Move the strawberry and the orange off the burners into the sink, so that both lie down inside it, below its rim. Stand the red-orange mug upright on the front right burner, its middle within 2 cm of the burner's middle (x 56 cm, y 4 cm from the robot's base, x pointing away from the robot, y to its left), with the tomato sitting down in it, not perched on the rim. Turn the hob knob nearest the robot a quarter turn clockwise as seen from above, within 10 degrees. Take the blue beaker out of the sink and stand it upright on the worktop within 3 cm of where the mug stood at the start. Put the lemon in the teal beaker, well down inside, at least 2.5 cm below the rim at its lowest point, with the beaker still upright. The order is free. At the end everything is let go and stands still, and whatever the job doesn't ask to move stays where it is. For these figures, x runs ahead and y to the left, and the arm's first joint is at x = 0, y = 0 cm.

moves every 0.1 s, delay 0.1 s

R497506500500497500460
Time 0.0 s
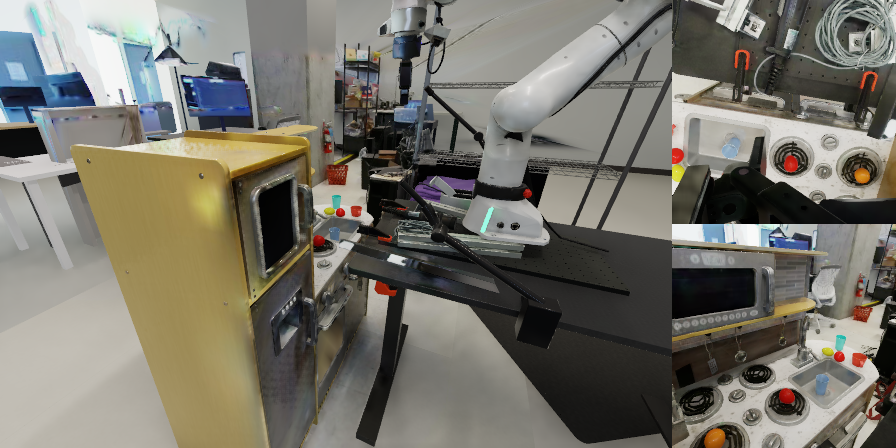C524 R549508476506600504479505402088e658439433

R493512500499494500460
R486524500498488499460
R479536500497483499460
R481534500497485499462
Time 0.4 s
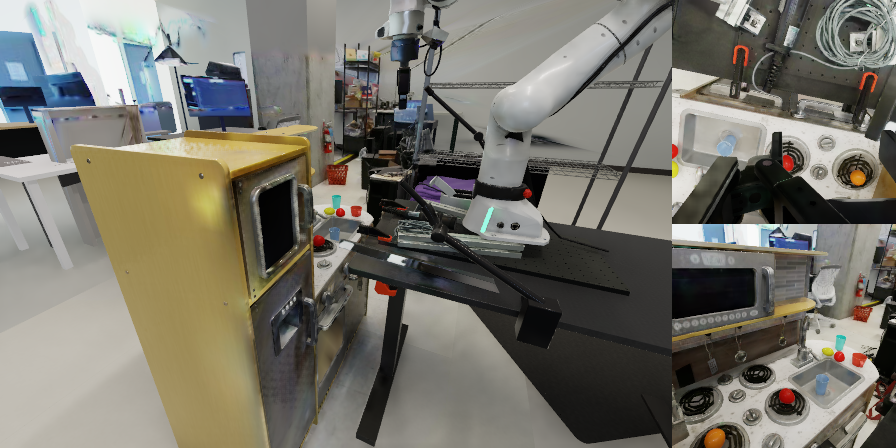C524 R547512476506600504487505401057e656437435

R480538500497483499471
R478539500497481500480
R480536501497482500489
R479539501497481500500
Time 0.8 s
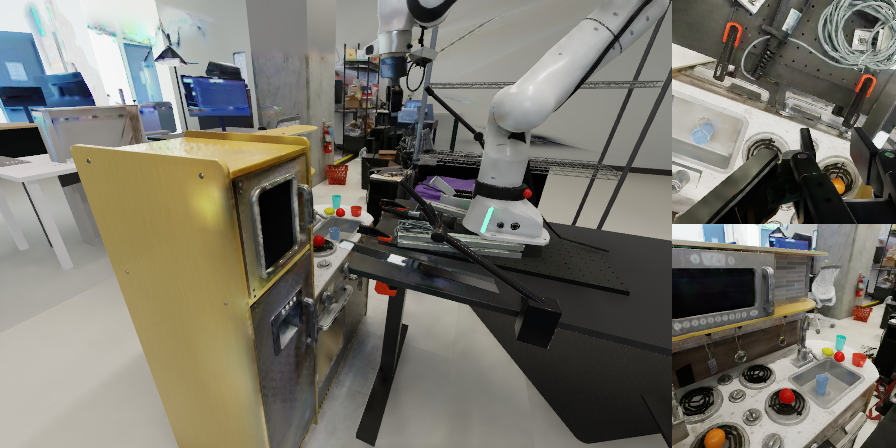C524 R541522475507600502501502400029e650434439

R478541502497479499500
R480538502497481500500
R479540502497480499500
R478541503497479500500
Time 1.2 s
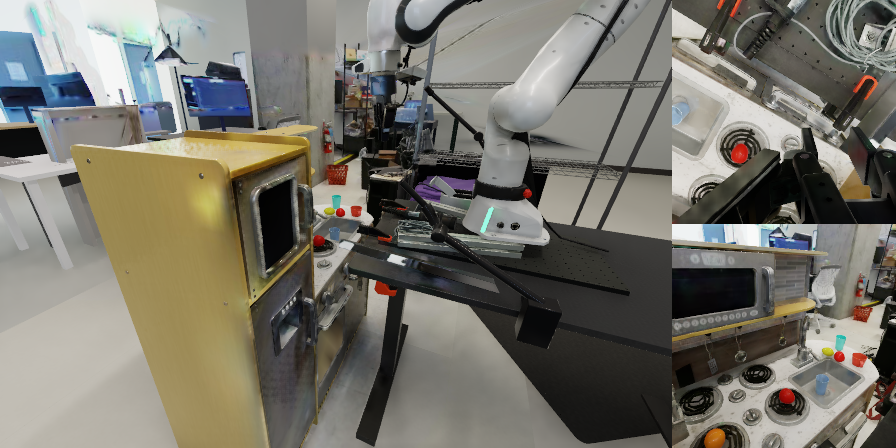C524 R535532475507600500519498402028e641429444

R480537503497481500500
R479540503497481500500
R477541502497480500500
R478537502498481500500
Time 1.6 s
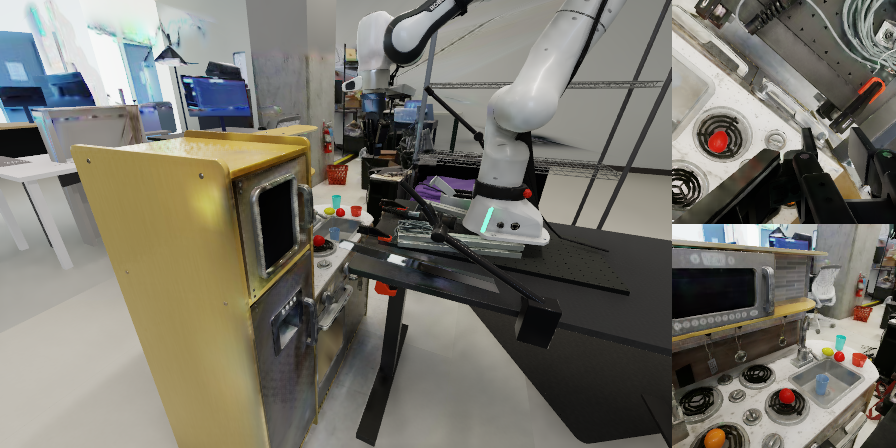C524 R529545475507600498539495408028e628426449

R477539501497481500500
R474539502497480500500
R475535502497482500500
R473537502496481500500
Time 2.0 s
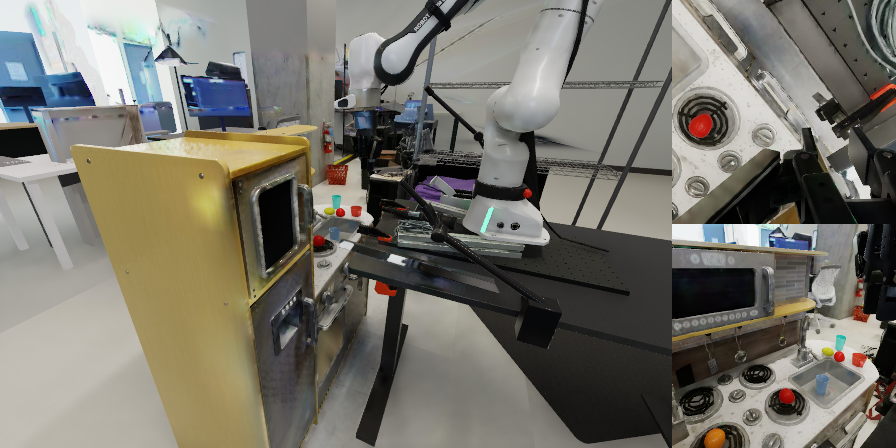C524 R523556475508600498555494417028e615425453

R471539501495480500500
R473536501495482500500
R472539501496482500500
R471541502496481501500
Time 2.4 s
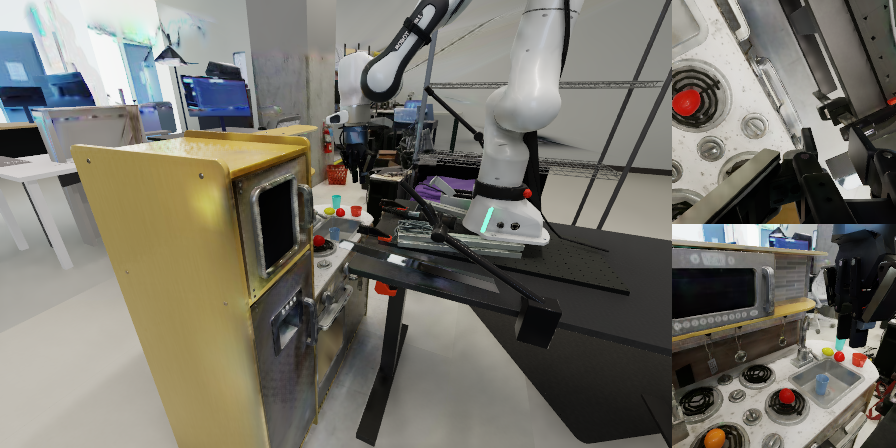C524 R517566475509600495569491429028e601427455

R474537502496482501500
R473539502496481501500
R472541502496481501500
R473537501496482501500
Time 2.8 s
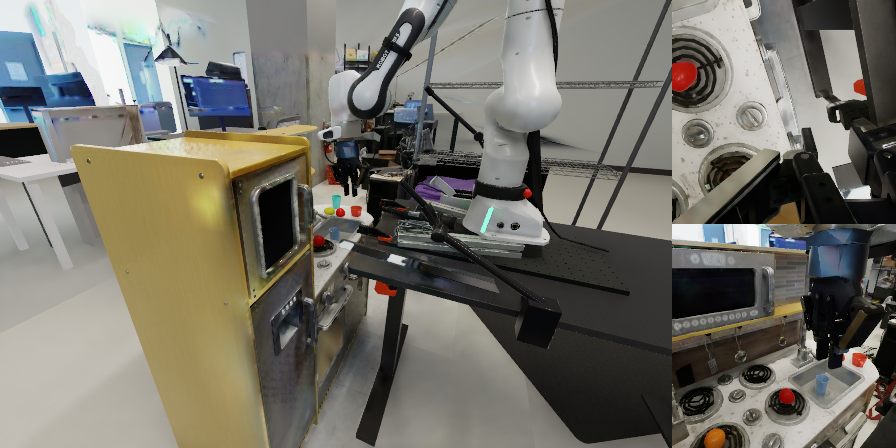C524 R511577475509599494581489443028e587431457

R472540500496482501500
R471542500496481502500
R474538501496482502500
R473541502495482502500
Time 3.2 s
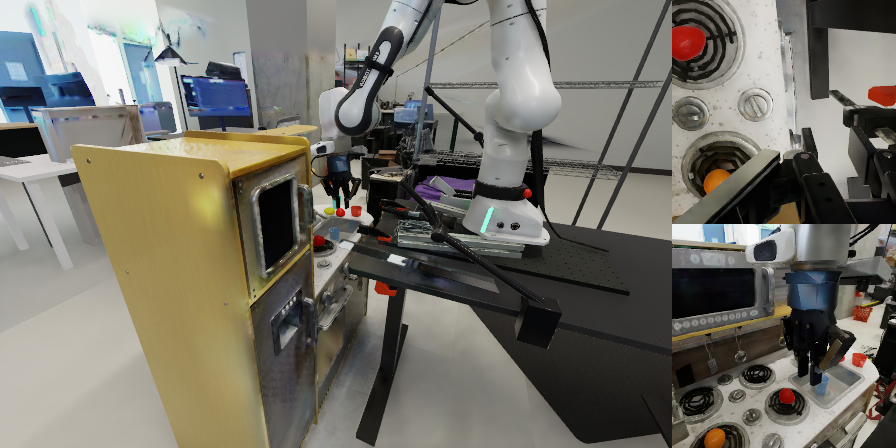C524 R504588474510599492591488460028e574437458

R472542503495481502500
R474538504495483502500
R474541503495483502500
R474544502495483503500
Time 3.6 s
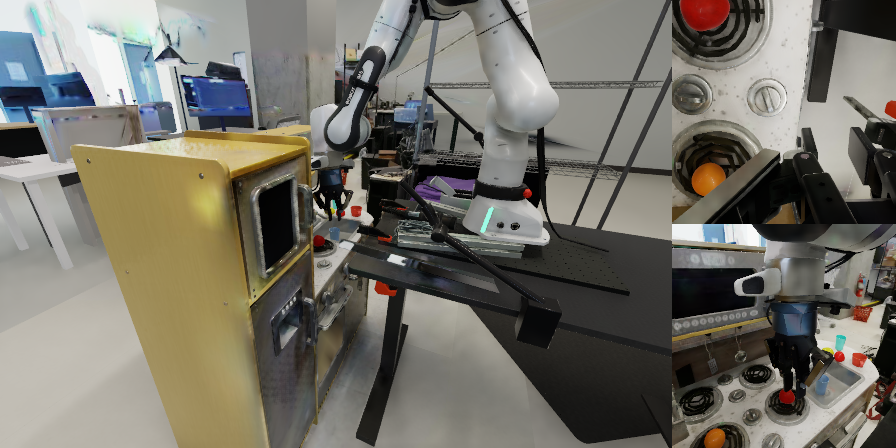C524 R498599474511599491596487477028e564444461

R476540501496485503500
R480544499497488502500
R484546497497491502500
R487543496498492501500
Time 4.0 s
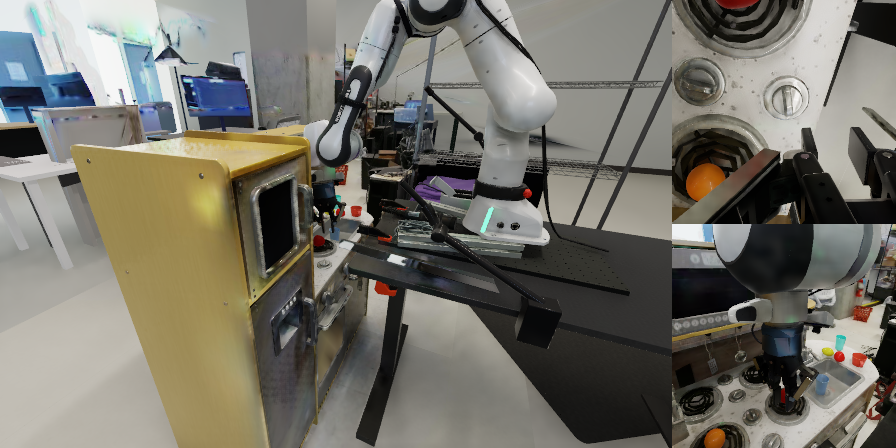C524 R493610473511599489599488490028e555453464

R491540496498495501500
R493535497499497501500
R495530499
R496525499
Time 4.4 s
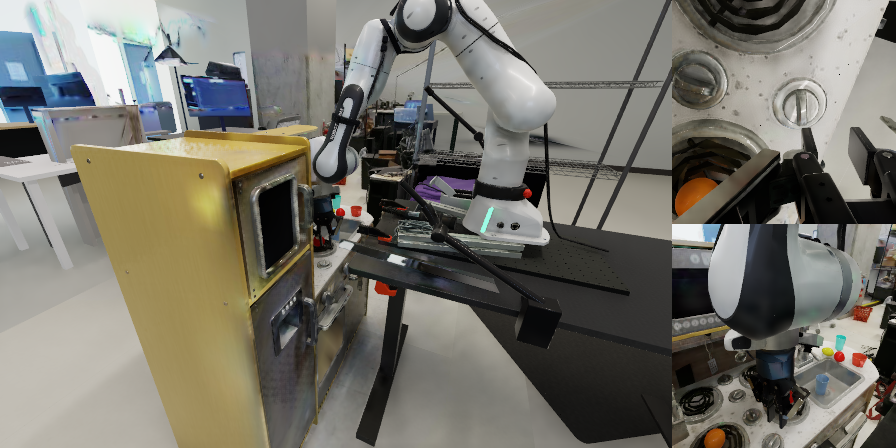C524 R492621471511599488599488493028e550461466

R497520500
R497515500
R497513500
R497512500
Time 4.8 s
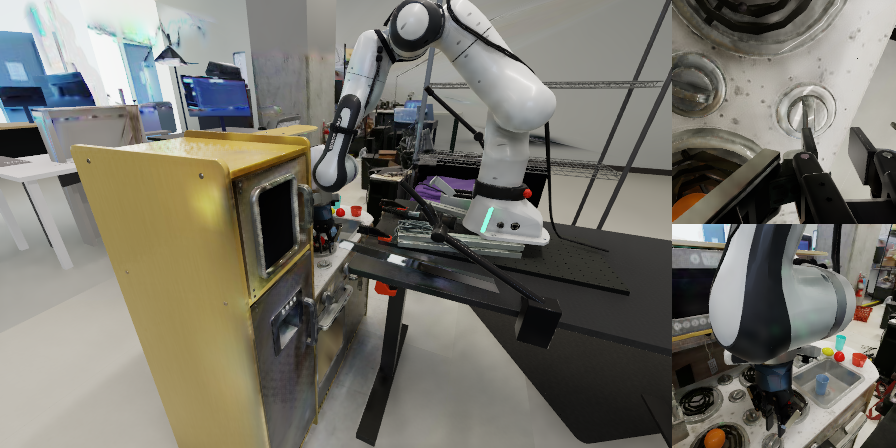C524 R491626470511599488599488493028e547465466

R498512500
R498512500
R499511501
R499509501
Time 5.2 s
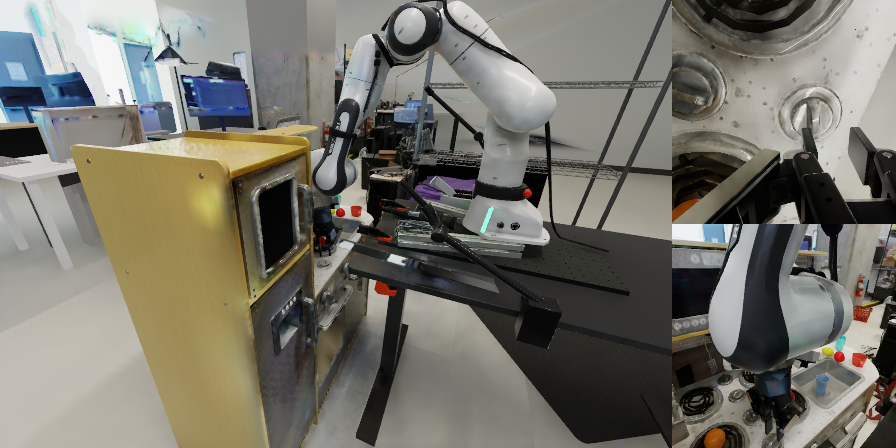C524 R491628470511599488599488493028e546467466

R499506501
R499504502
R499503502
R499502502
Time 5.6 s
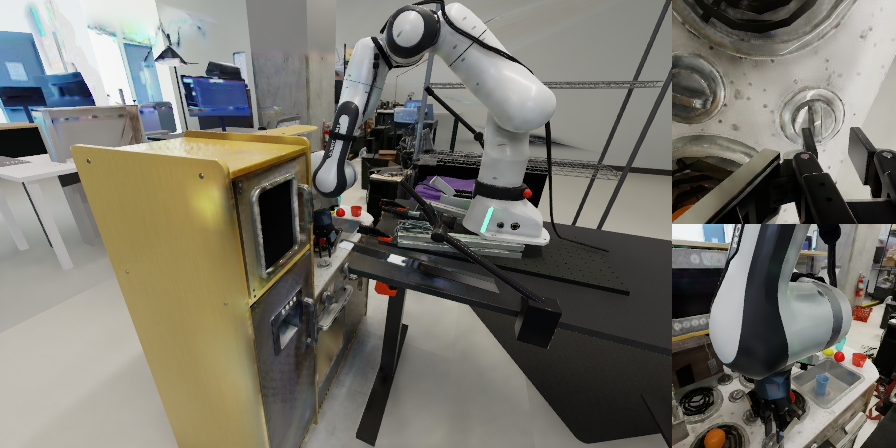C524 R491629470511599488599488493028e545468466

R499502502
R499502502
R499502502
R498505502
R497508502
R497510502
R497511501
R498511501
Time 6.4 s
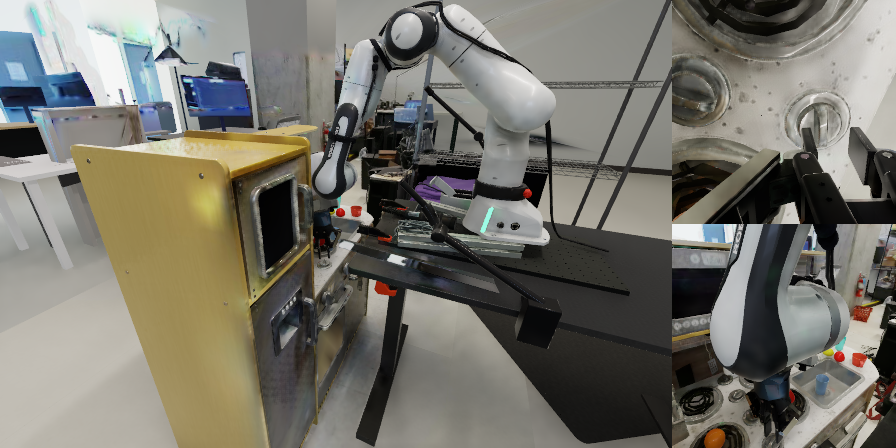C524 R490631470511599488599489493028e545469467

R499510501
R499509501
R500507501
R500505501
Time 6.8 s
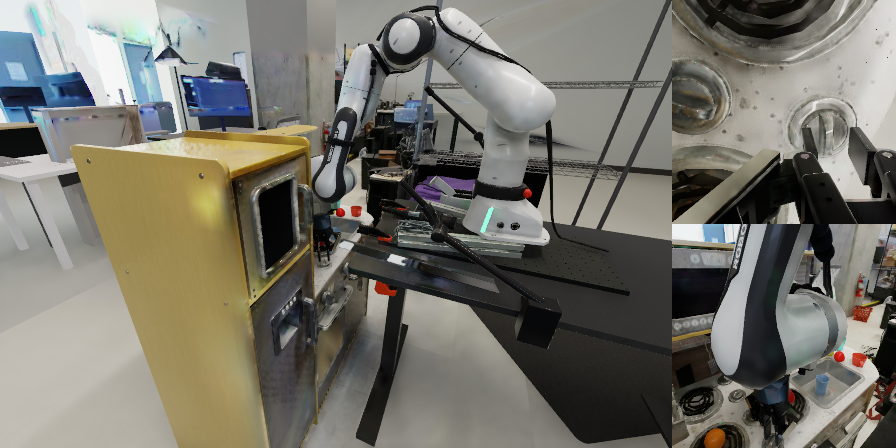C524 R490633470511599488599489493028e544471467

R500504500
R500502500
hold
R500500501500499500472
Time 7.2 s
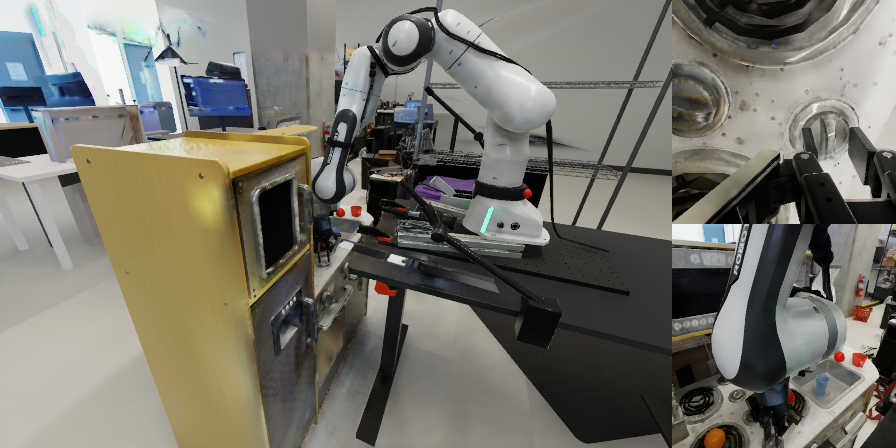C524 R490634470511599488599489493028e543472467

R500500501500499500472
R500501501500499500475
R501501501499499500484
R501501501499499500491
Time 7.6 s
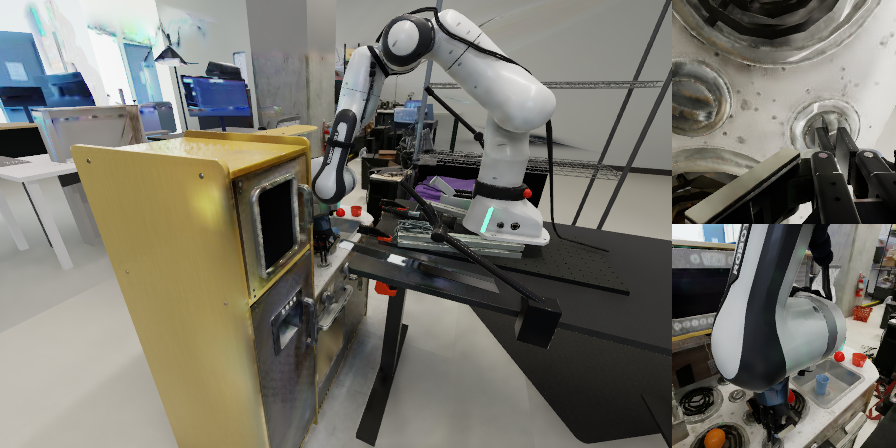C524 R490634470510599488599489494009e543472467

R501501501499499500491
R501501501500500500491
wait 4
R501501501500506500491
R501501501501512499491
R501501501503528497491
R501501501504542495491
R501501501506557493491
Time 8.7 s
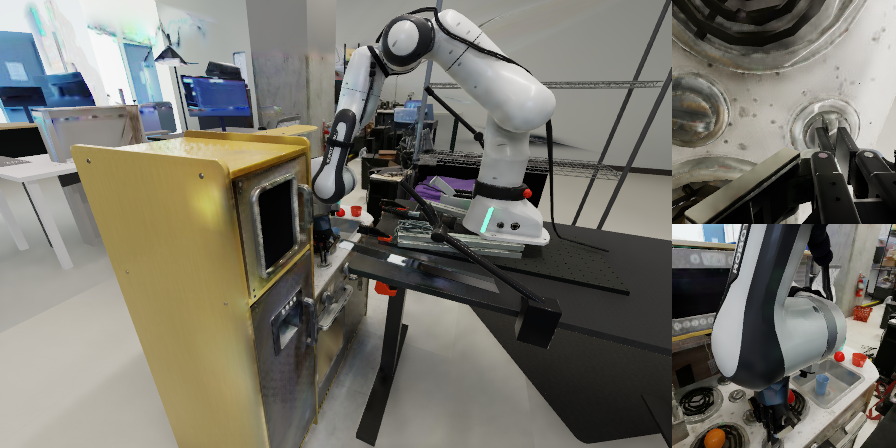C524 R490634470510599487597487480009e543472467

R501501501508567491491
R501501501509573490491
R501501500509575489491
R501501500508570489491
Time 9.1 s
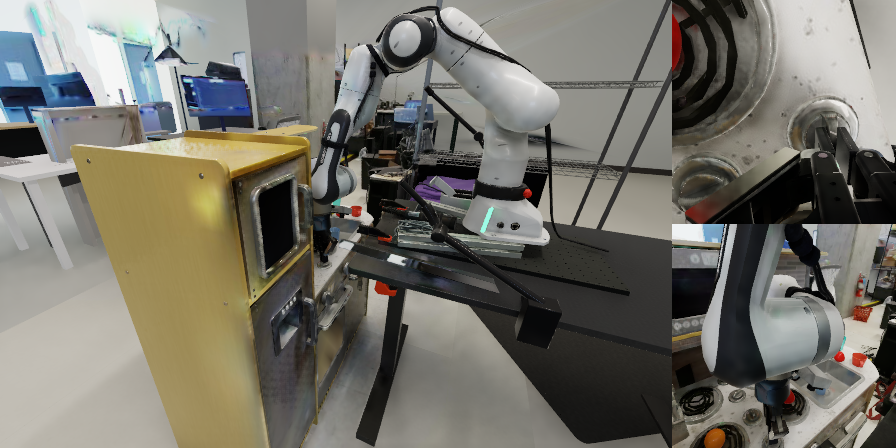C524 R490634470509599487556484418009e542472461

R501501500507565490491
R501501500505551491491
R501501500504539493491
R501501500502524495491
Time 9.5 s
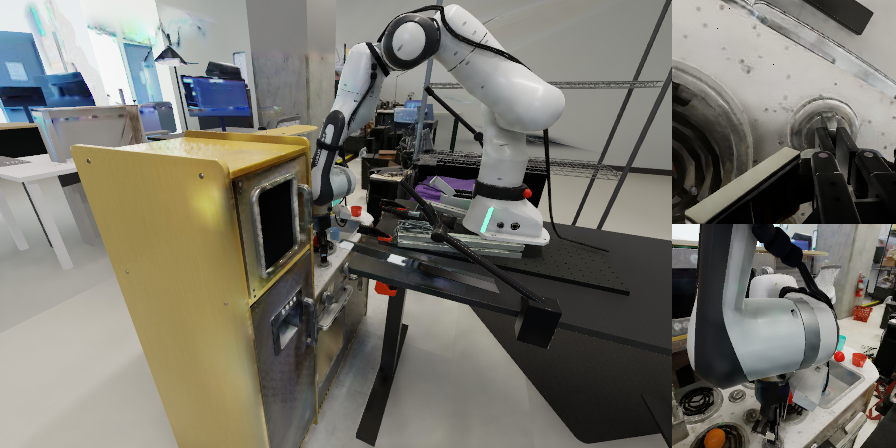C524 R490634470509599488504488401009e541472455

R501501500501514496491
R501501500501508497491
R501502500500505498491
R501502500500504498491
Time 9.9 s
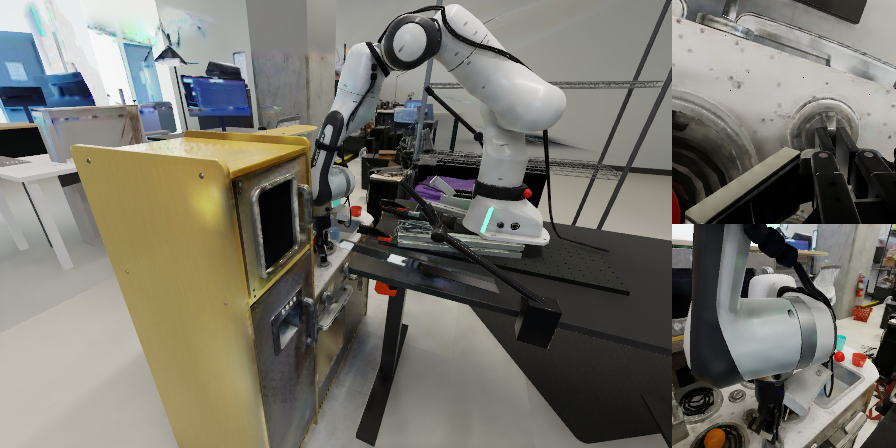C524 R490634470509599488494489401009e541472453

R501502500500503498491
R501502500500503498491
R501502500500503498491
R501502500500503498491
R501502500500503498491
R501502500500503498491
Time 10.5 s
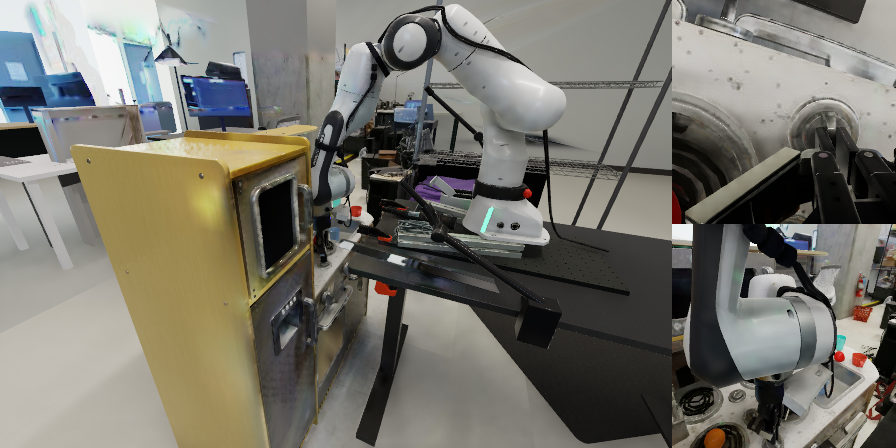C524 R490634470509599488493488401009e541472453

hold
hold
hold
hold
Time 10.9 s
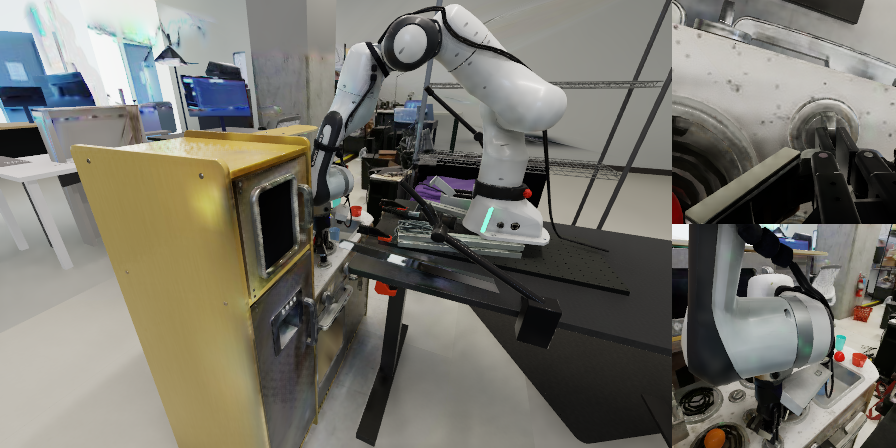C524 R490634470510599488491489401009e541473452

hold
R501495500
R501488500
R501488500
R501488500
R501488500500499500514
R501488500500499500511
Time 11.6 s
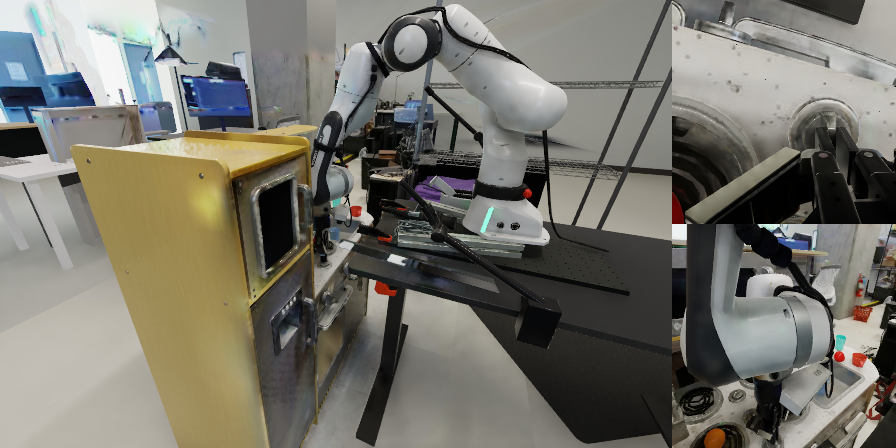C524 R490634470510599488490489401009e541473451

R501488500500499500511
R502489499
R503490497
R503491496
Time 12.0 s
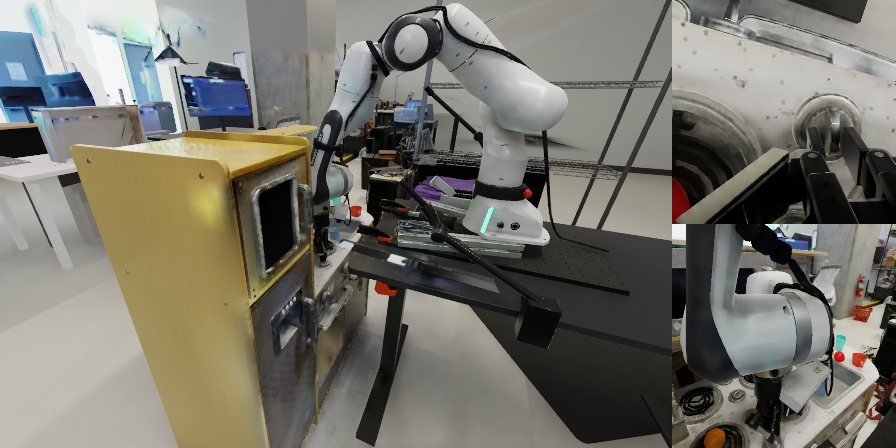C524 R489633471510599489491490401020e541472451

R503492496
R503492496
R503492496
R503492496
R503492497
R502486497
R502482498
R500476498499495501540
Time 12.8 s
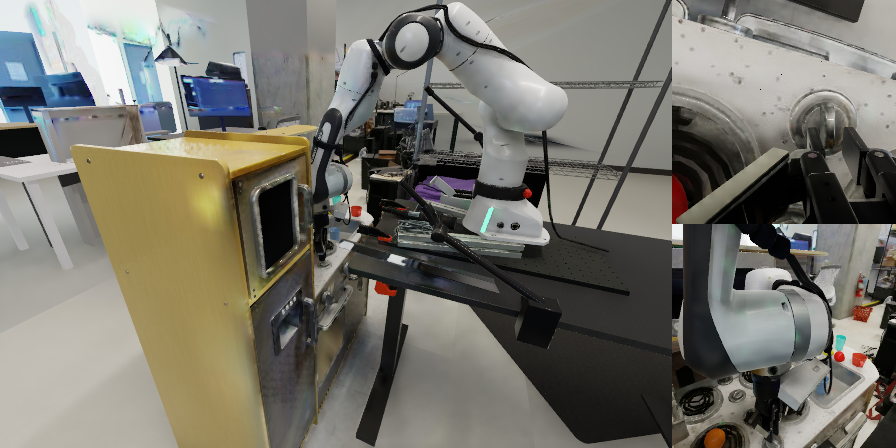C524 R488631470510599488491489401020e542471451

R498472498498491503540
R497474496496485505540
R496478494495479506532
R496483492493476507524
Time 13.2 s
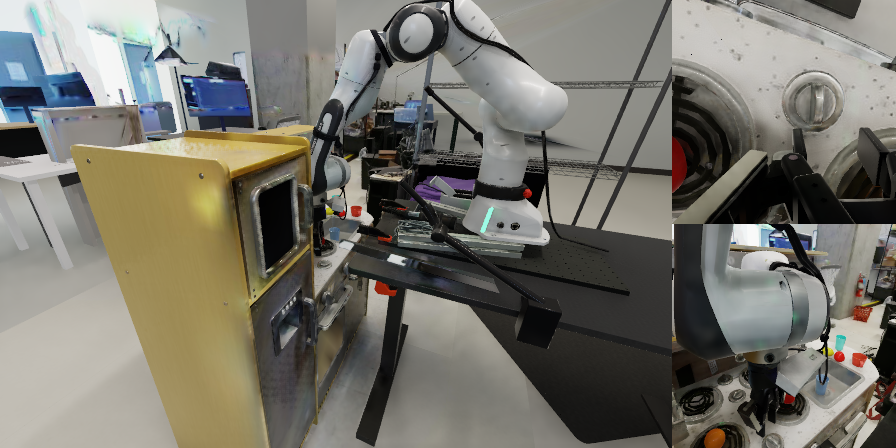C524 R485625470507599487501487401049e544467452

R495487491493474508515
R493490491493474509507
R492491492493474510500
R489493492494474512500
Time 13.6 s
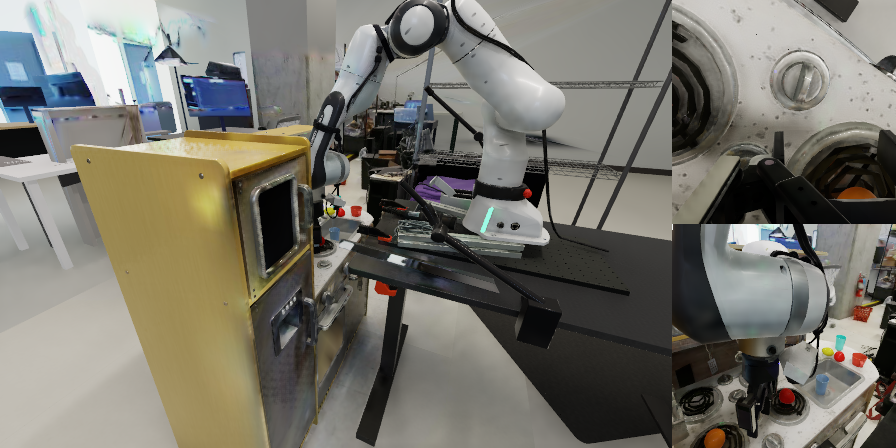C524 R483622466505598482526481405064e545465456

R487494493495473513500
R485495494496473514500
R484495494497474514500
R482495494497474514500
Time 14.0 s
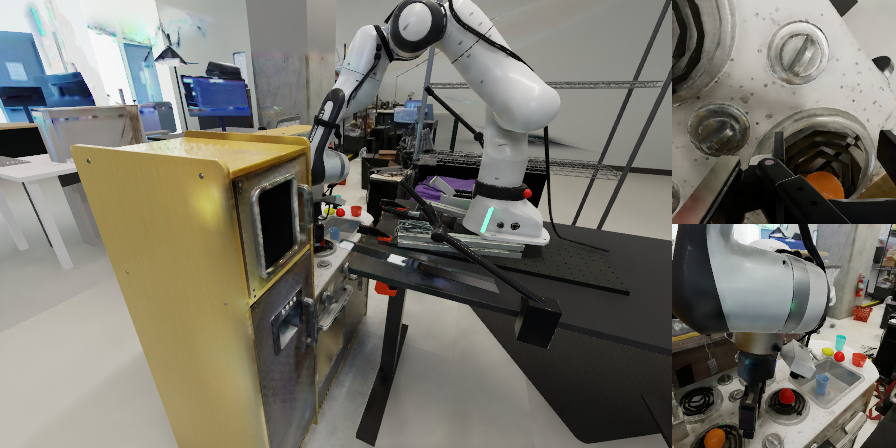C524 R479621463500597477550479416064e546465462

R481496493497474514500
R480497494498474515500
R479498494498475515500
R479501495498475516500
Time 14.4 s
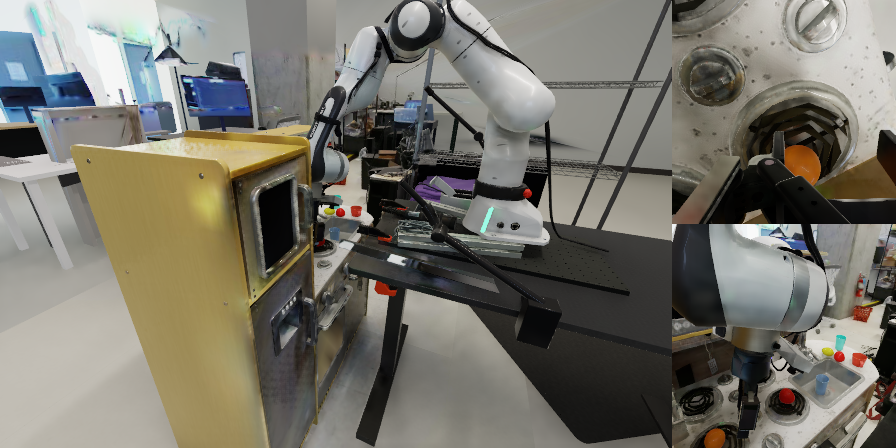C524 R476619460496596472571483432064e547465467

R479504495498475516500
R478507495499476516500
R478509496499478515500
R480508497499483513500
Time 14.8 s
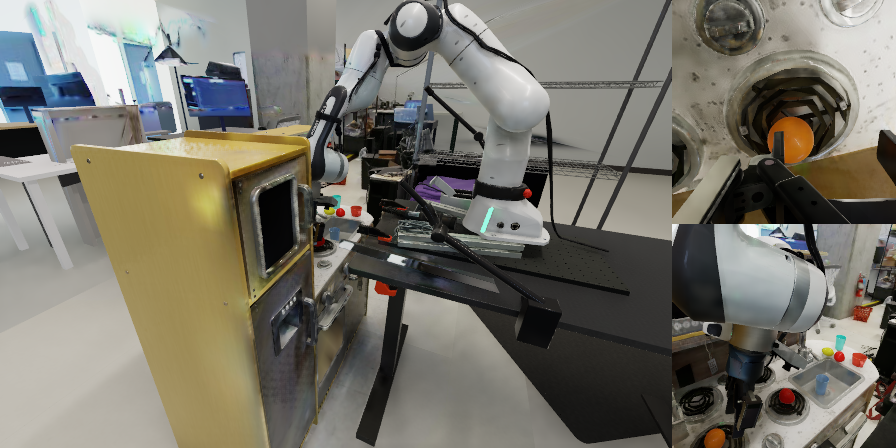C524 R472619457492595469587491451064e548466472

R481508498499485512500
R481507498500486512500
R481506499500486512500
R483505499500489511500
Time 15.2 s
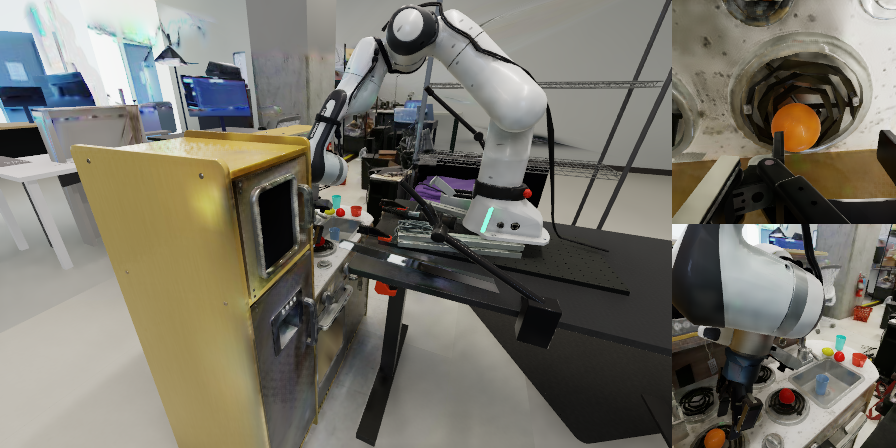C524 R470620456489593466593497464064e547469476

R484505500500491510500
R485505501500492509500
R487504501500494508500
R488503502500496507500
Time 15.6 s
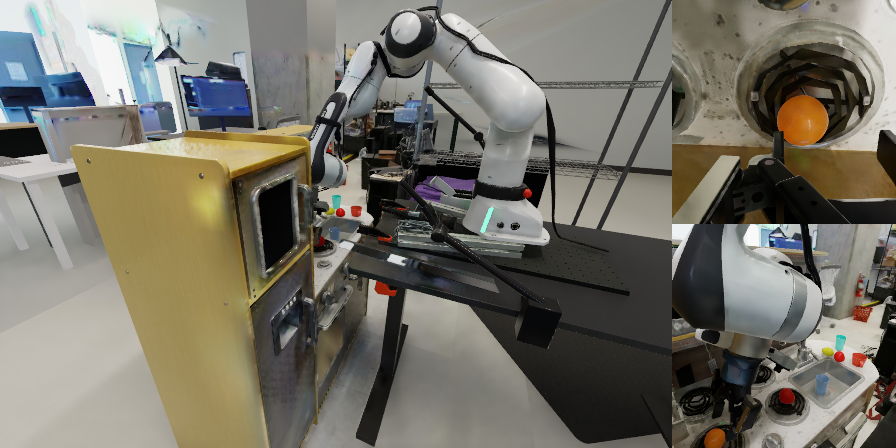C524 R468621455488593465596502471064e547471478

R489502503500498506500
R489502503500498505500
R489502503500499505500
R490502503500499505500
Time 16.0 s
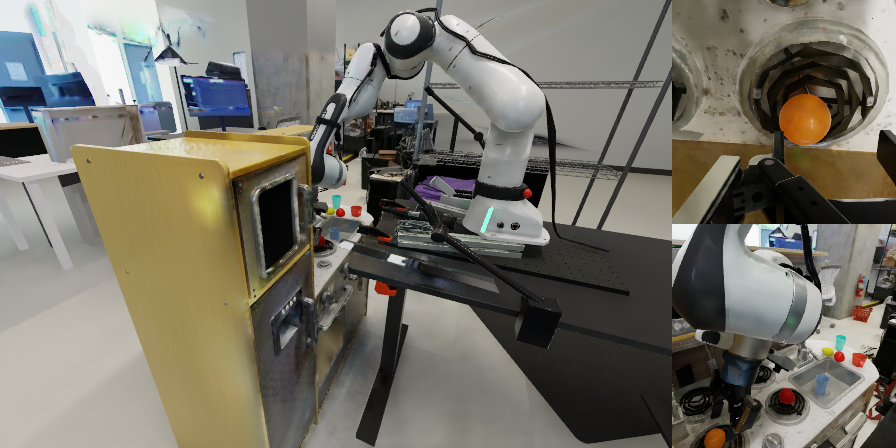C524 R468621455487593464596503473064e547472479

R490502503500499505500
R491502503500499505500
R491501503500499505500
R488506502501499505500
R486511501501499505500
R481521498501499505500
R478529496501500504500
R477531495501500504500
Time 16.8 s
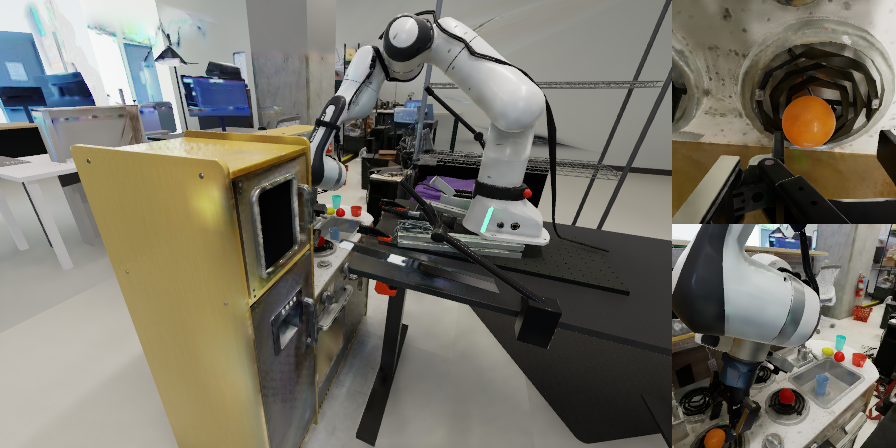C524 R466624454487592464596503473064e546475480

R477530496501500504500
R481522500502500504500
R484514503502500504500
R486507506502500504500
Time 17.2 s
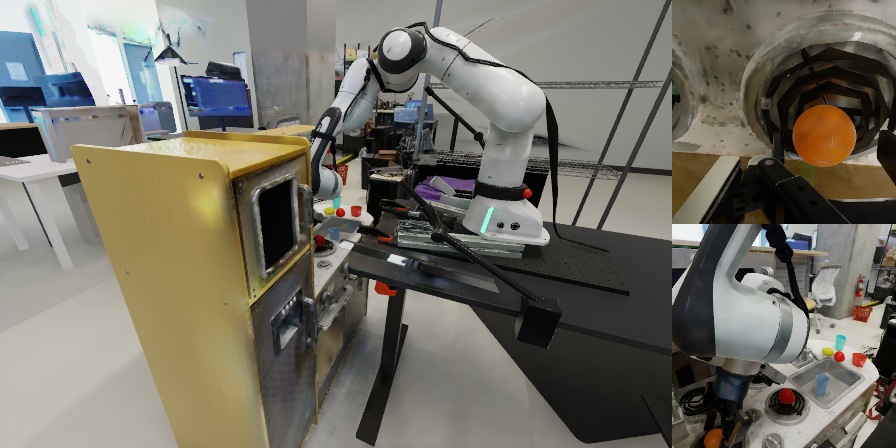C524 R464630451487592462596503474064e543481479

R488503506502500504500
R490502506502500504500
R492502505502500503500
R493502505502500503500
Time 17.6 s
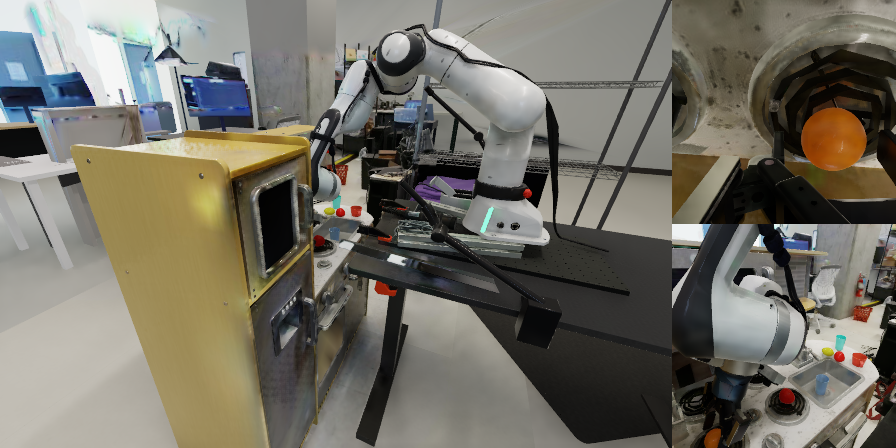C524 R463630452486592463596503473064e543482479

R493502505502500503500
R493502505502500503460
R493502505502500503460
R493502505502500503460
R494502504502500503460
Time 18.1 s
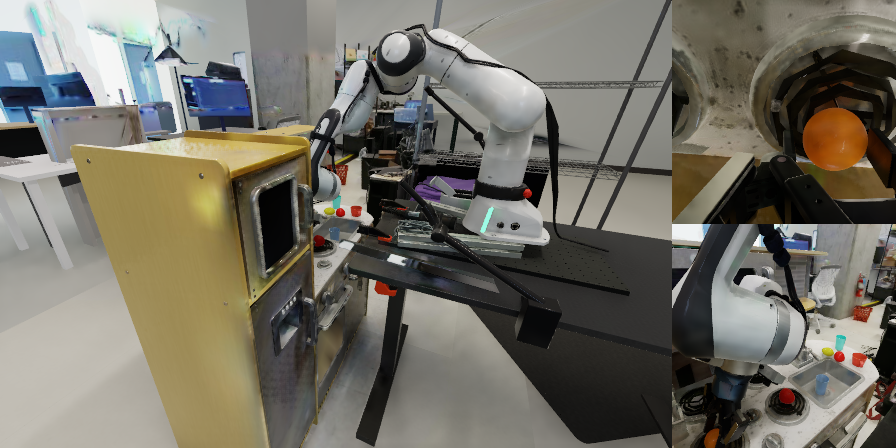C524 R462630452486592463596504473043e543482479

R496502503501500502460
R497502502501500502460
R497502502501500502460
R497502502501500502460
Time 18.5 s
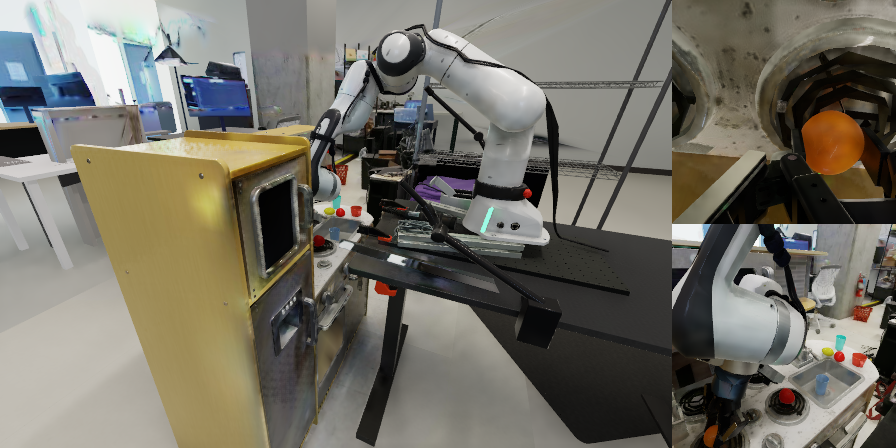C524 R462630453485592464596505474041e543482479

R497502502
R498503501
R498503501
R498503501
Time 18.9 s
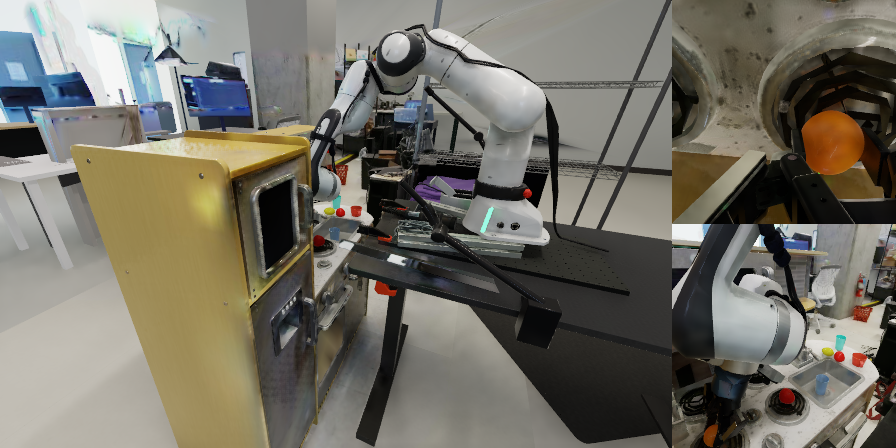C524 R461630453485592464596506474041e544481480

R500496503
R501490506
R507476514
R514462521501501500490
R531453530502502499490
R548448535503502497490
R556453534503502496490
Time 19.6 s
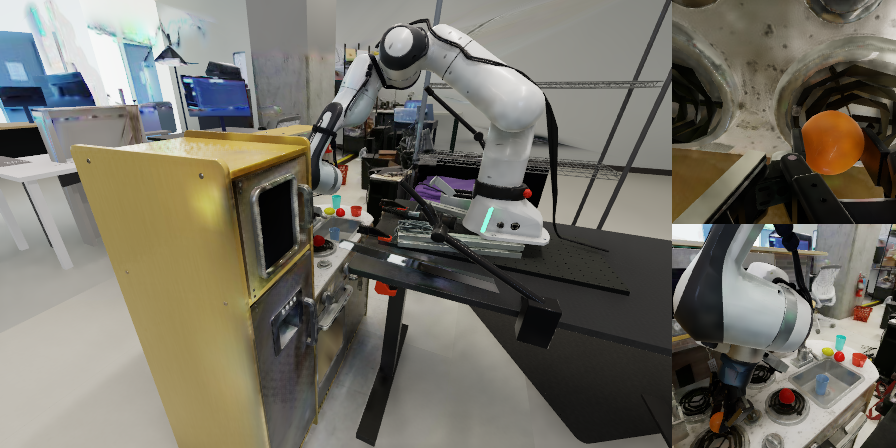C524 R463623461482593467595508471041e547475482

R559460532503501495490
R557466529502501495490
R545475518501500496490
R540481521502500496490
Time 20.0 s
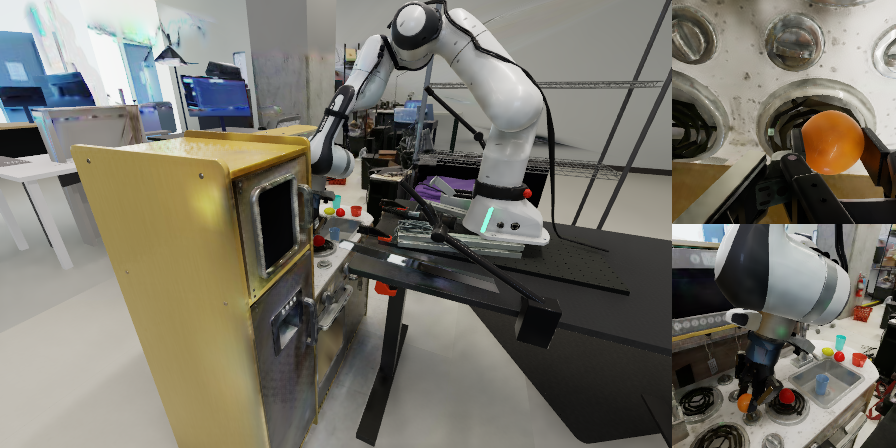C524 R474614472484594471595506468041e554464484

R537485525502500496490
R538487532502500496490
R531488525501500496490
R531488529501500496490
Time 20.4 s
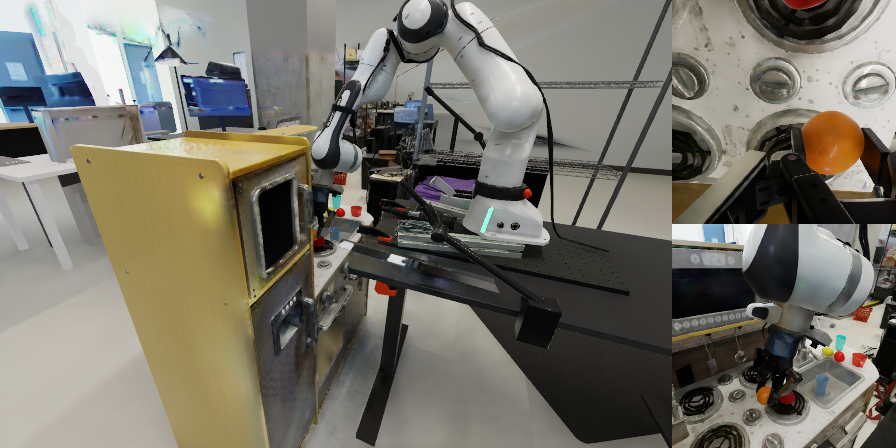C524 R481613481485595474594505466041e558460486

R531489531501500496490
R533489535502500495490
R529489527501499496490
R529490528501500496490
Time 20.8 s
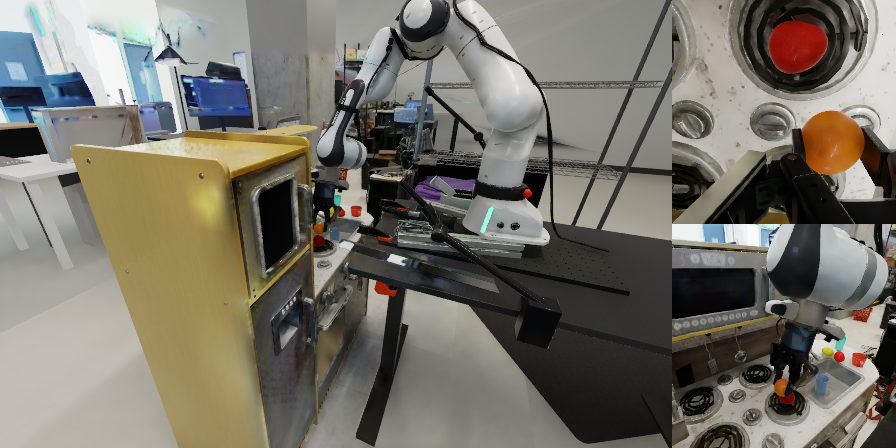C524 R486613492487597477593505464041e561459488

R529491529501500496490
R531493534501500496490
R527492525500500496490
R523498526500500496490
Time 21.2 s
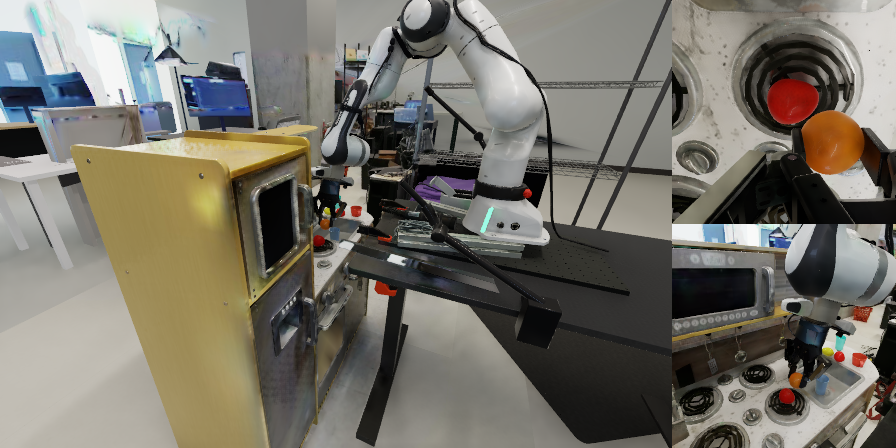C524 R491614503488597481593504462041e562458490

R519504528500500496490
R515509531501500496490
R510517534501501496490
R505526535500502496490
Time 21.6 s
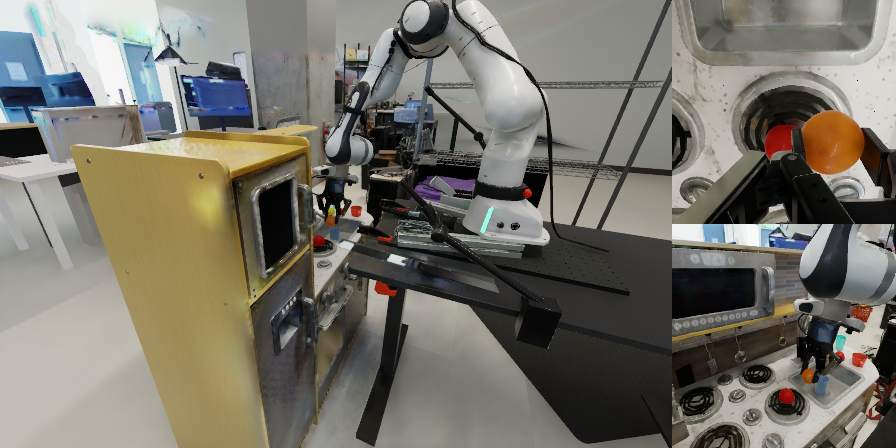C524 R496615513490598485592503461041e563460492

R502533534500502496490
R500528524499501497490
R499532521499501497490
R498534520499501497490
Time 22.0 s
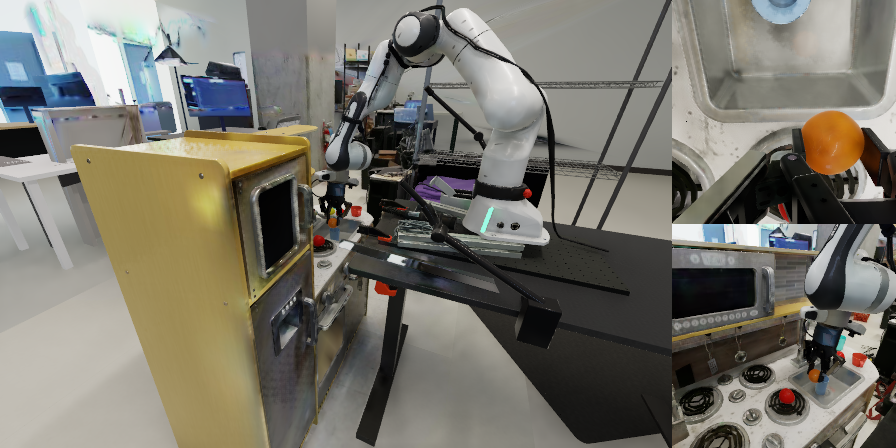C524 R497623522492599487591502459041e560467496

R498533519500501497490
R499540515499501497490
R498542509
R498539504
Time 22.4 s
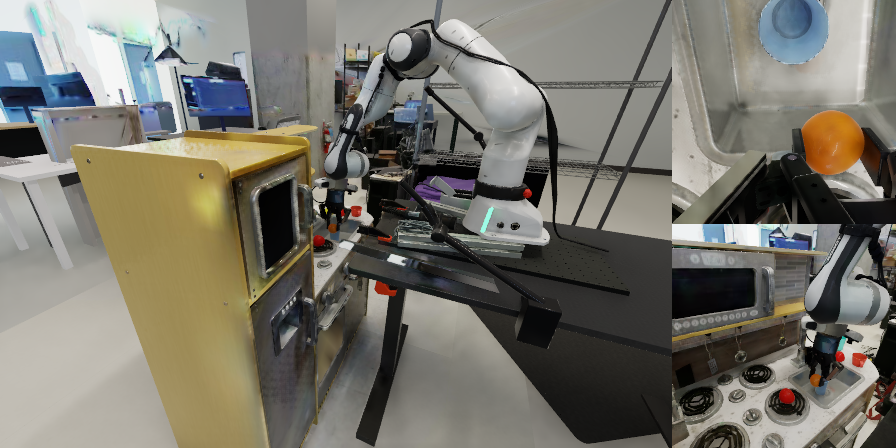C524 R497633528493599488591501459041e557475499

R497536501
R497531500
R497526500
R497521501
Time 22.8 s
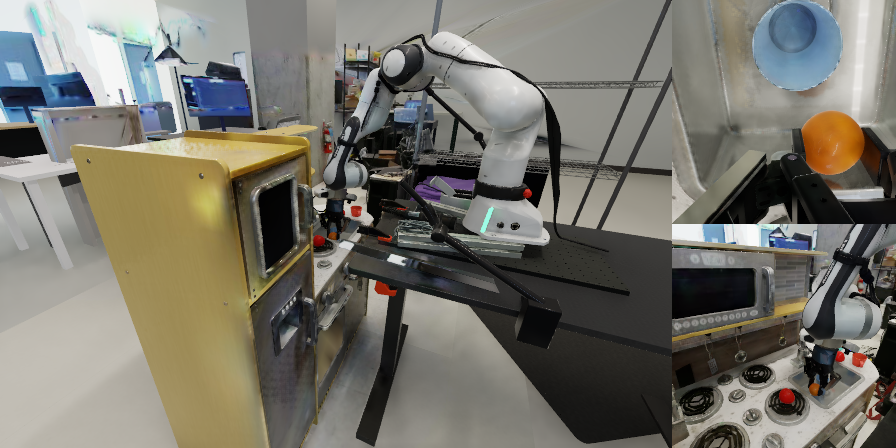C524 R497642528494599487591500459041e555484501

R498518501
R498514500
R499512500
R499512500
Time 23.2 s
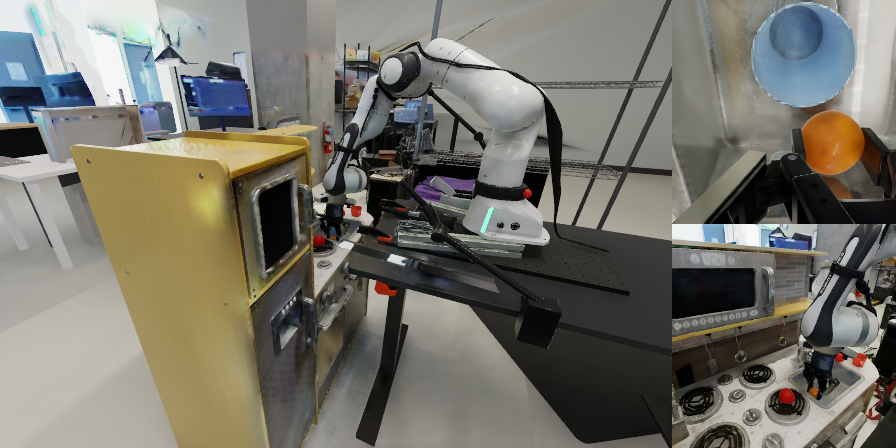C524 R496647528494599487591500459041e554488501

R499512500
R499512499
R500509499
R500507499
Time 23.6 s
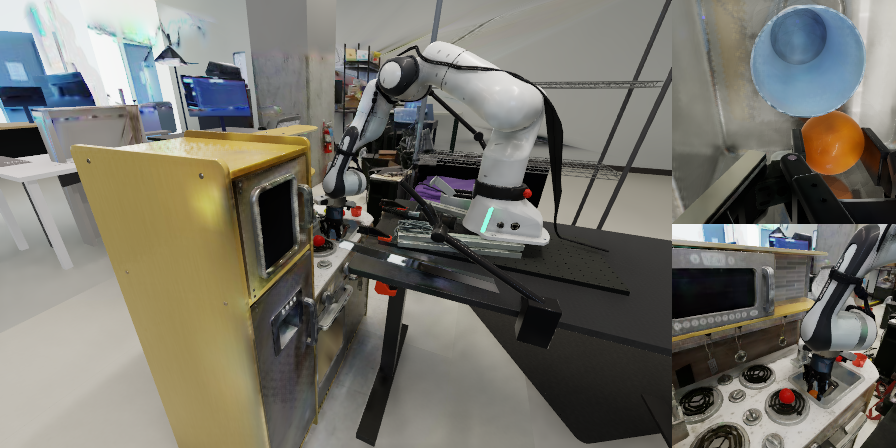C524 R496649528494599487591500459041e554490502

R500504499
R500502499
hold
hold
R500502499
R500502499
R500502499
R501502499
R501502499
R501501499
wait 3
R500501499500501500515
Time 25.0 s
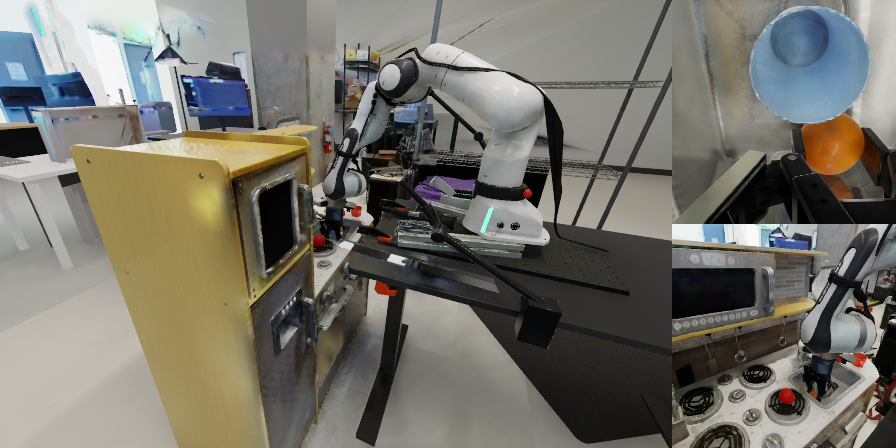C524 R496650528494599487591500459041e554491502

R500501499500501500515
R500500499500501500515
R500500499500501500509
hold
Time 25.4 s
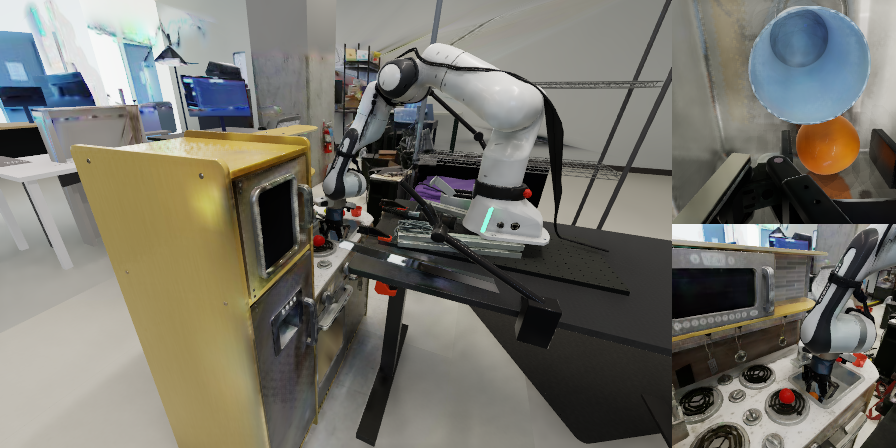C524 R496650528494599487591500459056e554491502

hold
hold
hold
hold
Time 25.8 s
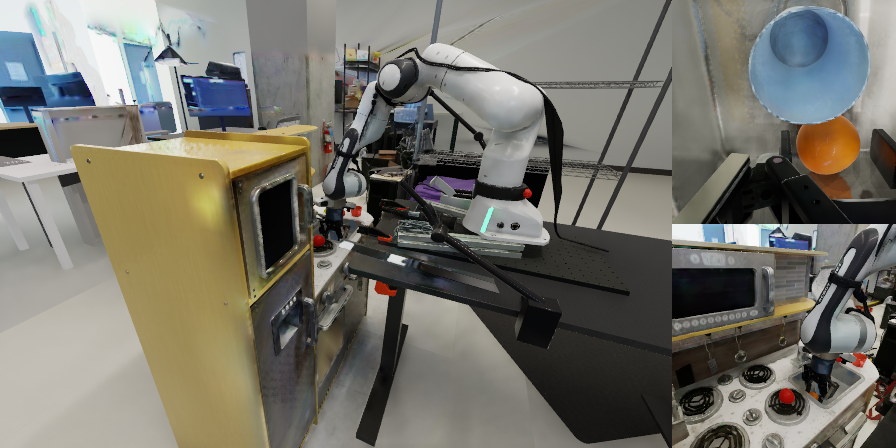C524 R496650528494599487591500458056e554491502

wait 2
R500493499
R500486499
R500469499
R501452498
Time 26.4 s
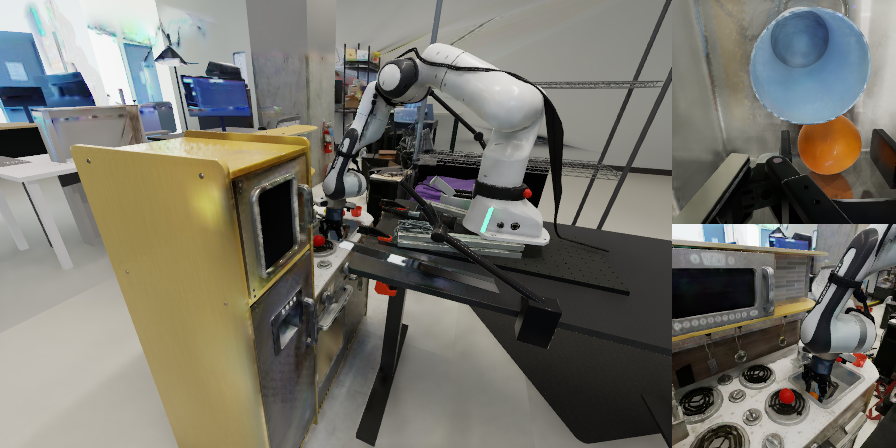C524 R495649529494599487591500458056e554489502

R502441494500503500512
R504436489499506499512
R505443481498512499509
R506453475498518499500
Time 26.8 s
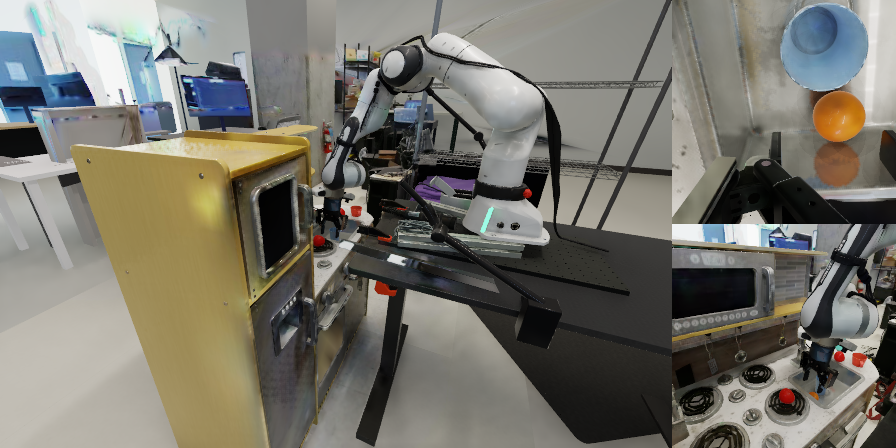C524 R492636530491599490588503453068e555481499

R506463470497522500500
R504470469498525501500
R502474469498526502500
R500476469498527502500
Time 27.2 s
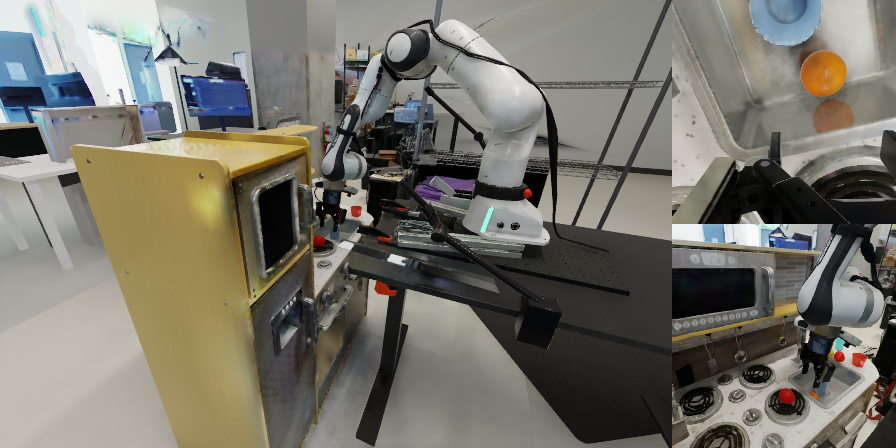C524 R491629522488599491575503434068e556473495

R499477470498527502500
R499478471498527502500
R499478471497527503500
R498478471497527503500
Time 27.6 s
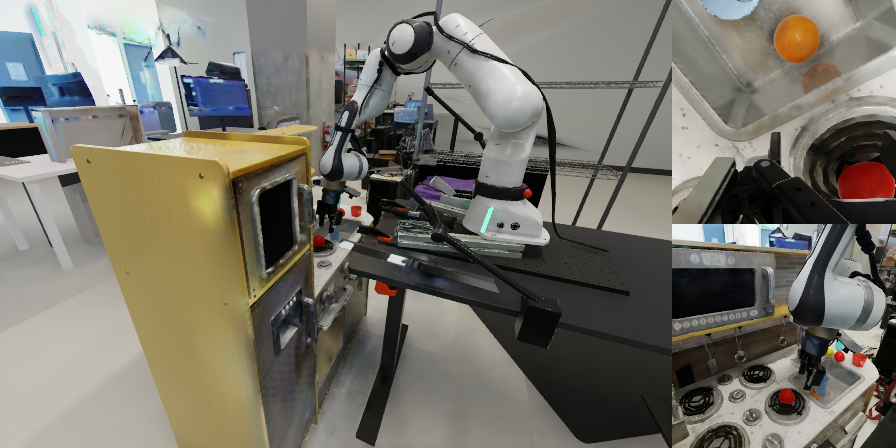C524 R489626516484598493557504418068e555469491

R499480472497527503500
R500482475497525503500
R501484479497520502500
R502487482497516502500
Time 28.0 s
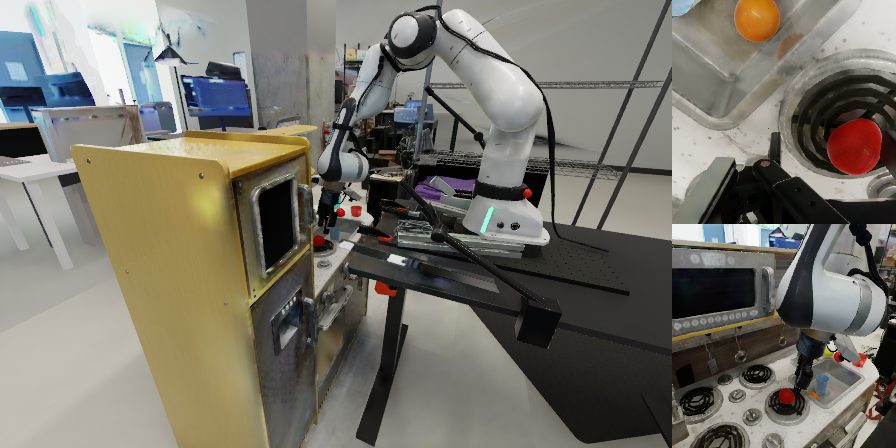C524 R486623507478597496532503405068e554467487

R502488486497514502500
R502489487498512502500
R502489488498511501500
R503490489498509501500
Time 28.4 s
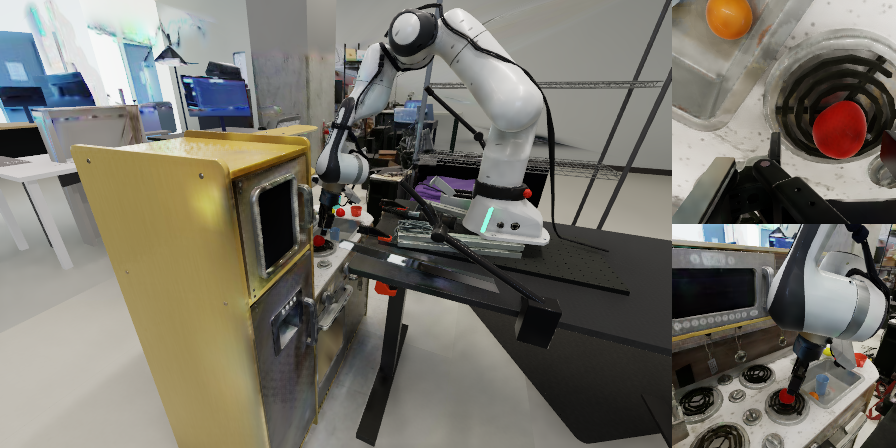C524 R485622504476597497519502402068e553467485

R503491489498509501500
R502491489498509501500
R503491491498507501500
R504492494499504500500
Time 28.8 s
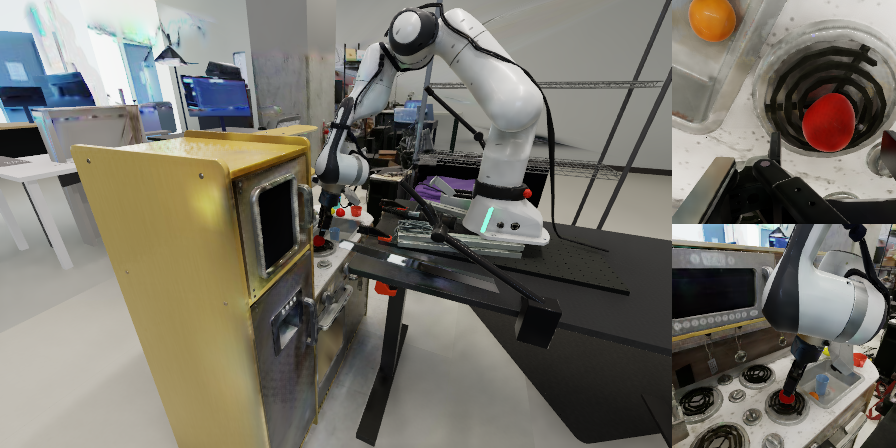C524 R484622501474597498511501401068e553467485

R504492496
R505493497
R505493497
R505493498
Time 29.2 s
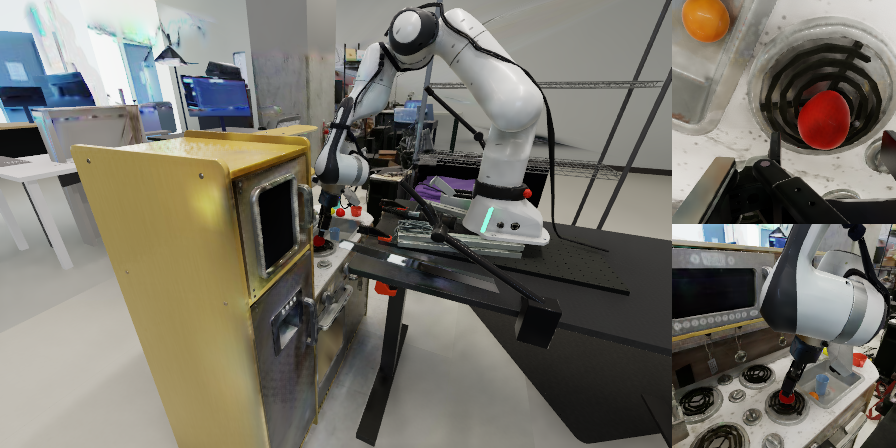C524 R484622501474597498510500401068e553466484

R505493498
R505492498
R505492498
R505492498
R505492498
R505492498
R505493498
R504493498
R503495498
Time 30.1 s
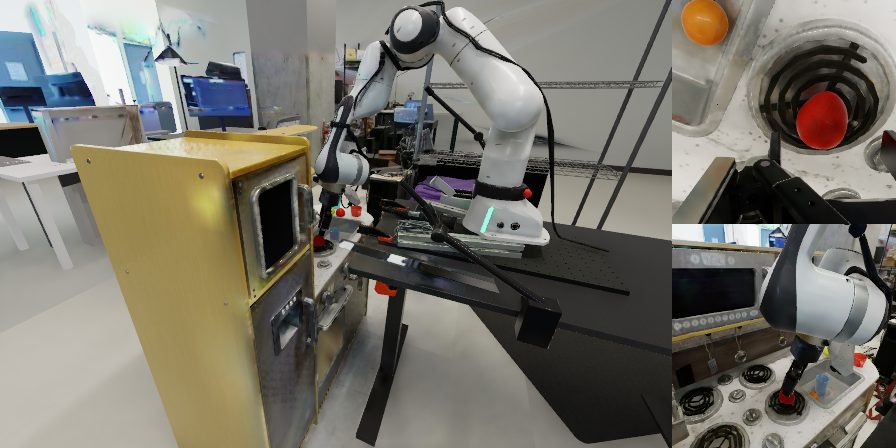C524 R485621501474597498509500400068e553466484

R502497499
hold
hold
hold
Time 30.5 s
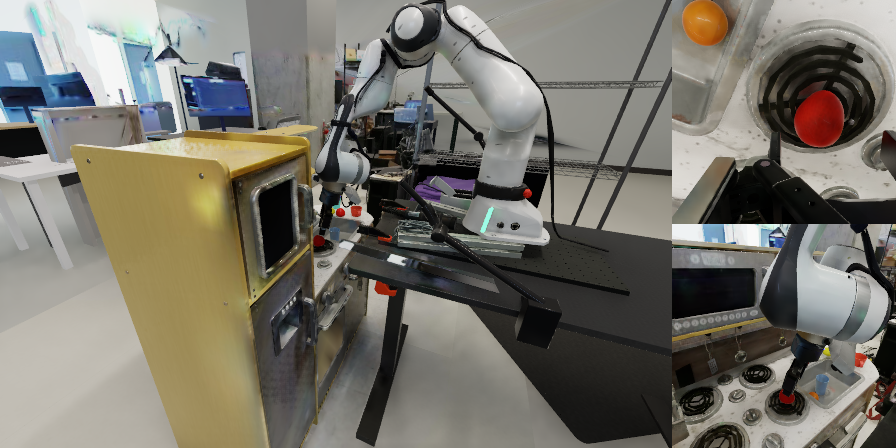C524 R486620500474597498509500400068e553465484

R499506500
R497512500
R494524501
R490536502
R488541503
R485541505
R486532506
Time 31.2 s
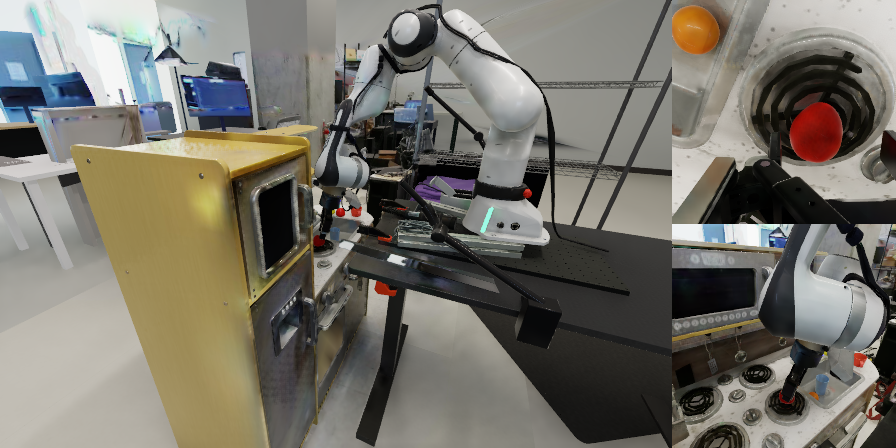C524 R486626499476597497509499400068e551469484

R488523506
R489515506
R490510506
R492507505
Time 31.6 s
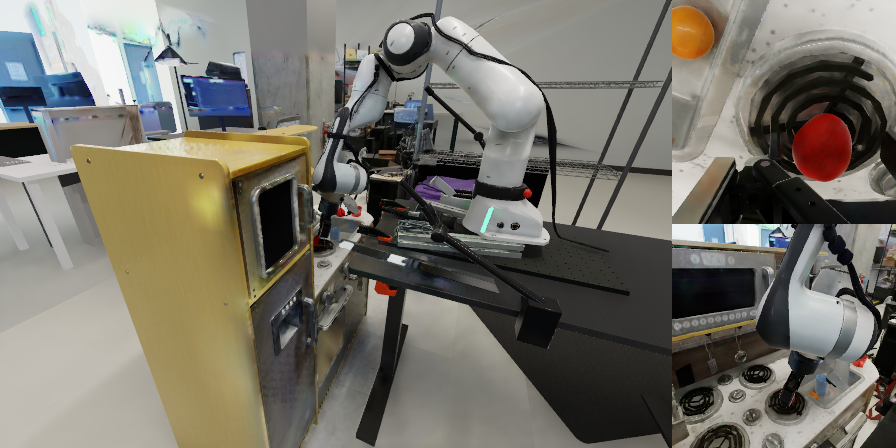C524 R484629500476597497508499400068e550473485

R493506504
R494506504501499501460
R494506504501499501460
R494506504501499501460
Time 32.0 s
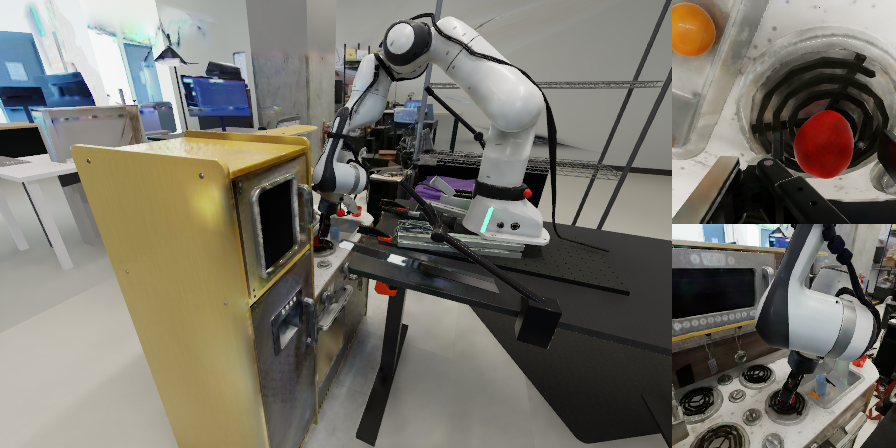C524 R484629500475597497508499400056e550473485

R494506504501499501460
R494506504501499501460
R495507503501499501462
R495507503501499501462
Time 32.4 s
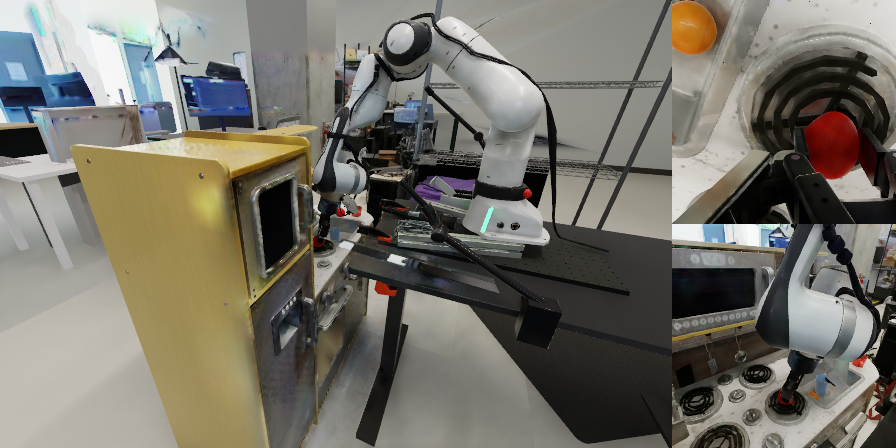C524 R484629500475597497509499400038e550473485

R495506503501500501462
R495506503
R495506503
R495506503
R495506503
R497500503
R499494503
R504481508
R509468512500501500490
R517464523500503498490
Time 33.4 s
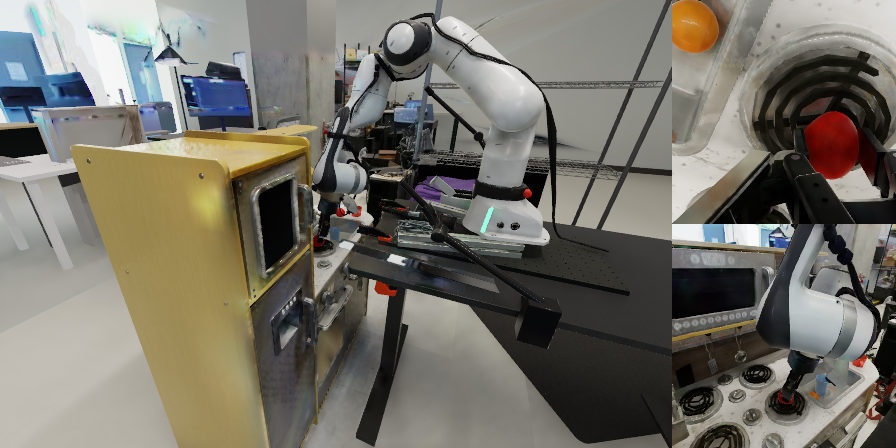C524 R483628501475597498509501400038e551471485

R526464530499505496490
R530472527497505494490
R533481527496506493490
R533488528496506492490
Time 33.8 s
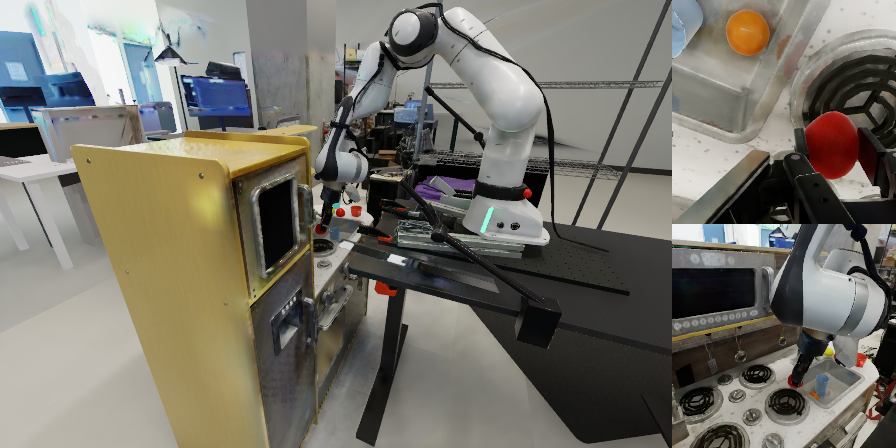C524 R488620513477597501506502400038e554465485

R532493528496507492490
R531497530496507492490
R529500531496507492490
R525502531496507493490
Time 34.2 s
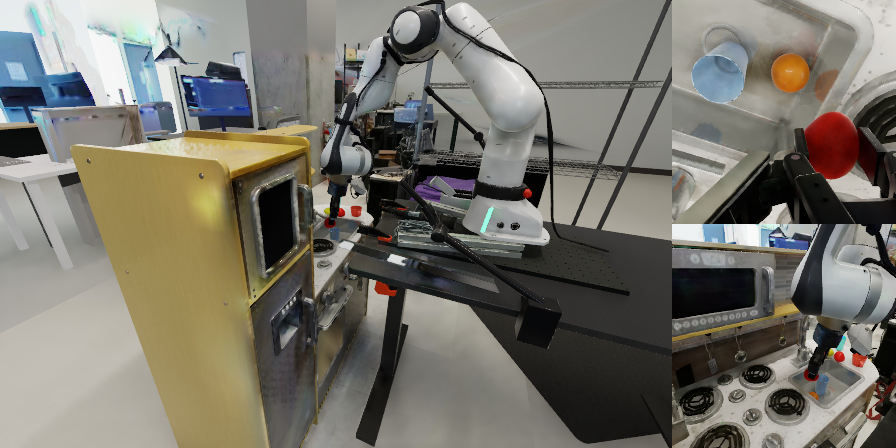C524 R497620524484599501500501400038e556463486

R524504533497508493490
R523507534497508493490
R522510534497508493490
R521517534497508492490
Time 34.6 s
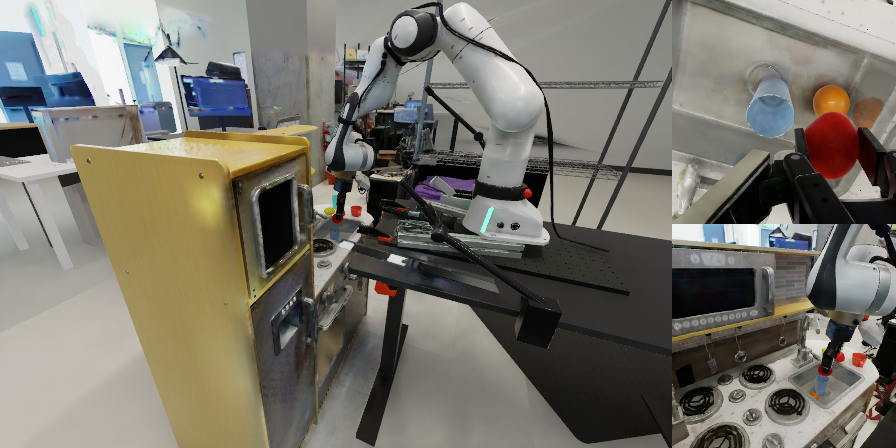C524 R504620536489599501494501400038e556464487

R520522534498508492490
R519525533498507492490
R516533529498507493490
R515540526498506494490
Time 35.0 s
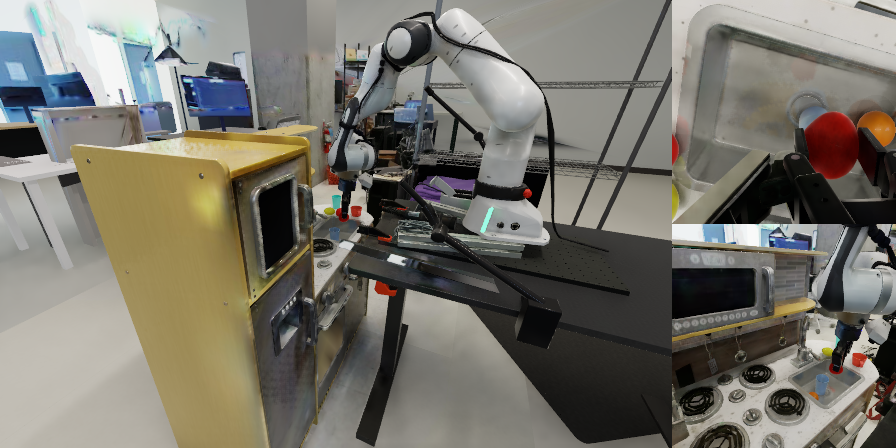C524 R510623546495600502488501401038e555468490

R509534517498505495490
R505540509497504497490
R502541504497503498490
R501537501497503499490
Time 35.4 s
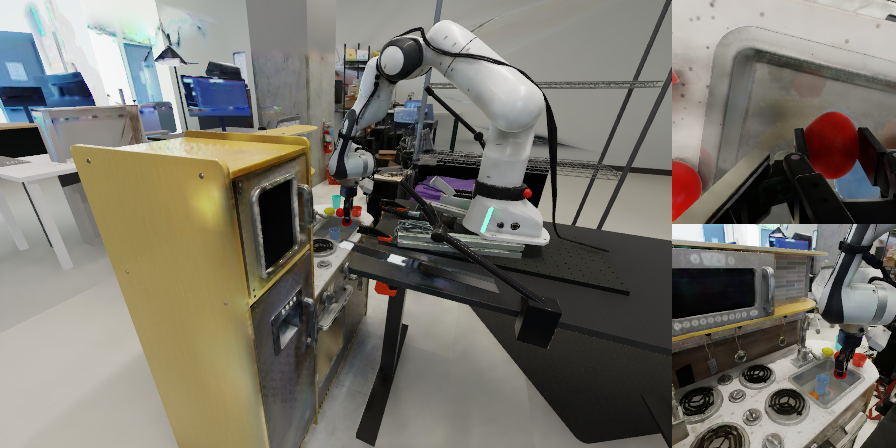C524 R513632552499600503485503401038e552476492

R500536500497503499490
R498532500497503500490
R497528500497502501490
R498525499497502501490
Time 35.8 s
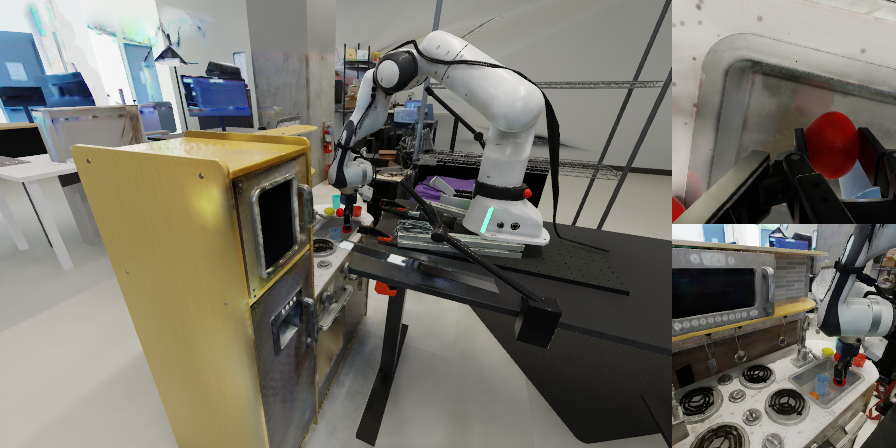C524 R513641552501600502485502401038e550484494

R498522499498502501490
R499518499498502501490
R498516499498502501490
R498516499498503501490
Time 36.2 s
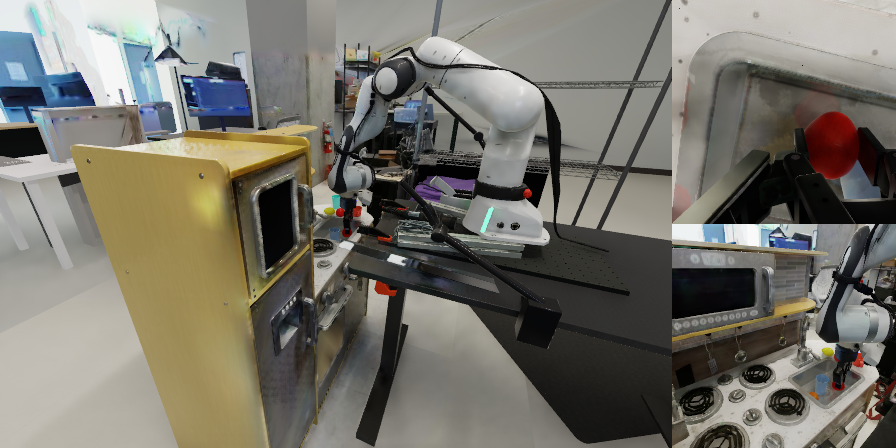C524 R513646552501600501486501401038e550488495

R499516499498503501490
R500516499498503501490
R500513498498503501490
R500511498498503502490
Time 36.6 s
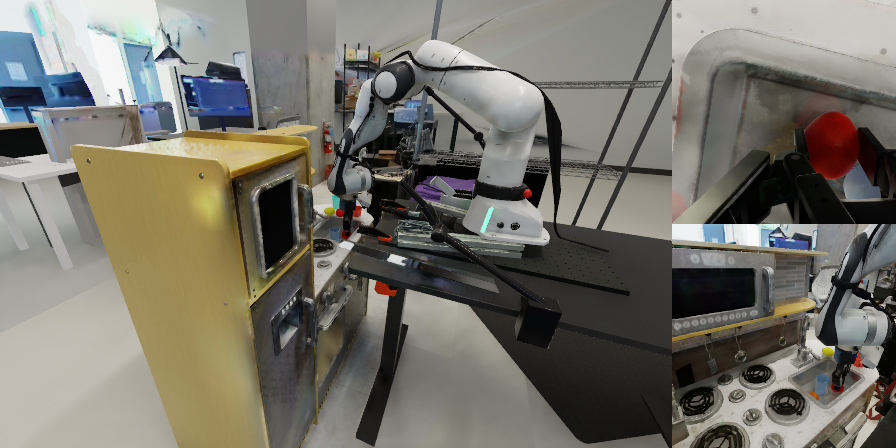C524 R513648552501600501485501401038e549490496

R499508498499503502490
R499507498499503502490
R500506498
R500506498498502501490
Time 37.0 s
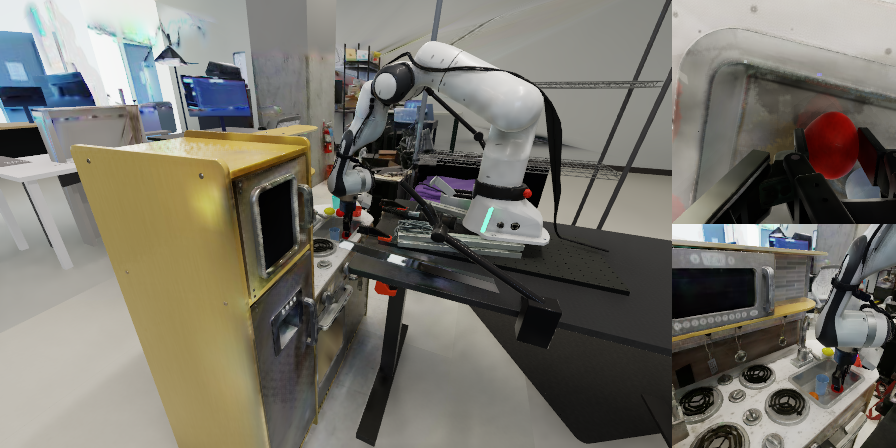C524 R513648552501600501485502401038e550491496

R501506498498502501490
R501507497498502501490
R501507497498502501490
R501507497498502501490
R501506497498502501490
R501506497498502501490
R501506498498502501490
R501506497
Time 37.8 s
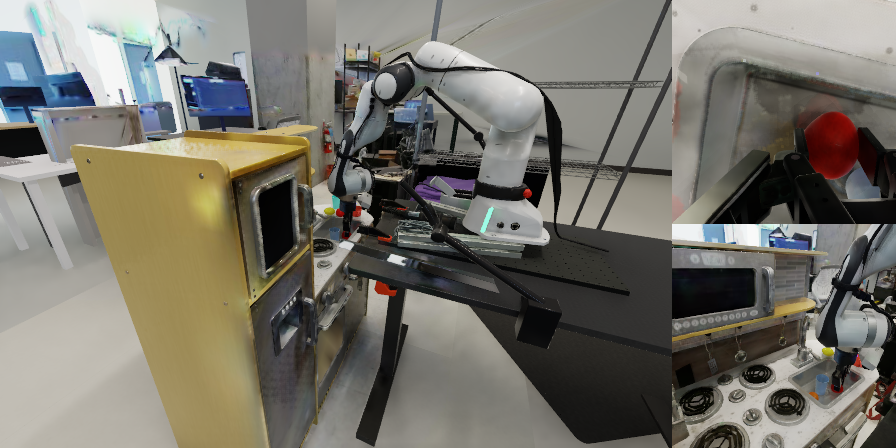C524 R513649552500600501485501401038e550491497

R501506497
R501506497
R501506497
R501506497499502500515
R501506497499502500515
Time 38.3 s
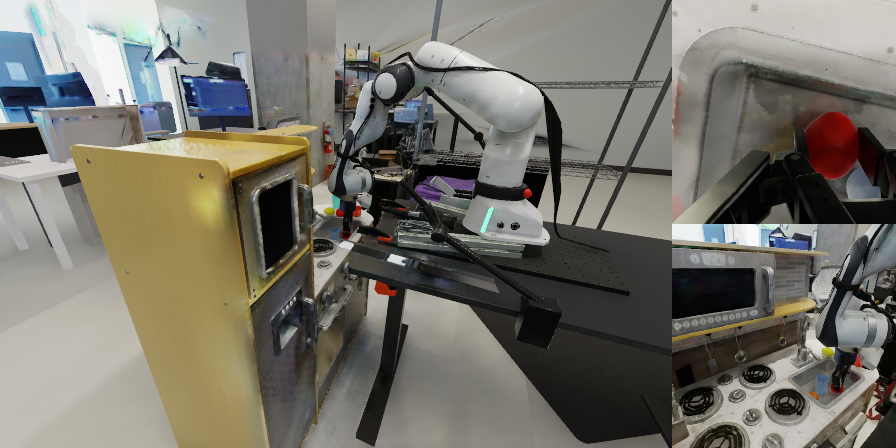C524 R513649552500600501485501401038e550491497

R501506497499502500515
R501505498499502500509
R500503499
hold
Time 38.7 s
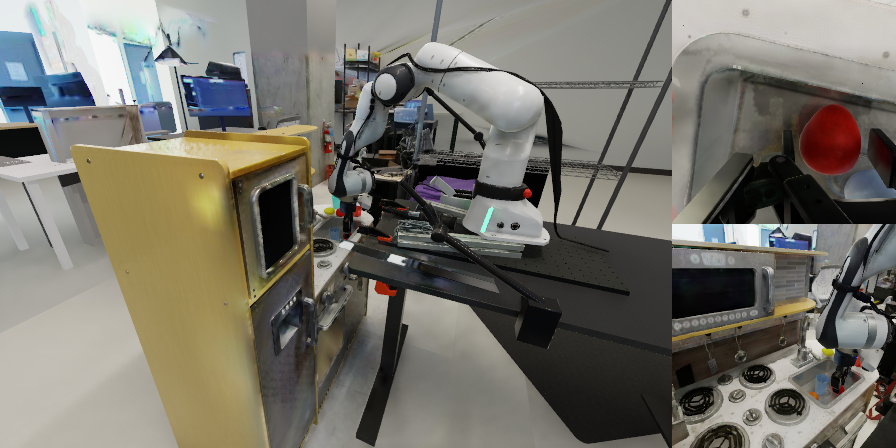C524 R513650552501600500484500401053e550492497

hold
hold
hold
hold
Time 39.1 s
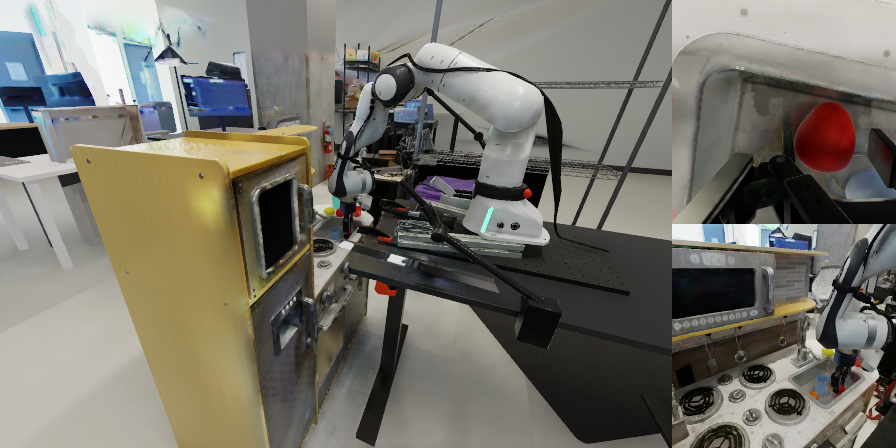C524 R513650552500600500483500401053e550492497

hold
R500494500
R500488500
R500473500
R501458499
R502444502499501500519
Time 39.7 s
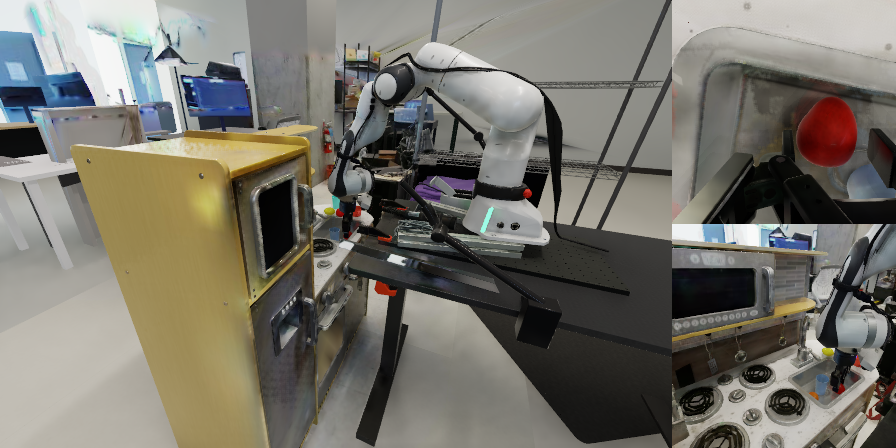C524 R511648553499600501483501401053e551489497

R505436503499502499519
R505438513498505498516
R504443523497508498508
R502456530497510497500
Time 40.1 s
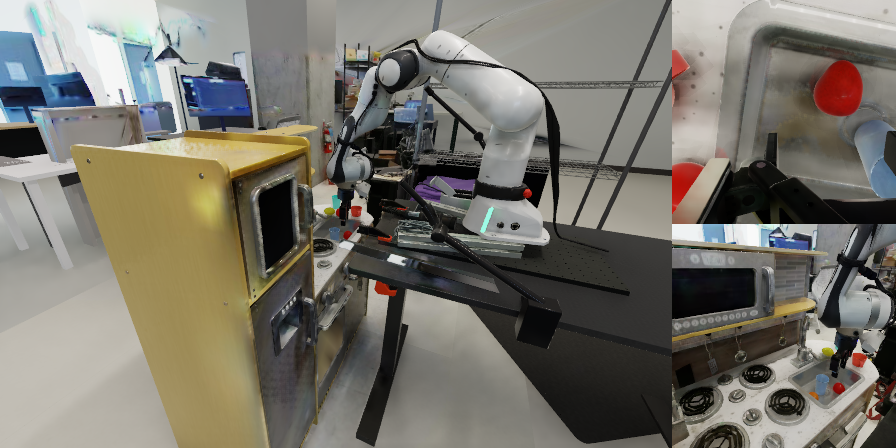C524 R509633559498600502479501402072e553482497

R498468535498511497500
R495479534498510498500
R493488532498509498500
R493496529498508498500
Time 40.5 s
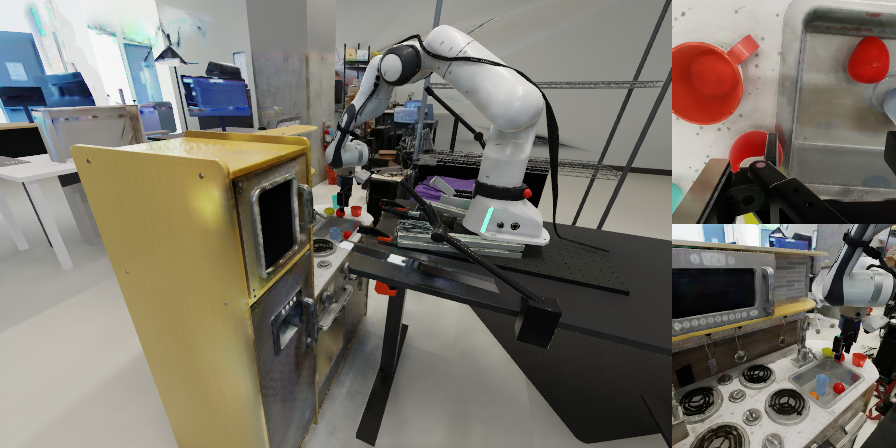C524 R508624570499600501468500405072e555479498

R493501526499506498500
R494504522499505498500
R494504517499504498500
R495503512499503499500
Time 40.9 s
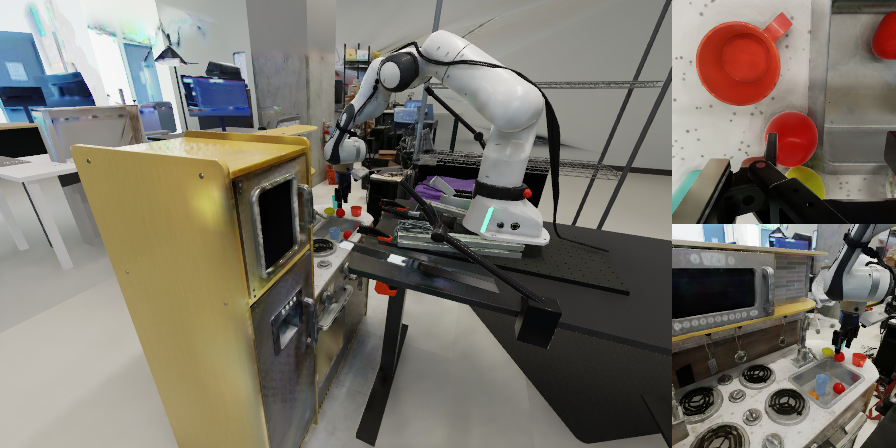C524 R507624578499600501462500407072e555483500

R495502510
R496501508498502499500
R496500508498502498500
R496500508498502498500
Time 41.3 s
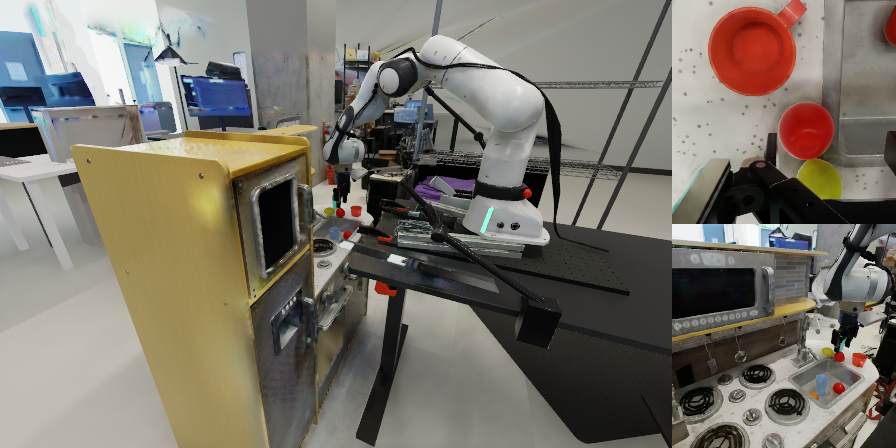C524 R506624581499600501460500409072e555486502

R496501508
R497501505
R498501502
hold
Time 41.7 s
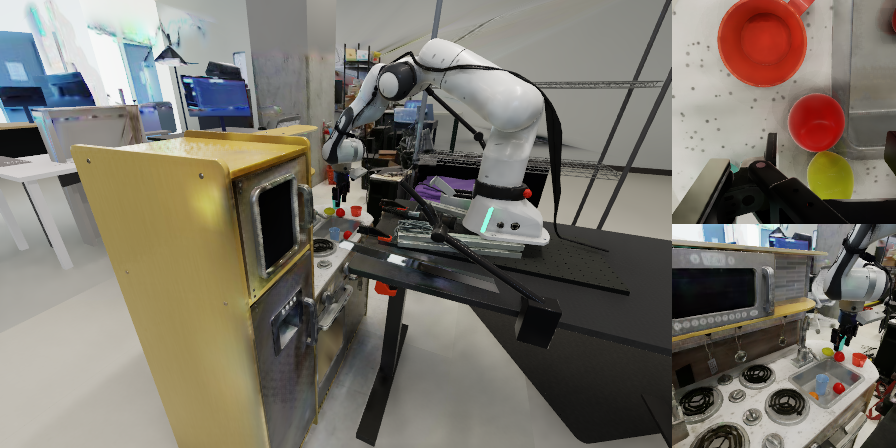C524 R505624583499600501458500409072e555488502

hold
hold
hold
hold
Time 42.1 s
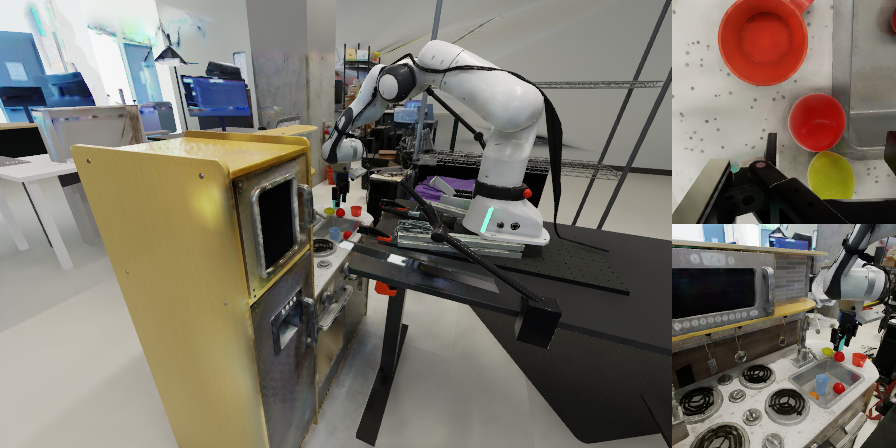C524 R505624583500600499458499409072e555489503

hold
hold
hold
hold
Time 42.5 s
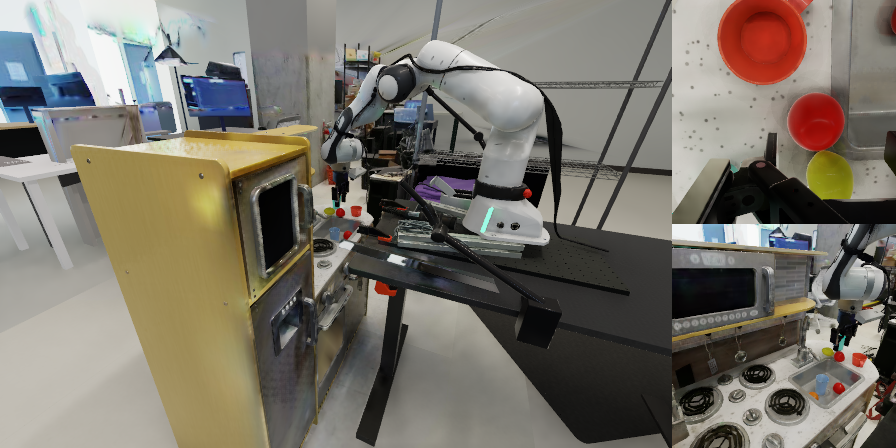C524 R505624583501600499459500409072e555489502

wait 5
R500506500
R500512501
R500523502
R499532505
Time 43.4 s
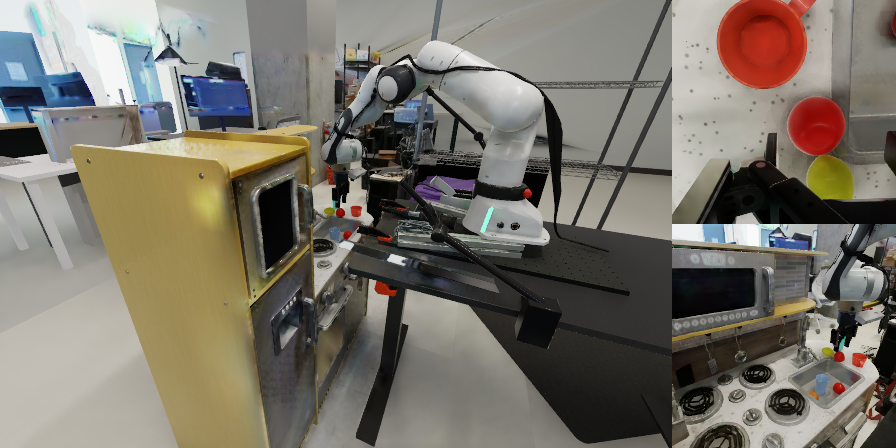C524 R506626582502600499459500409072e554491502

R497533507
R495531509
R494521509501501503500
R492512509501501504500
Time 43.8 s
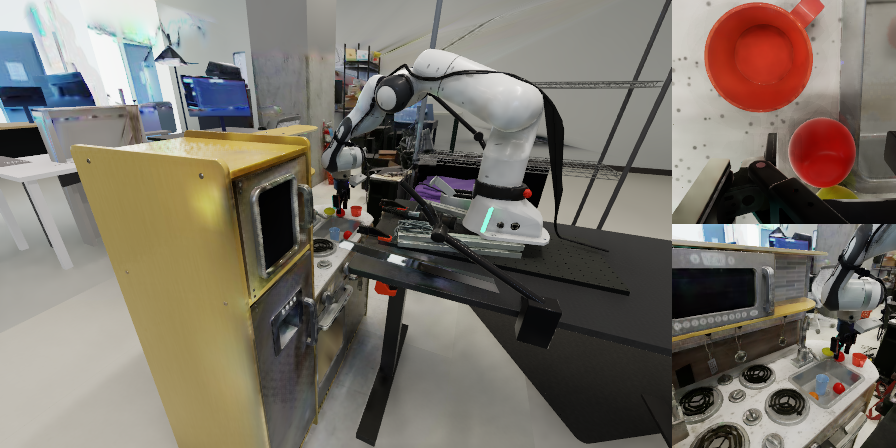C524 R507635582504600499459500409072e554496503

R492505508501501504500
R491501507501501504500
R492500505501501504500
R493500504501501504500
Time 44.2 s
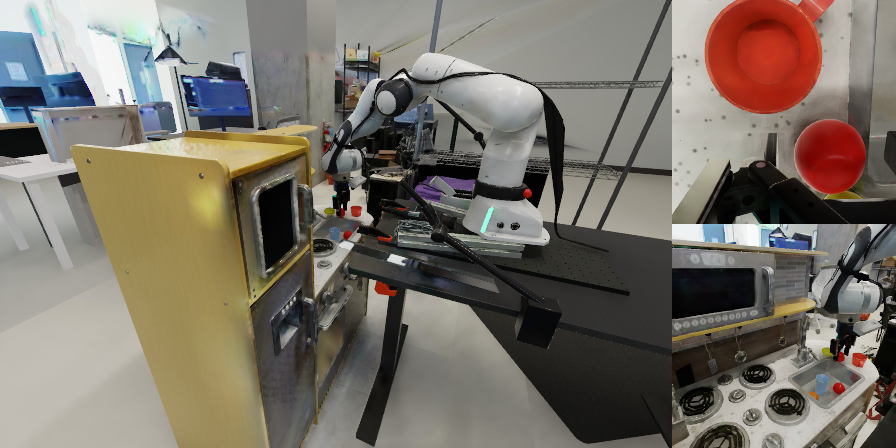C524 R506636583503600499459501409072e554499504

R494500503501501504500
R494500503501501503500
R494500503501501503460
R494500503501501503460
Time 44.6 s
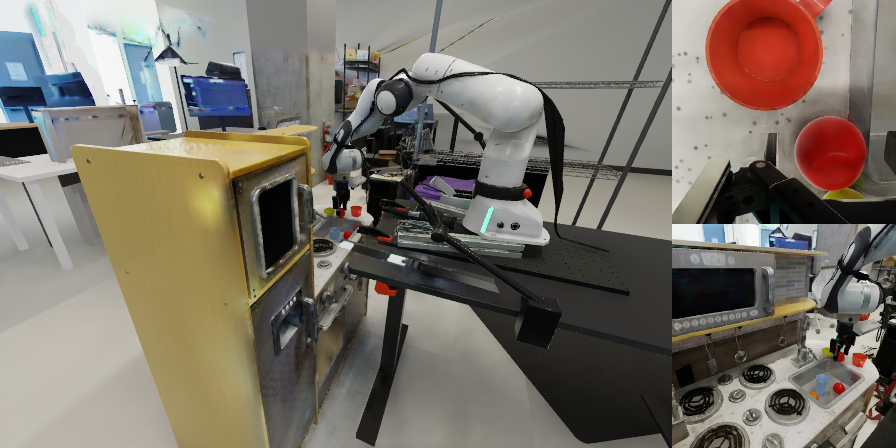C524 R506635583503600499459501409069e554499504

R494500503501501503460
R494500503501501503460
R495500502500500503460
R496500502500500503460
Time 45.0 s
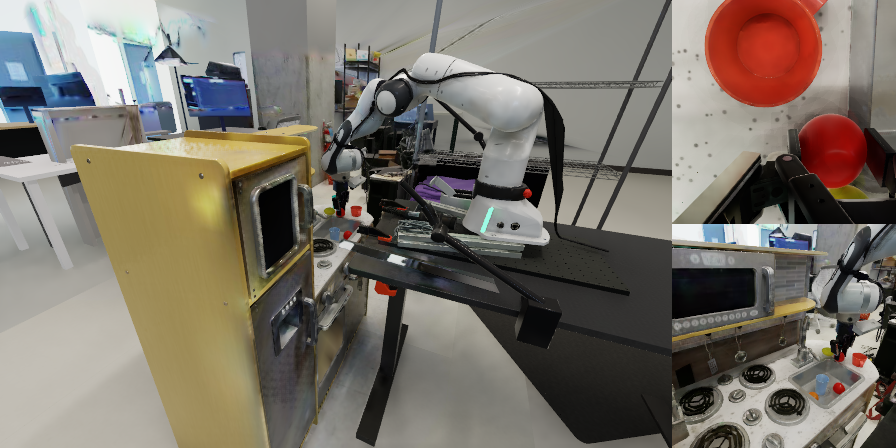C524 R506635584503600500458501409046e554499504

R497500502500500503460
R497500502500500503460
R497500502
R497500502
R497500502
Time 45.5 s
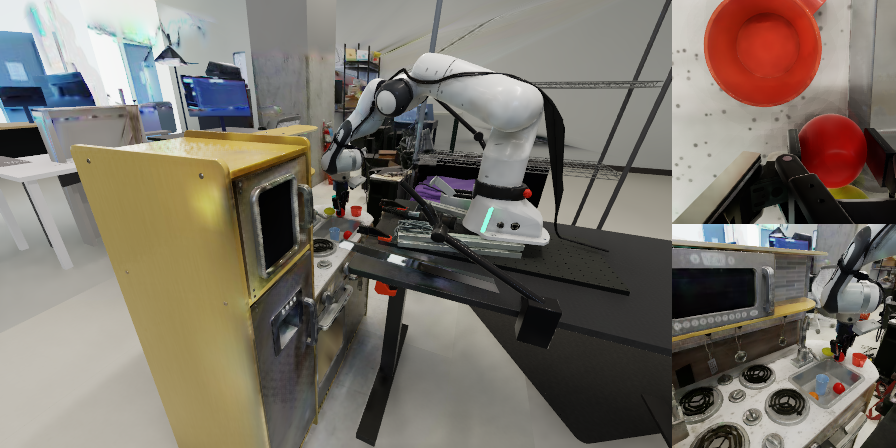C524 R505635584502600500458501409046e554499504

R497500502
R498494501
R499488500
R503476499500501500490
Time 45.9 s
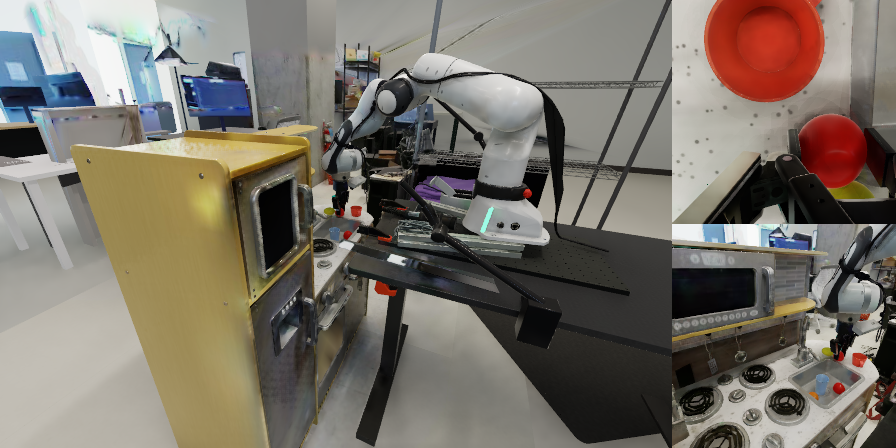C524 R505635585500600500457500410046e555498505

R507464499500503500490
R519459498499508500490
R530458496499514499490
R533465493498514499490
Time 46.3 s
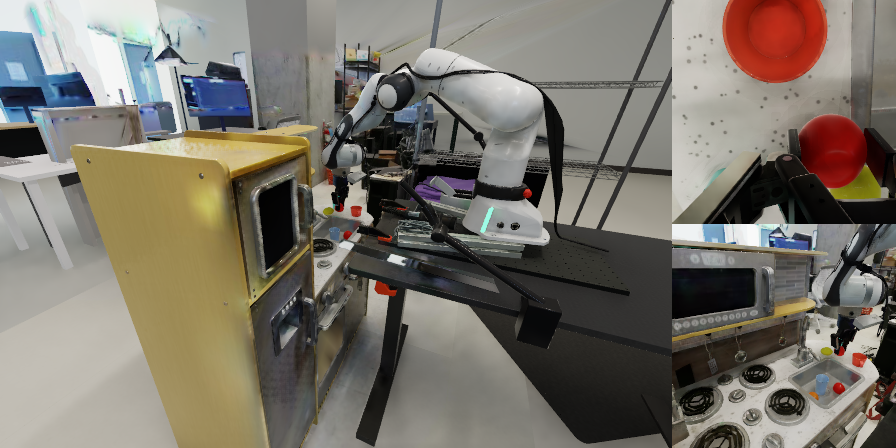C524 R506627587499600501453500412046e556493504

R531473491498513499490
R522482489498509499490
R515488489499506498490
R510492490500504498490
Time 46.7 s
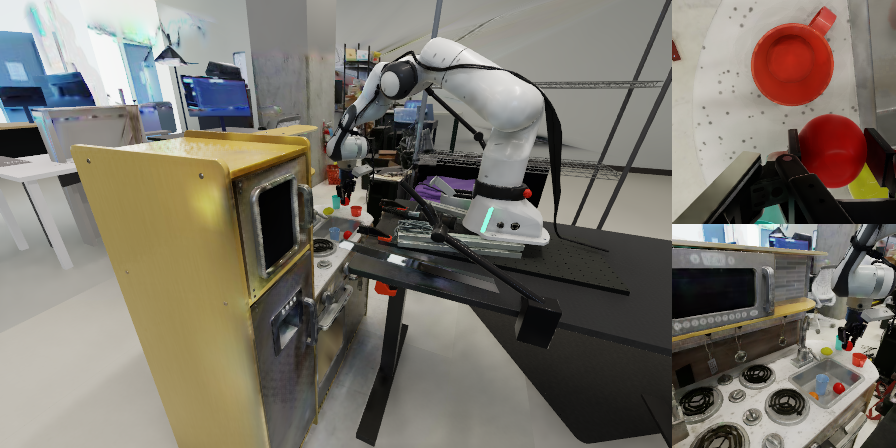C524 R512622587499600500445499417046e557486504

R507494491
R506494492
R505493493
R505493493
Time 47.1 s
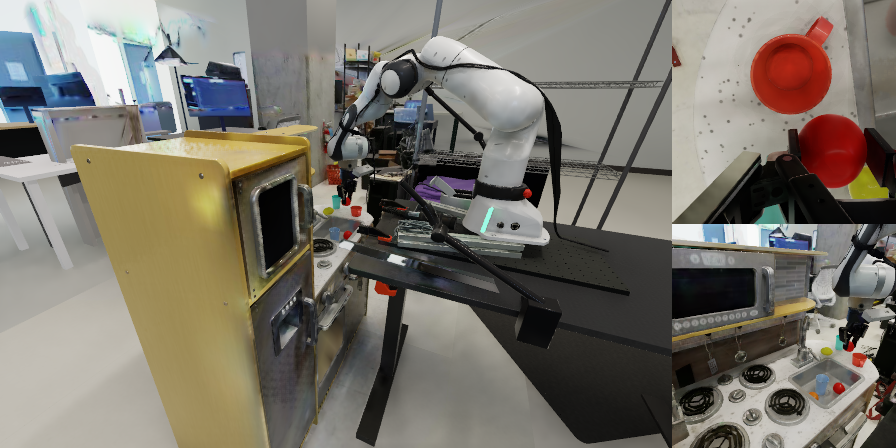C524 R512622587499600500444499417046e557485504

R504493494
R504493495
R504494496
R505495497
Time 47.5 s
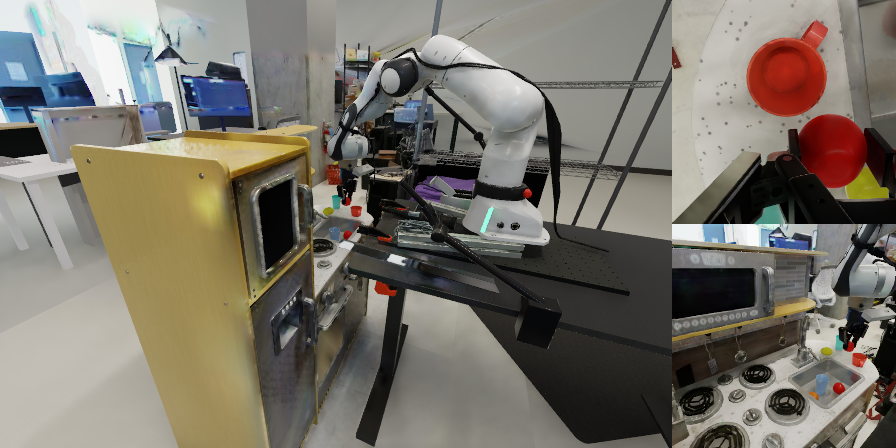C524 R512622586500600500444499417046e557485503

R504495497
R504495497
R504495497
R504495497
R504495497
R503495497
R501497498
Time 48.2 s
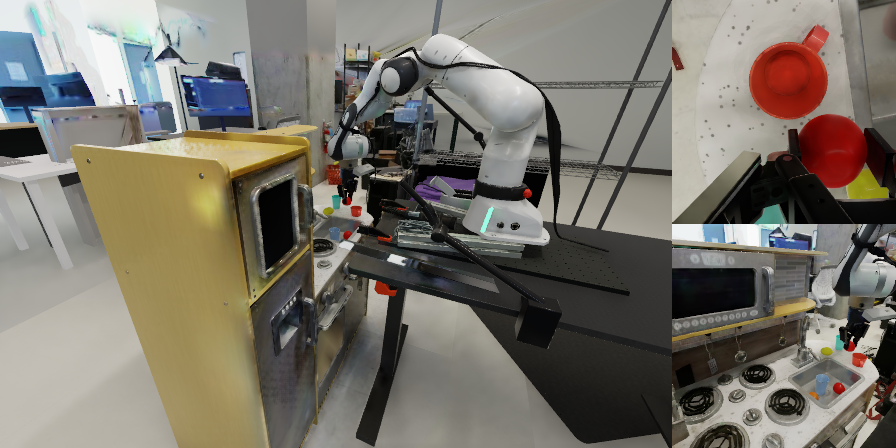C524 R513621586500600500443500418046e557484503

R500498499
hold
hold
hold
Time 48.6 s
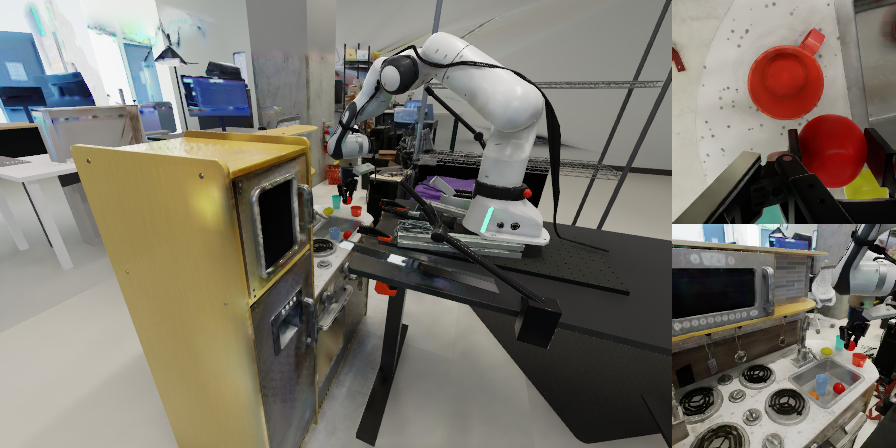C524 R514620585501600500443501418046e557483502

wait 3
R505503501
R511504501
R522507501
R528508502
R525506501
R522504501499498502490
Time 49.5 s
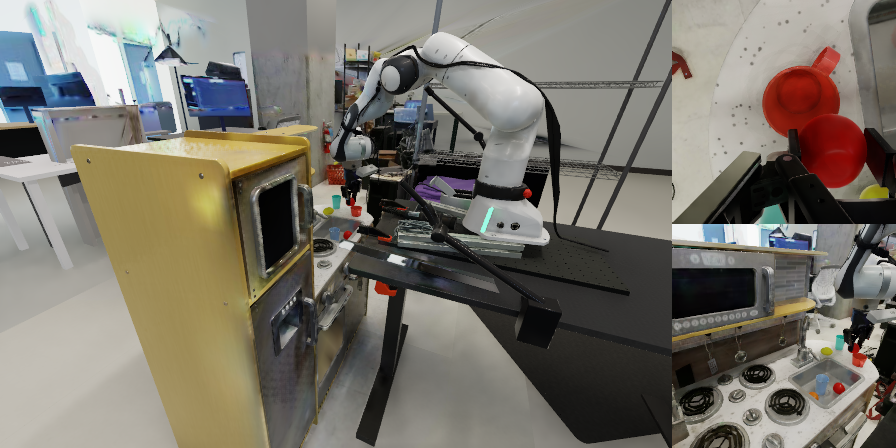C524 R520623586502600501441502419046e557483503

R518501500498497502490
R510502499498497502490
R504503498499497503490
R499506498499497503490
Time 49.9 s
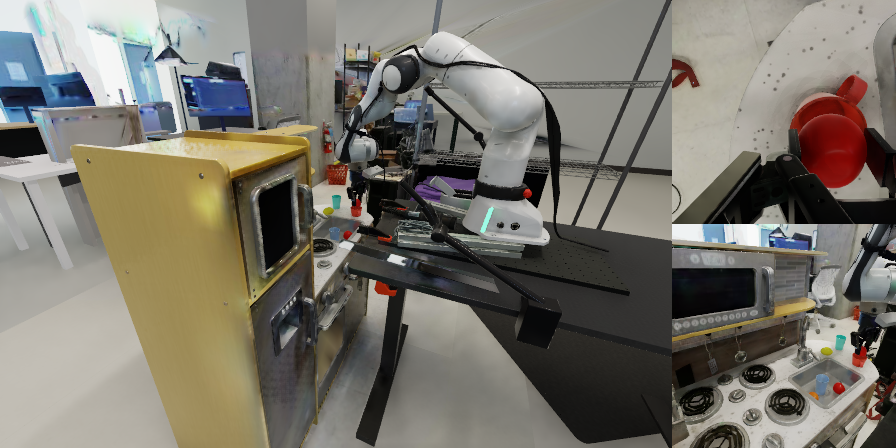C524 R525624586503600501441502419046e559482504

R497508497499497503490
R497510498499498502490
R497509500499498502490
R497510502499498502490
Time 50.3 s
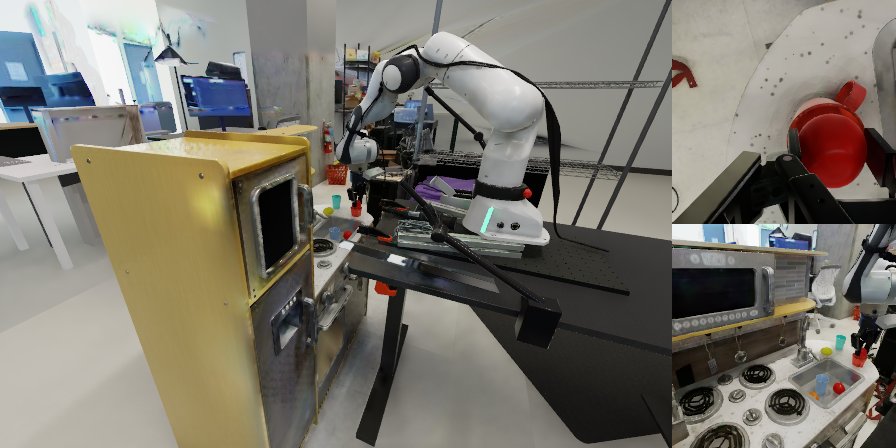C524 R525625585502600500442502419046e559482504

R497512503499498502490
R497511503499498502490
R497510504500498502490
R496508505500498502490
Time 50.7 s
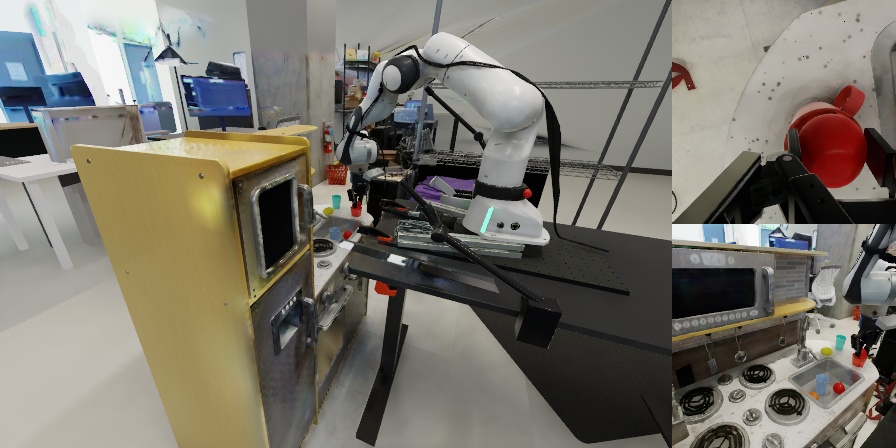C524 R526626585502600500442501419046e559483504

R496507505500498502490
R496506504499498502490
R496505504499498502490
R496505504499498502539
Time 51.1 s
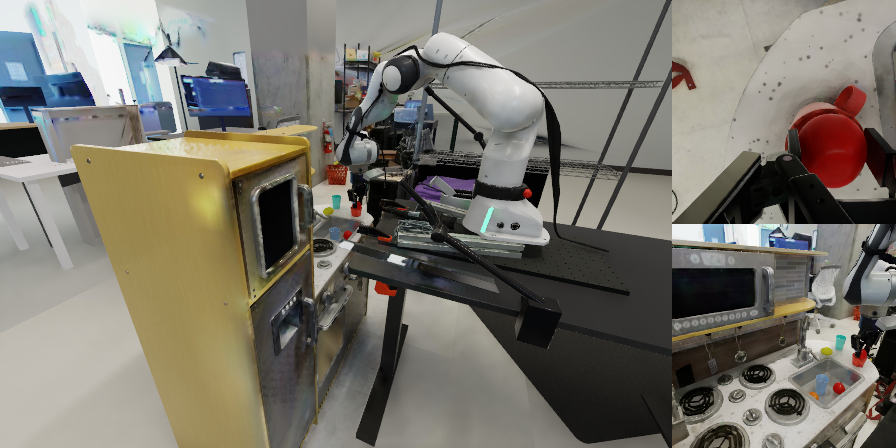C524 R526626585502600500442501419046e559483504

R496505504499498502539
R496505504499498502539
R496505504499498502531
R496505504500498502523
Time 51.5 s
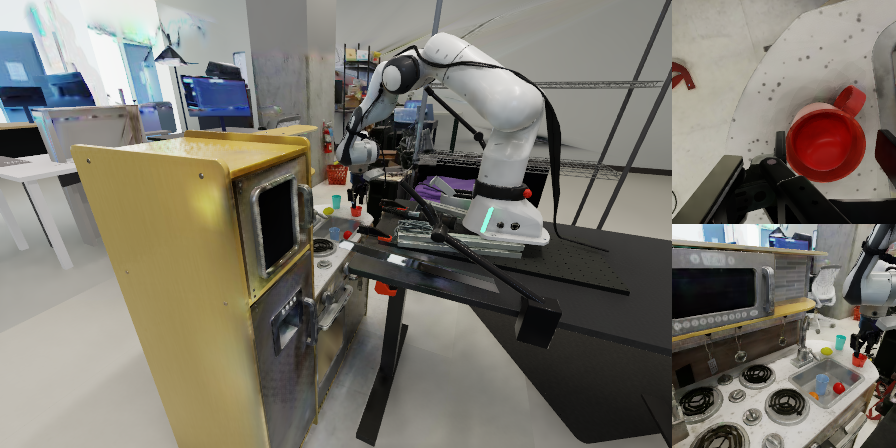C524 R525626585502600500442501419071e559483505

R496504505500498502514
R497504504500499501506
R497503503
R498503502
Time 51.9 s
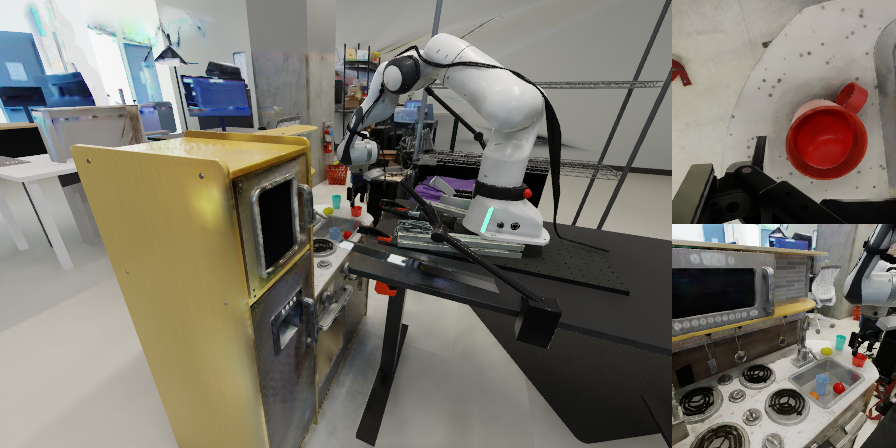C524 R525627585500600500443500418085e560483506

R498503501
R498503501
R498503501
R498503501
R499503501
R499502501
hold
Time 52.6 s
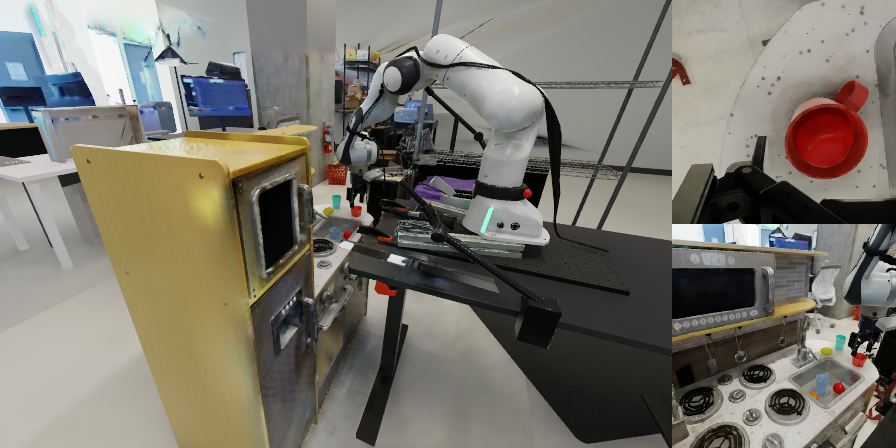C524 R525627585500600500443500418085e560484506

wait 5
R500504501
R500507501
R499513503
R499518504
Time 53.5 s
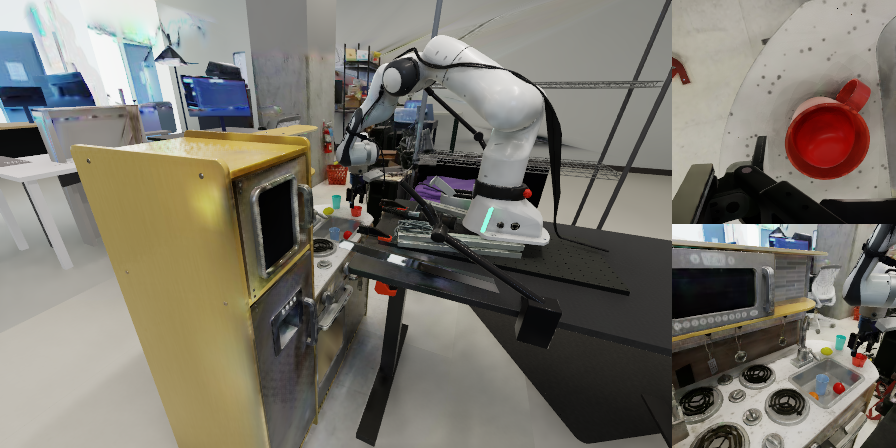C524 R524629586500600500443500418085e560486506

R498519504
R498517504
R497511504
R497505504
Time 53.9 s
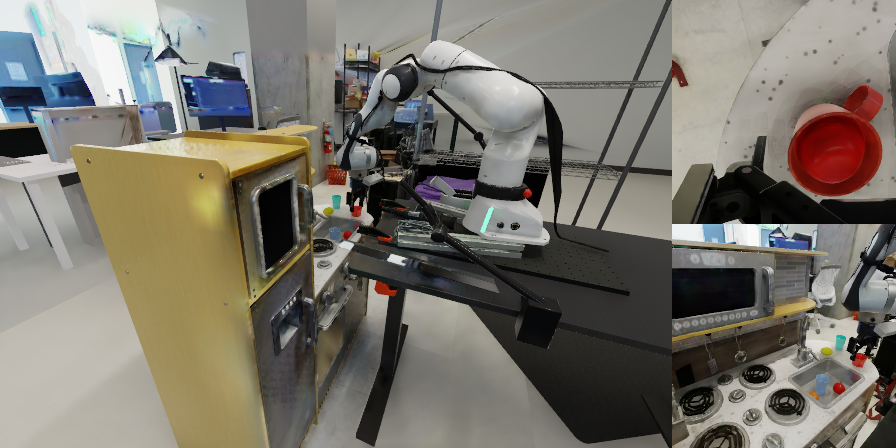C524 R525634586501600499443500418085e559489507

R497500503
R498498502
R499496500
R500495499
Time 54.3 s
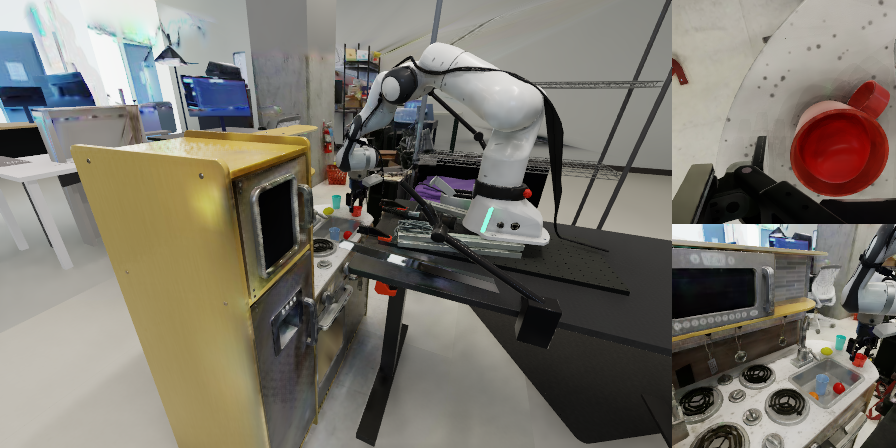C524 R524634587500600500443500418085e559490508

R500496499500500500460
R500496499500500500460
R500496499500500500460
R500496499500500500460
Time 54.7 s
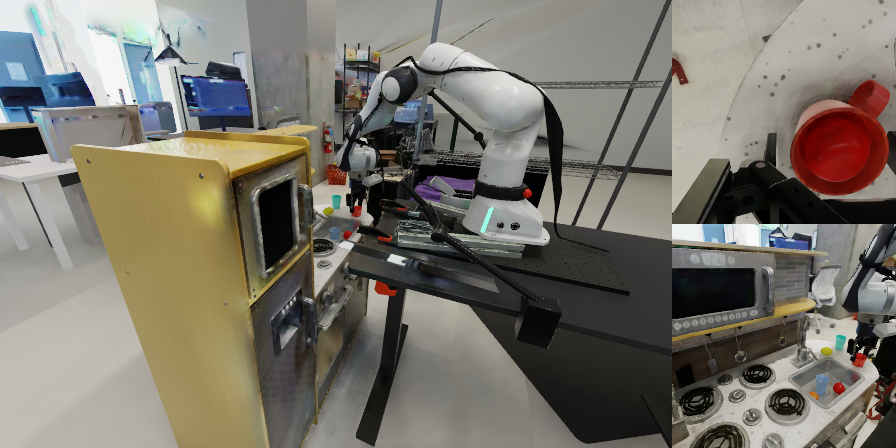C524 R524634587500600500443500418064e559490508

R501496499500500500460
R501496498500500500460
R501496498500500500460
R501496498500500500460
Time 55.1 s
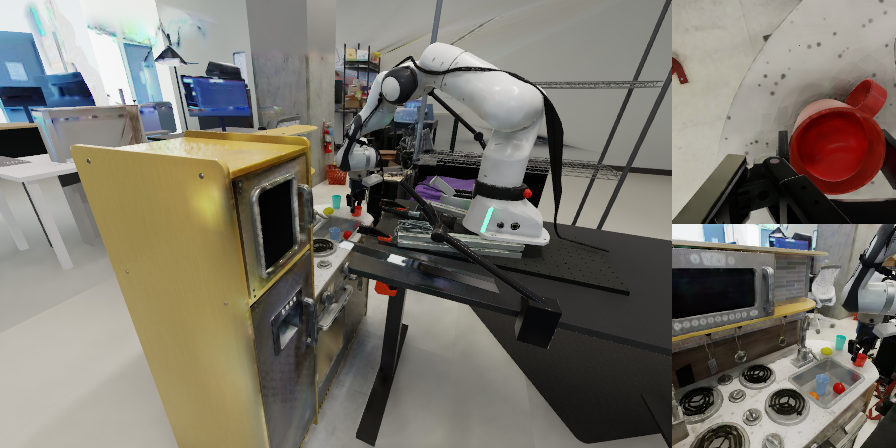C524 R524634587500600500443500417059e559490508

R501496498
R501496498
R501496498
R501496498
R501491497
R501485496
R497476485500501500490
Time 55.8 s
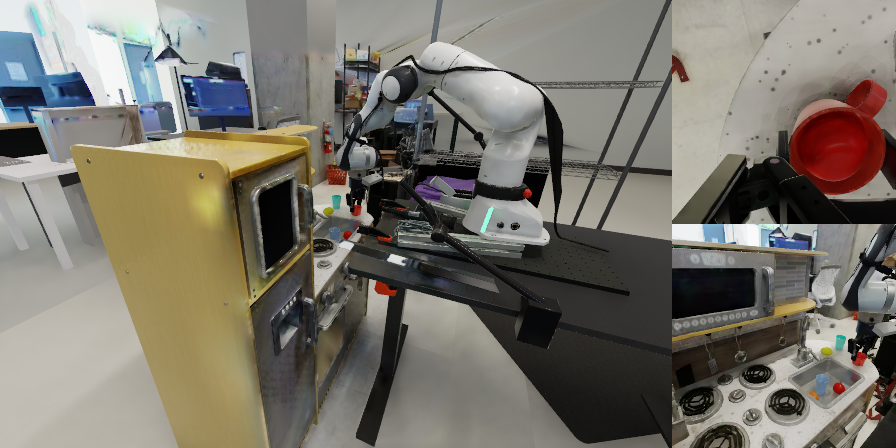C524 R523632587500600500443500418059e559488507

R492469475
R487470462500502499490
R483474454500503498490
R482480449500504498490
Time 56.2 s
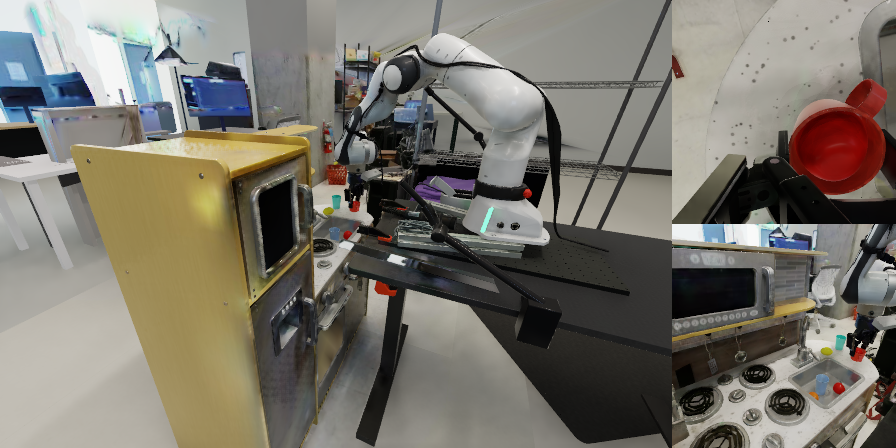C524 R519624581498600499443499418059e559481503

R489487461500504498490
R491491463501504498490
R491492463501505498490
R488492460501506499490
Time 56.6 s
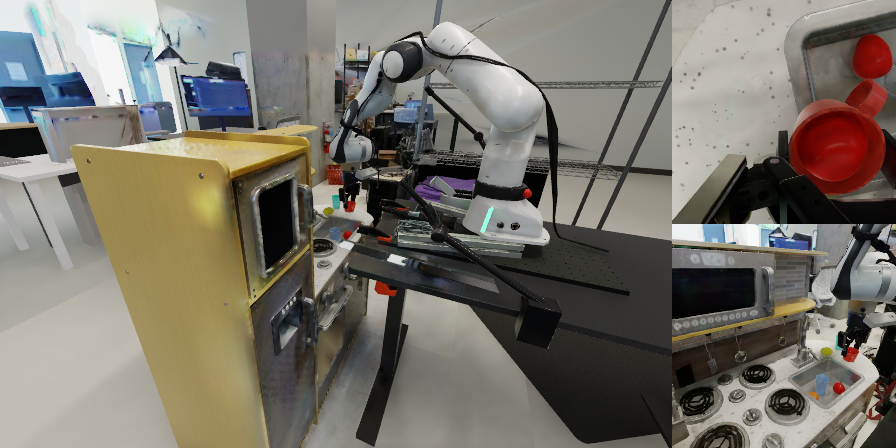C524 R514621569499600499443499418059e556475497

R489492467501505499490
R487493465501505499490
R486493463501505499490
R484494459501506499490
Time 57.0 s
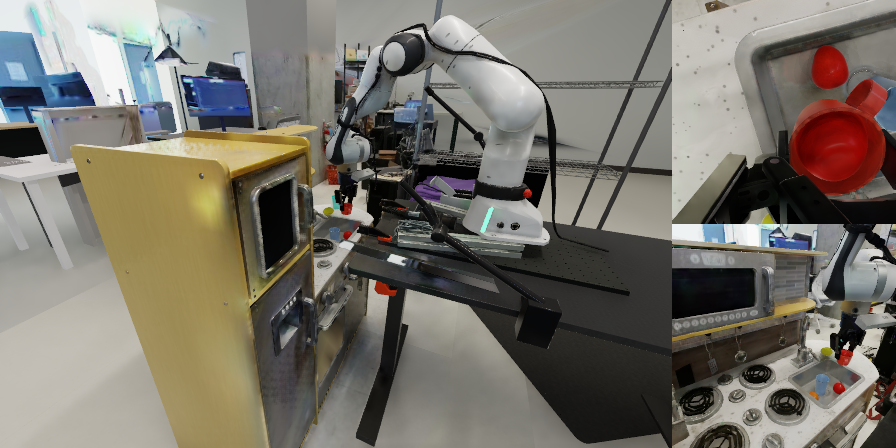C524 R510620558500600499441499419059e554471491

R487495467501506499490
R486496466501506500490
R485496465501506500490
R484496462501506500490
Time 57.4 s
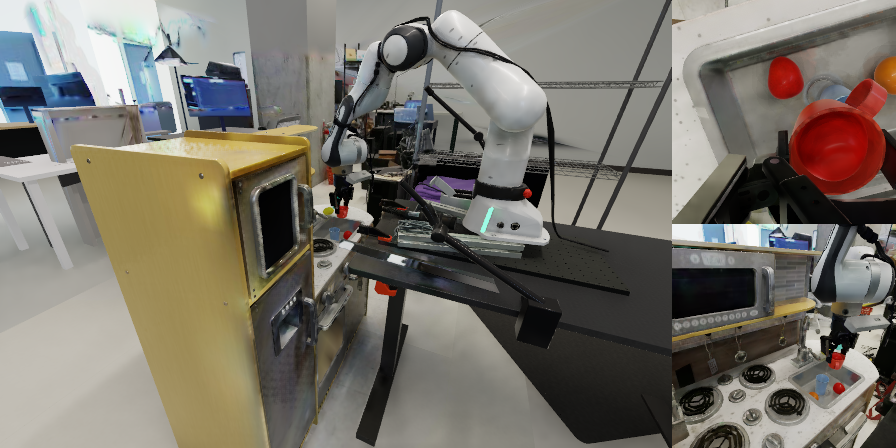C524 R505620547500600499439499421059e552469485

R487496470501505499490
R486495468501505499490
R484495466501506500490
R483495462501506500490
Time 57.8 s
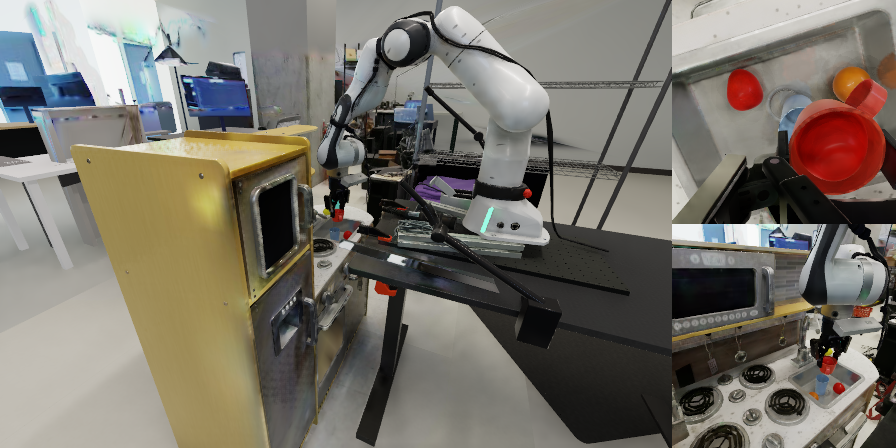C524 R500619536500600499438499422059e550467480

R486496470501505500490
R485498468502505500490
R484499467502506500490
R482500462501506499490
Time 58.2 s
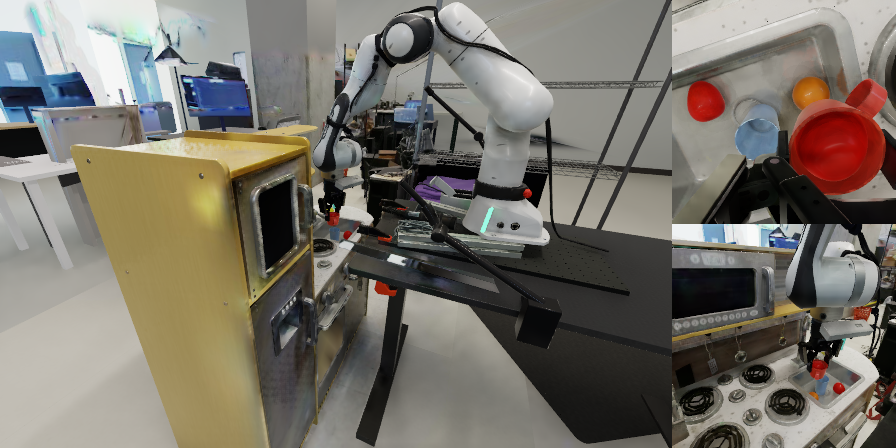C524 R495619526500600499436499423059e549466474

R486500470501506499490
R484501469501506500490
R484503469501506500490
R482505466501506500490
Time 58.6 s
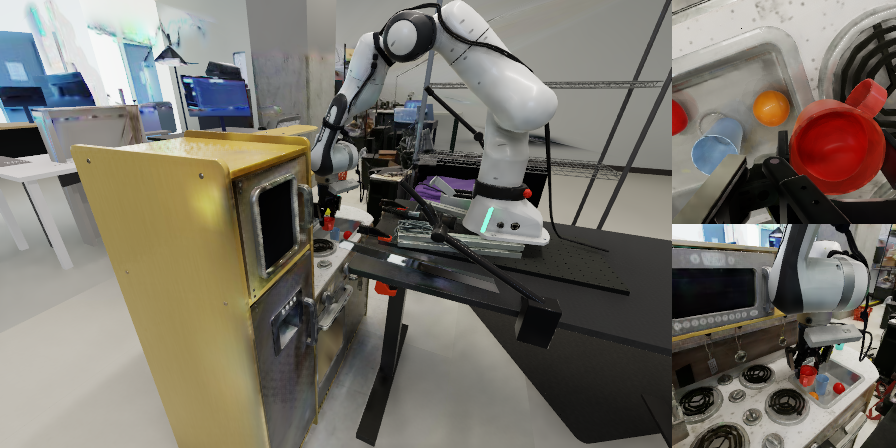C524 R490620514500600498434499425059e547466469

R485505473502505500490
R486508475502505500490
R488511480502505500490
R489514483502505499490
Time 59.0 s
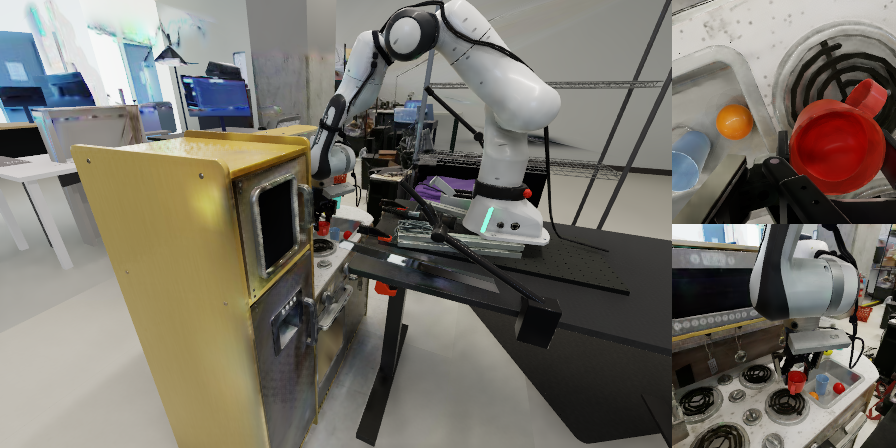C524 R486620504500600498433498426059e546466464

R490515487502505499490
R491517493502505500490
R491518498502504500490
R492519502502504500490
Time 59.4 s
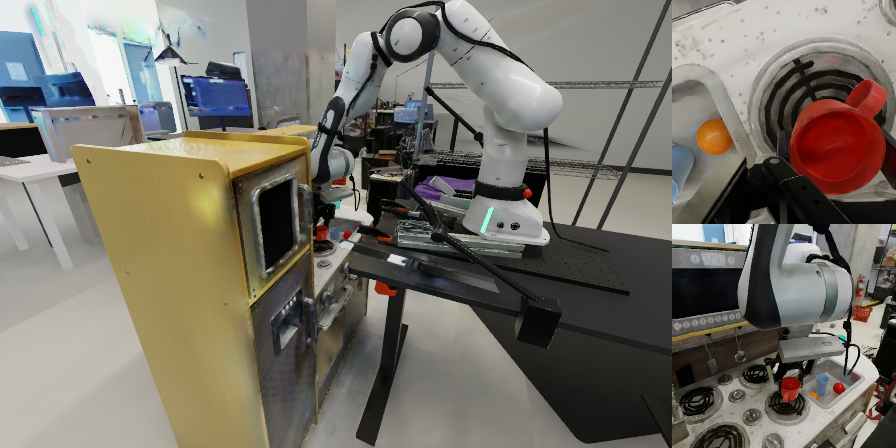C524 R485623499500600498432499427059e545467462

R492519504502504500490
R491517505502504500490
R490517505502503500490
R490518505501503500490
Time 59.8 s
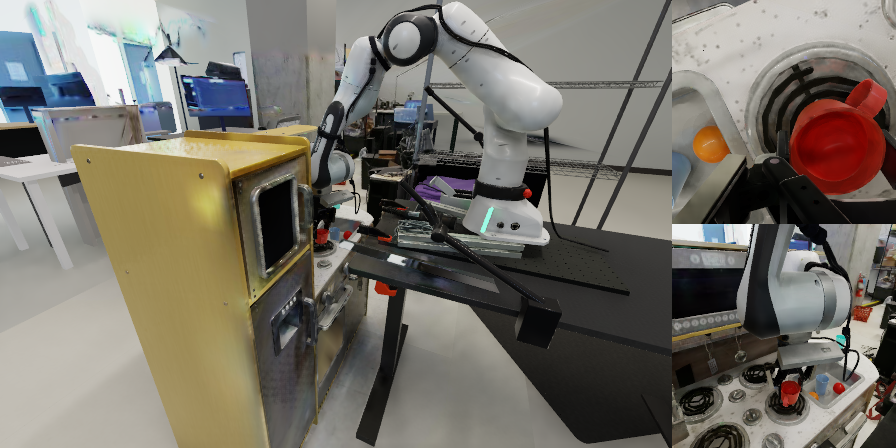C524 R485625499501600499432499427059e544469462

R490516505501503500490
R491513505501503501490
R491511505501504501490
R492509505501504501490
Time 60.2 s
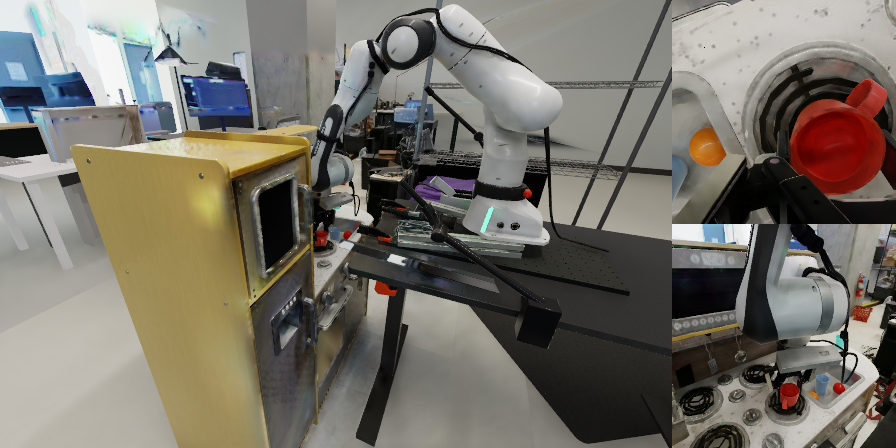C524 R485627499501600499432500427059e543471462

R492508506501503500490
R492508506501503500490
R493508506501503500490
R493509506501503500490
R493509506501503500490
R493509506501503500490
R493509506501503500490
R493508506501503500490
R494508505
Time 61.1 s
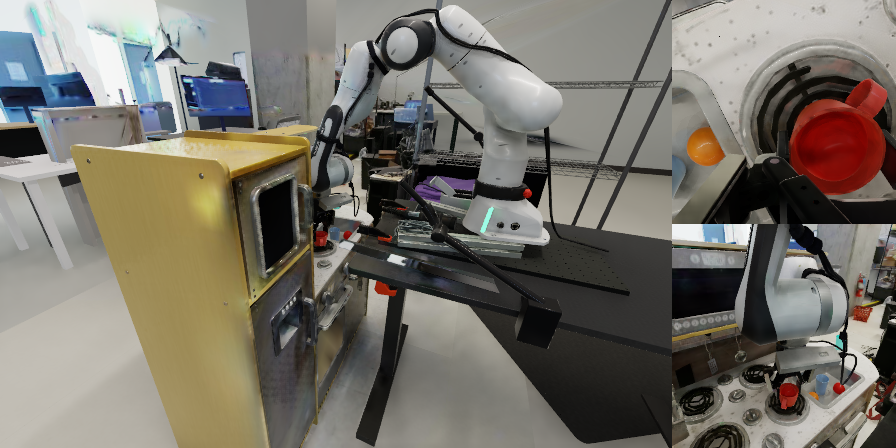C524 R484628499500600499431499428059e542472462

R496506505
R498504504
R498502504
R498501504
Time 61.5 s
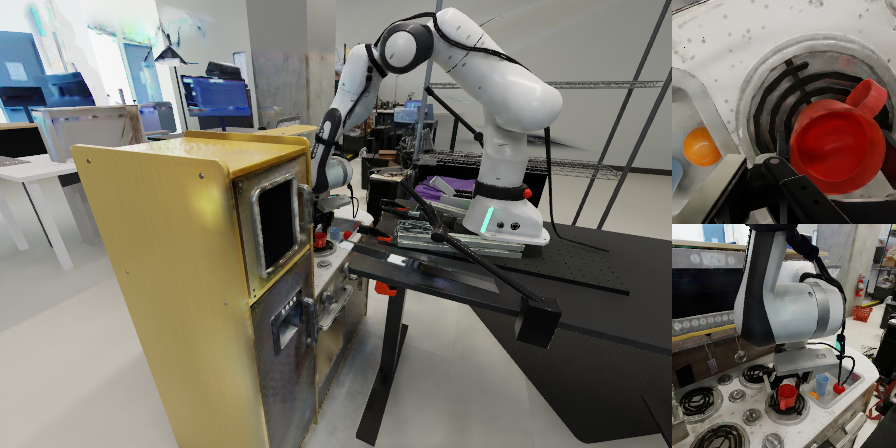C524 R483629499500600499431500428059e542473462

R499501504
R499502504
R499502504
R499502504
R499501504
R499501504
R500501503
R500501502
R500501502
R500501502500501500522
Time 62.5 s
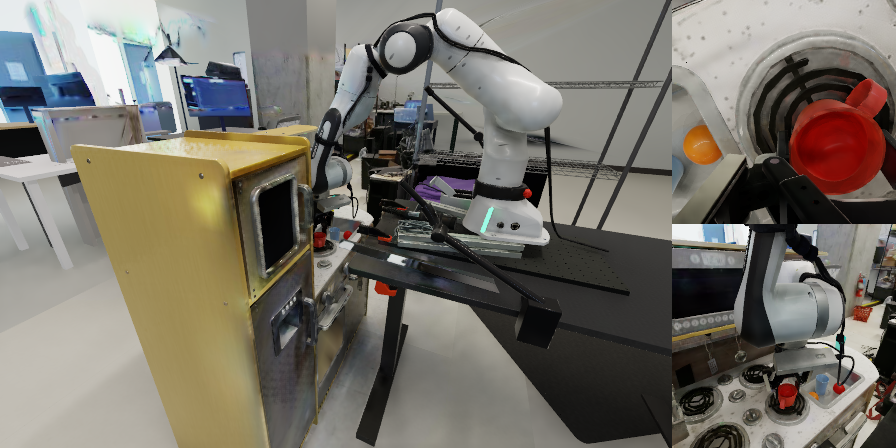C524 R483629500500600500430500428059e542473462

R500501502500501500522
R500501502500501500522
R500501502500500500515
R500501502500500500506
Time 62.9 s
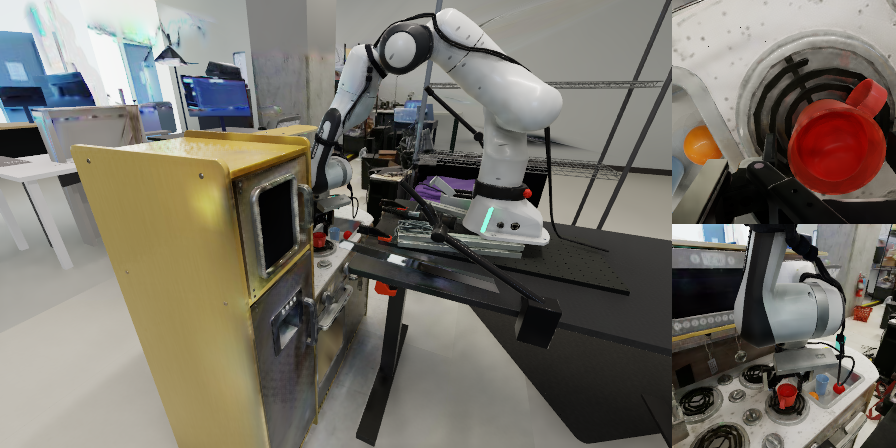C524 R483629500500600500430500429081e542473462

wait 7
R500493500
R500486500
R503471506500499499493
R506456511500498499493
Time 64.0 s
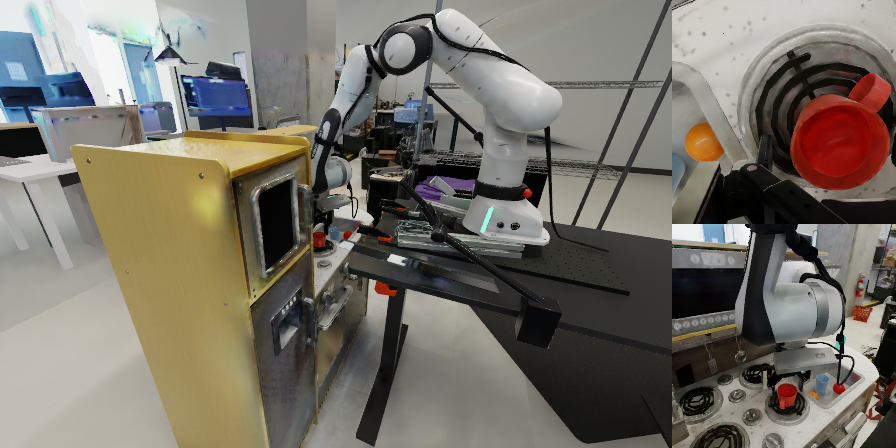C524 R482628502499600500429500429078e542472462

R513447525500496499495
R522443534499494498500
R530454538498494497500
R533467538497494497500
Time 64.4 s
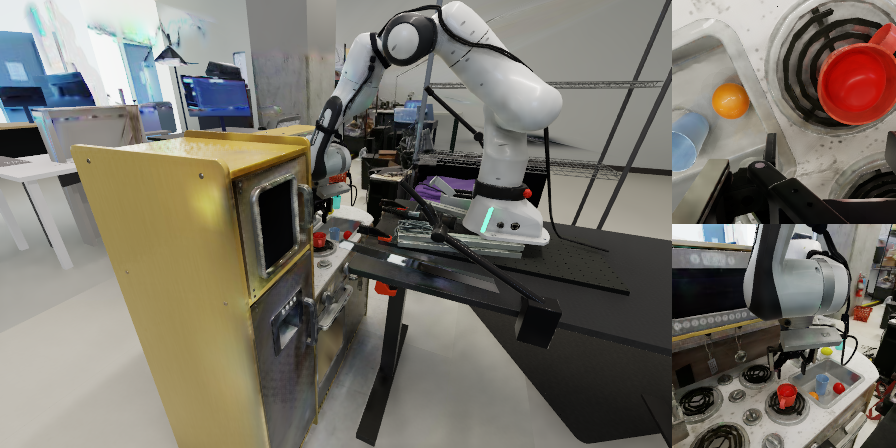C524 R482616513498600502431500428073e545467465

R533478537497493497500
R531490536498493498500
R528497535498493498500
R524501531498493498500
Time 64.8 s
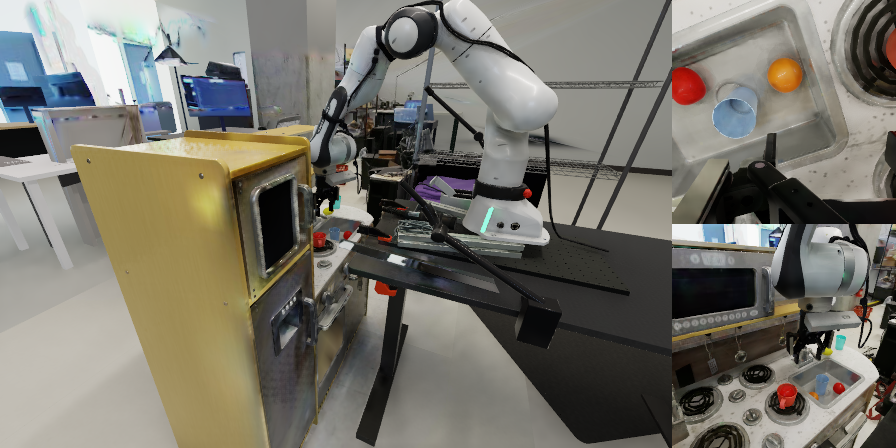C524 R490613528499600502433501425073e549464472

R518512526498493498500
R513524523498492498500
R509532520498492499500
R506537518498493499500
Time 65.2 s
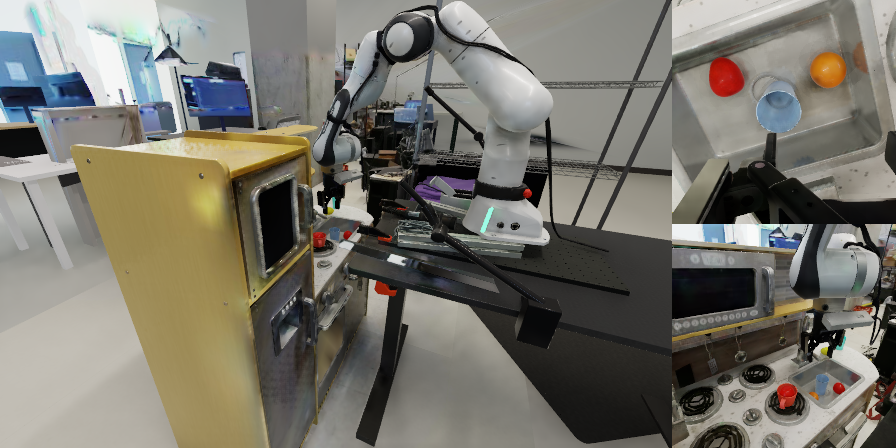C524 R496617537500600501437500422073e550467478

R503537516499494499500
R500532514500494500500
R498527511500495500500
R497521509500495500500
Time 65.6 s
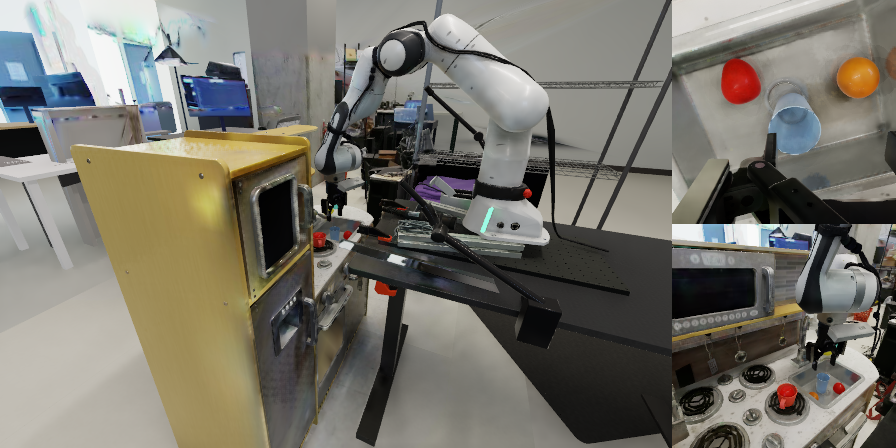C524 R498627541501600499439500421073e548474484

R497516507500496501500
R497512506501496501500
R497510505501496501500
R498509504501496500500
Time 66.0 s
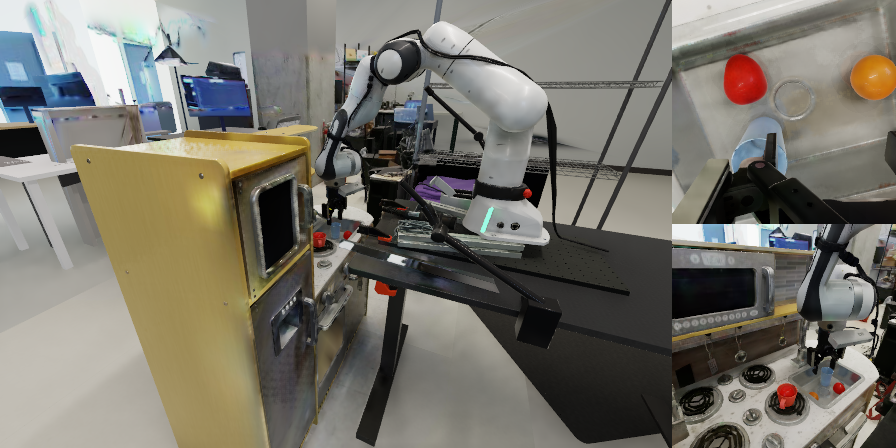C524 R498631543500600500440500420073e547478486

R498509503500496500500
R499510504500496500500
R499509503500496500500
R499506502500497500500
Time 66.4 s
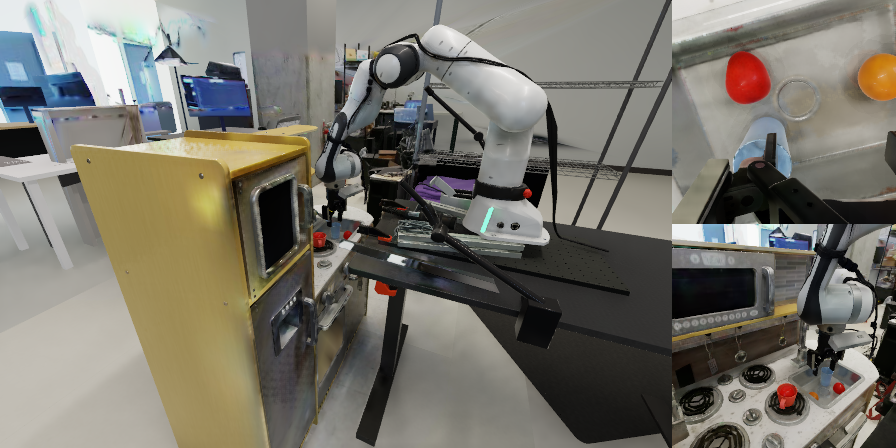C524 R498633544501600500441500419073e547480487

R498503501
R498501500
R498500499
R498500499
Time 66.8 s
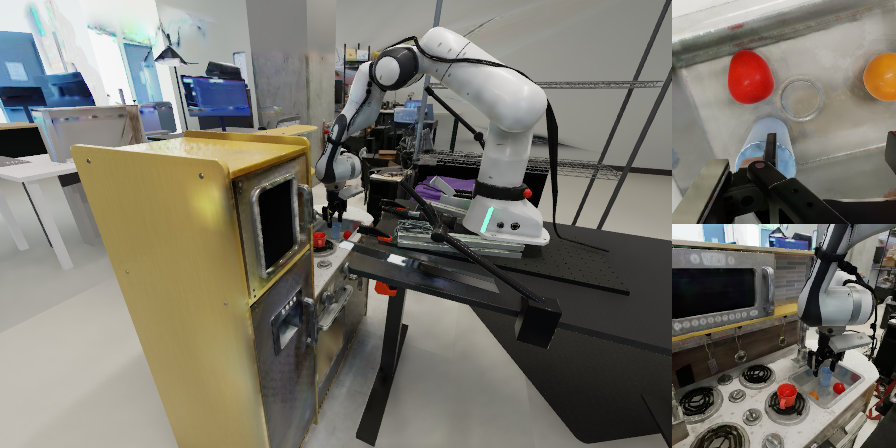C524 R498634545501600500441500419073e547482488

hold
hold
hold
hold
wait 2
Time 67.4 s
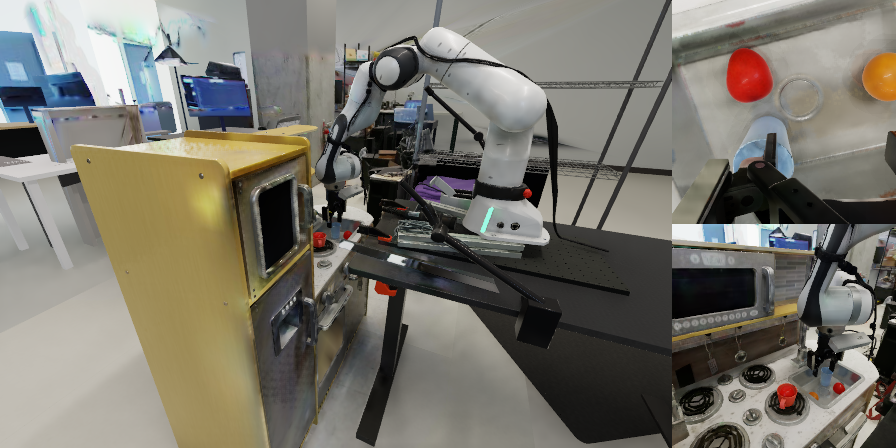C524 R498634544501600500443500418073e547482488

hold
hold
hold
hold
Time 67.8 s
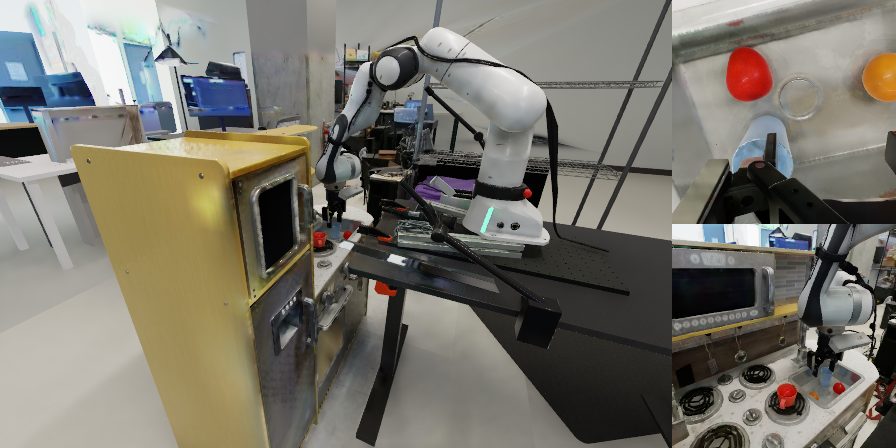C524 R498634545500600500443500418073e548482489

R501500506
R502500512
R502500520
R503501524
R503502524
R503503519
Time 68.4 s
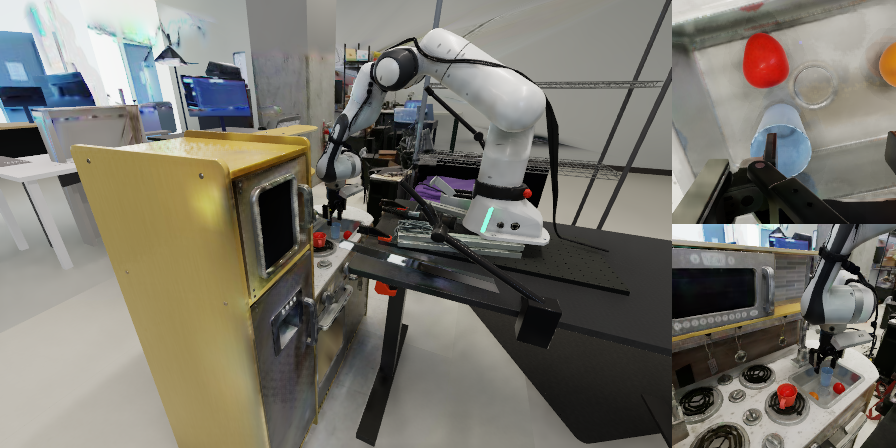C524 R498634551499600501443501418073e548483491

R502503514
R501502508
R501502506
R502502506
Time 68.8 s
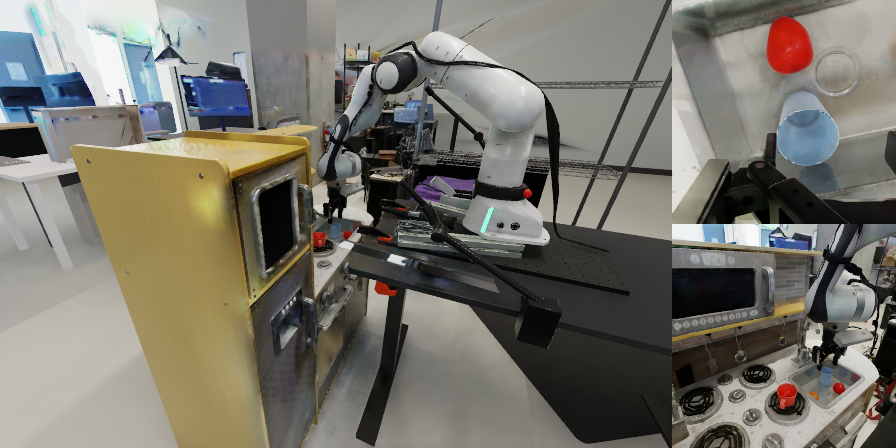C524 R498634555499600502443500418073e549484493

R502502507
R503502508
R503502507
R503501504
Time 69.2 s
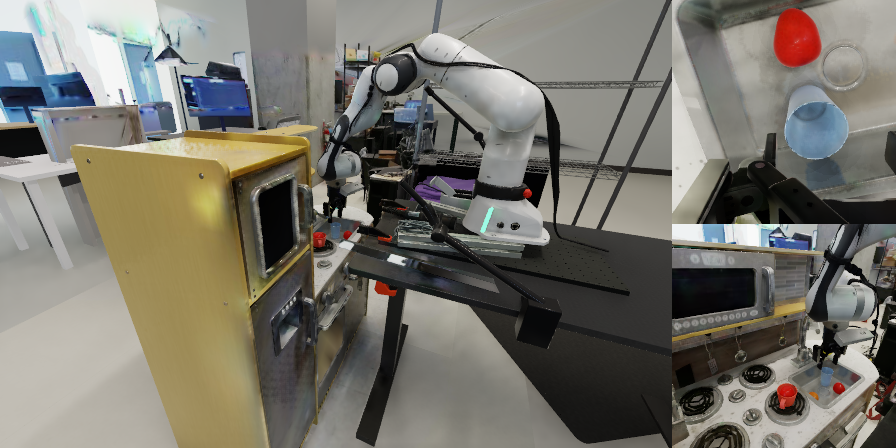C524 R498634558498600501443500418073e550485494

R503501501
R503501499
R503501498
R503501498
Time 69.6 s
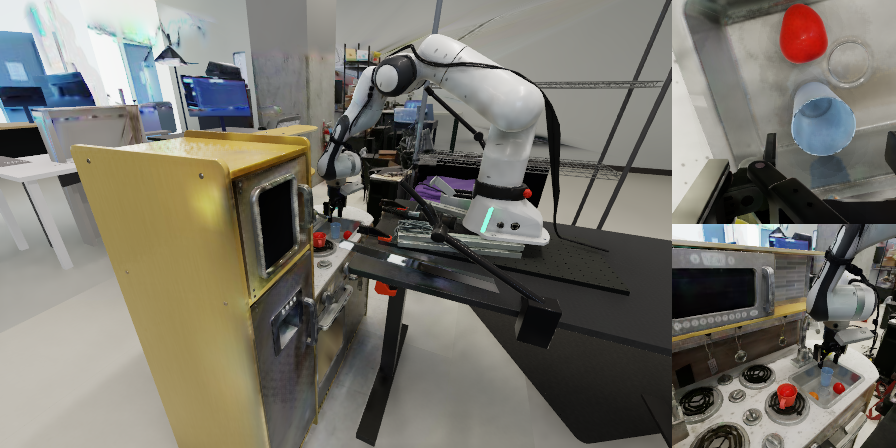C524 R498634558499600501443500418073e550486495

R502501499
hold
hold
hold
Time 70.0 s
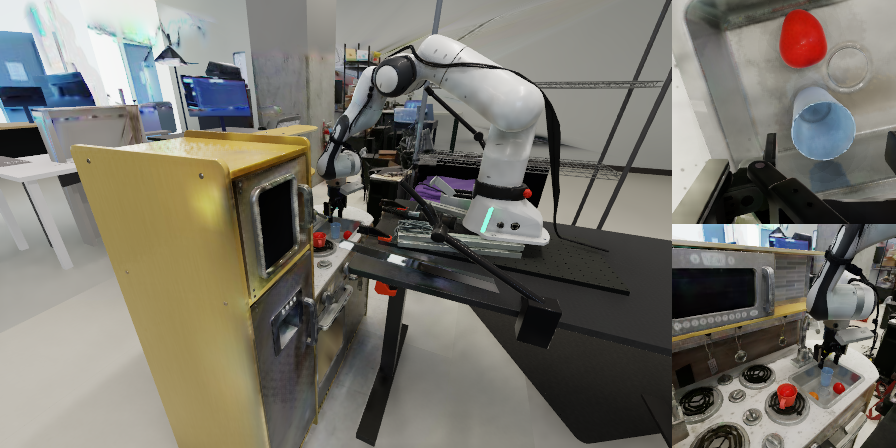C524 R499634558500600499443499418073e550486495

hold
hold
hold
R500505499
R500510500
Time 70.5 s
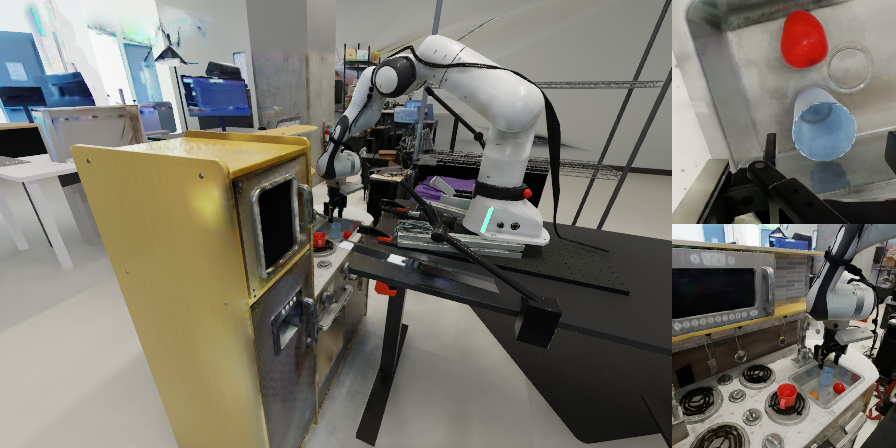C524 R499634558500600500443500418073e550487495

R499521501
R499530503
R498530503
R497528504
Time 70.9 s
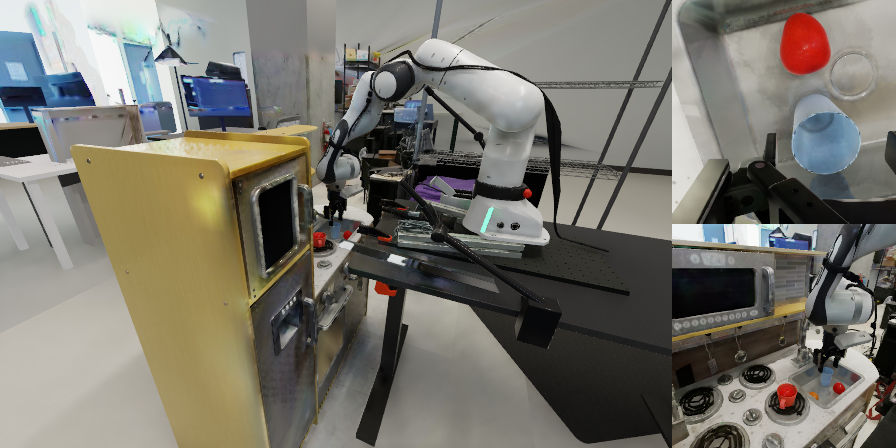C524 R500640558502600499444500417073e549491495

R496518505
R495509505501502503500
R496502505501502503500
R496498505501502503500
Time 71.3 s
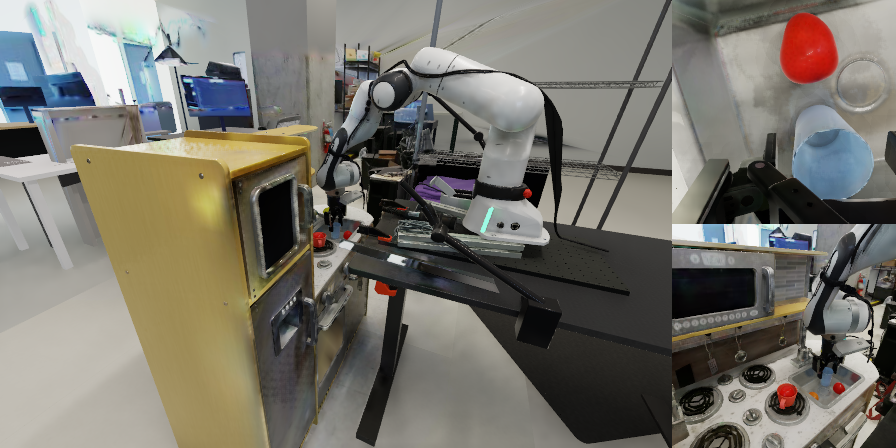C524 R499645558503600499445501417073e548495495

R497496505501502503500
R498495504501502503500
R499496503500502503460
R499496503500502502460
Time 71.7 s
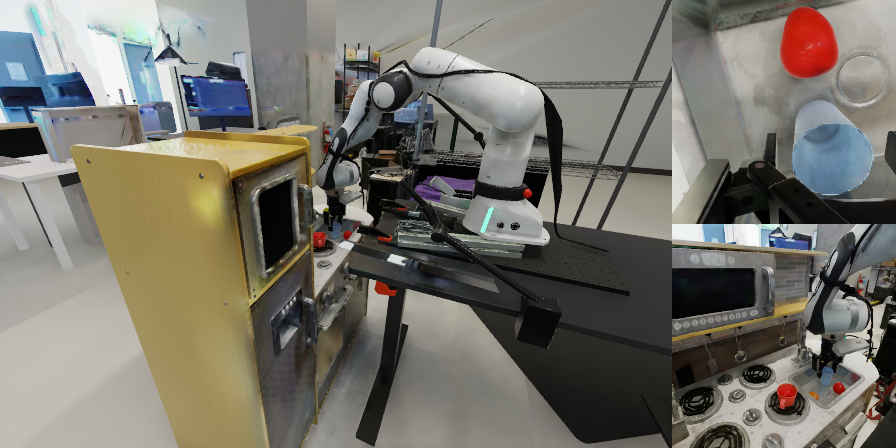C524 R499645558502600500445501417070e548496495

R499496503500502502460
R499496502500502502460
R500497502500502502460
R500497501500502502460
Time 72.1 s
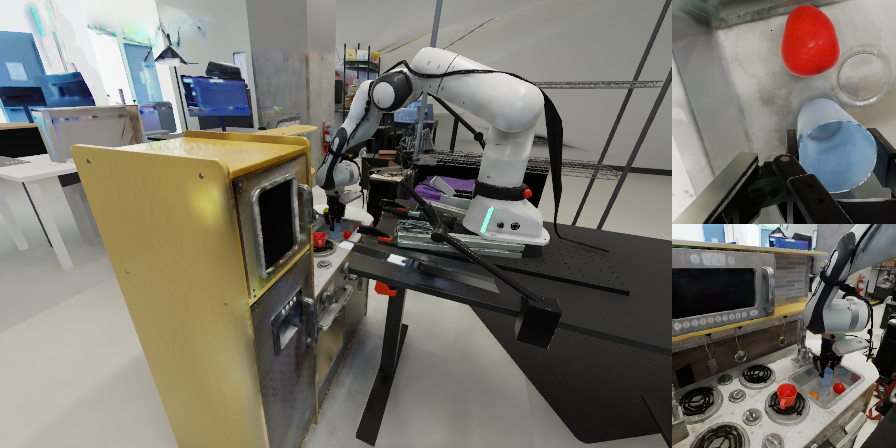C524 R499644558502600500445501417048e548496495

R500497501500502502460
R500497501500502502460
R500497501500502502490
R500497501500502502490
R500497501500502502490
R500497501500502502490
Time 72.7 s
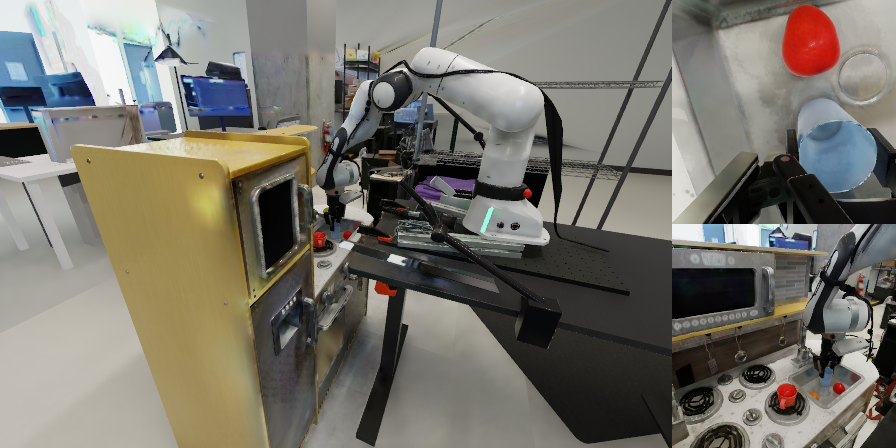C524 R499644559502600500444501417048e548495496

R499491498
R499485495
R501470491
R503457488
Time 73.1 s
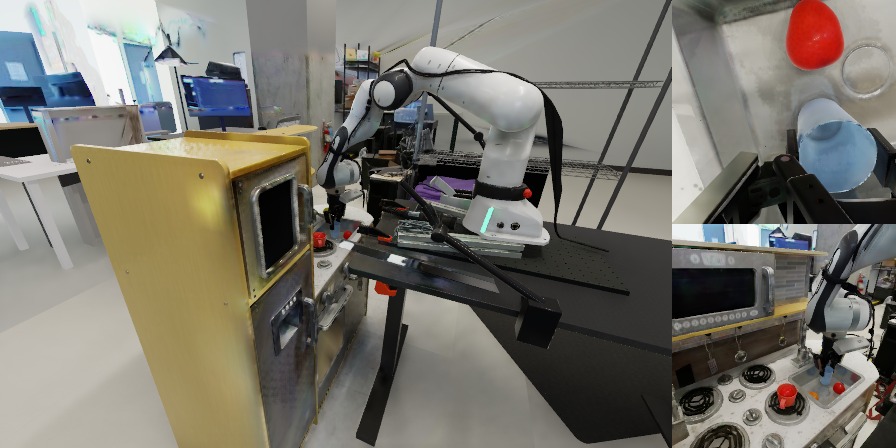C524 R498642560500600500443500418048e549493496

R507446486
R510439484
R518443492500494498490
R526448500499490498490
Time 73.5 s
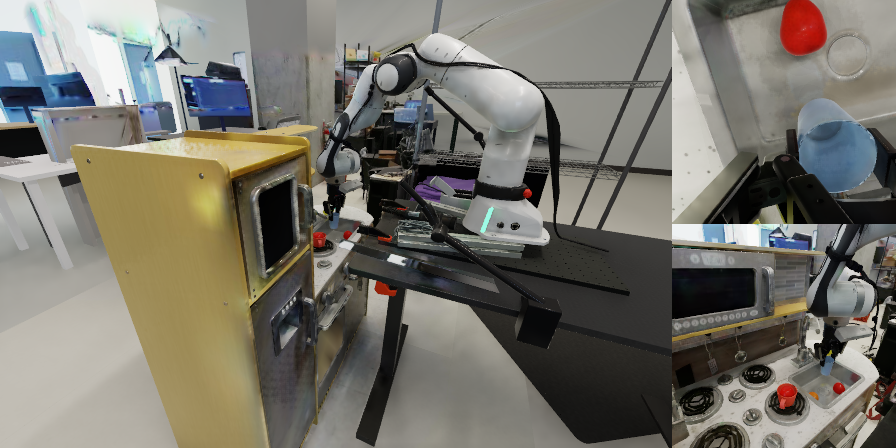C524 R497628560498600501443499418048e552482495

R535462512499485497490
R541474521498482497490
R539484523498483497490
R537492526498482497490
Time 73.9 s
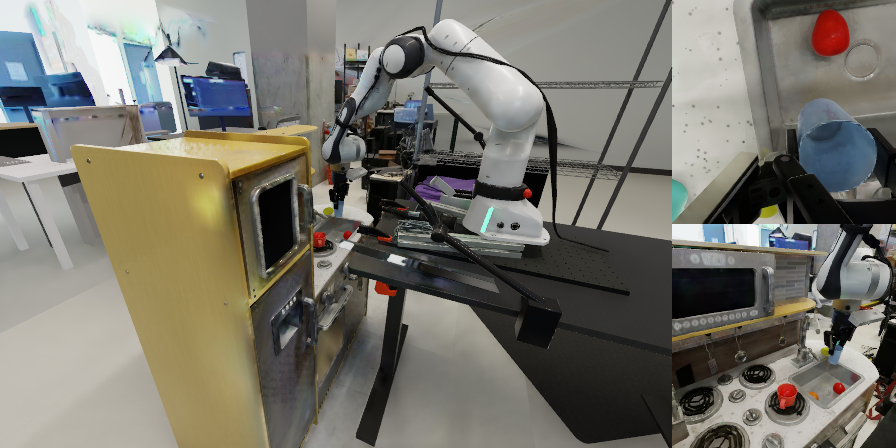C524 R506618567498600502455501411048e557474497

R533496526498481498490
R527498523498482498490
R525502525497481499490
R523504528497481499490
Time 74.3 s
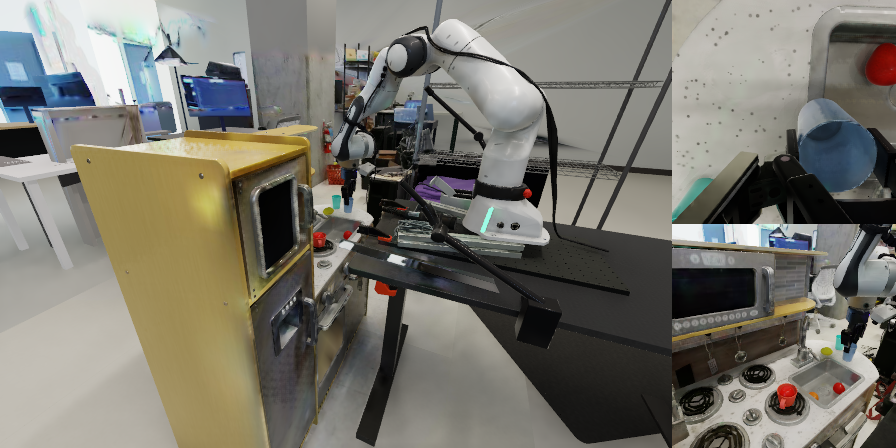C524 R516618576500600502470502404048e562473502

R520506527498482499490
R517512525498485499490
R512518520498488499490
R507521515498490499490
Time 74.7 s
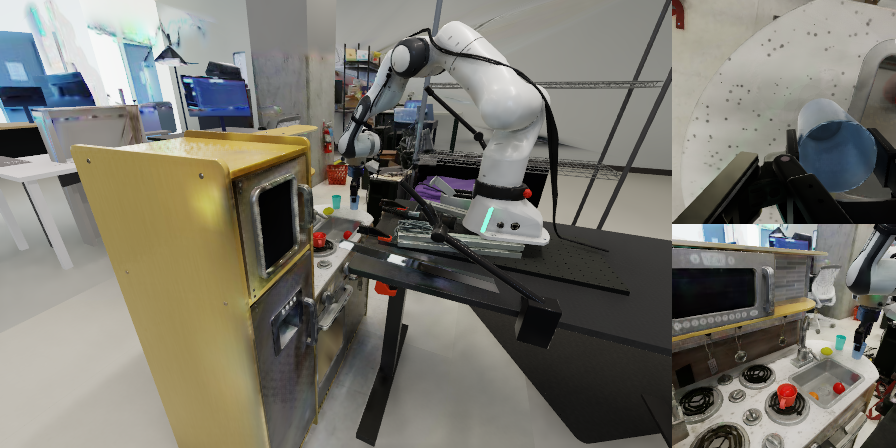C524 R523618583499600501484501401048e566475507

R503520511498491499490
R500519507498493499490
R498518505499495499490
R497517504499497499490
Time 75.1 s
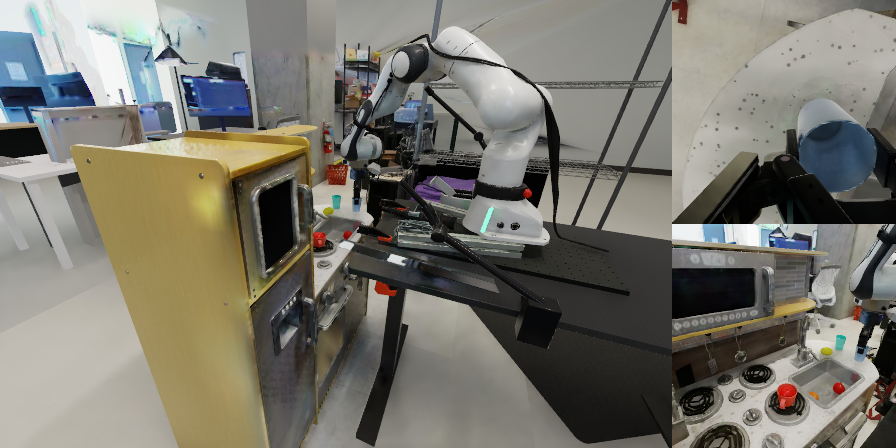C524 R525622586499600501489501401048e567478510

R497517503499497499490
R497515503499497499490
R498515503
R498515504
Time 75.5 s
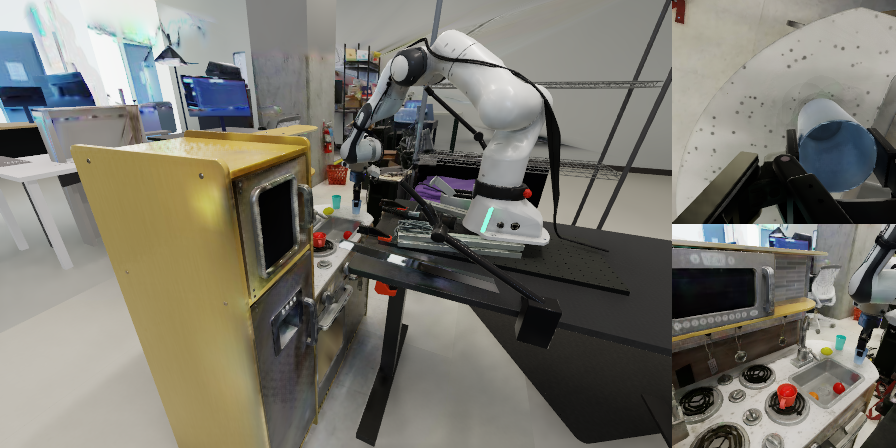C524 R524625586499600500490500401048e567480511

R498513504
R498510504
R498508504
R498507503
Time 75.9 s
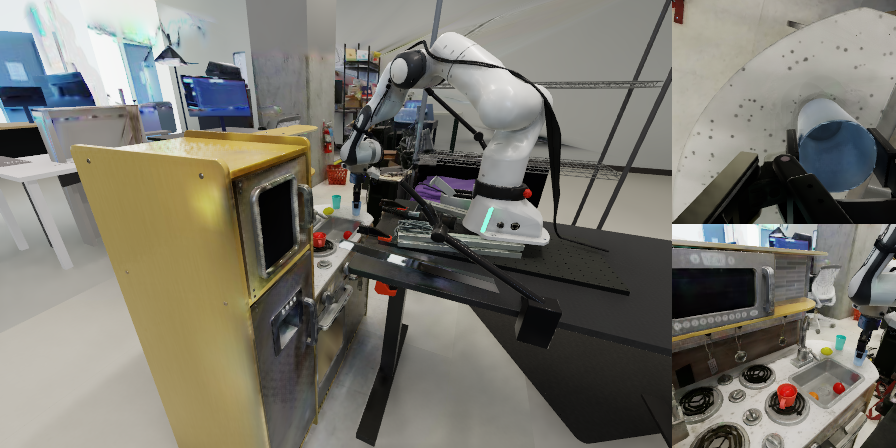C524 R524627586499600500490500400048e567482511

R498507503
R498507502
R498507502
R498507502
R498507503
R499507503
R499506502
R499505502
R499504502
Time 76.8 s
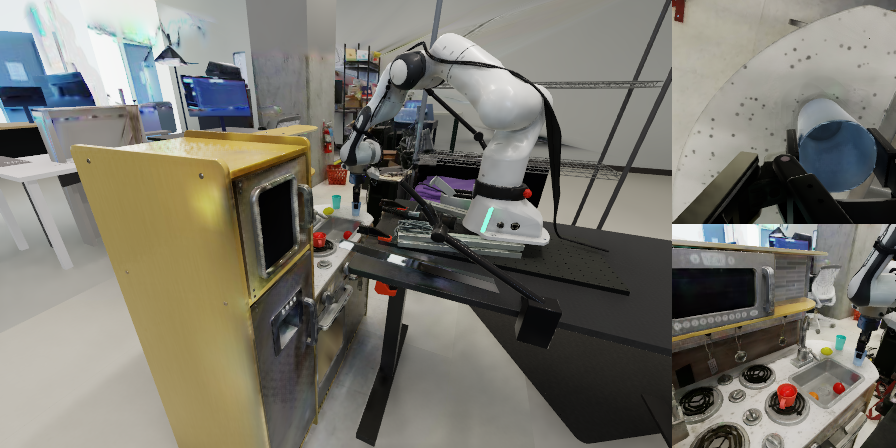C524 R524627586499600500491500400048e567482511

R499504501
R499504501
R500504501
R500504501
R500504501
R500504501
R499504501
R499504501
R500503500
R500502500
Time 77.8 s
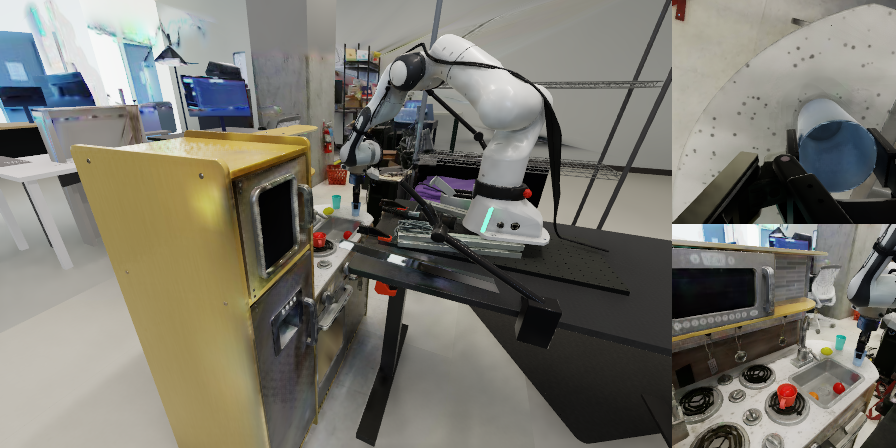C524 R524628587499600500492500400048e567483512

R500502499
R500502499
R500502499499500499522
R500502499499500499522
R500502499499500499522
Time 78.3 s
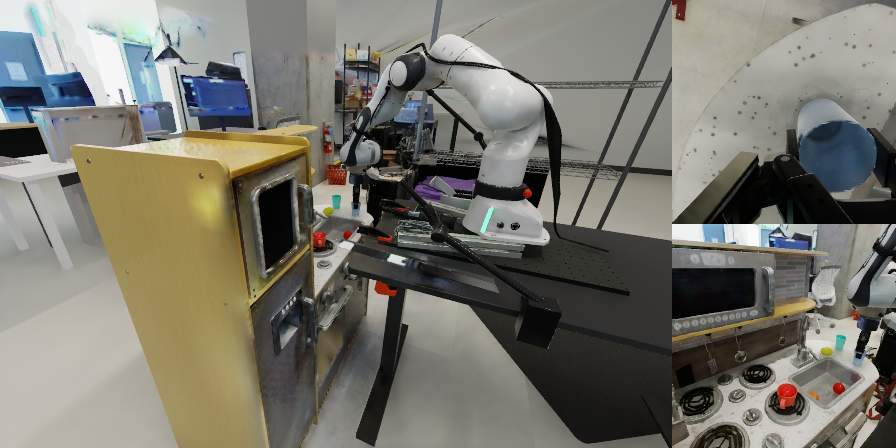C524 R524628587499600500492500400052e567483512

R500502499499500499516
R501501499499500499507
hold
hold
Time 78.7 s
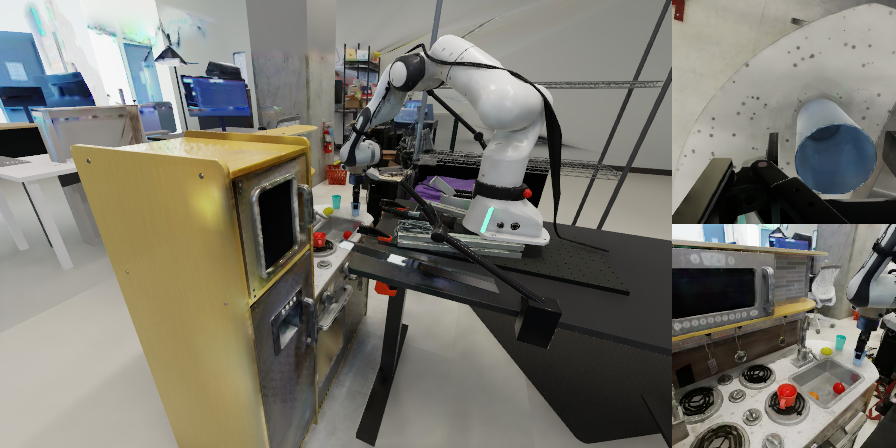C524 R524628587500600500492500400071e567484512

hold
hold
hold
hold
hold
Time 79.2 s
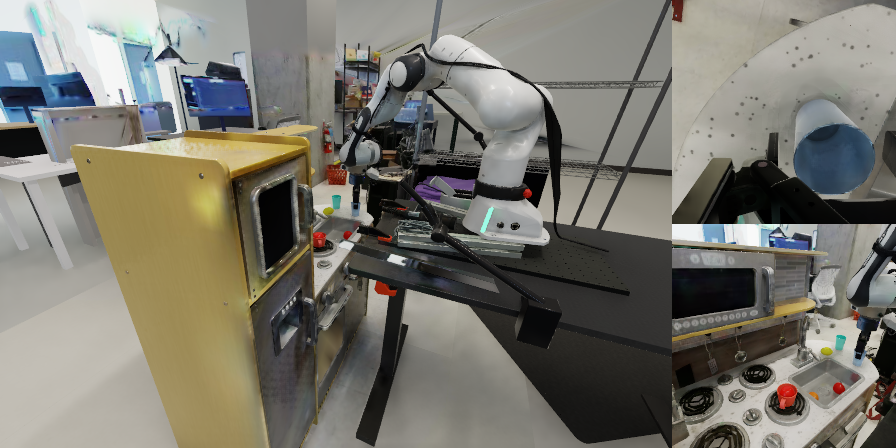C524 R524628586500600499492499400071e567484512

R500494501
R500488501
R495477500501500502493
R489468499502500505493
R476468496504499511500
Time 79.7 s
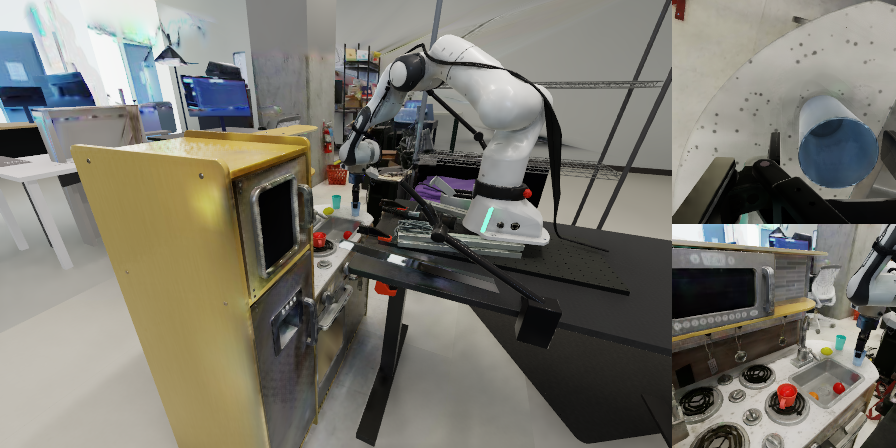C524 R522626588499600500492500400063e567483512

R464473493505498516500
R458485490506498521500
R460494489506498521500
R470499490505499518500
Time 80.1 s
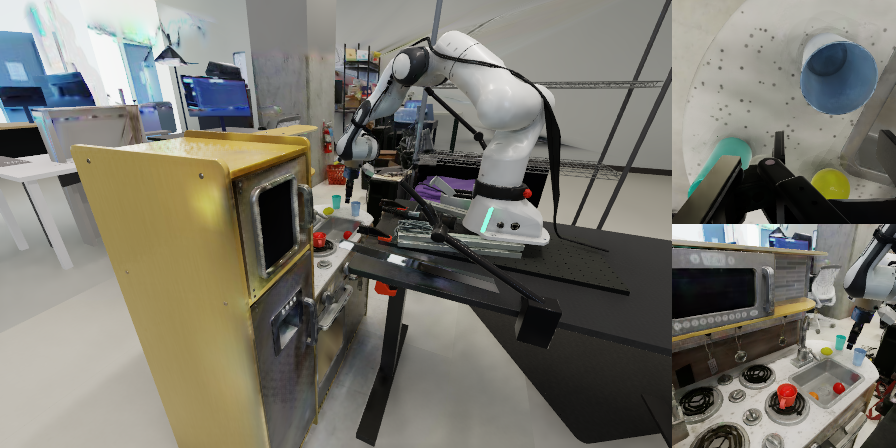C524 R510621588483598505494504400064e570481513

R476503492505500515500
R480505495505500513500
R482507496505500511500
R485507496504500510500
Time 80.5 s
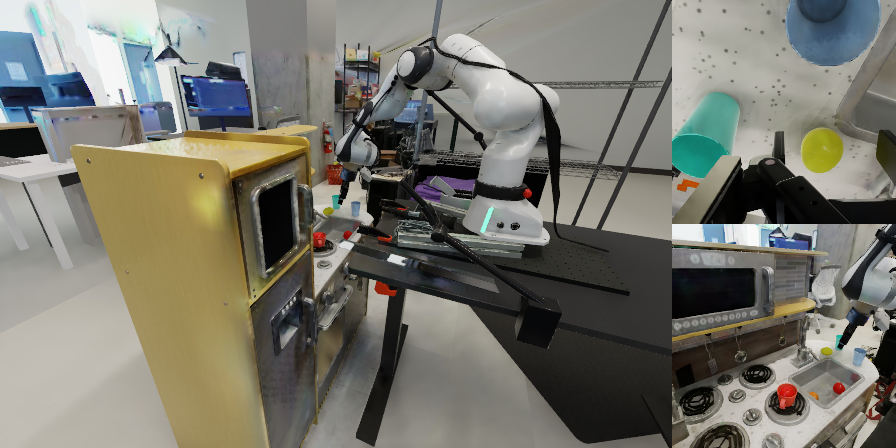C524 R502622586470595507495506400064e574482516

R487506497504501508500
R490503498503501507500
R491503499503501506500
R491503500503501506500
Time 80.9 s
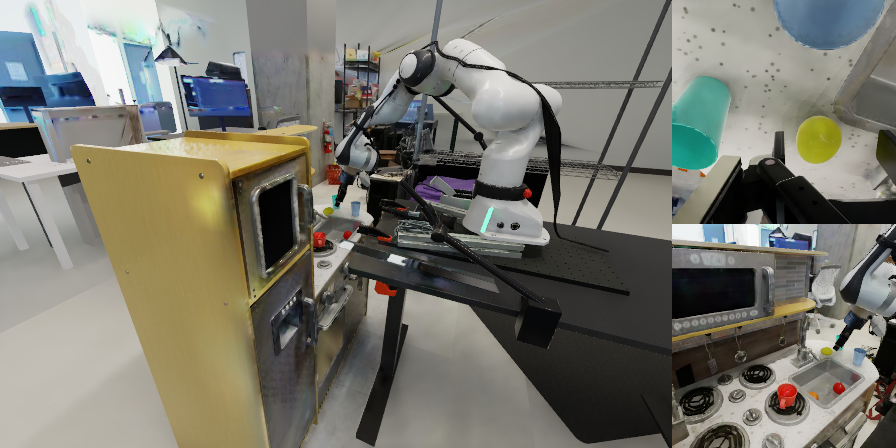C524 R499624585464593508495507400064e576485519

R491503500504501506500
R491504501504501506500
R493503501503501505500
R496502501503501503500
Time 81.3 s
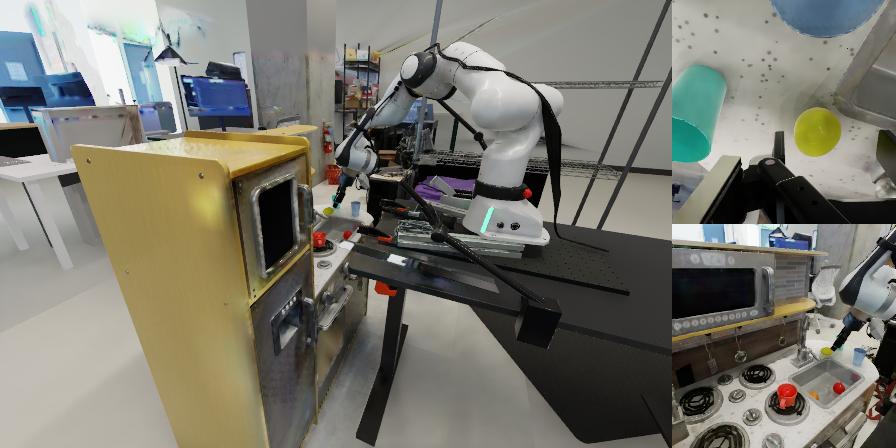C524 R497625585460591509495508400064e577487520

R498500502502501502500
R498499502502501502500
R498499501502501502500
hold
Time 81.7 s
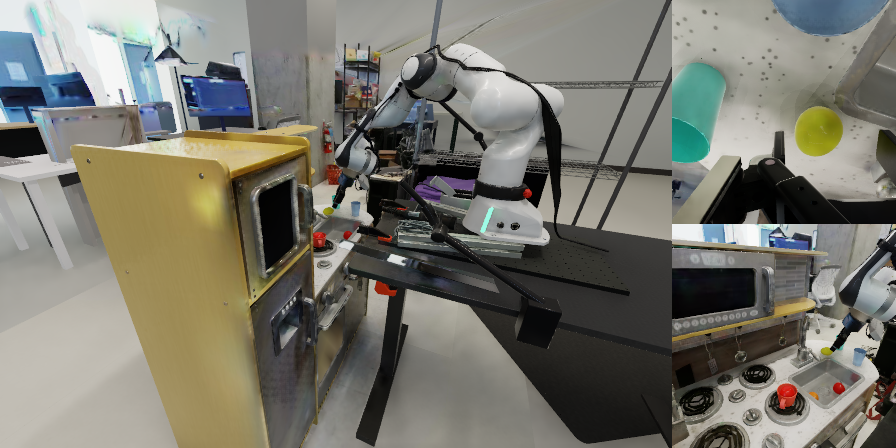C524 R496625585459591510495509400064e578488521

hold
hold
hold
hold
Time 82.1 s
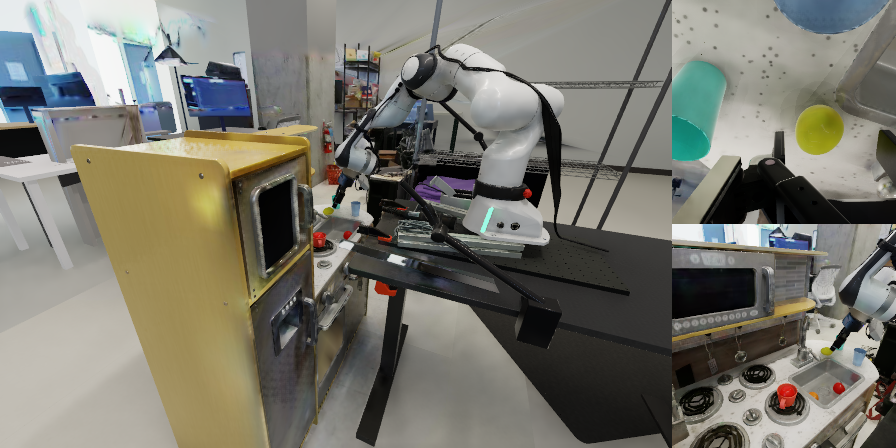C524 R496625585459590510495509401064e578488521

hold
hold
R502499499
R502499498
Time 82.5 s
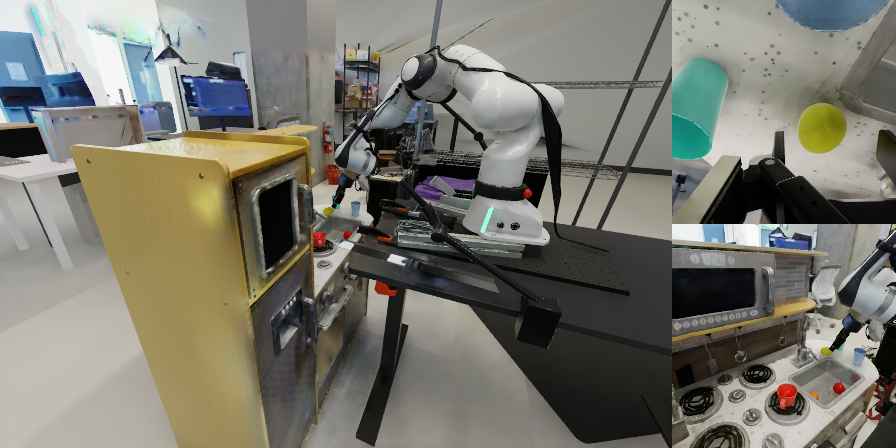C524 R496625586458590512494510401064e578489521

R502499498
R502499498
R502499498
R500499497500503499500
R499500497500506499500
R496500497500511499500
R493501496500515499500
R492501496500516498500
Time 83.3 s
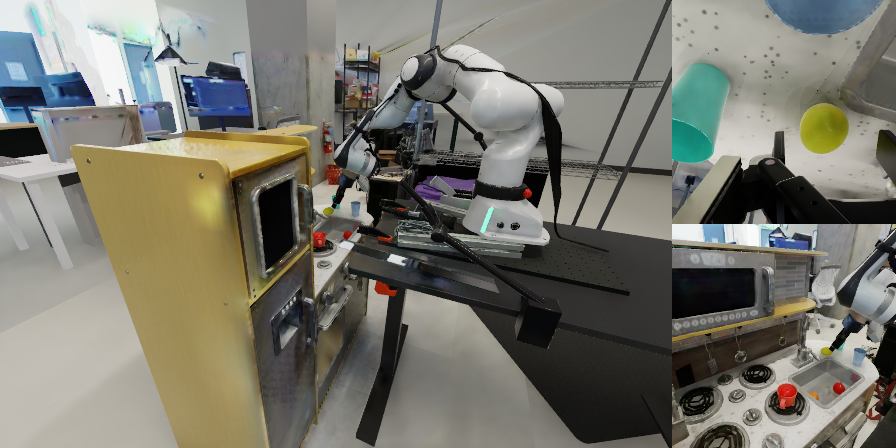C524 R495625586458590515487510401064e576489520

R493501497500514498500
R493505500500510498500
R493509503500506498500
R491518509500504499500
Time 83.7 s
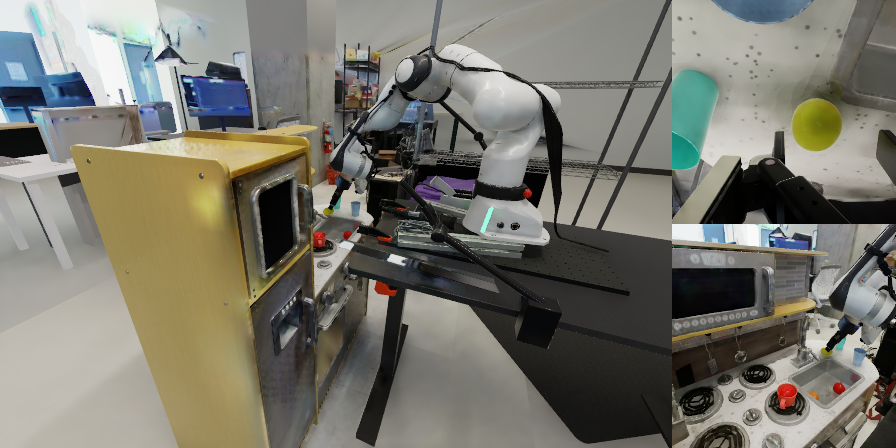C524 R493626584460590518478510403064e572490517

R487527513500503499500
R485530514
R484529512
R486521509
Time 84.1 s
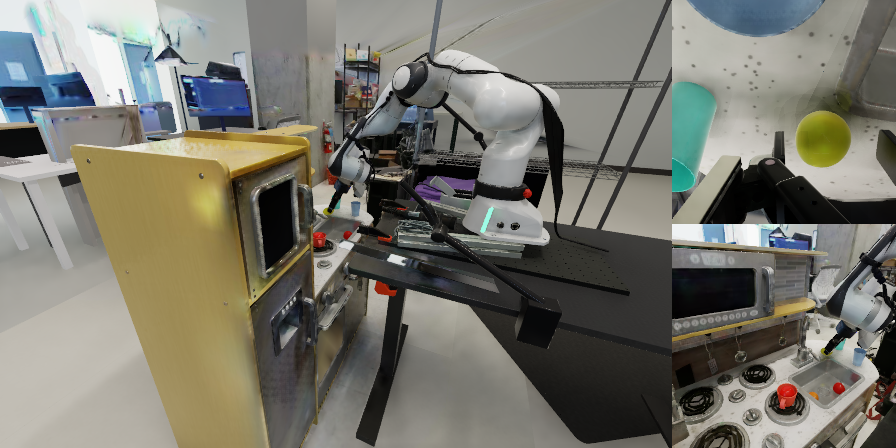C524 R492633586461590519476510404064e570495517

R488512507
R490505506
R493501505
R494500504
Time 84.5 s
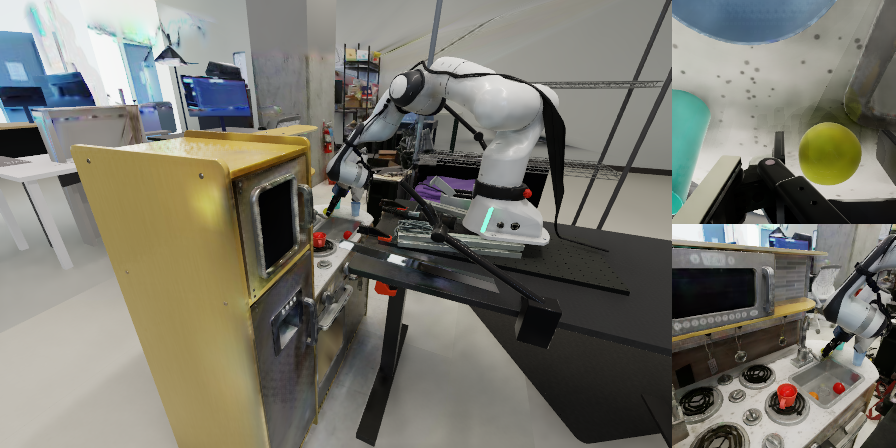C524 R490635587460589520475511404064e568500517

R495500502
R496501501
R497500500
R497500500499501498460
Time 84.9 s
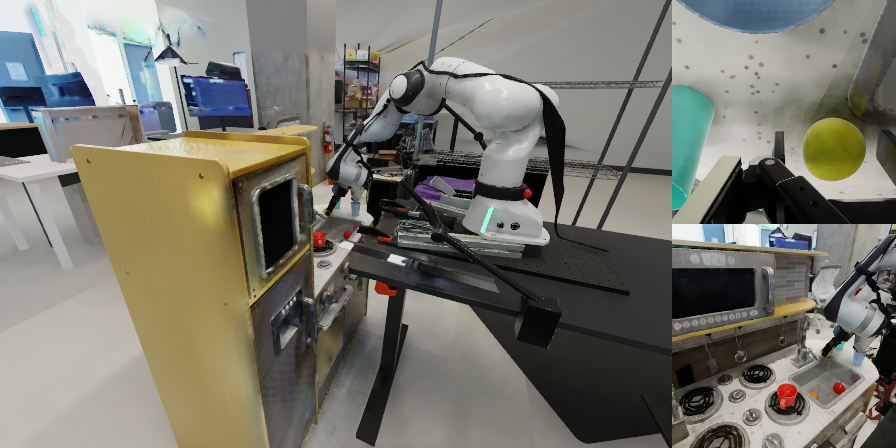C524 R490635587460589521475511404064e568500517

R497500500499501498460
R497500500499501498460
R497500500499500498460
R497500500499500498460
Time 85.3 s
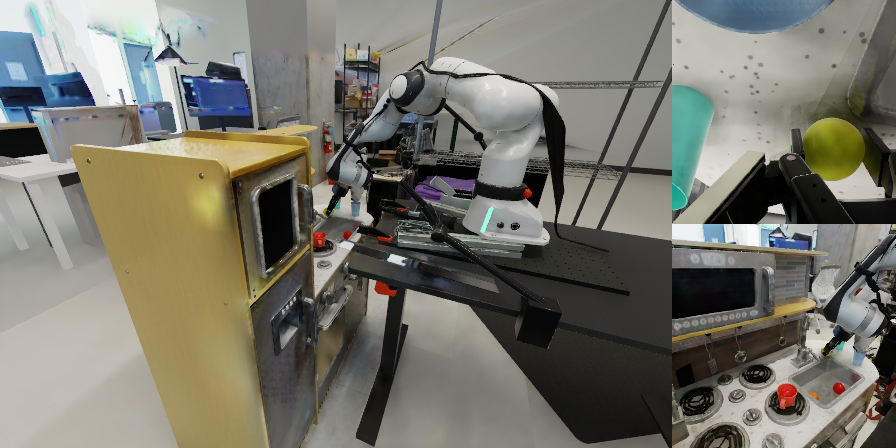C524 R490635587460589521475511404037e568500517

R497501500498500498463
R498501500498500498463
R498501500498500499463
R498501499
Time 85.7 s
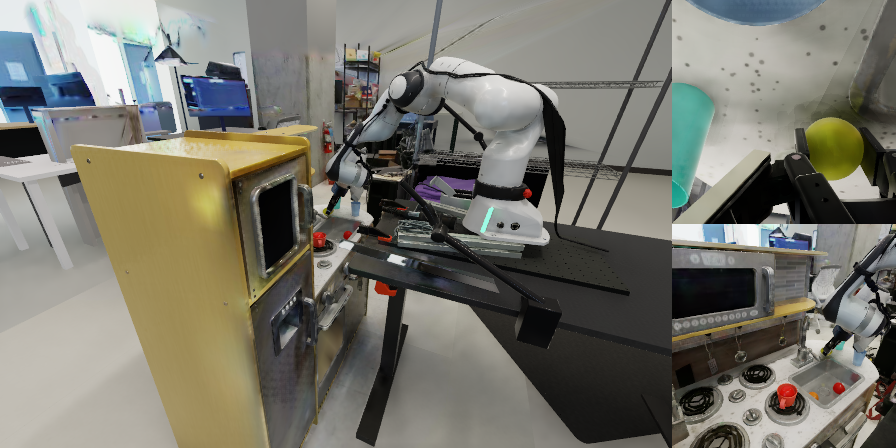C524 R489635587461589521475511404037e568500516

R498501499
R498501499
R498501499
R499495499
R501489498
R504477499501500498490
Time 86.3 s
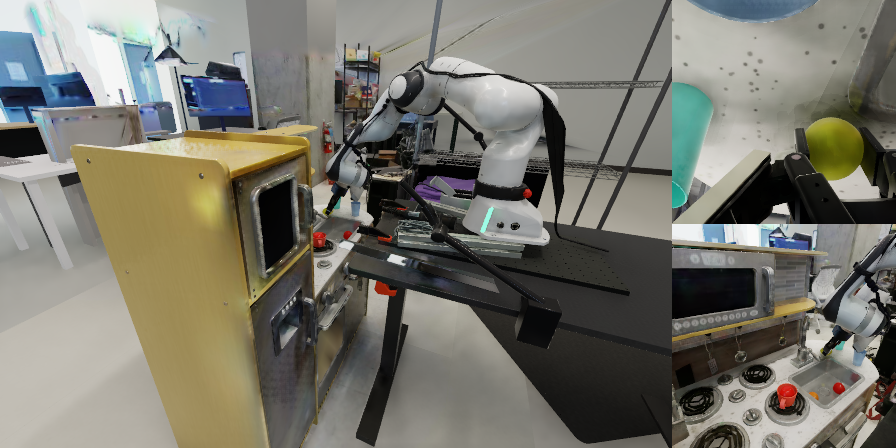C524 R489635587461590520475511404037e568499516

R508466499503499497490
R513460501509498494490
R518459502514498492490
R521462504518498489490
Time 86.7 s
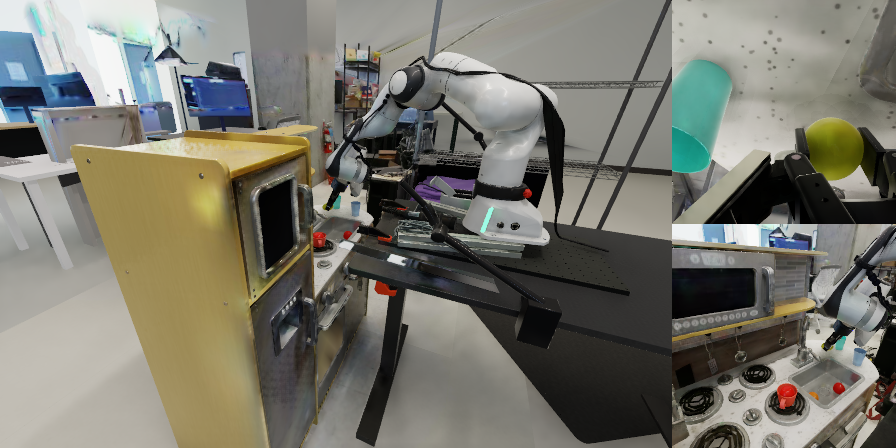C524 R490627591462589526477518404037e565495514

R522466503521497488490
R522468504522497487490
R522468505523498487490
R524471508523498486490
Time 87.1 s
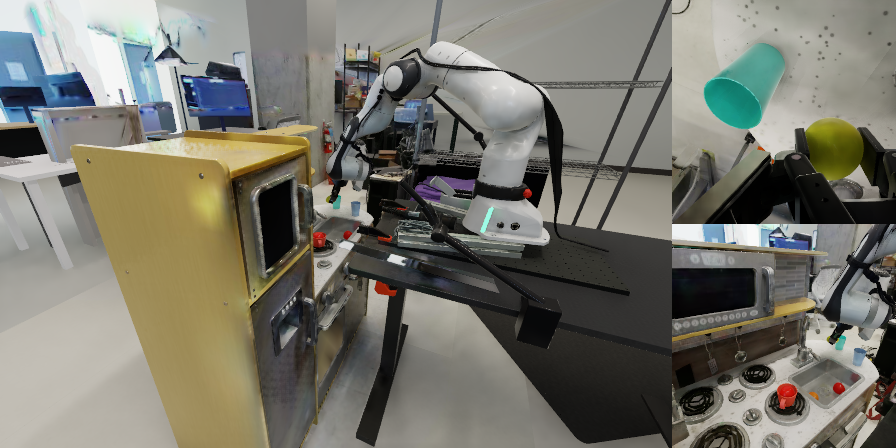C524 R495619594472586543484540410037e557489505

R524473510522499486490
R525480511521499486490
R523487512520499487490
R520495511517499490490
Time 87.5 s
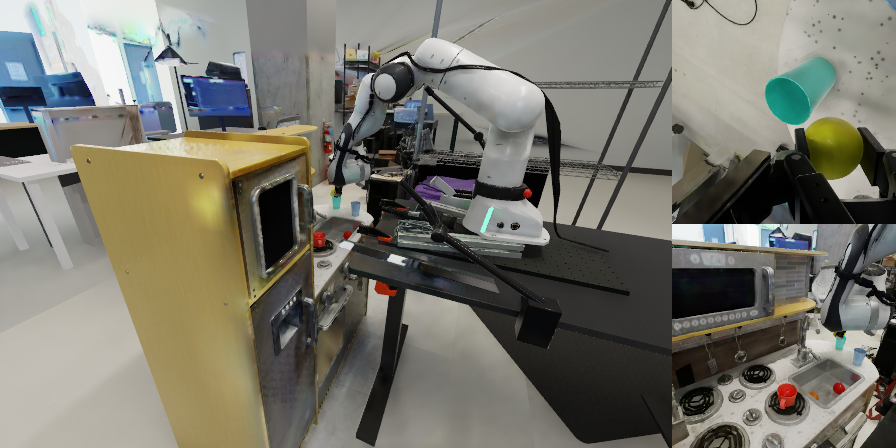C524 R501612598482579559493559420037e547490492

R518500510515499491490
R516502510513499492490
R513502510511499493490
R510501509510499495490
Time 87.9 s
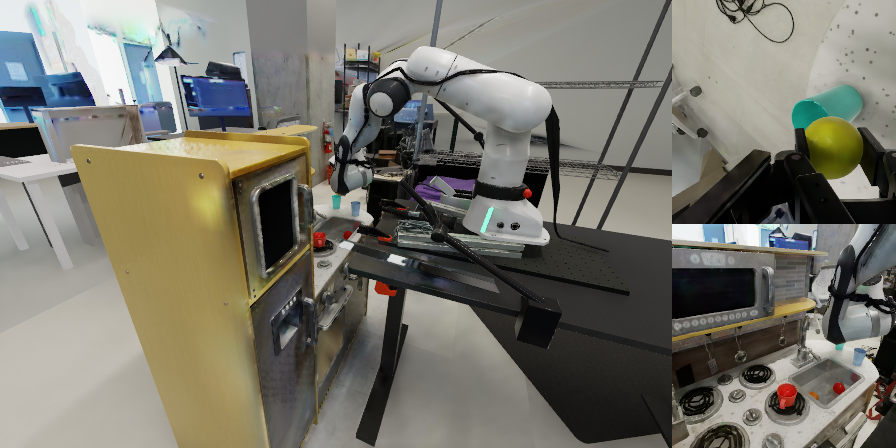C524 R506612601489572568499569427037e542496484

R506501507509499496490
R505501508509499496490
R505501508509499496490
R503502506507499497490
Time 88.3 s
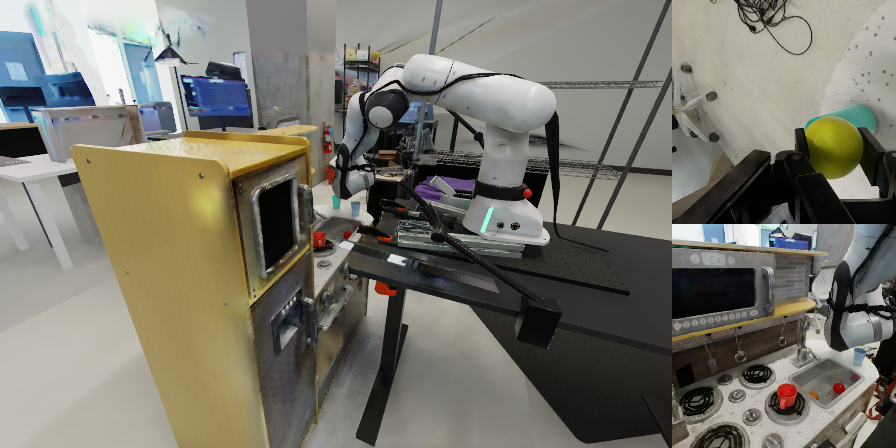C524 R508611603492568573503574432037e539502479

R501504503506492489490
R499504502505484482490
R499504501504474470490
R500504500504466461490
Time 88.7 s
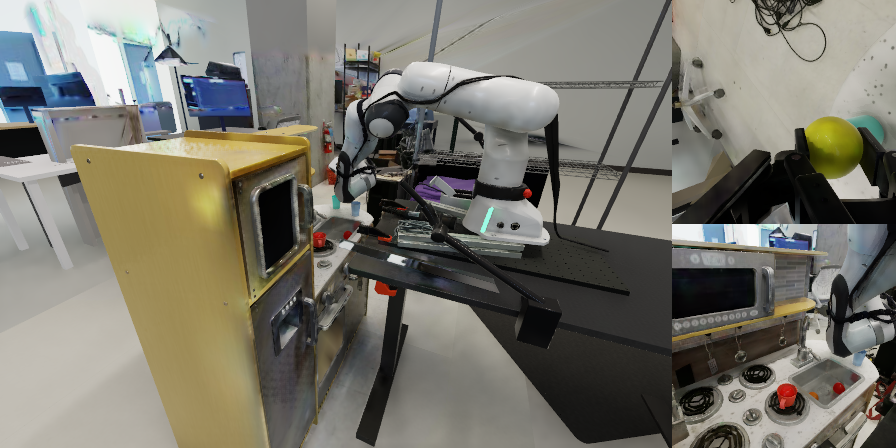C524 R508611604493565576521575438037e538506476

R503503500504462455490
R505503498504461452490
R505503496503460451490
R505504494503460451490
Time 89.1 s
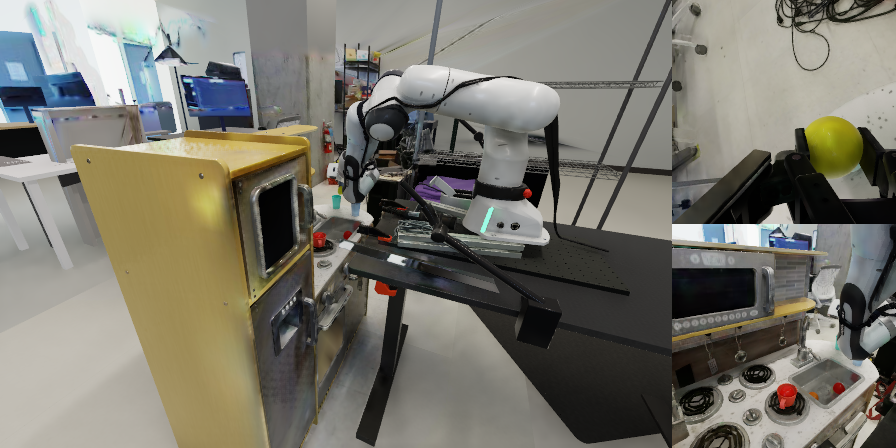C524 R507611606492564577572557460037e538507476

R505505494503460451490
R505504494503460451490
R505505494502468459490
R504505494502475468490
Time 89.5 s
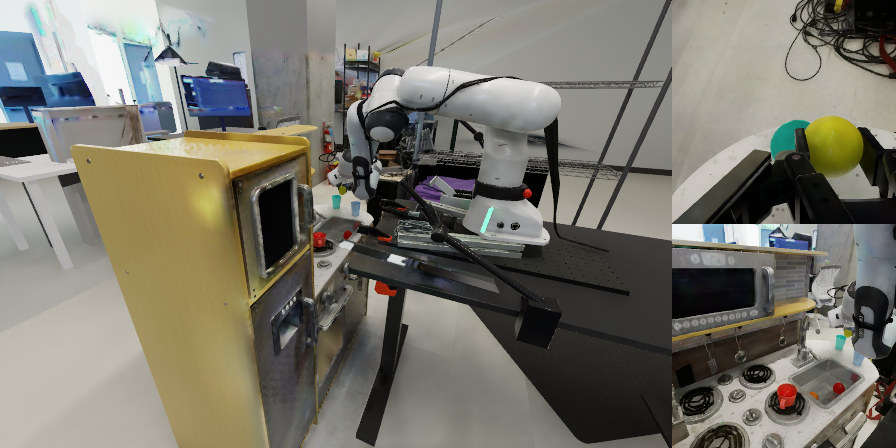C524 R507611606492564577598517496037e538507476

R504505494501485480490
R503506493500491488490
R503507493499495493490
R504507493499497495490
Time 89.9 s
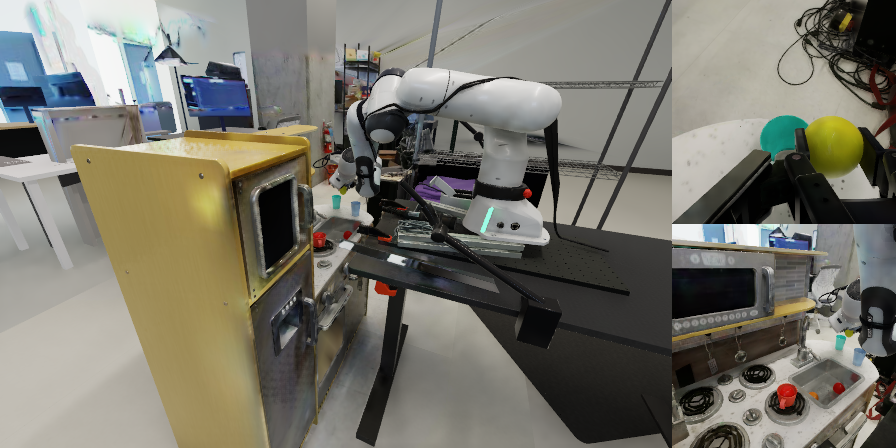C524 R507610606492563577600503508037e537507475

R504506494498498497490
R504506494498498497490
R503505494498498497490
R503505494498499497490
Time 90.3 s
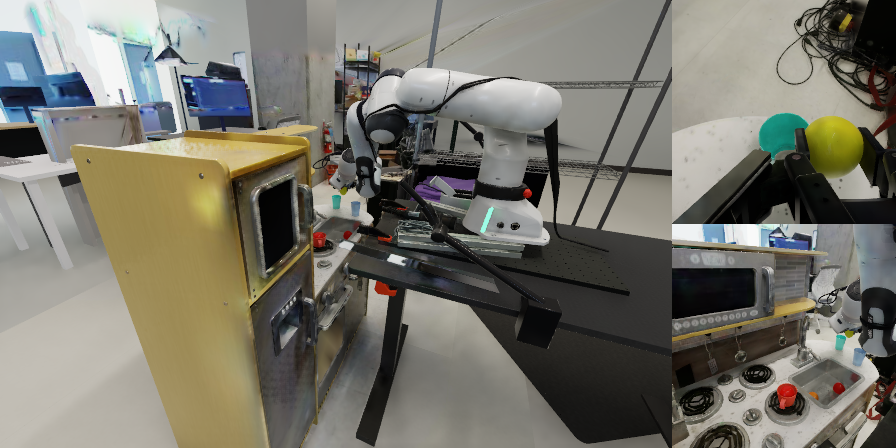C524 R508611605492563577600502508037e537507475

R503505495499499498490
R500505498498499498490
R497506501498499498490
R489507508498499498490
R482508515498498498490
R483508514498498498490
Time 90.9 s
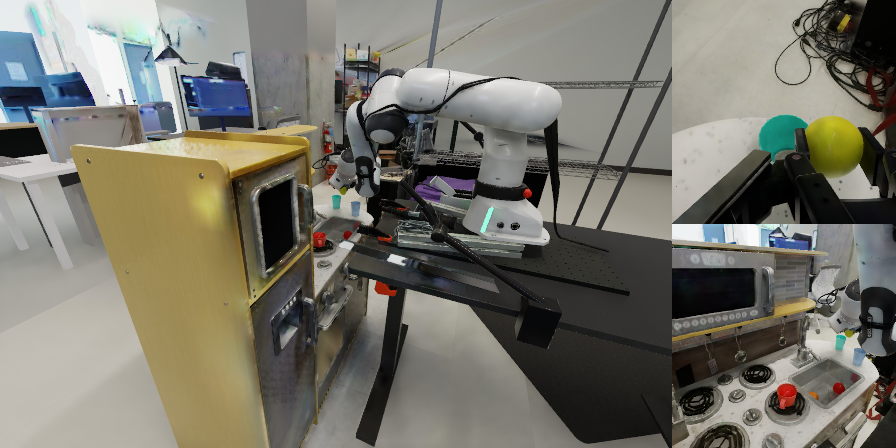C524 R507610606493563577600501508037e537507475

R483511517
R484515516
R485517514498498499490
R487520510498498499490
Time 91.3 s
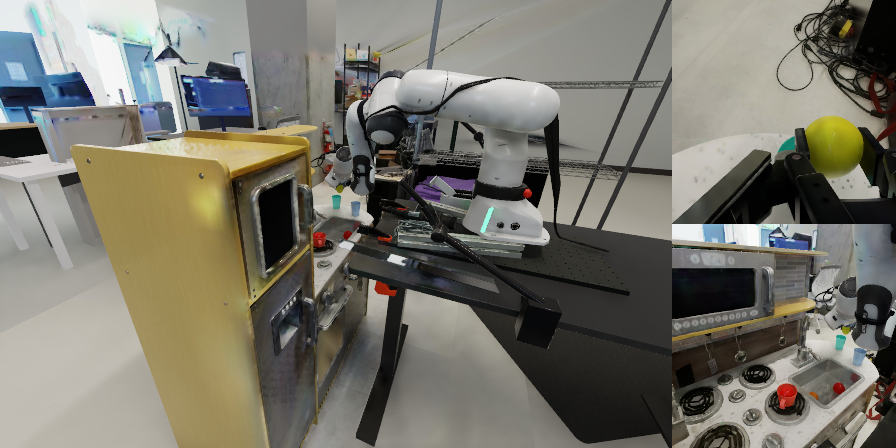C524 R502610612494563578600500507037e539509479

R490522506497498499490
R492523503497498500490
R494523501497498500490
R496522500497498500490
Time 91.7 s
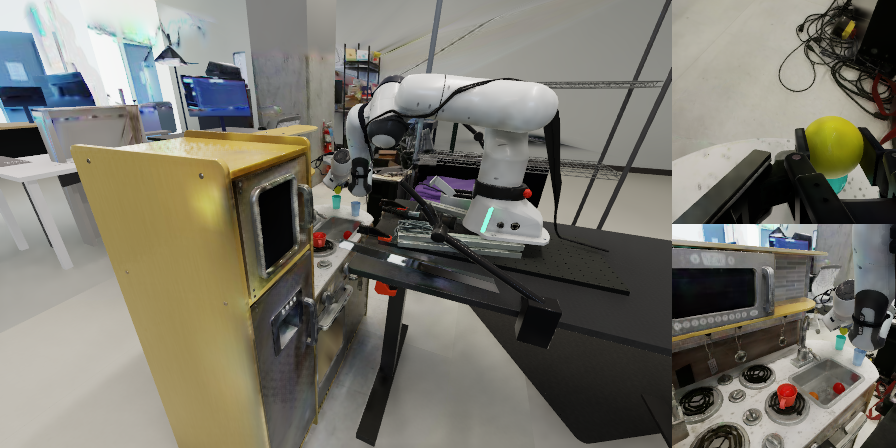C524 R500613613494563578600500508037e540512481

R497522500
R497520499
R497519499
R497516499
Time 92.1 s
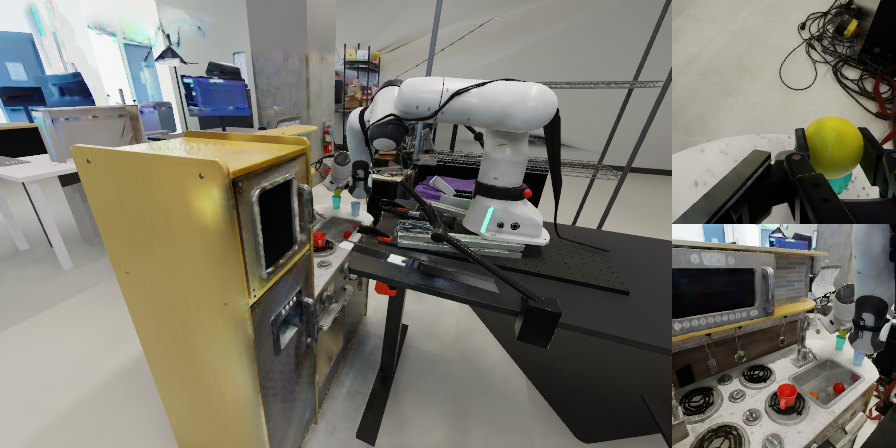C524 R500615613493563577600499509037e540514482

R497514499
R498513499
R498512498
R498512498
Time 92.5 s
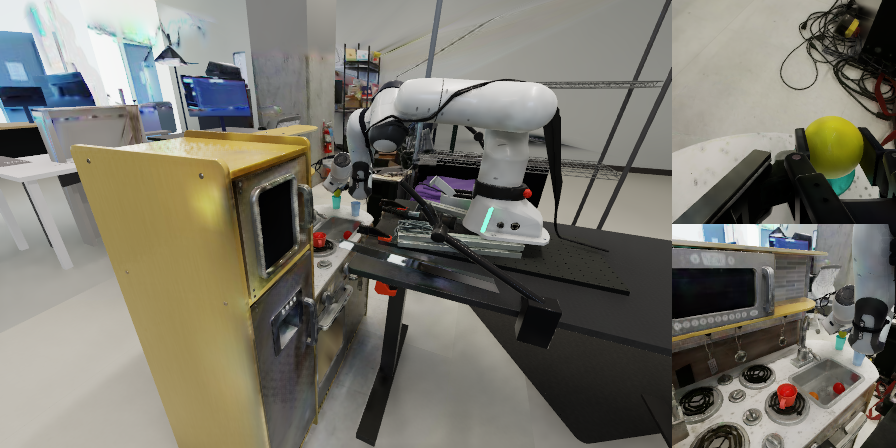C524 R500616614493563577600499510037e541515482

R498512498
R498512498
R499512498
R498514498
R498515498
R498513498
R498511498
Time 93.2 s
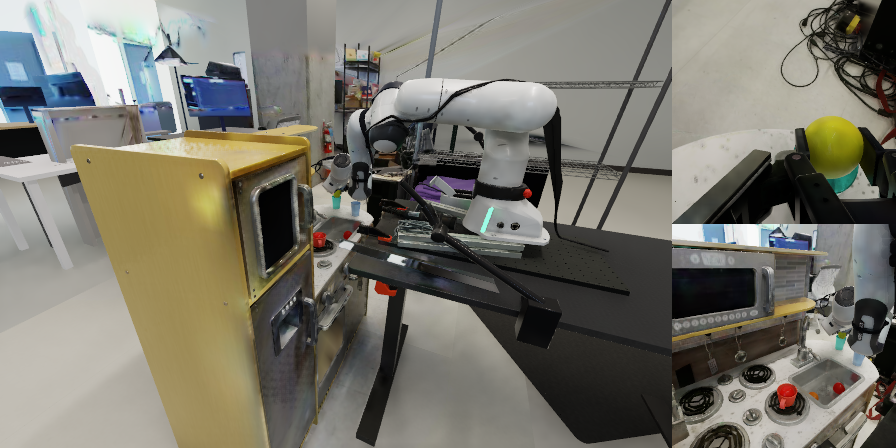C524 R500618613493564577600499510037e541515483

R499509499
R499508499
R499507499499501501525
R499507499499501501525
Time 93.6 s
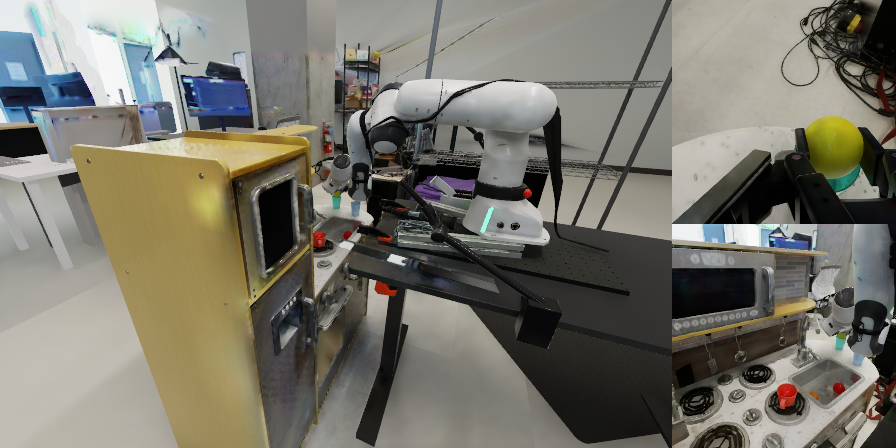C524 R499618613493564577599499510037e541516483

R499507499499501501525
R499507499499500501519
R500507499499500501510
R500506499
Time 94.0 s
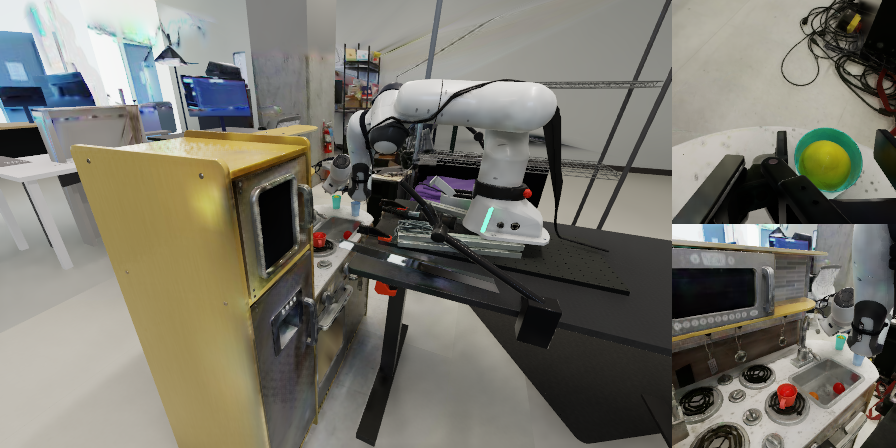C524 R499619613493564577600499510062e541516483

R500505499
R499505500
R499504500
R499504500
R499504500
R500504500
R500504500
R500500497
R500496495
R501487486499500501525
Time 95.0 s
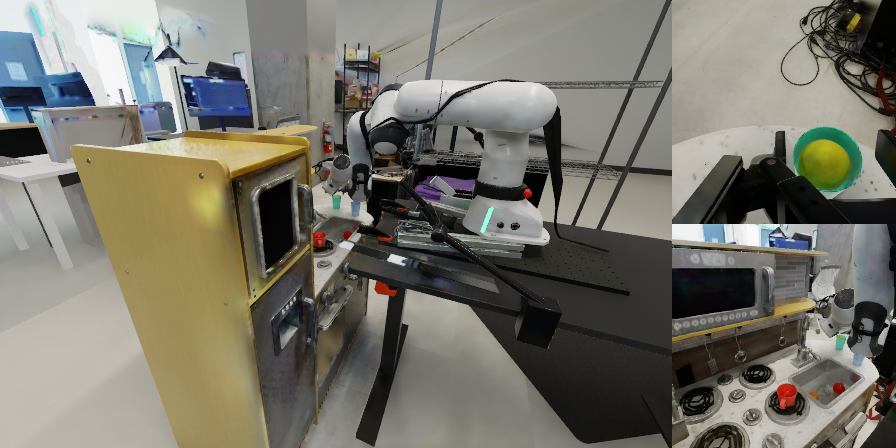C524 R499619613493564577600499510062e541516483

R502478478499500501525
R503473469499500501522
R505472465499500501514
R507475464498501500505
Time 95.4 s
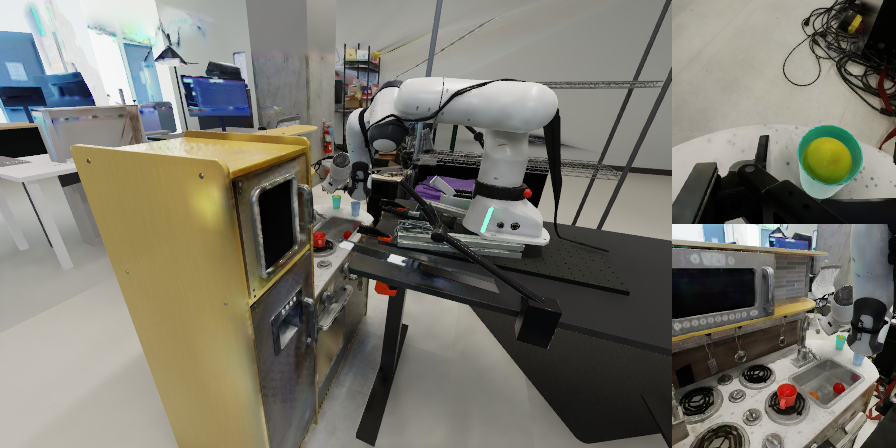C524 R498615610492563577599500510088e539513480

R509480467
R510483471
R510486478
R509487481
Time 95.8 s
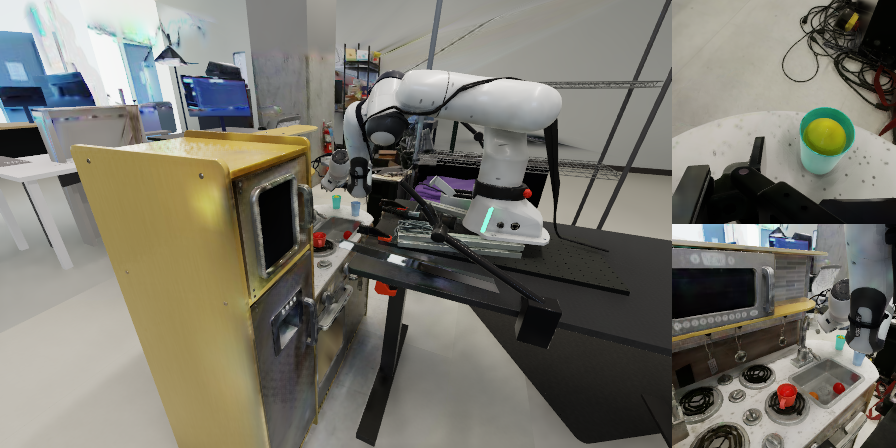C524 R499612603494564577600499509087e537508474

R508488482
R507488482
R506488481
R505487481
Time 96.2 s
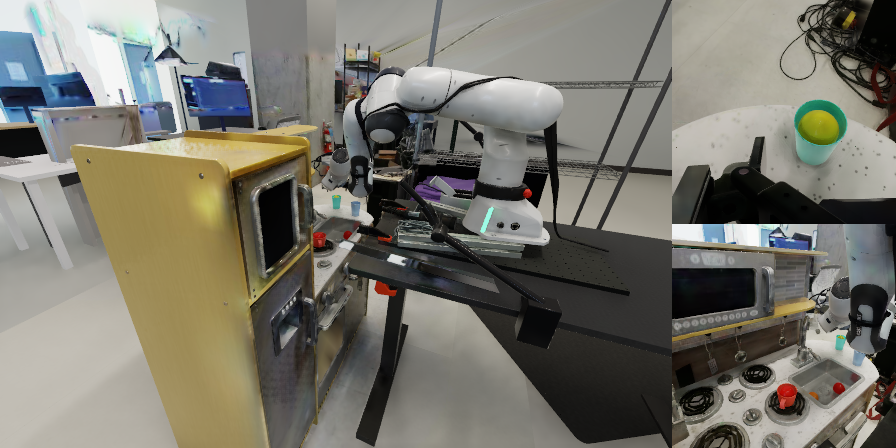C524 R500611601494564576600499509087e536506471

R505488484
R505489486
R505490489
R505491491
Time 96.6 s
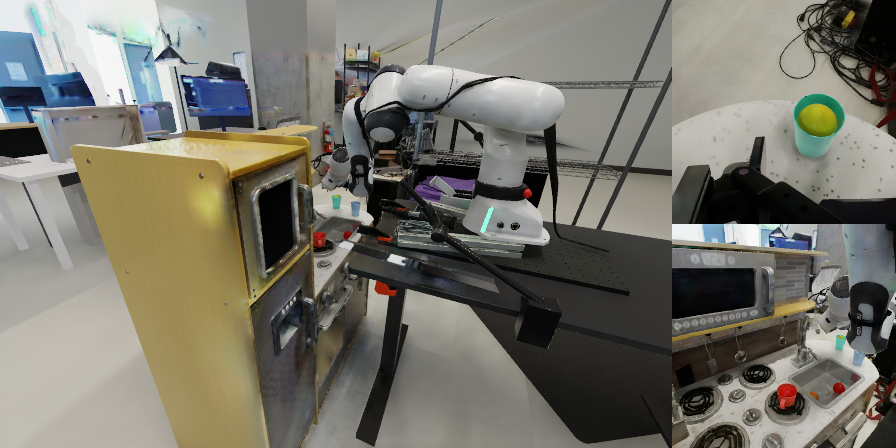C524 R500610599494564576600498509087e536505469

R504491491
R504492491
R503492491
R503492491
R503492491
R503492491
R503492491
R504492492
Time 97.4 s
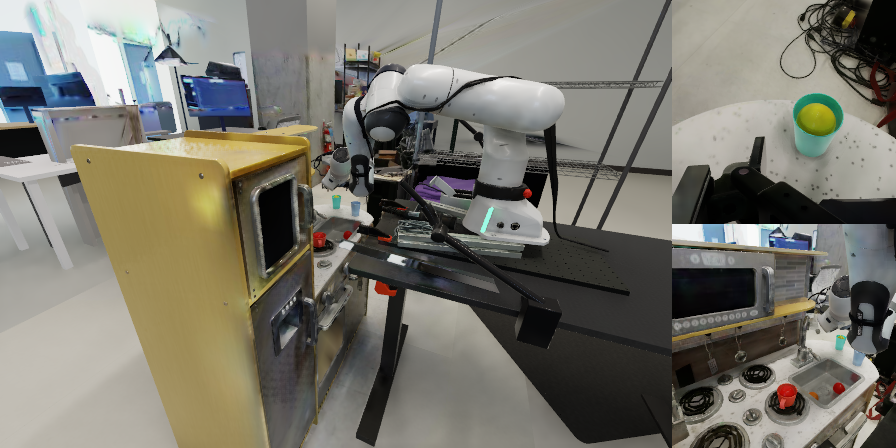C524 R500609599494564576600499509087e536505469

R504494494
R503496496
R502498498
hold
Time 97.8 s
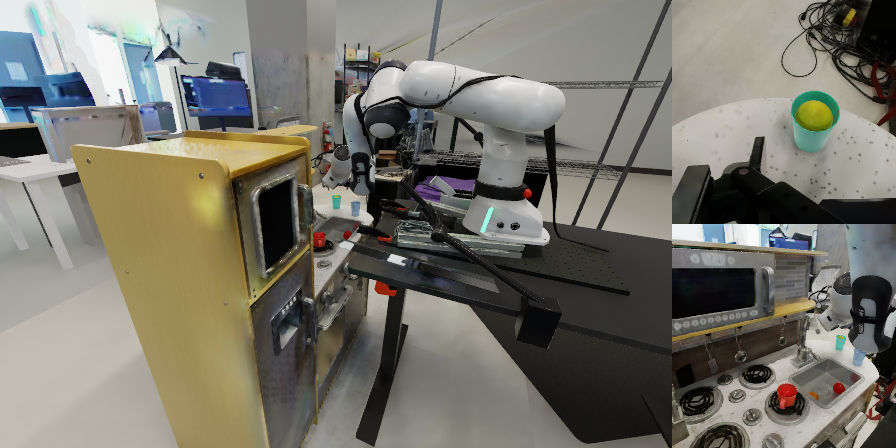C524 R501608597493565576600500509087e536503468

hold
hold
hold
hold
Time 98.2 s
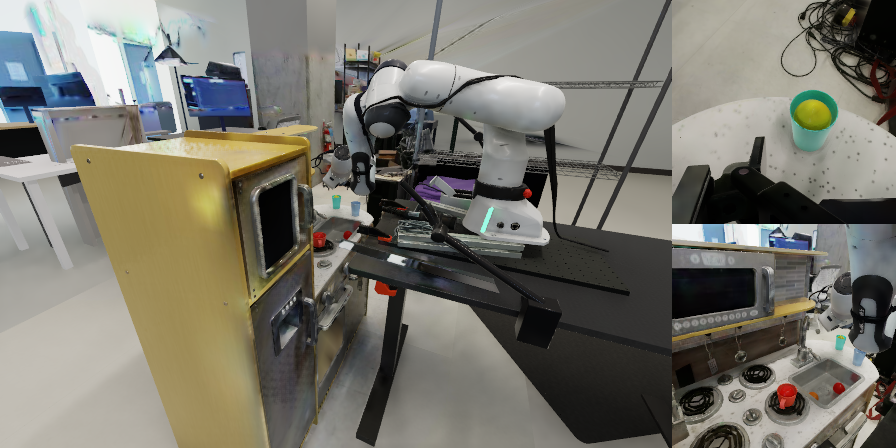C524 R501608597493565576600500509087e536502468

done
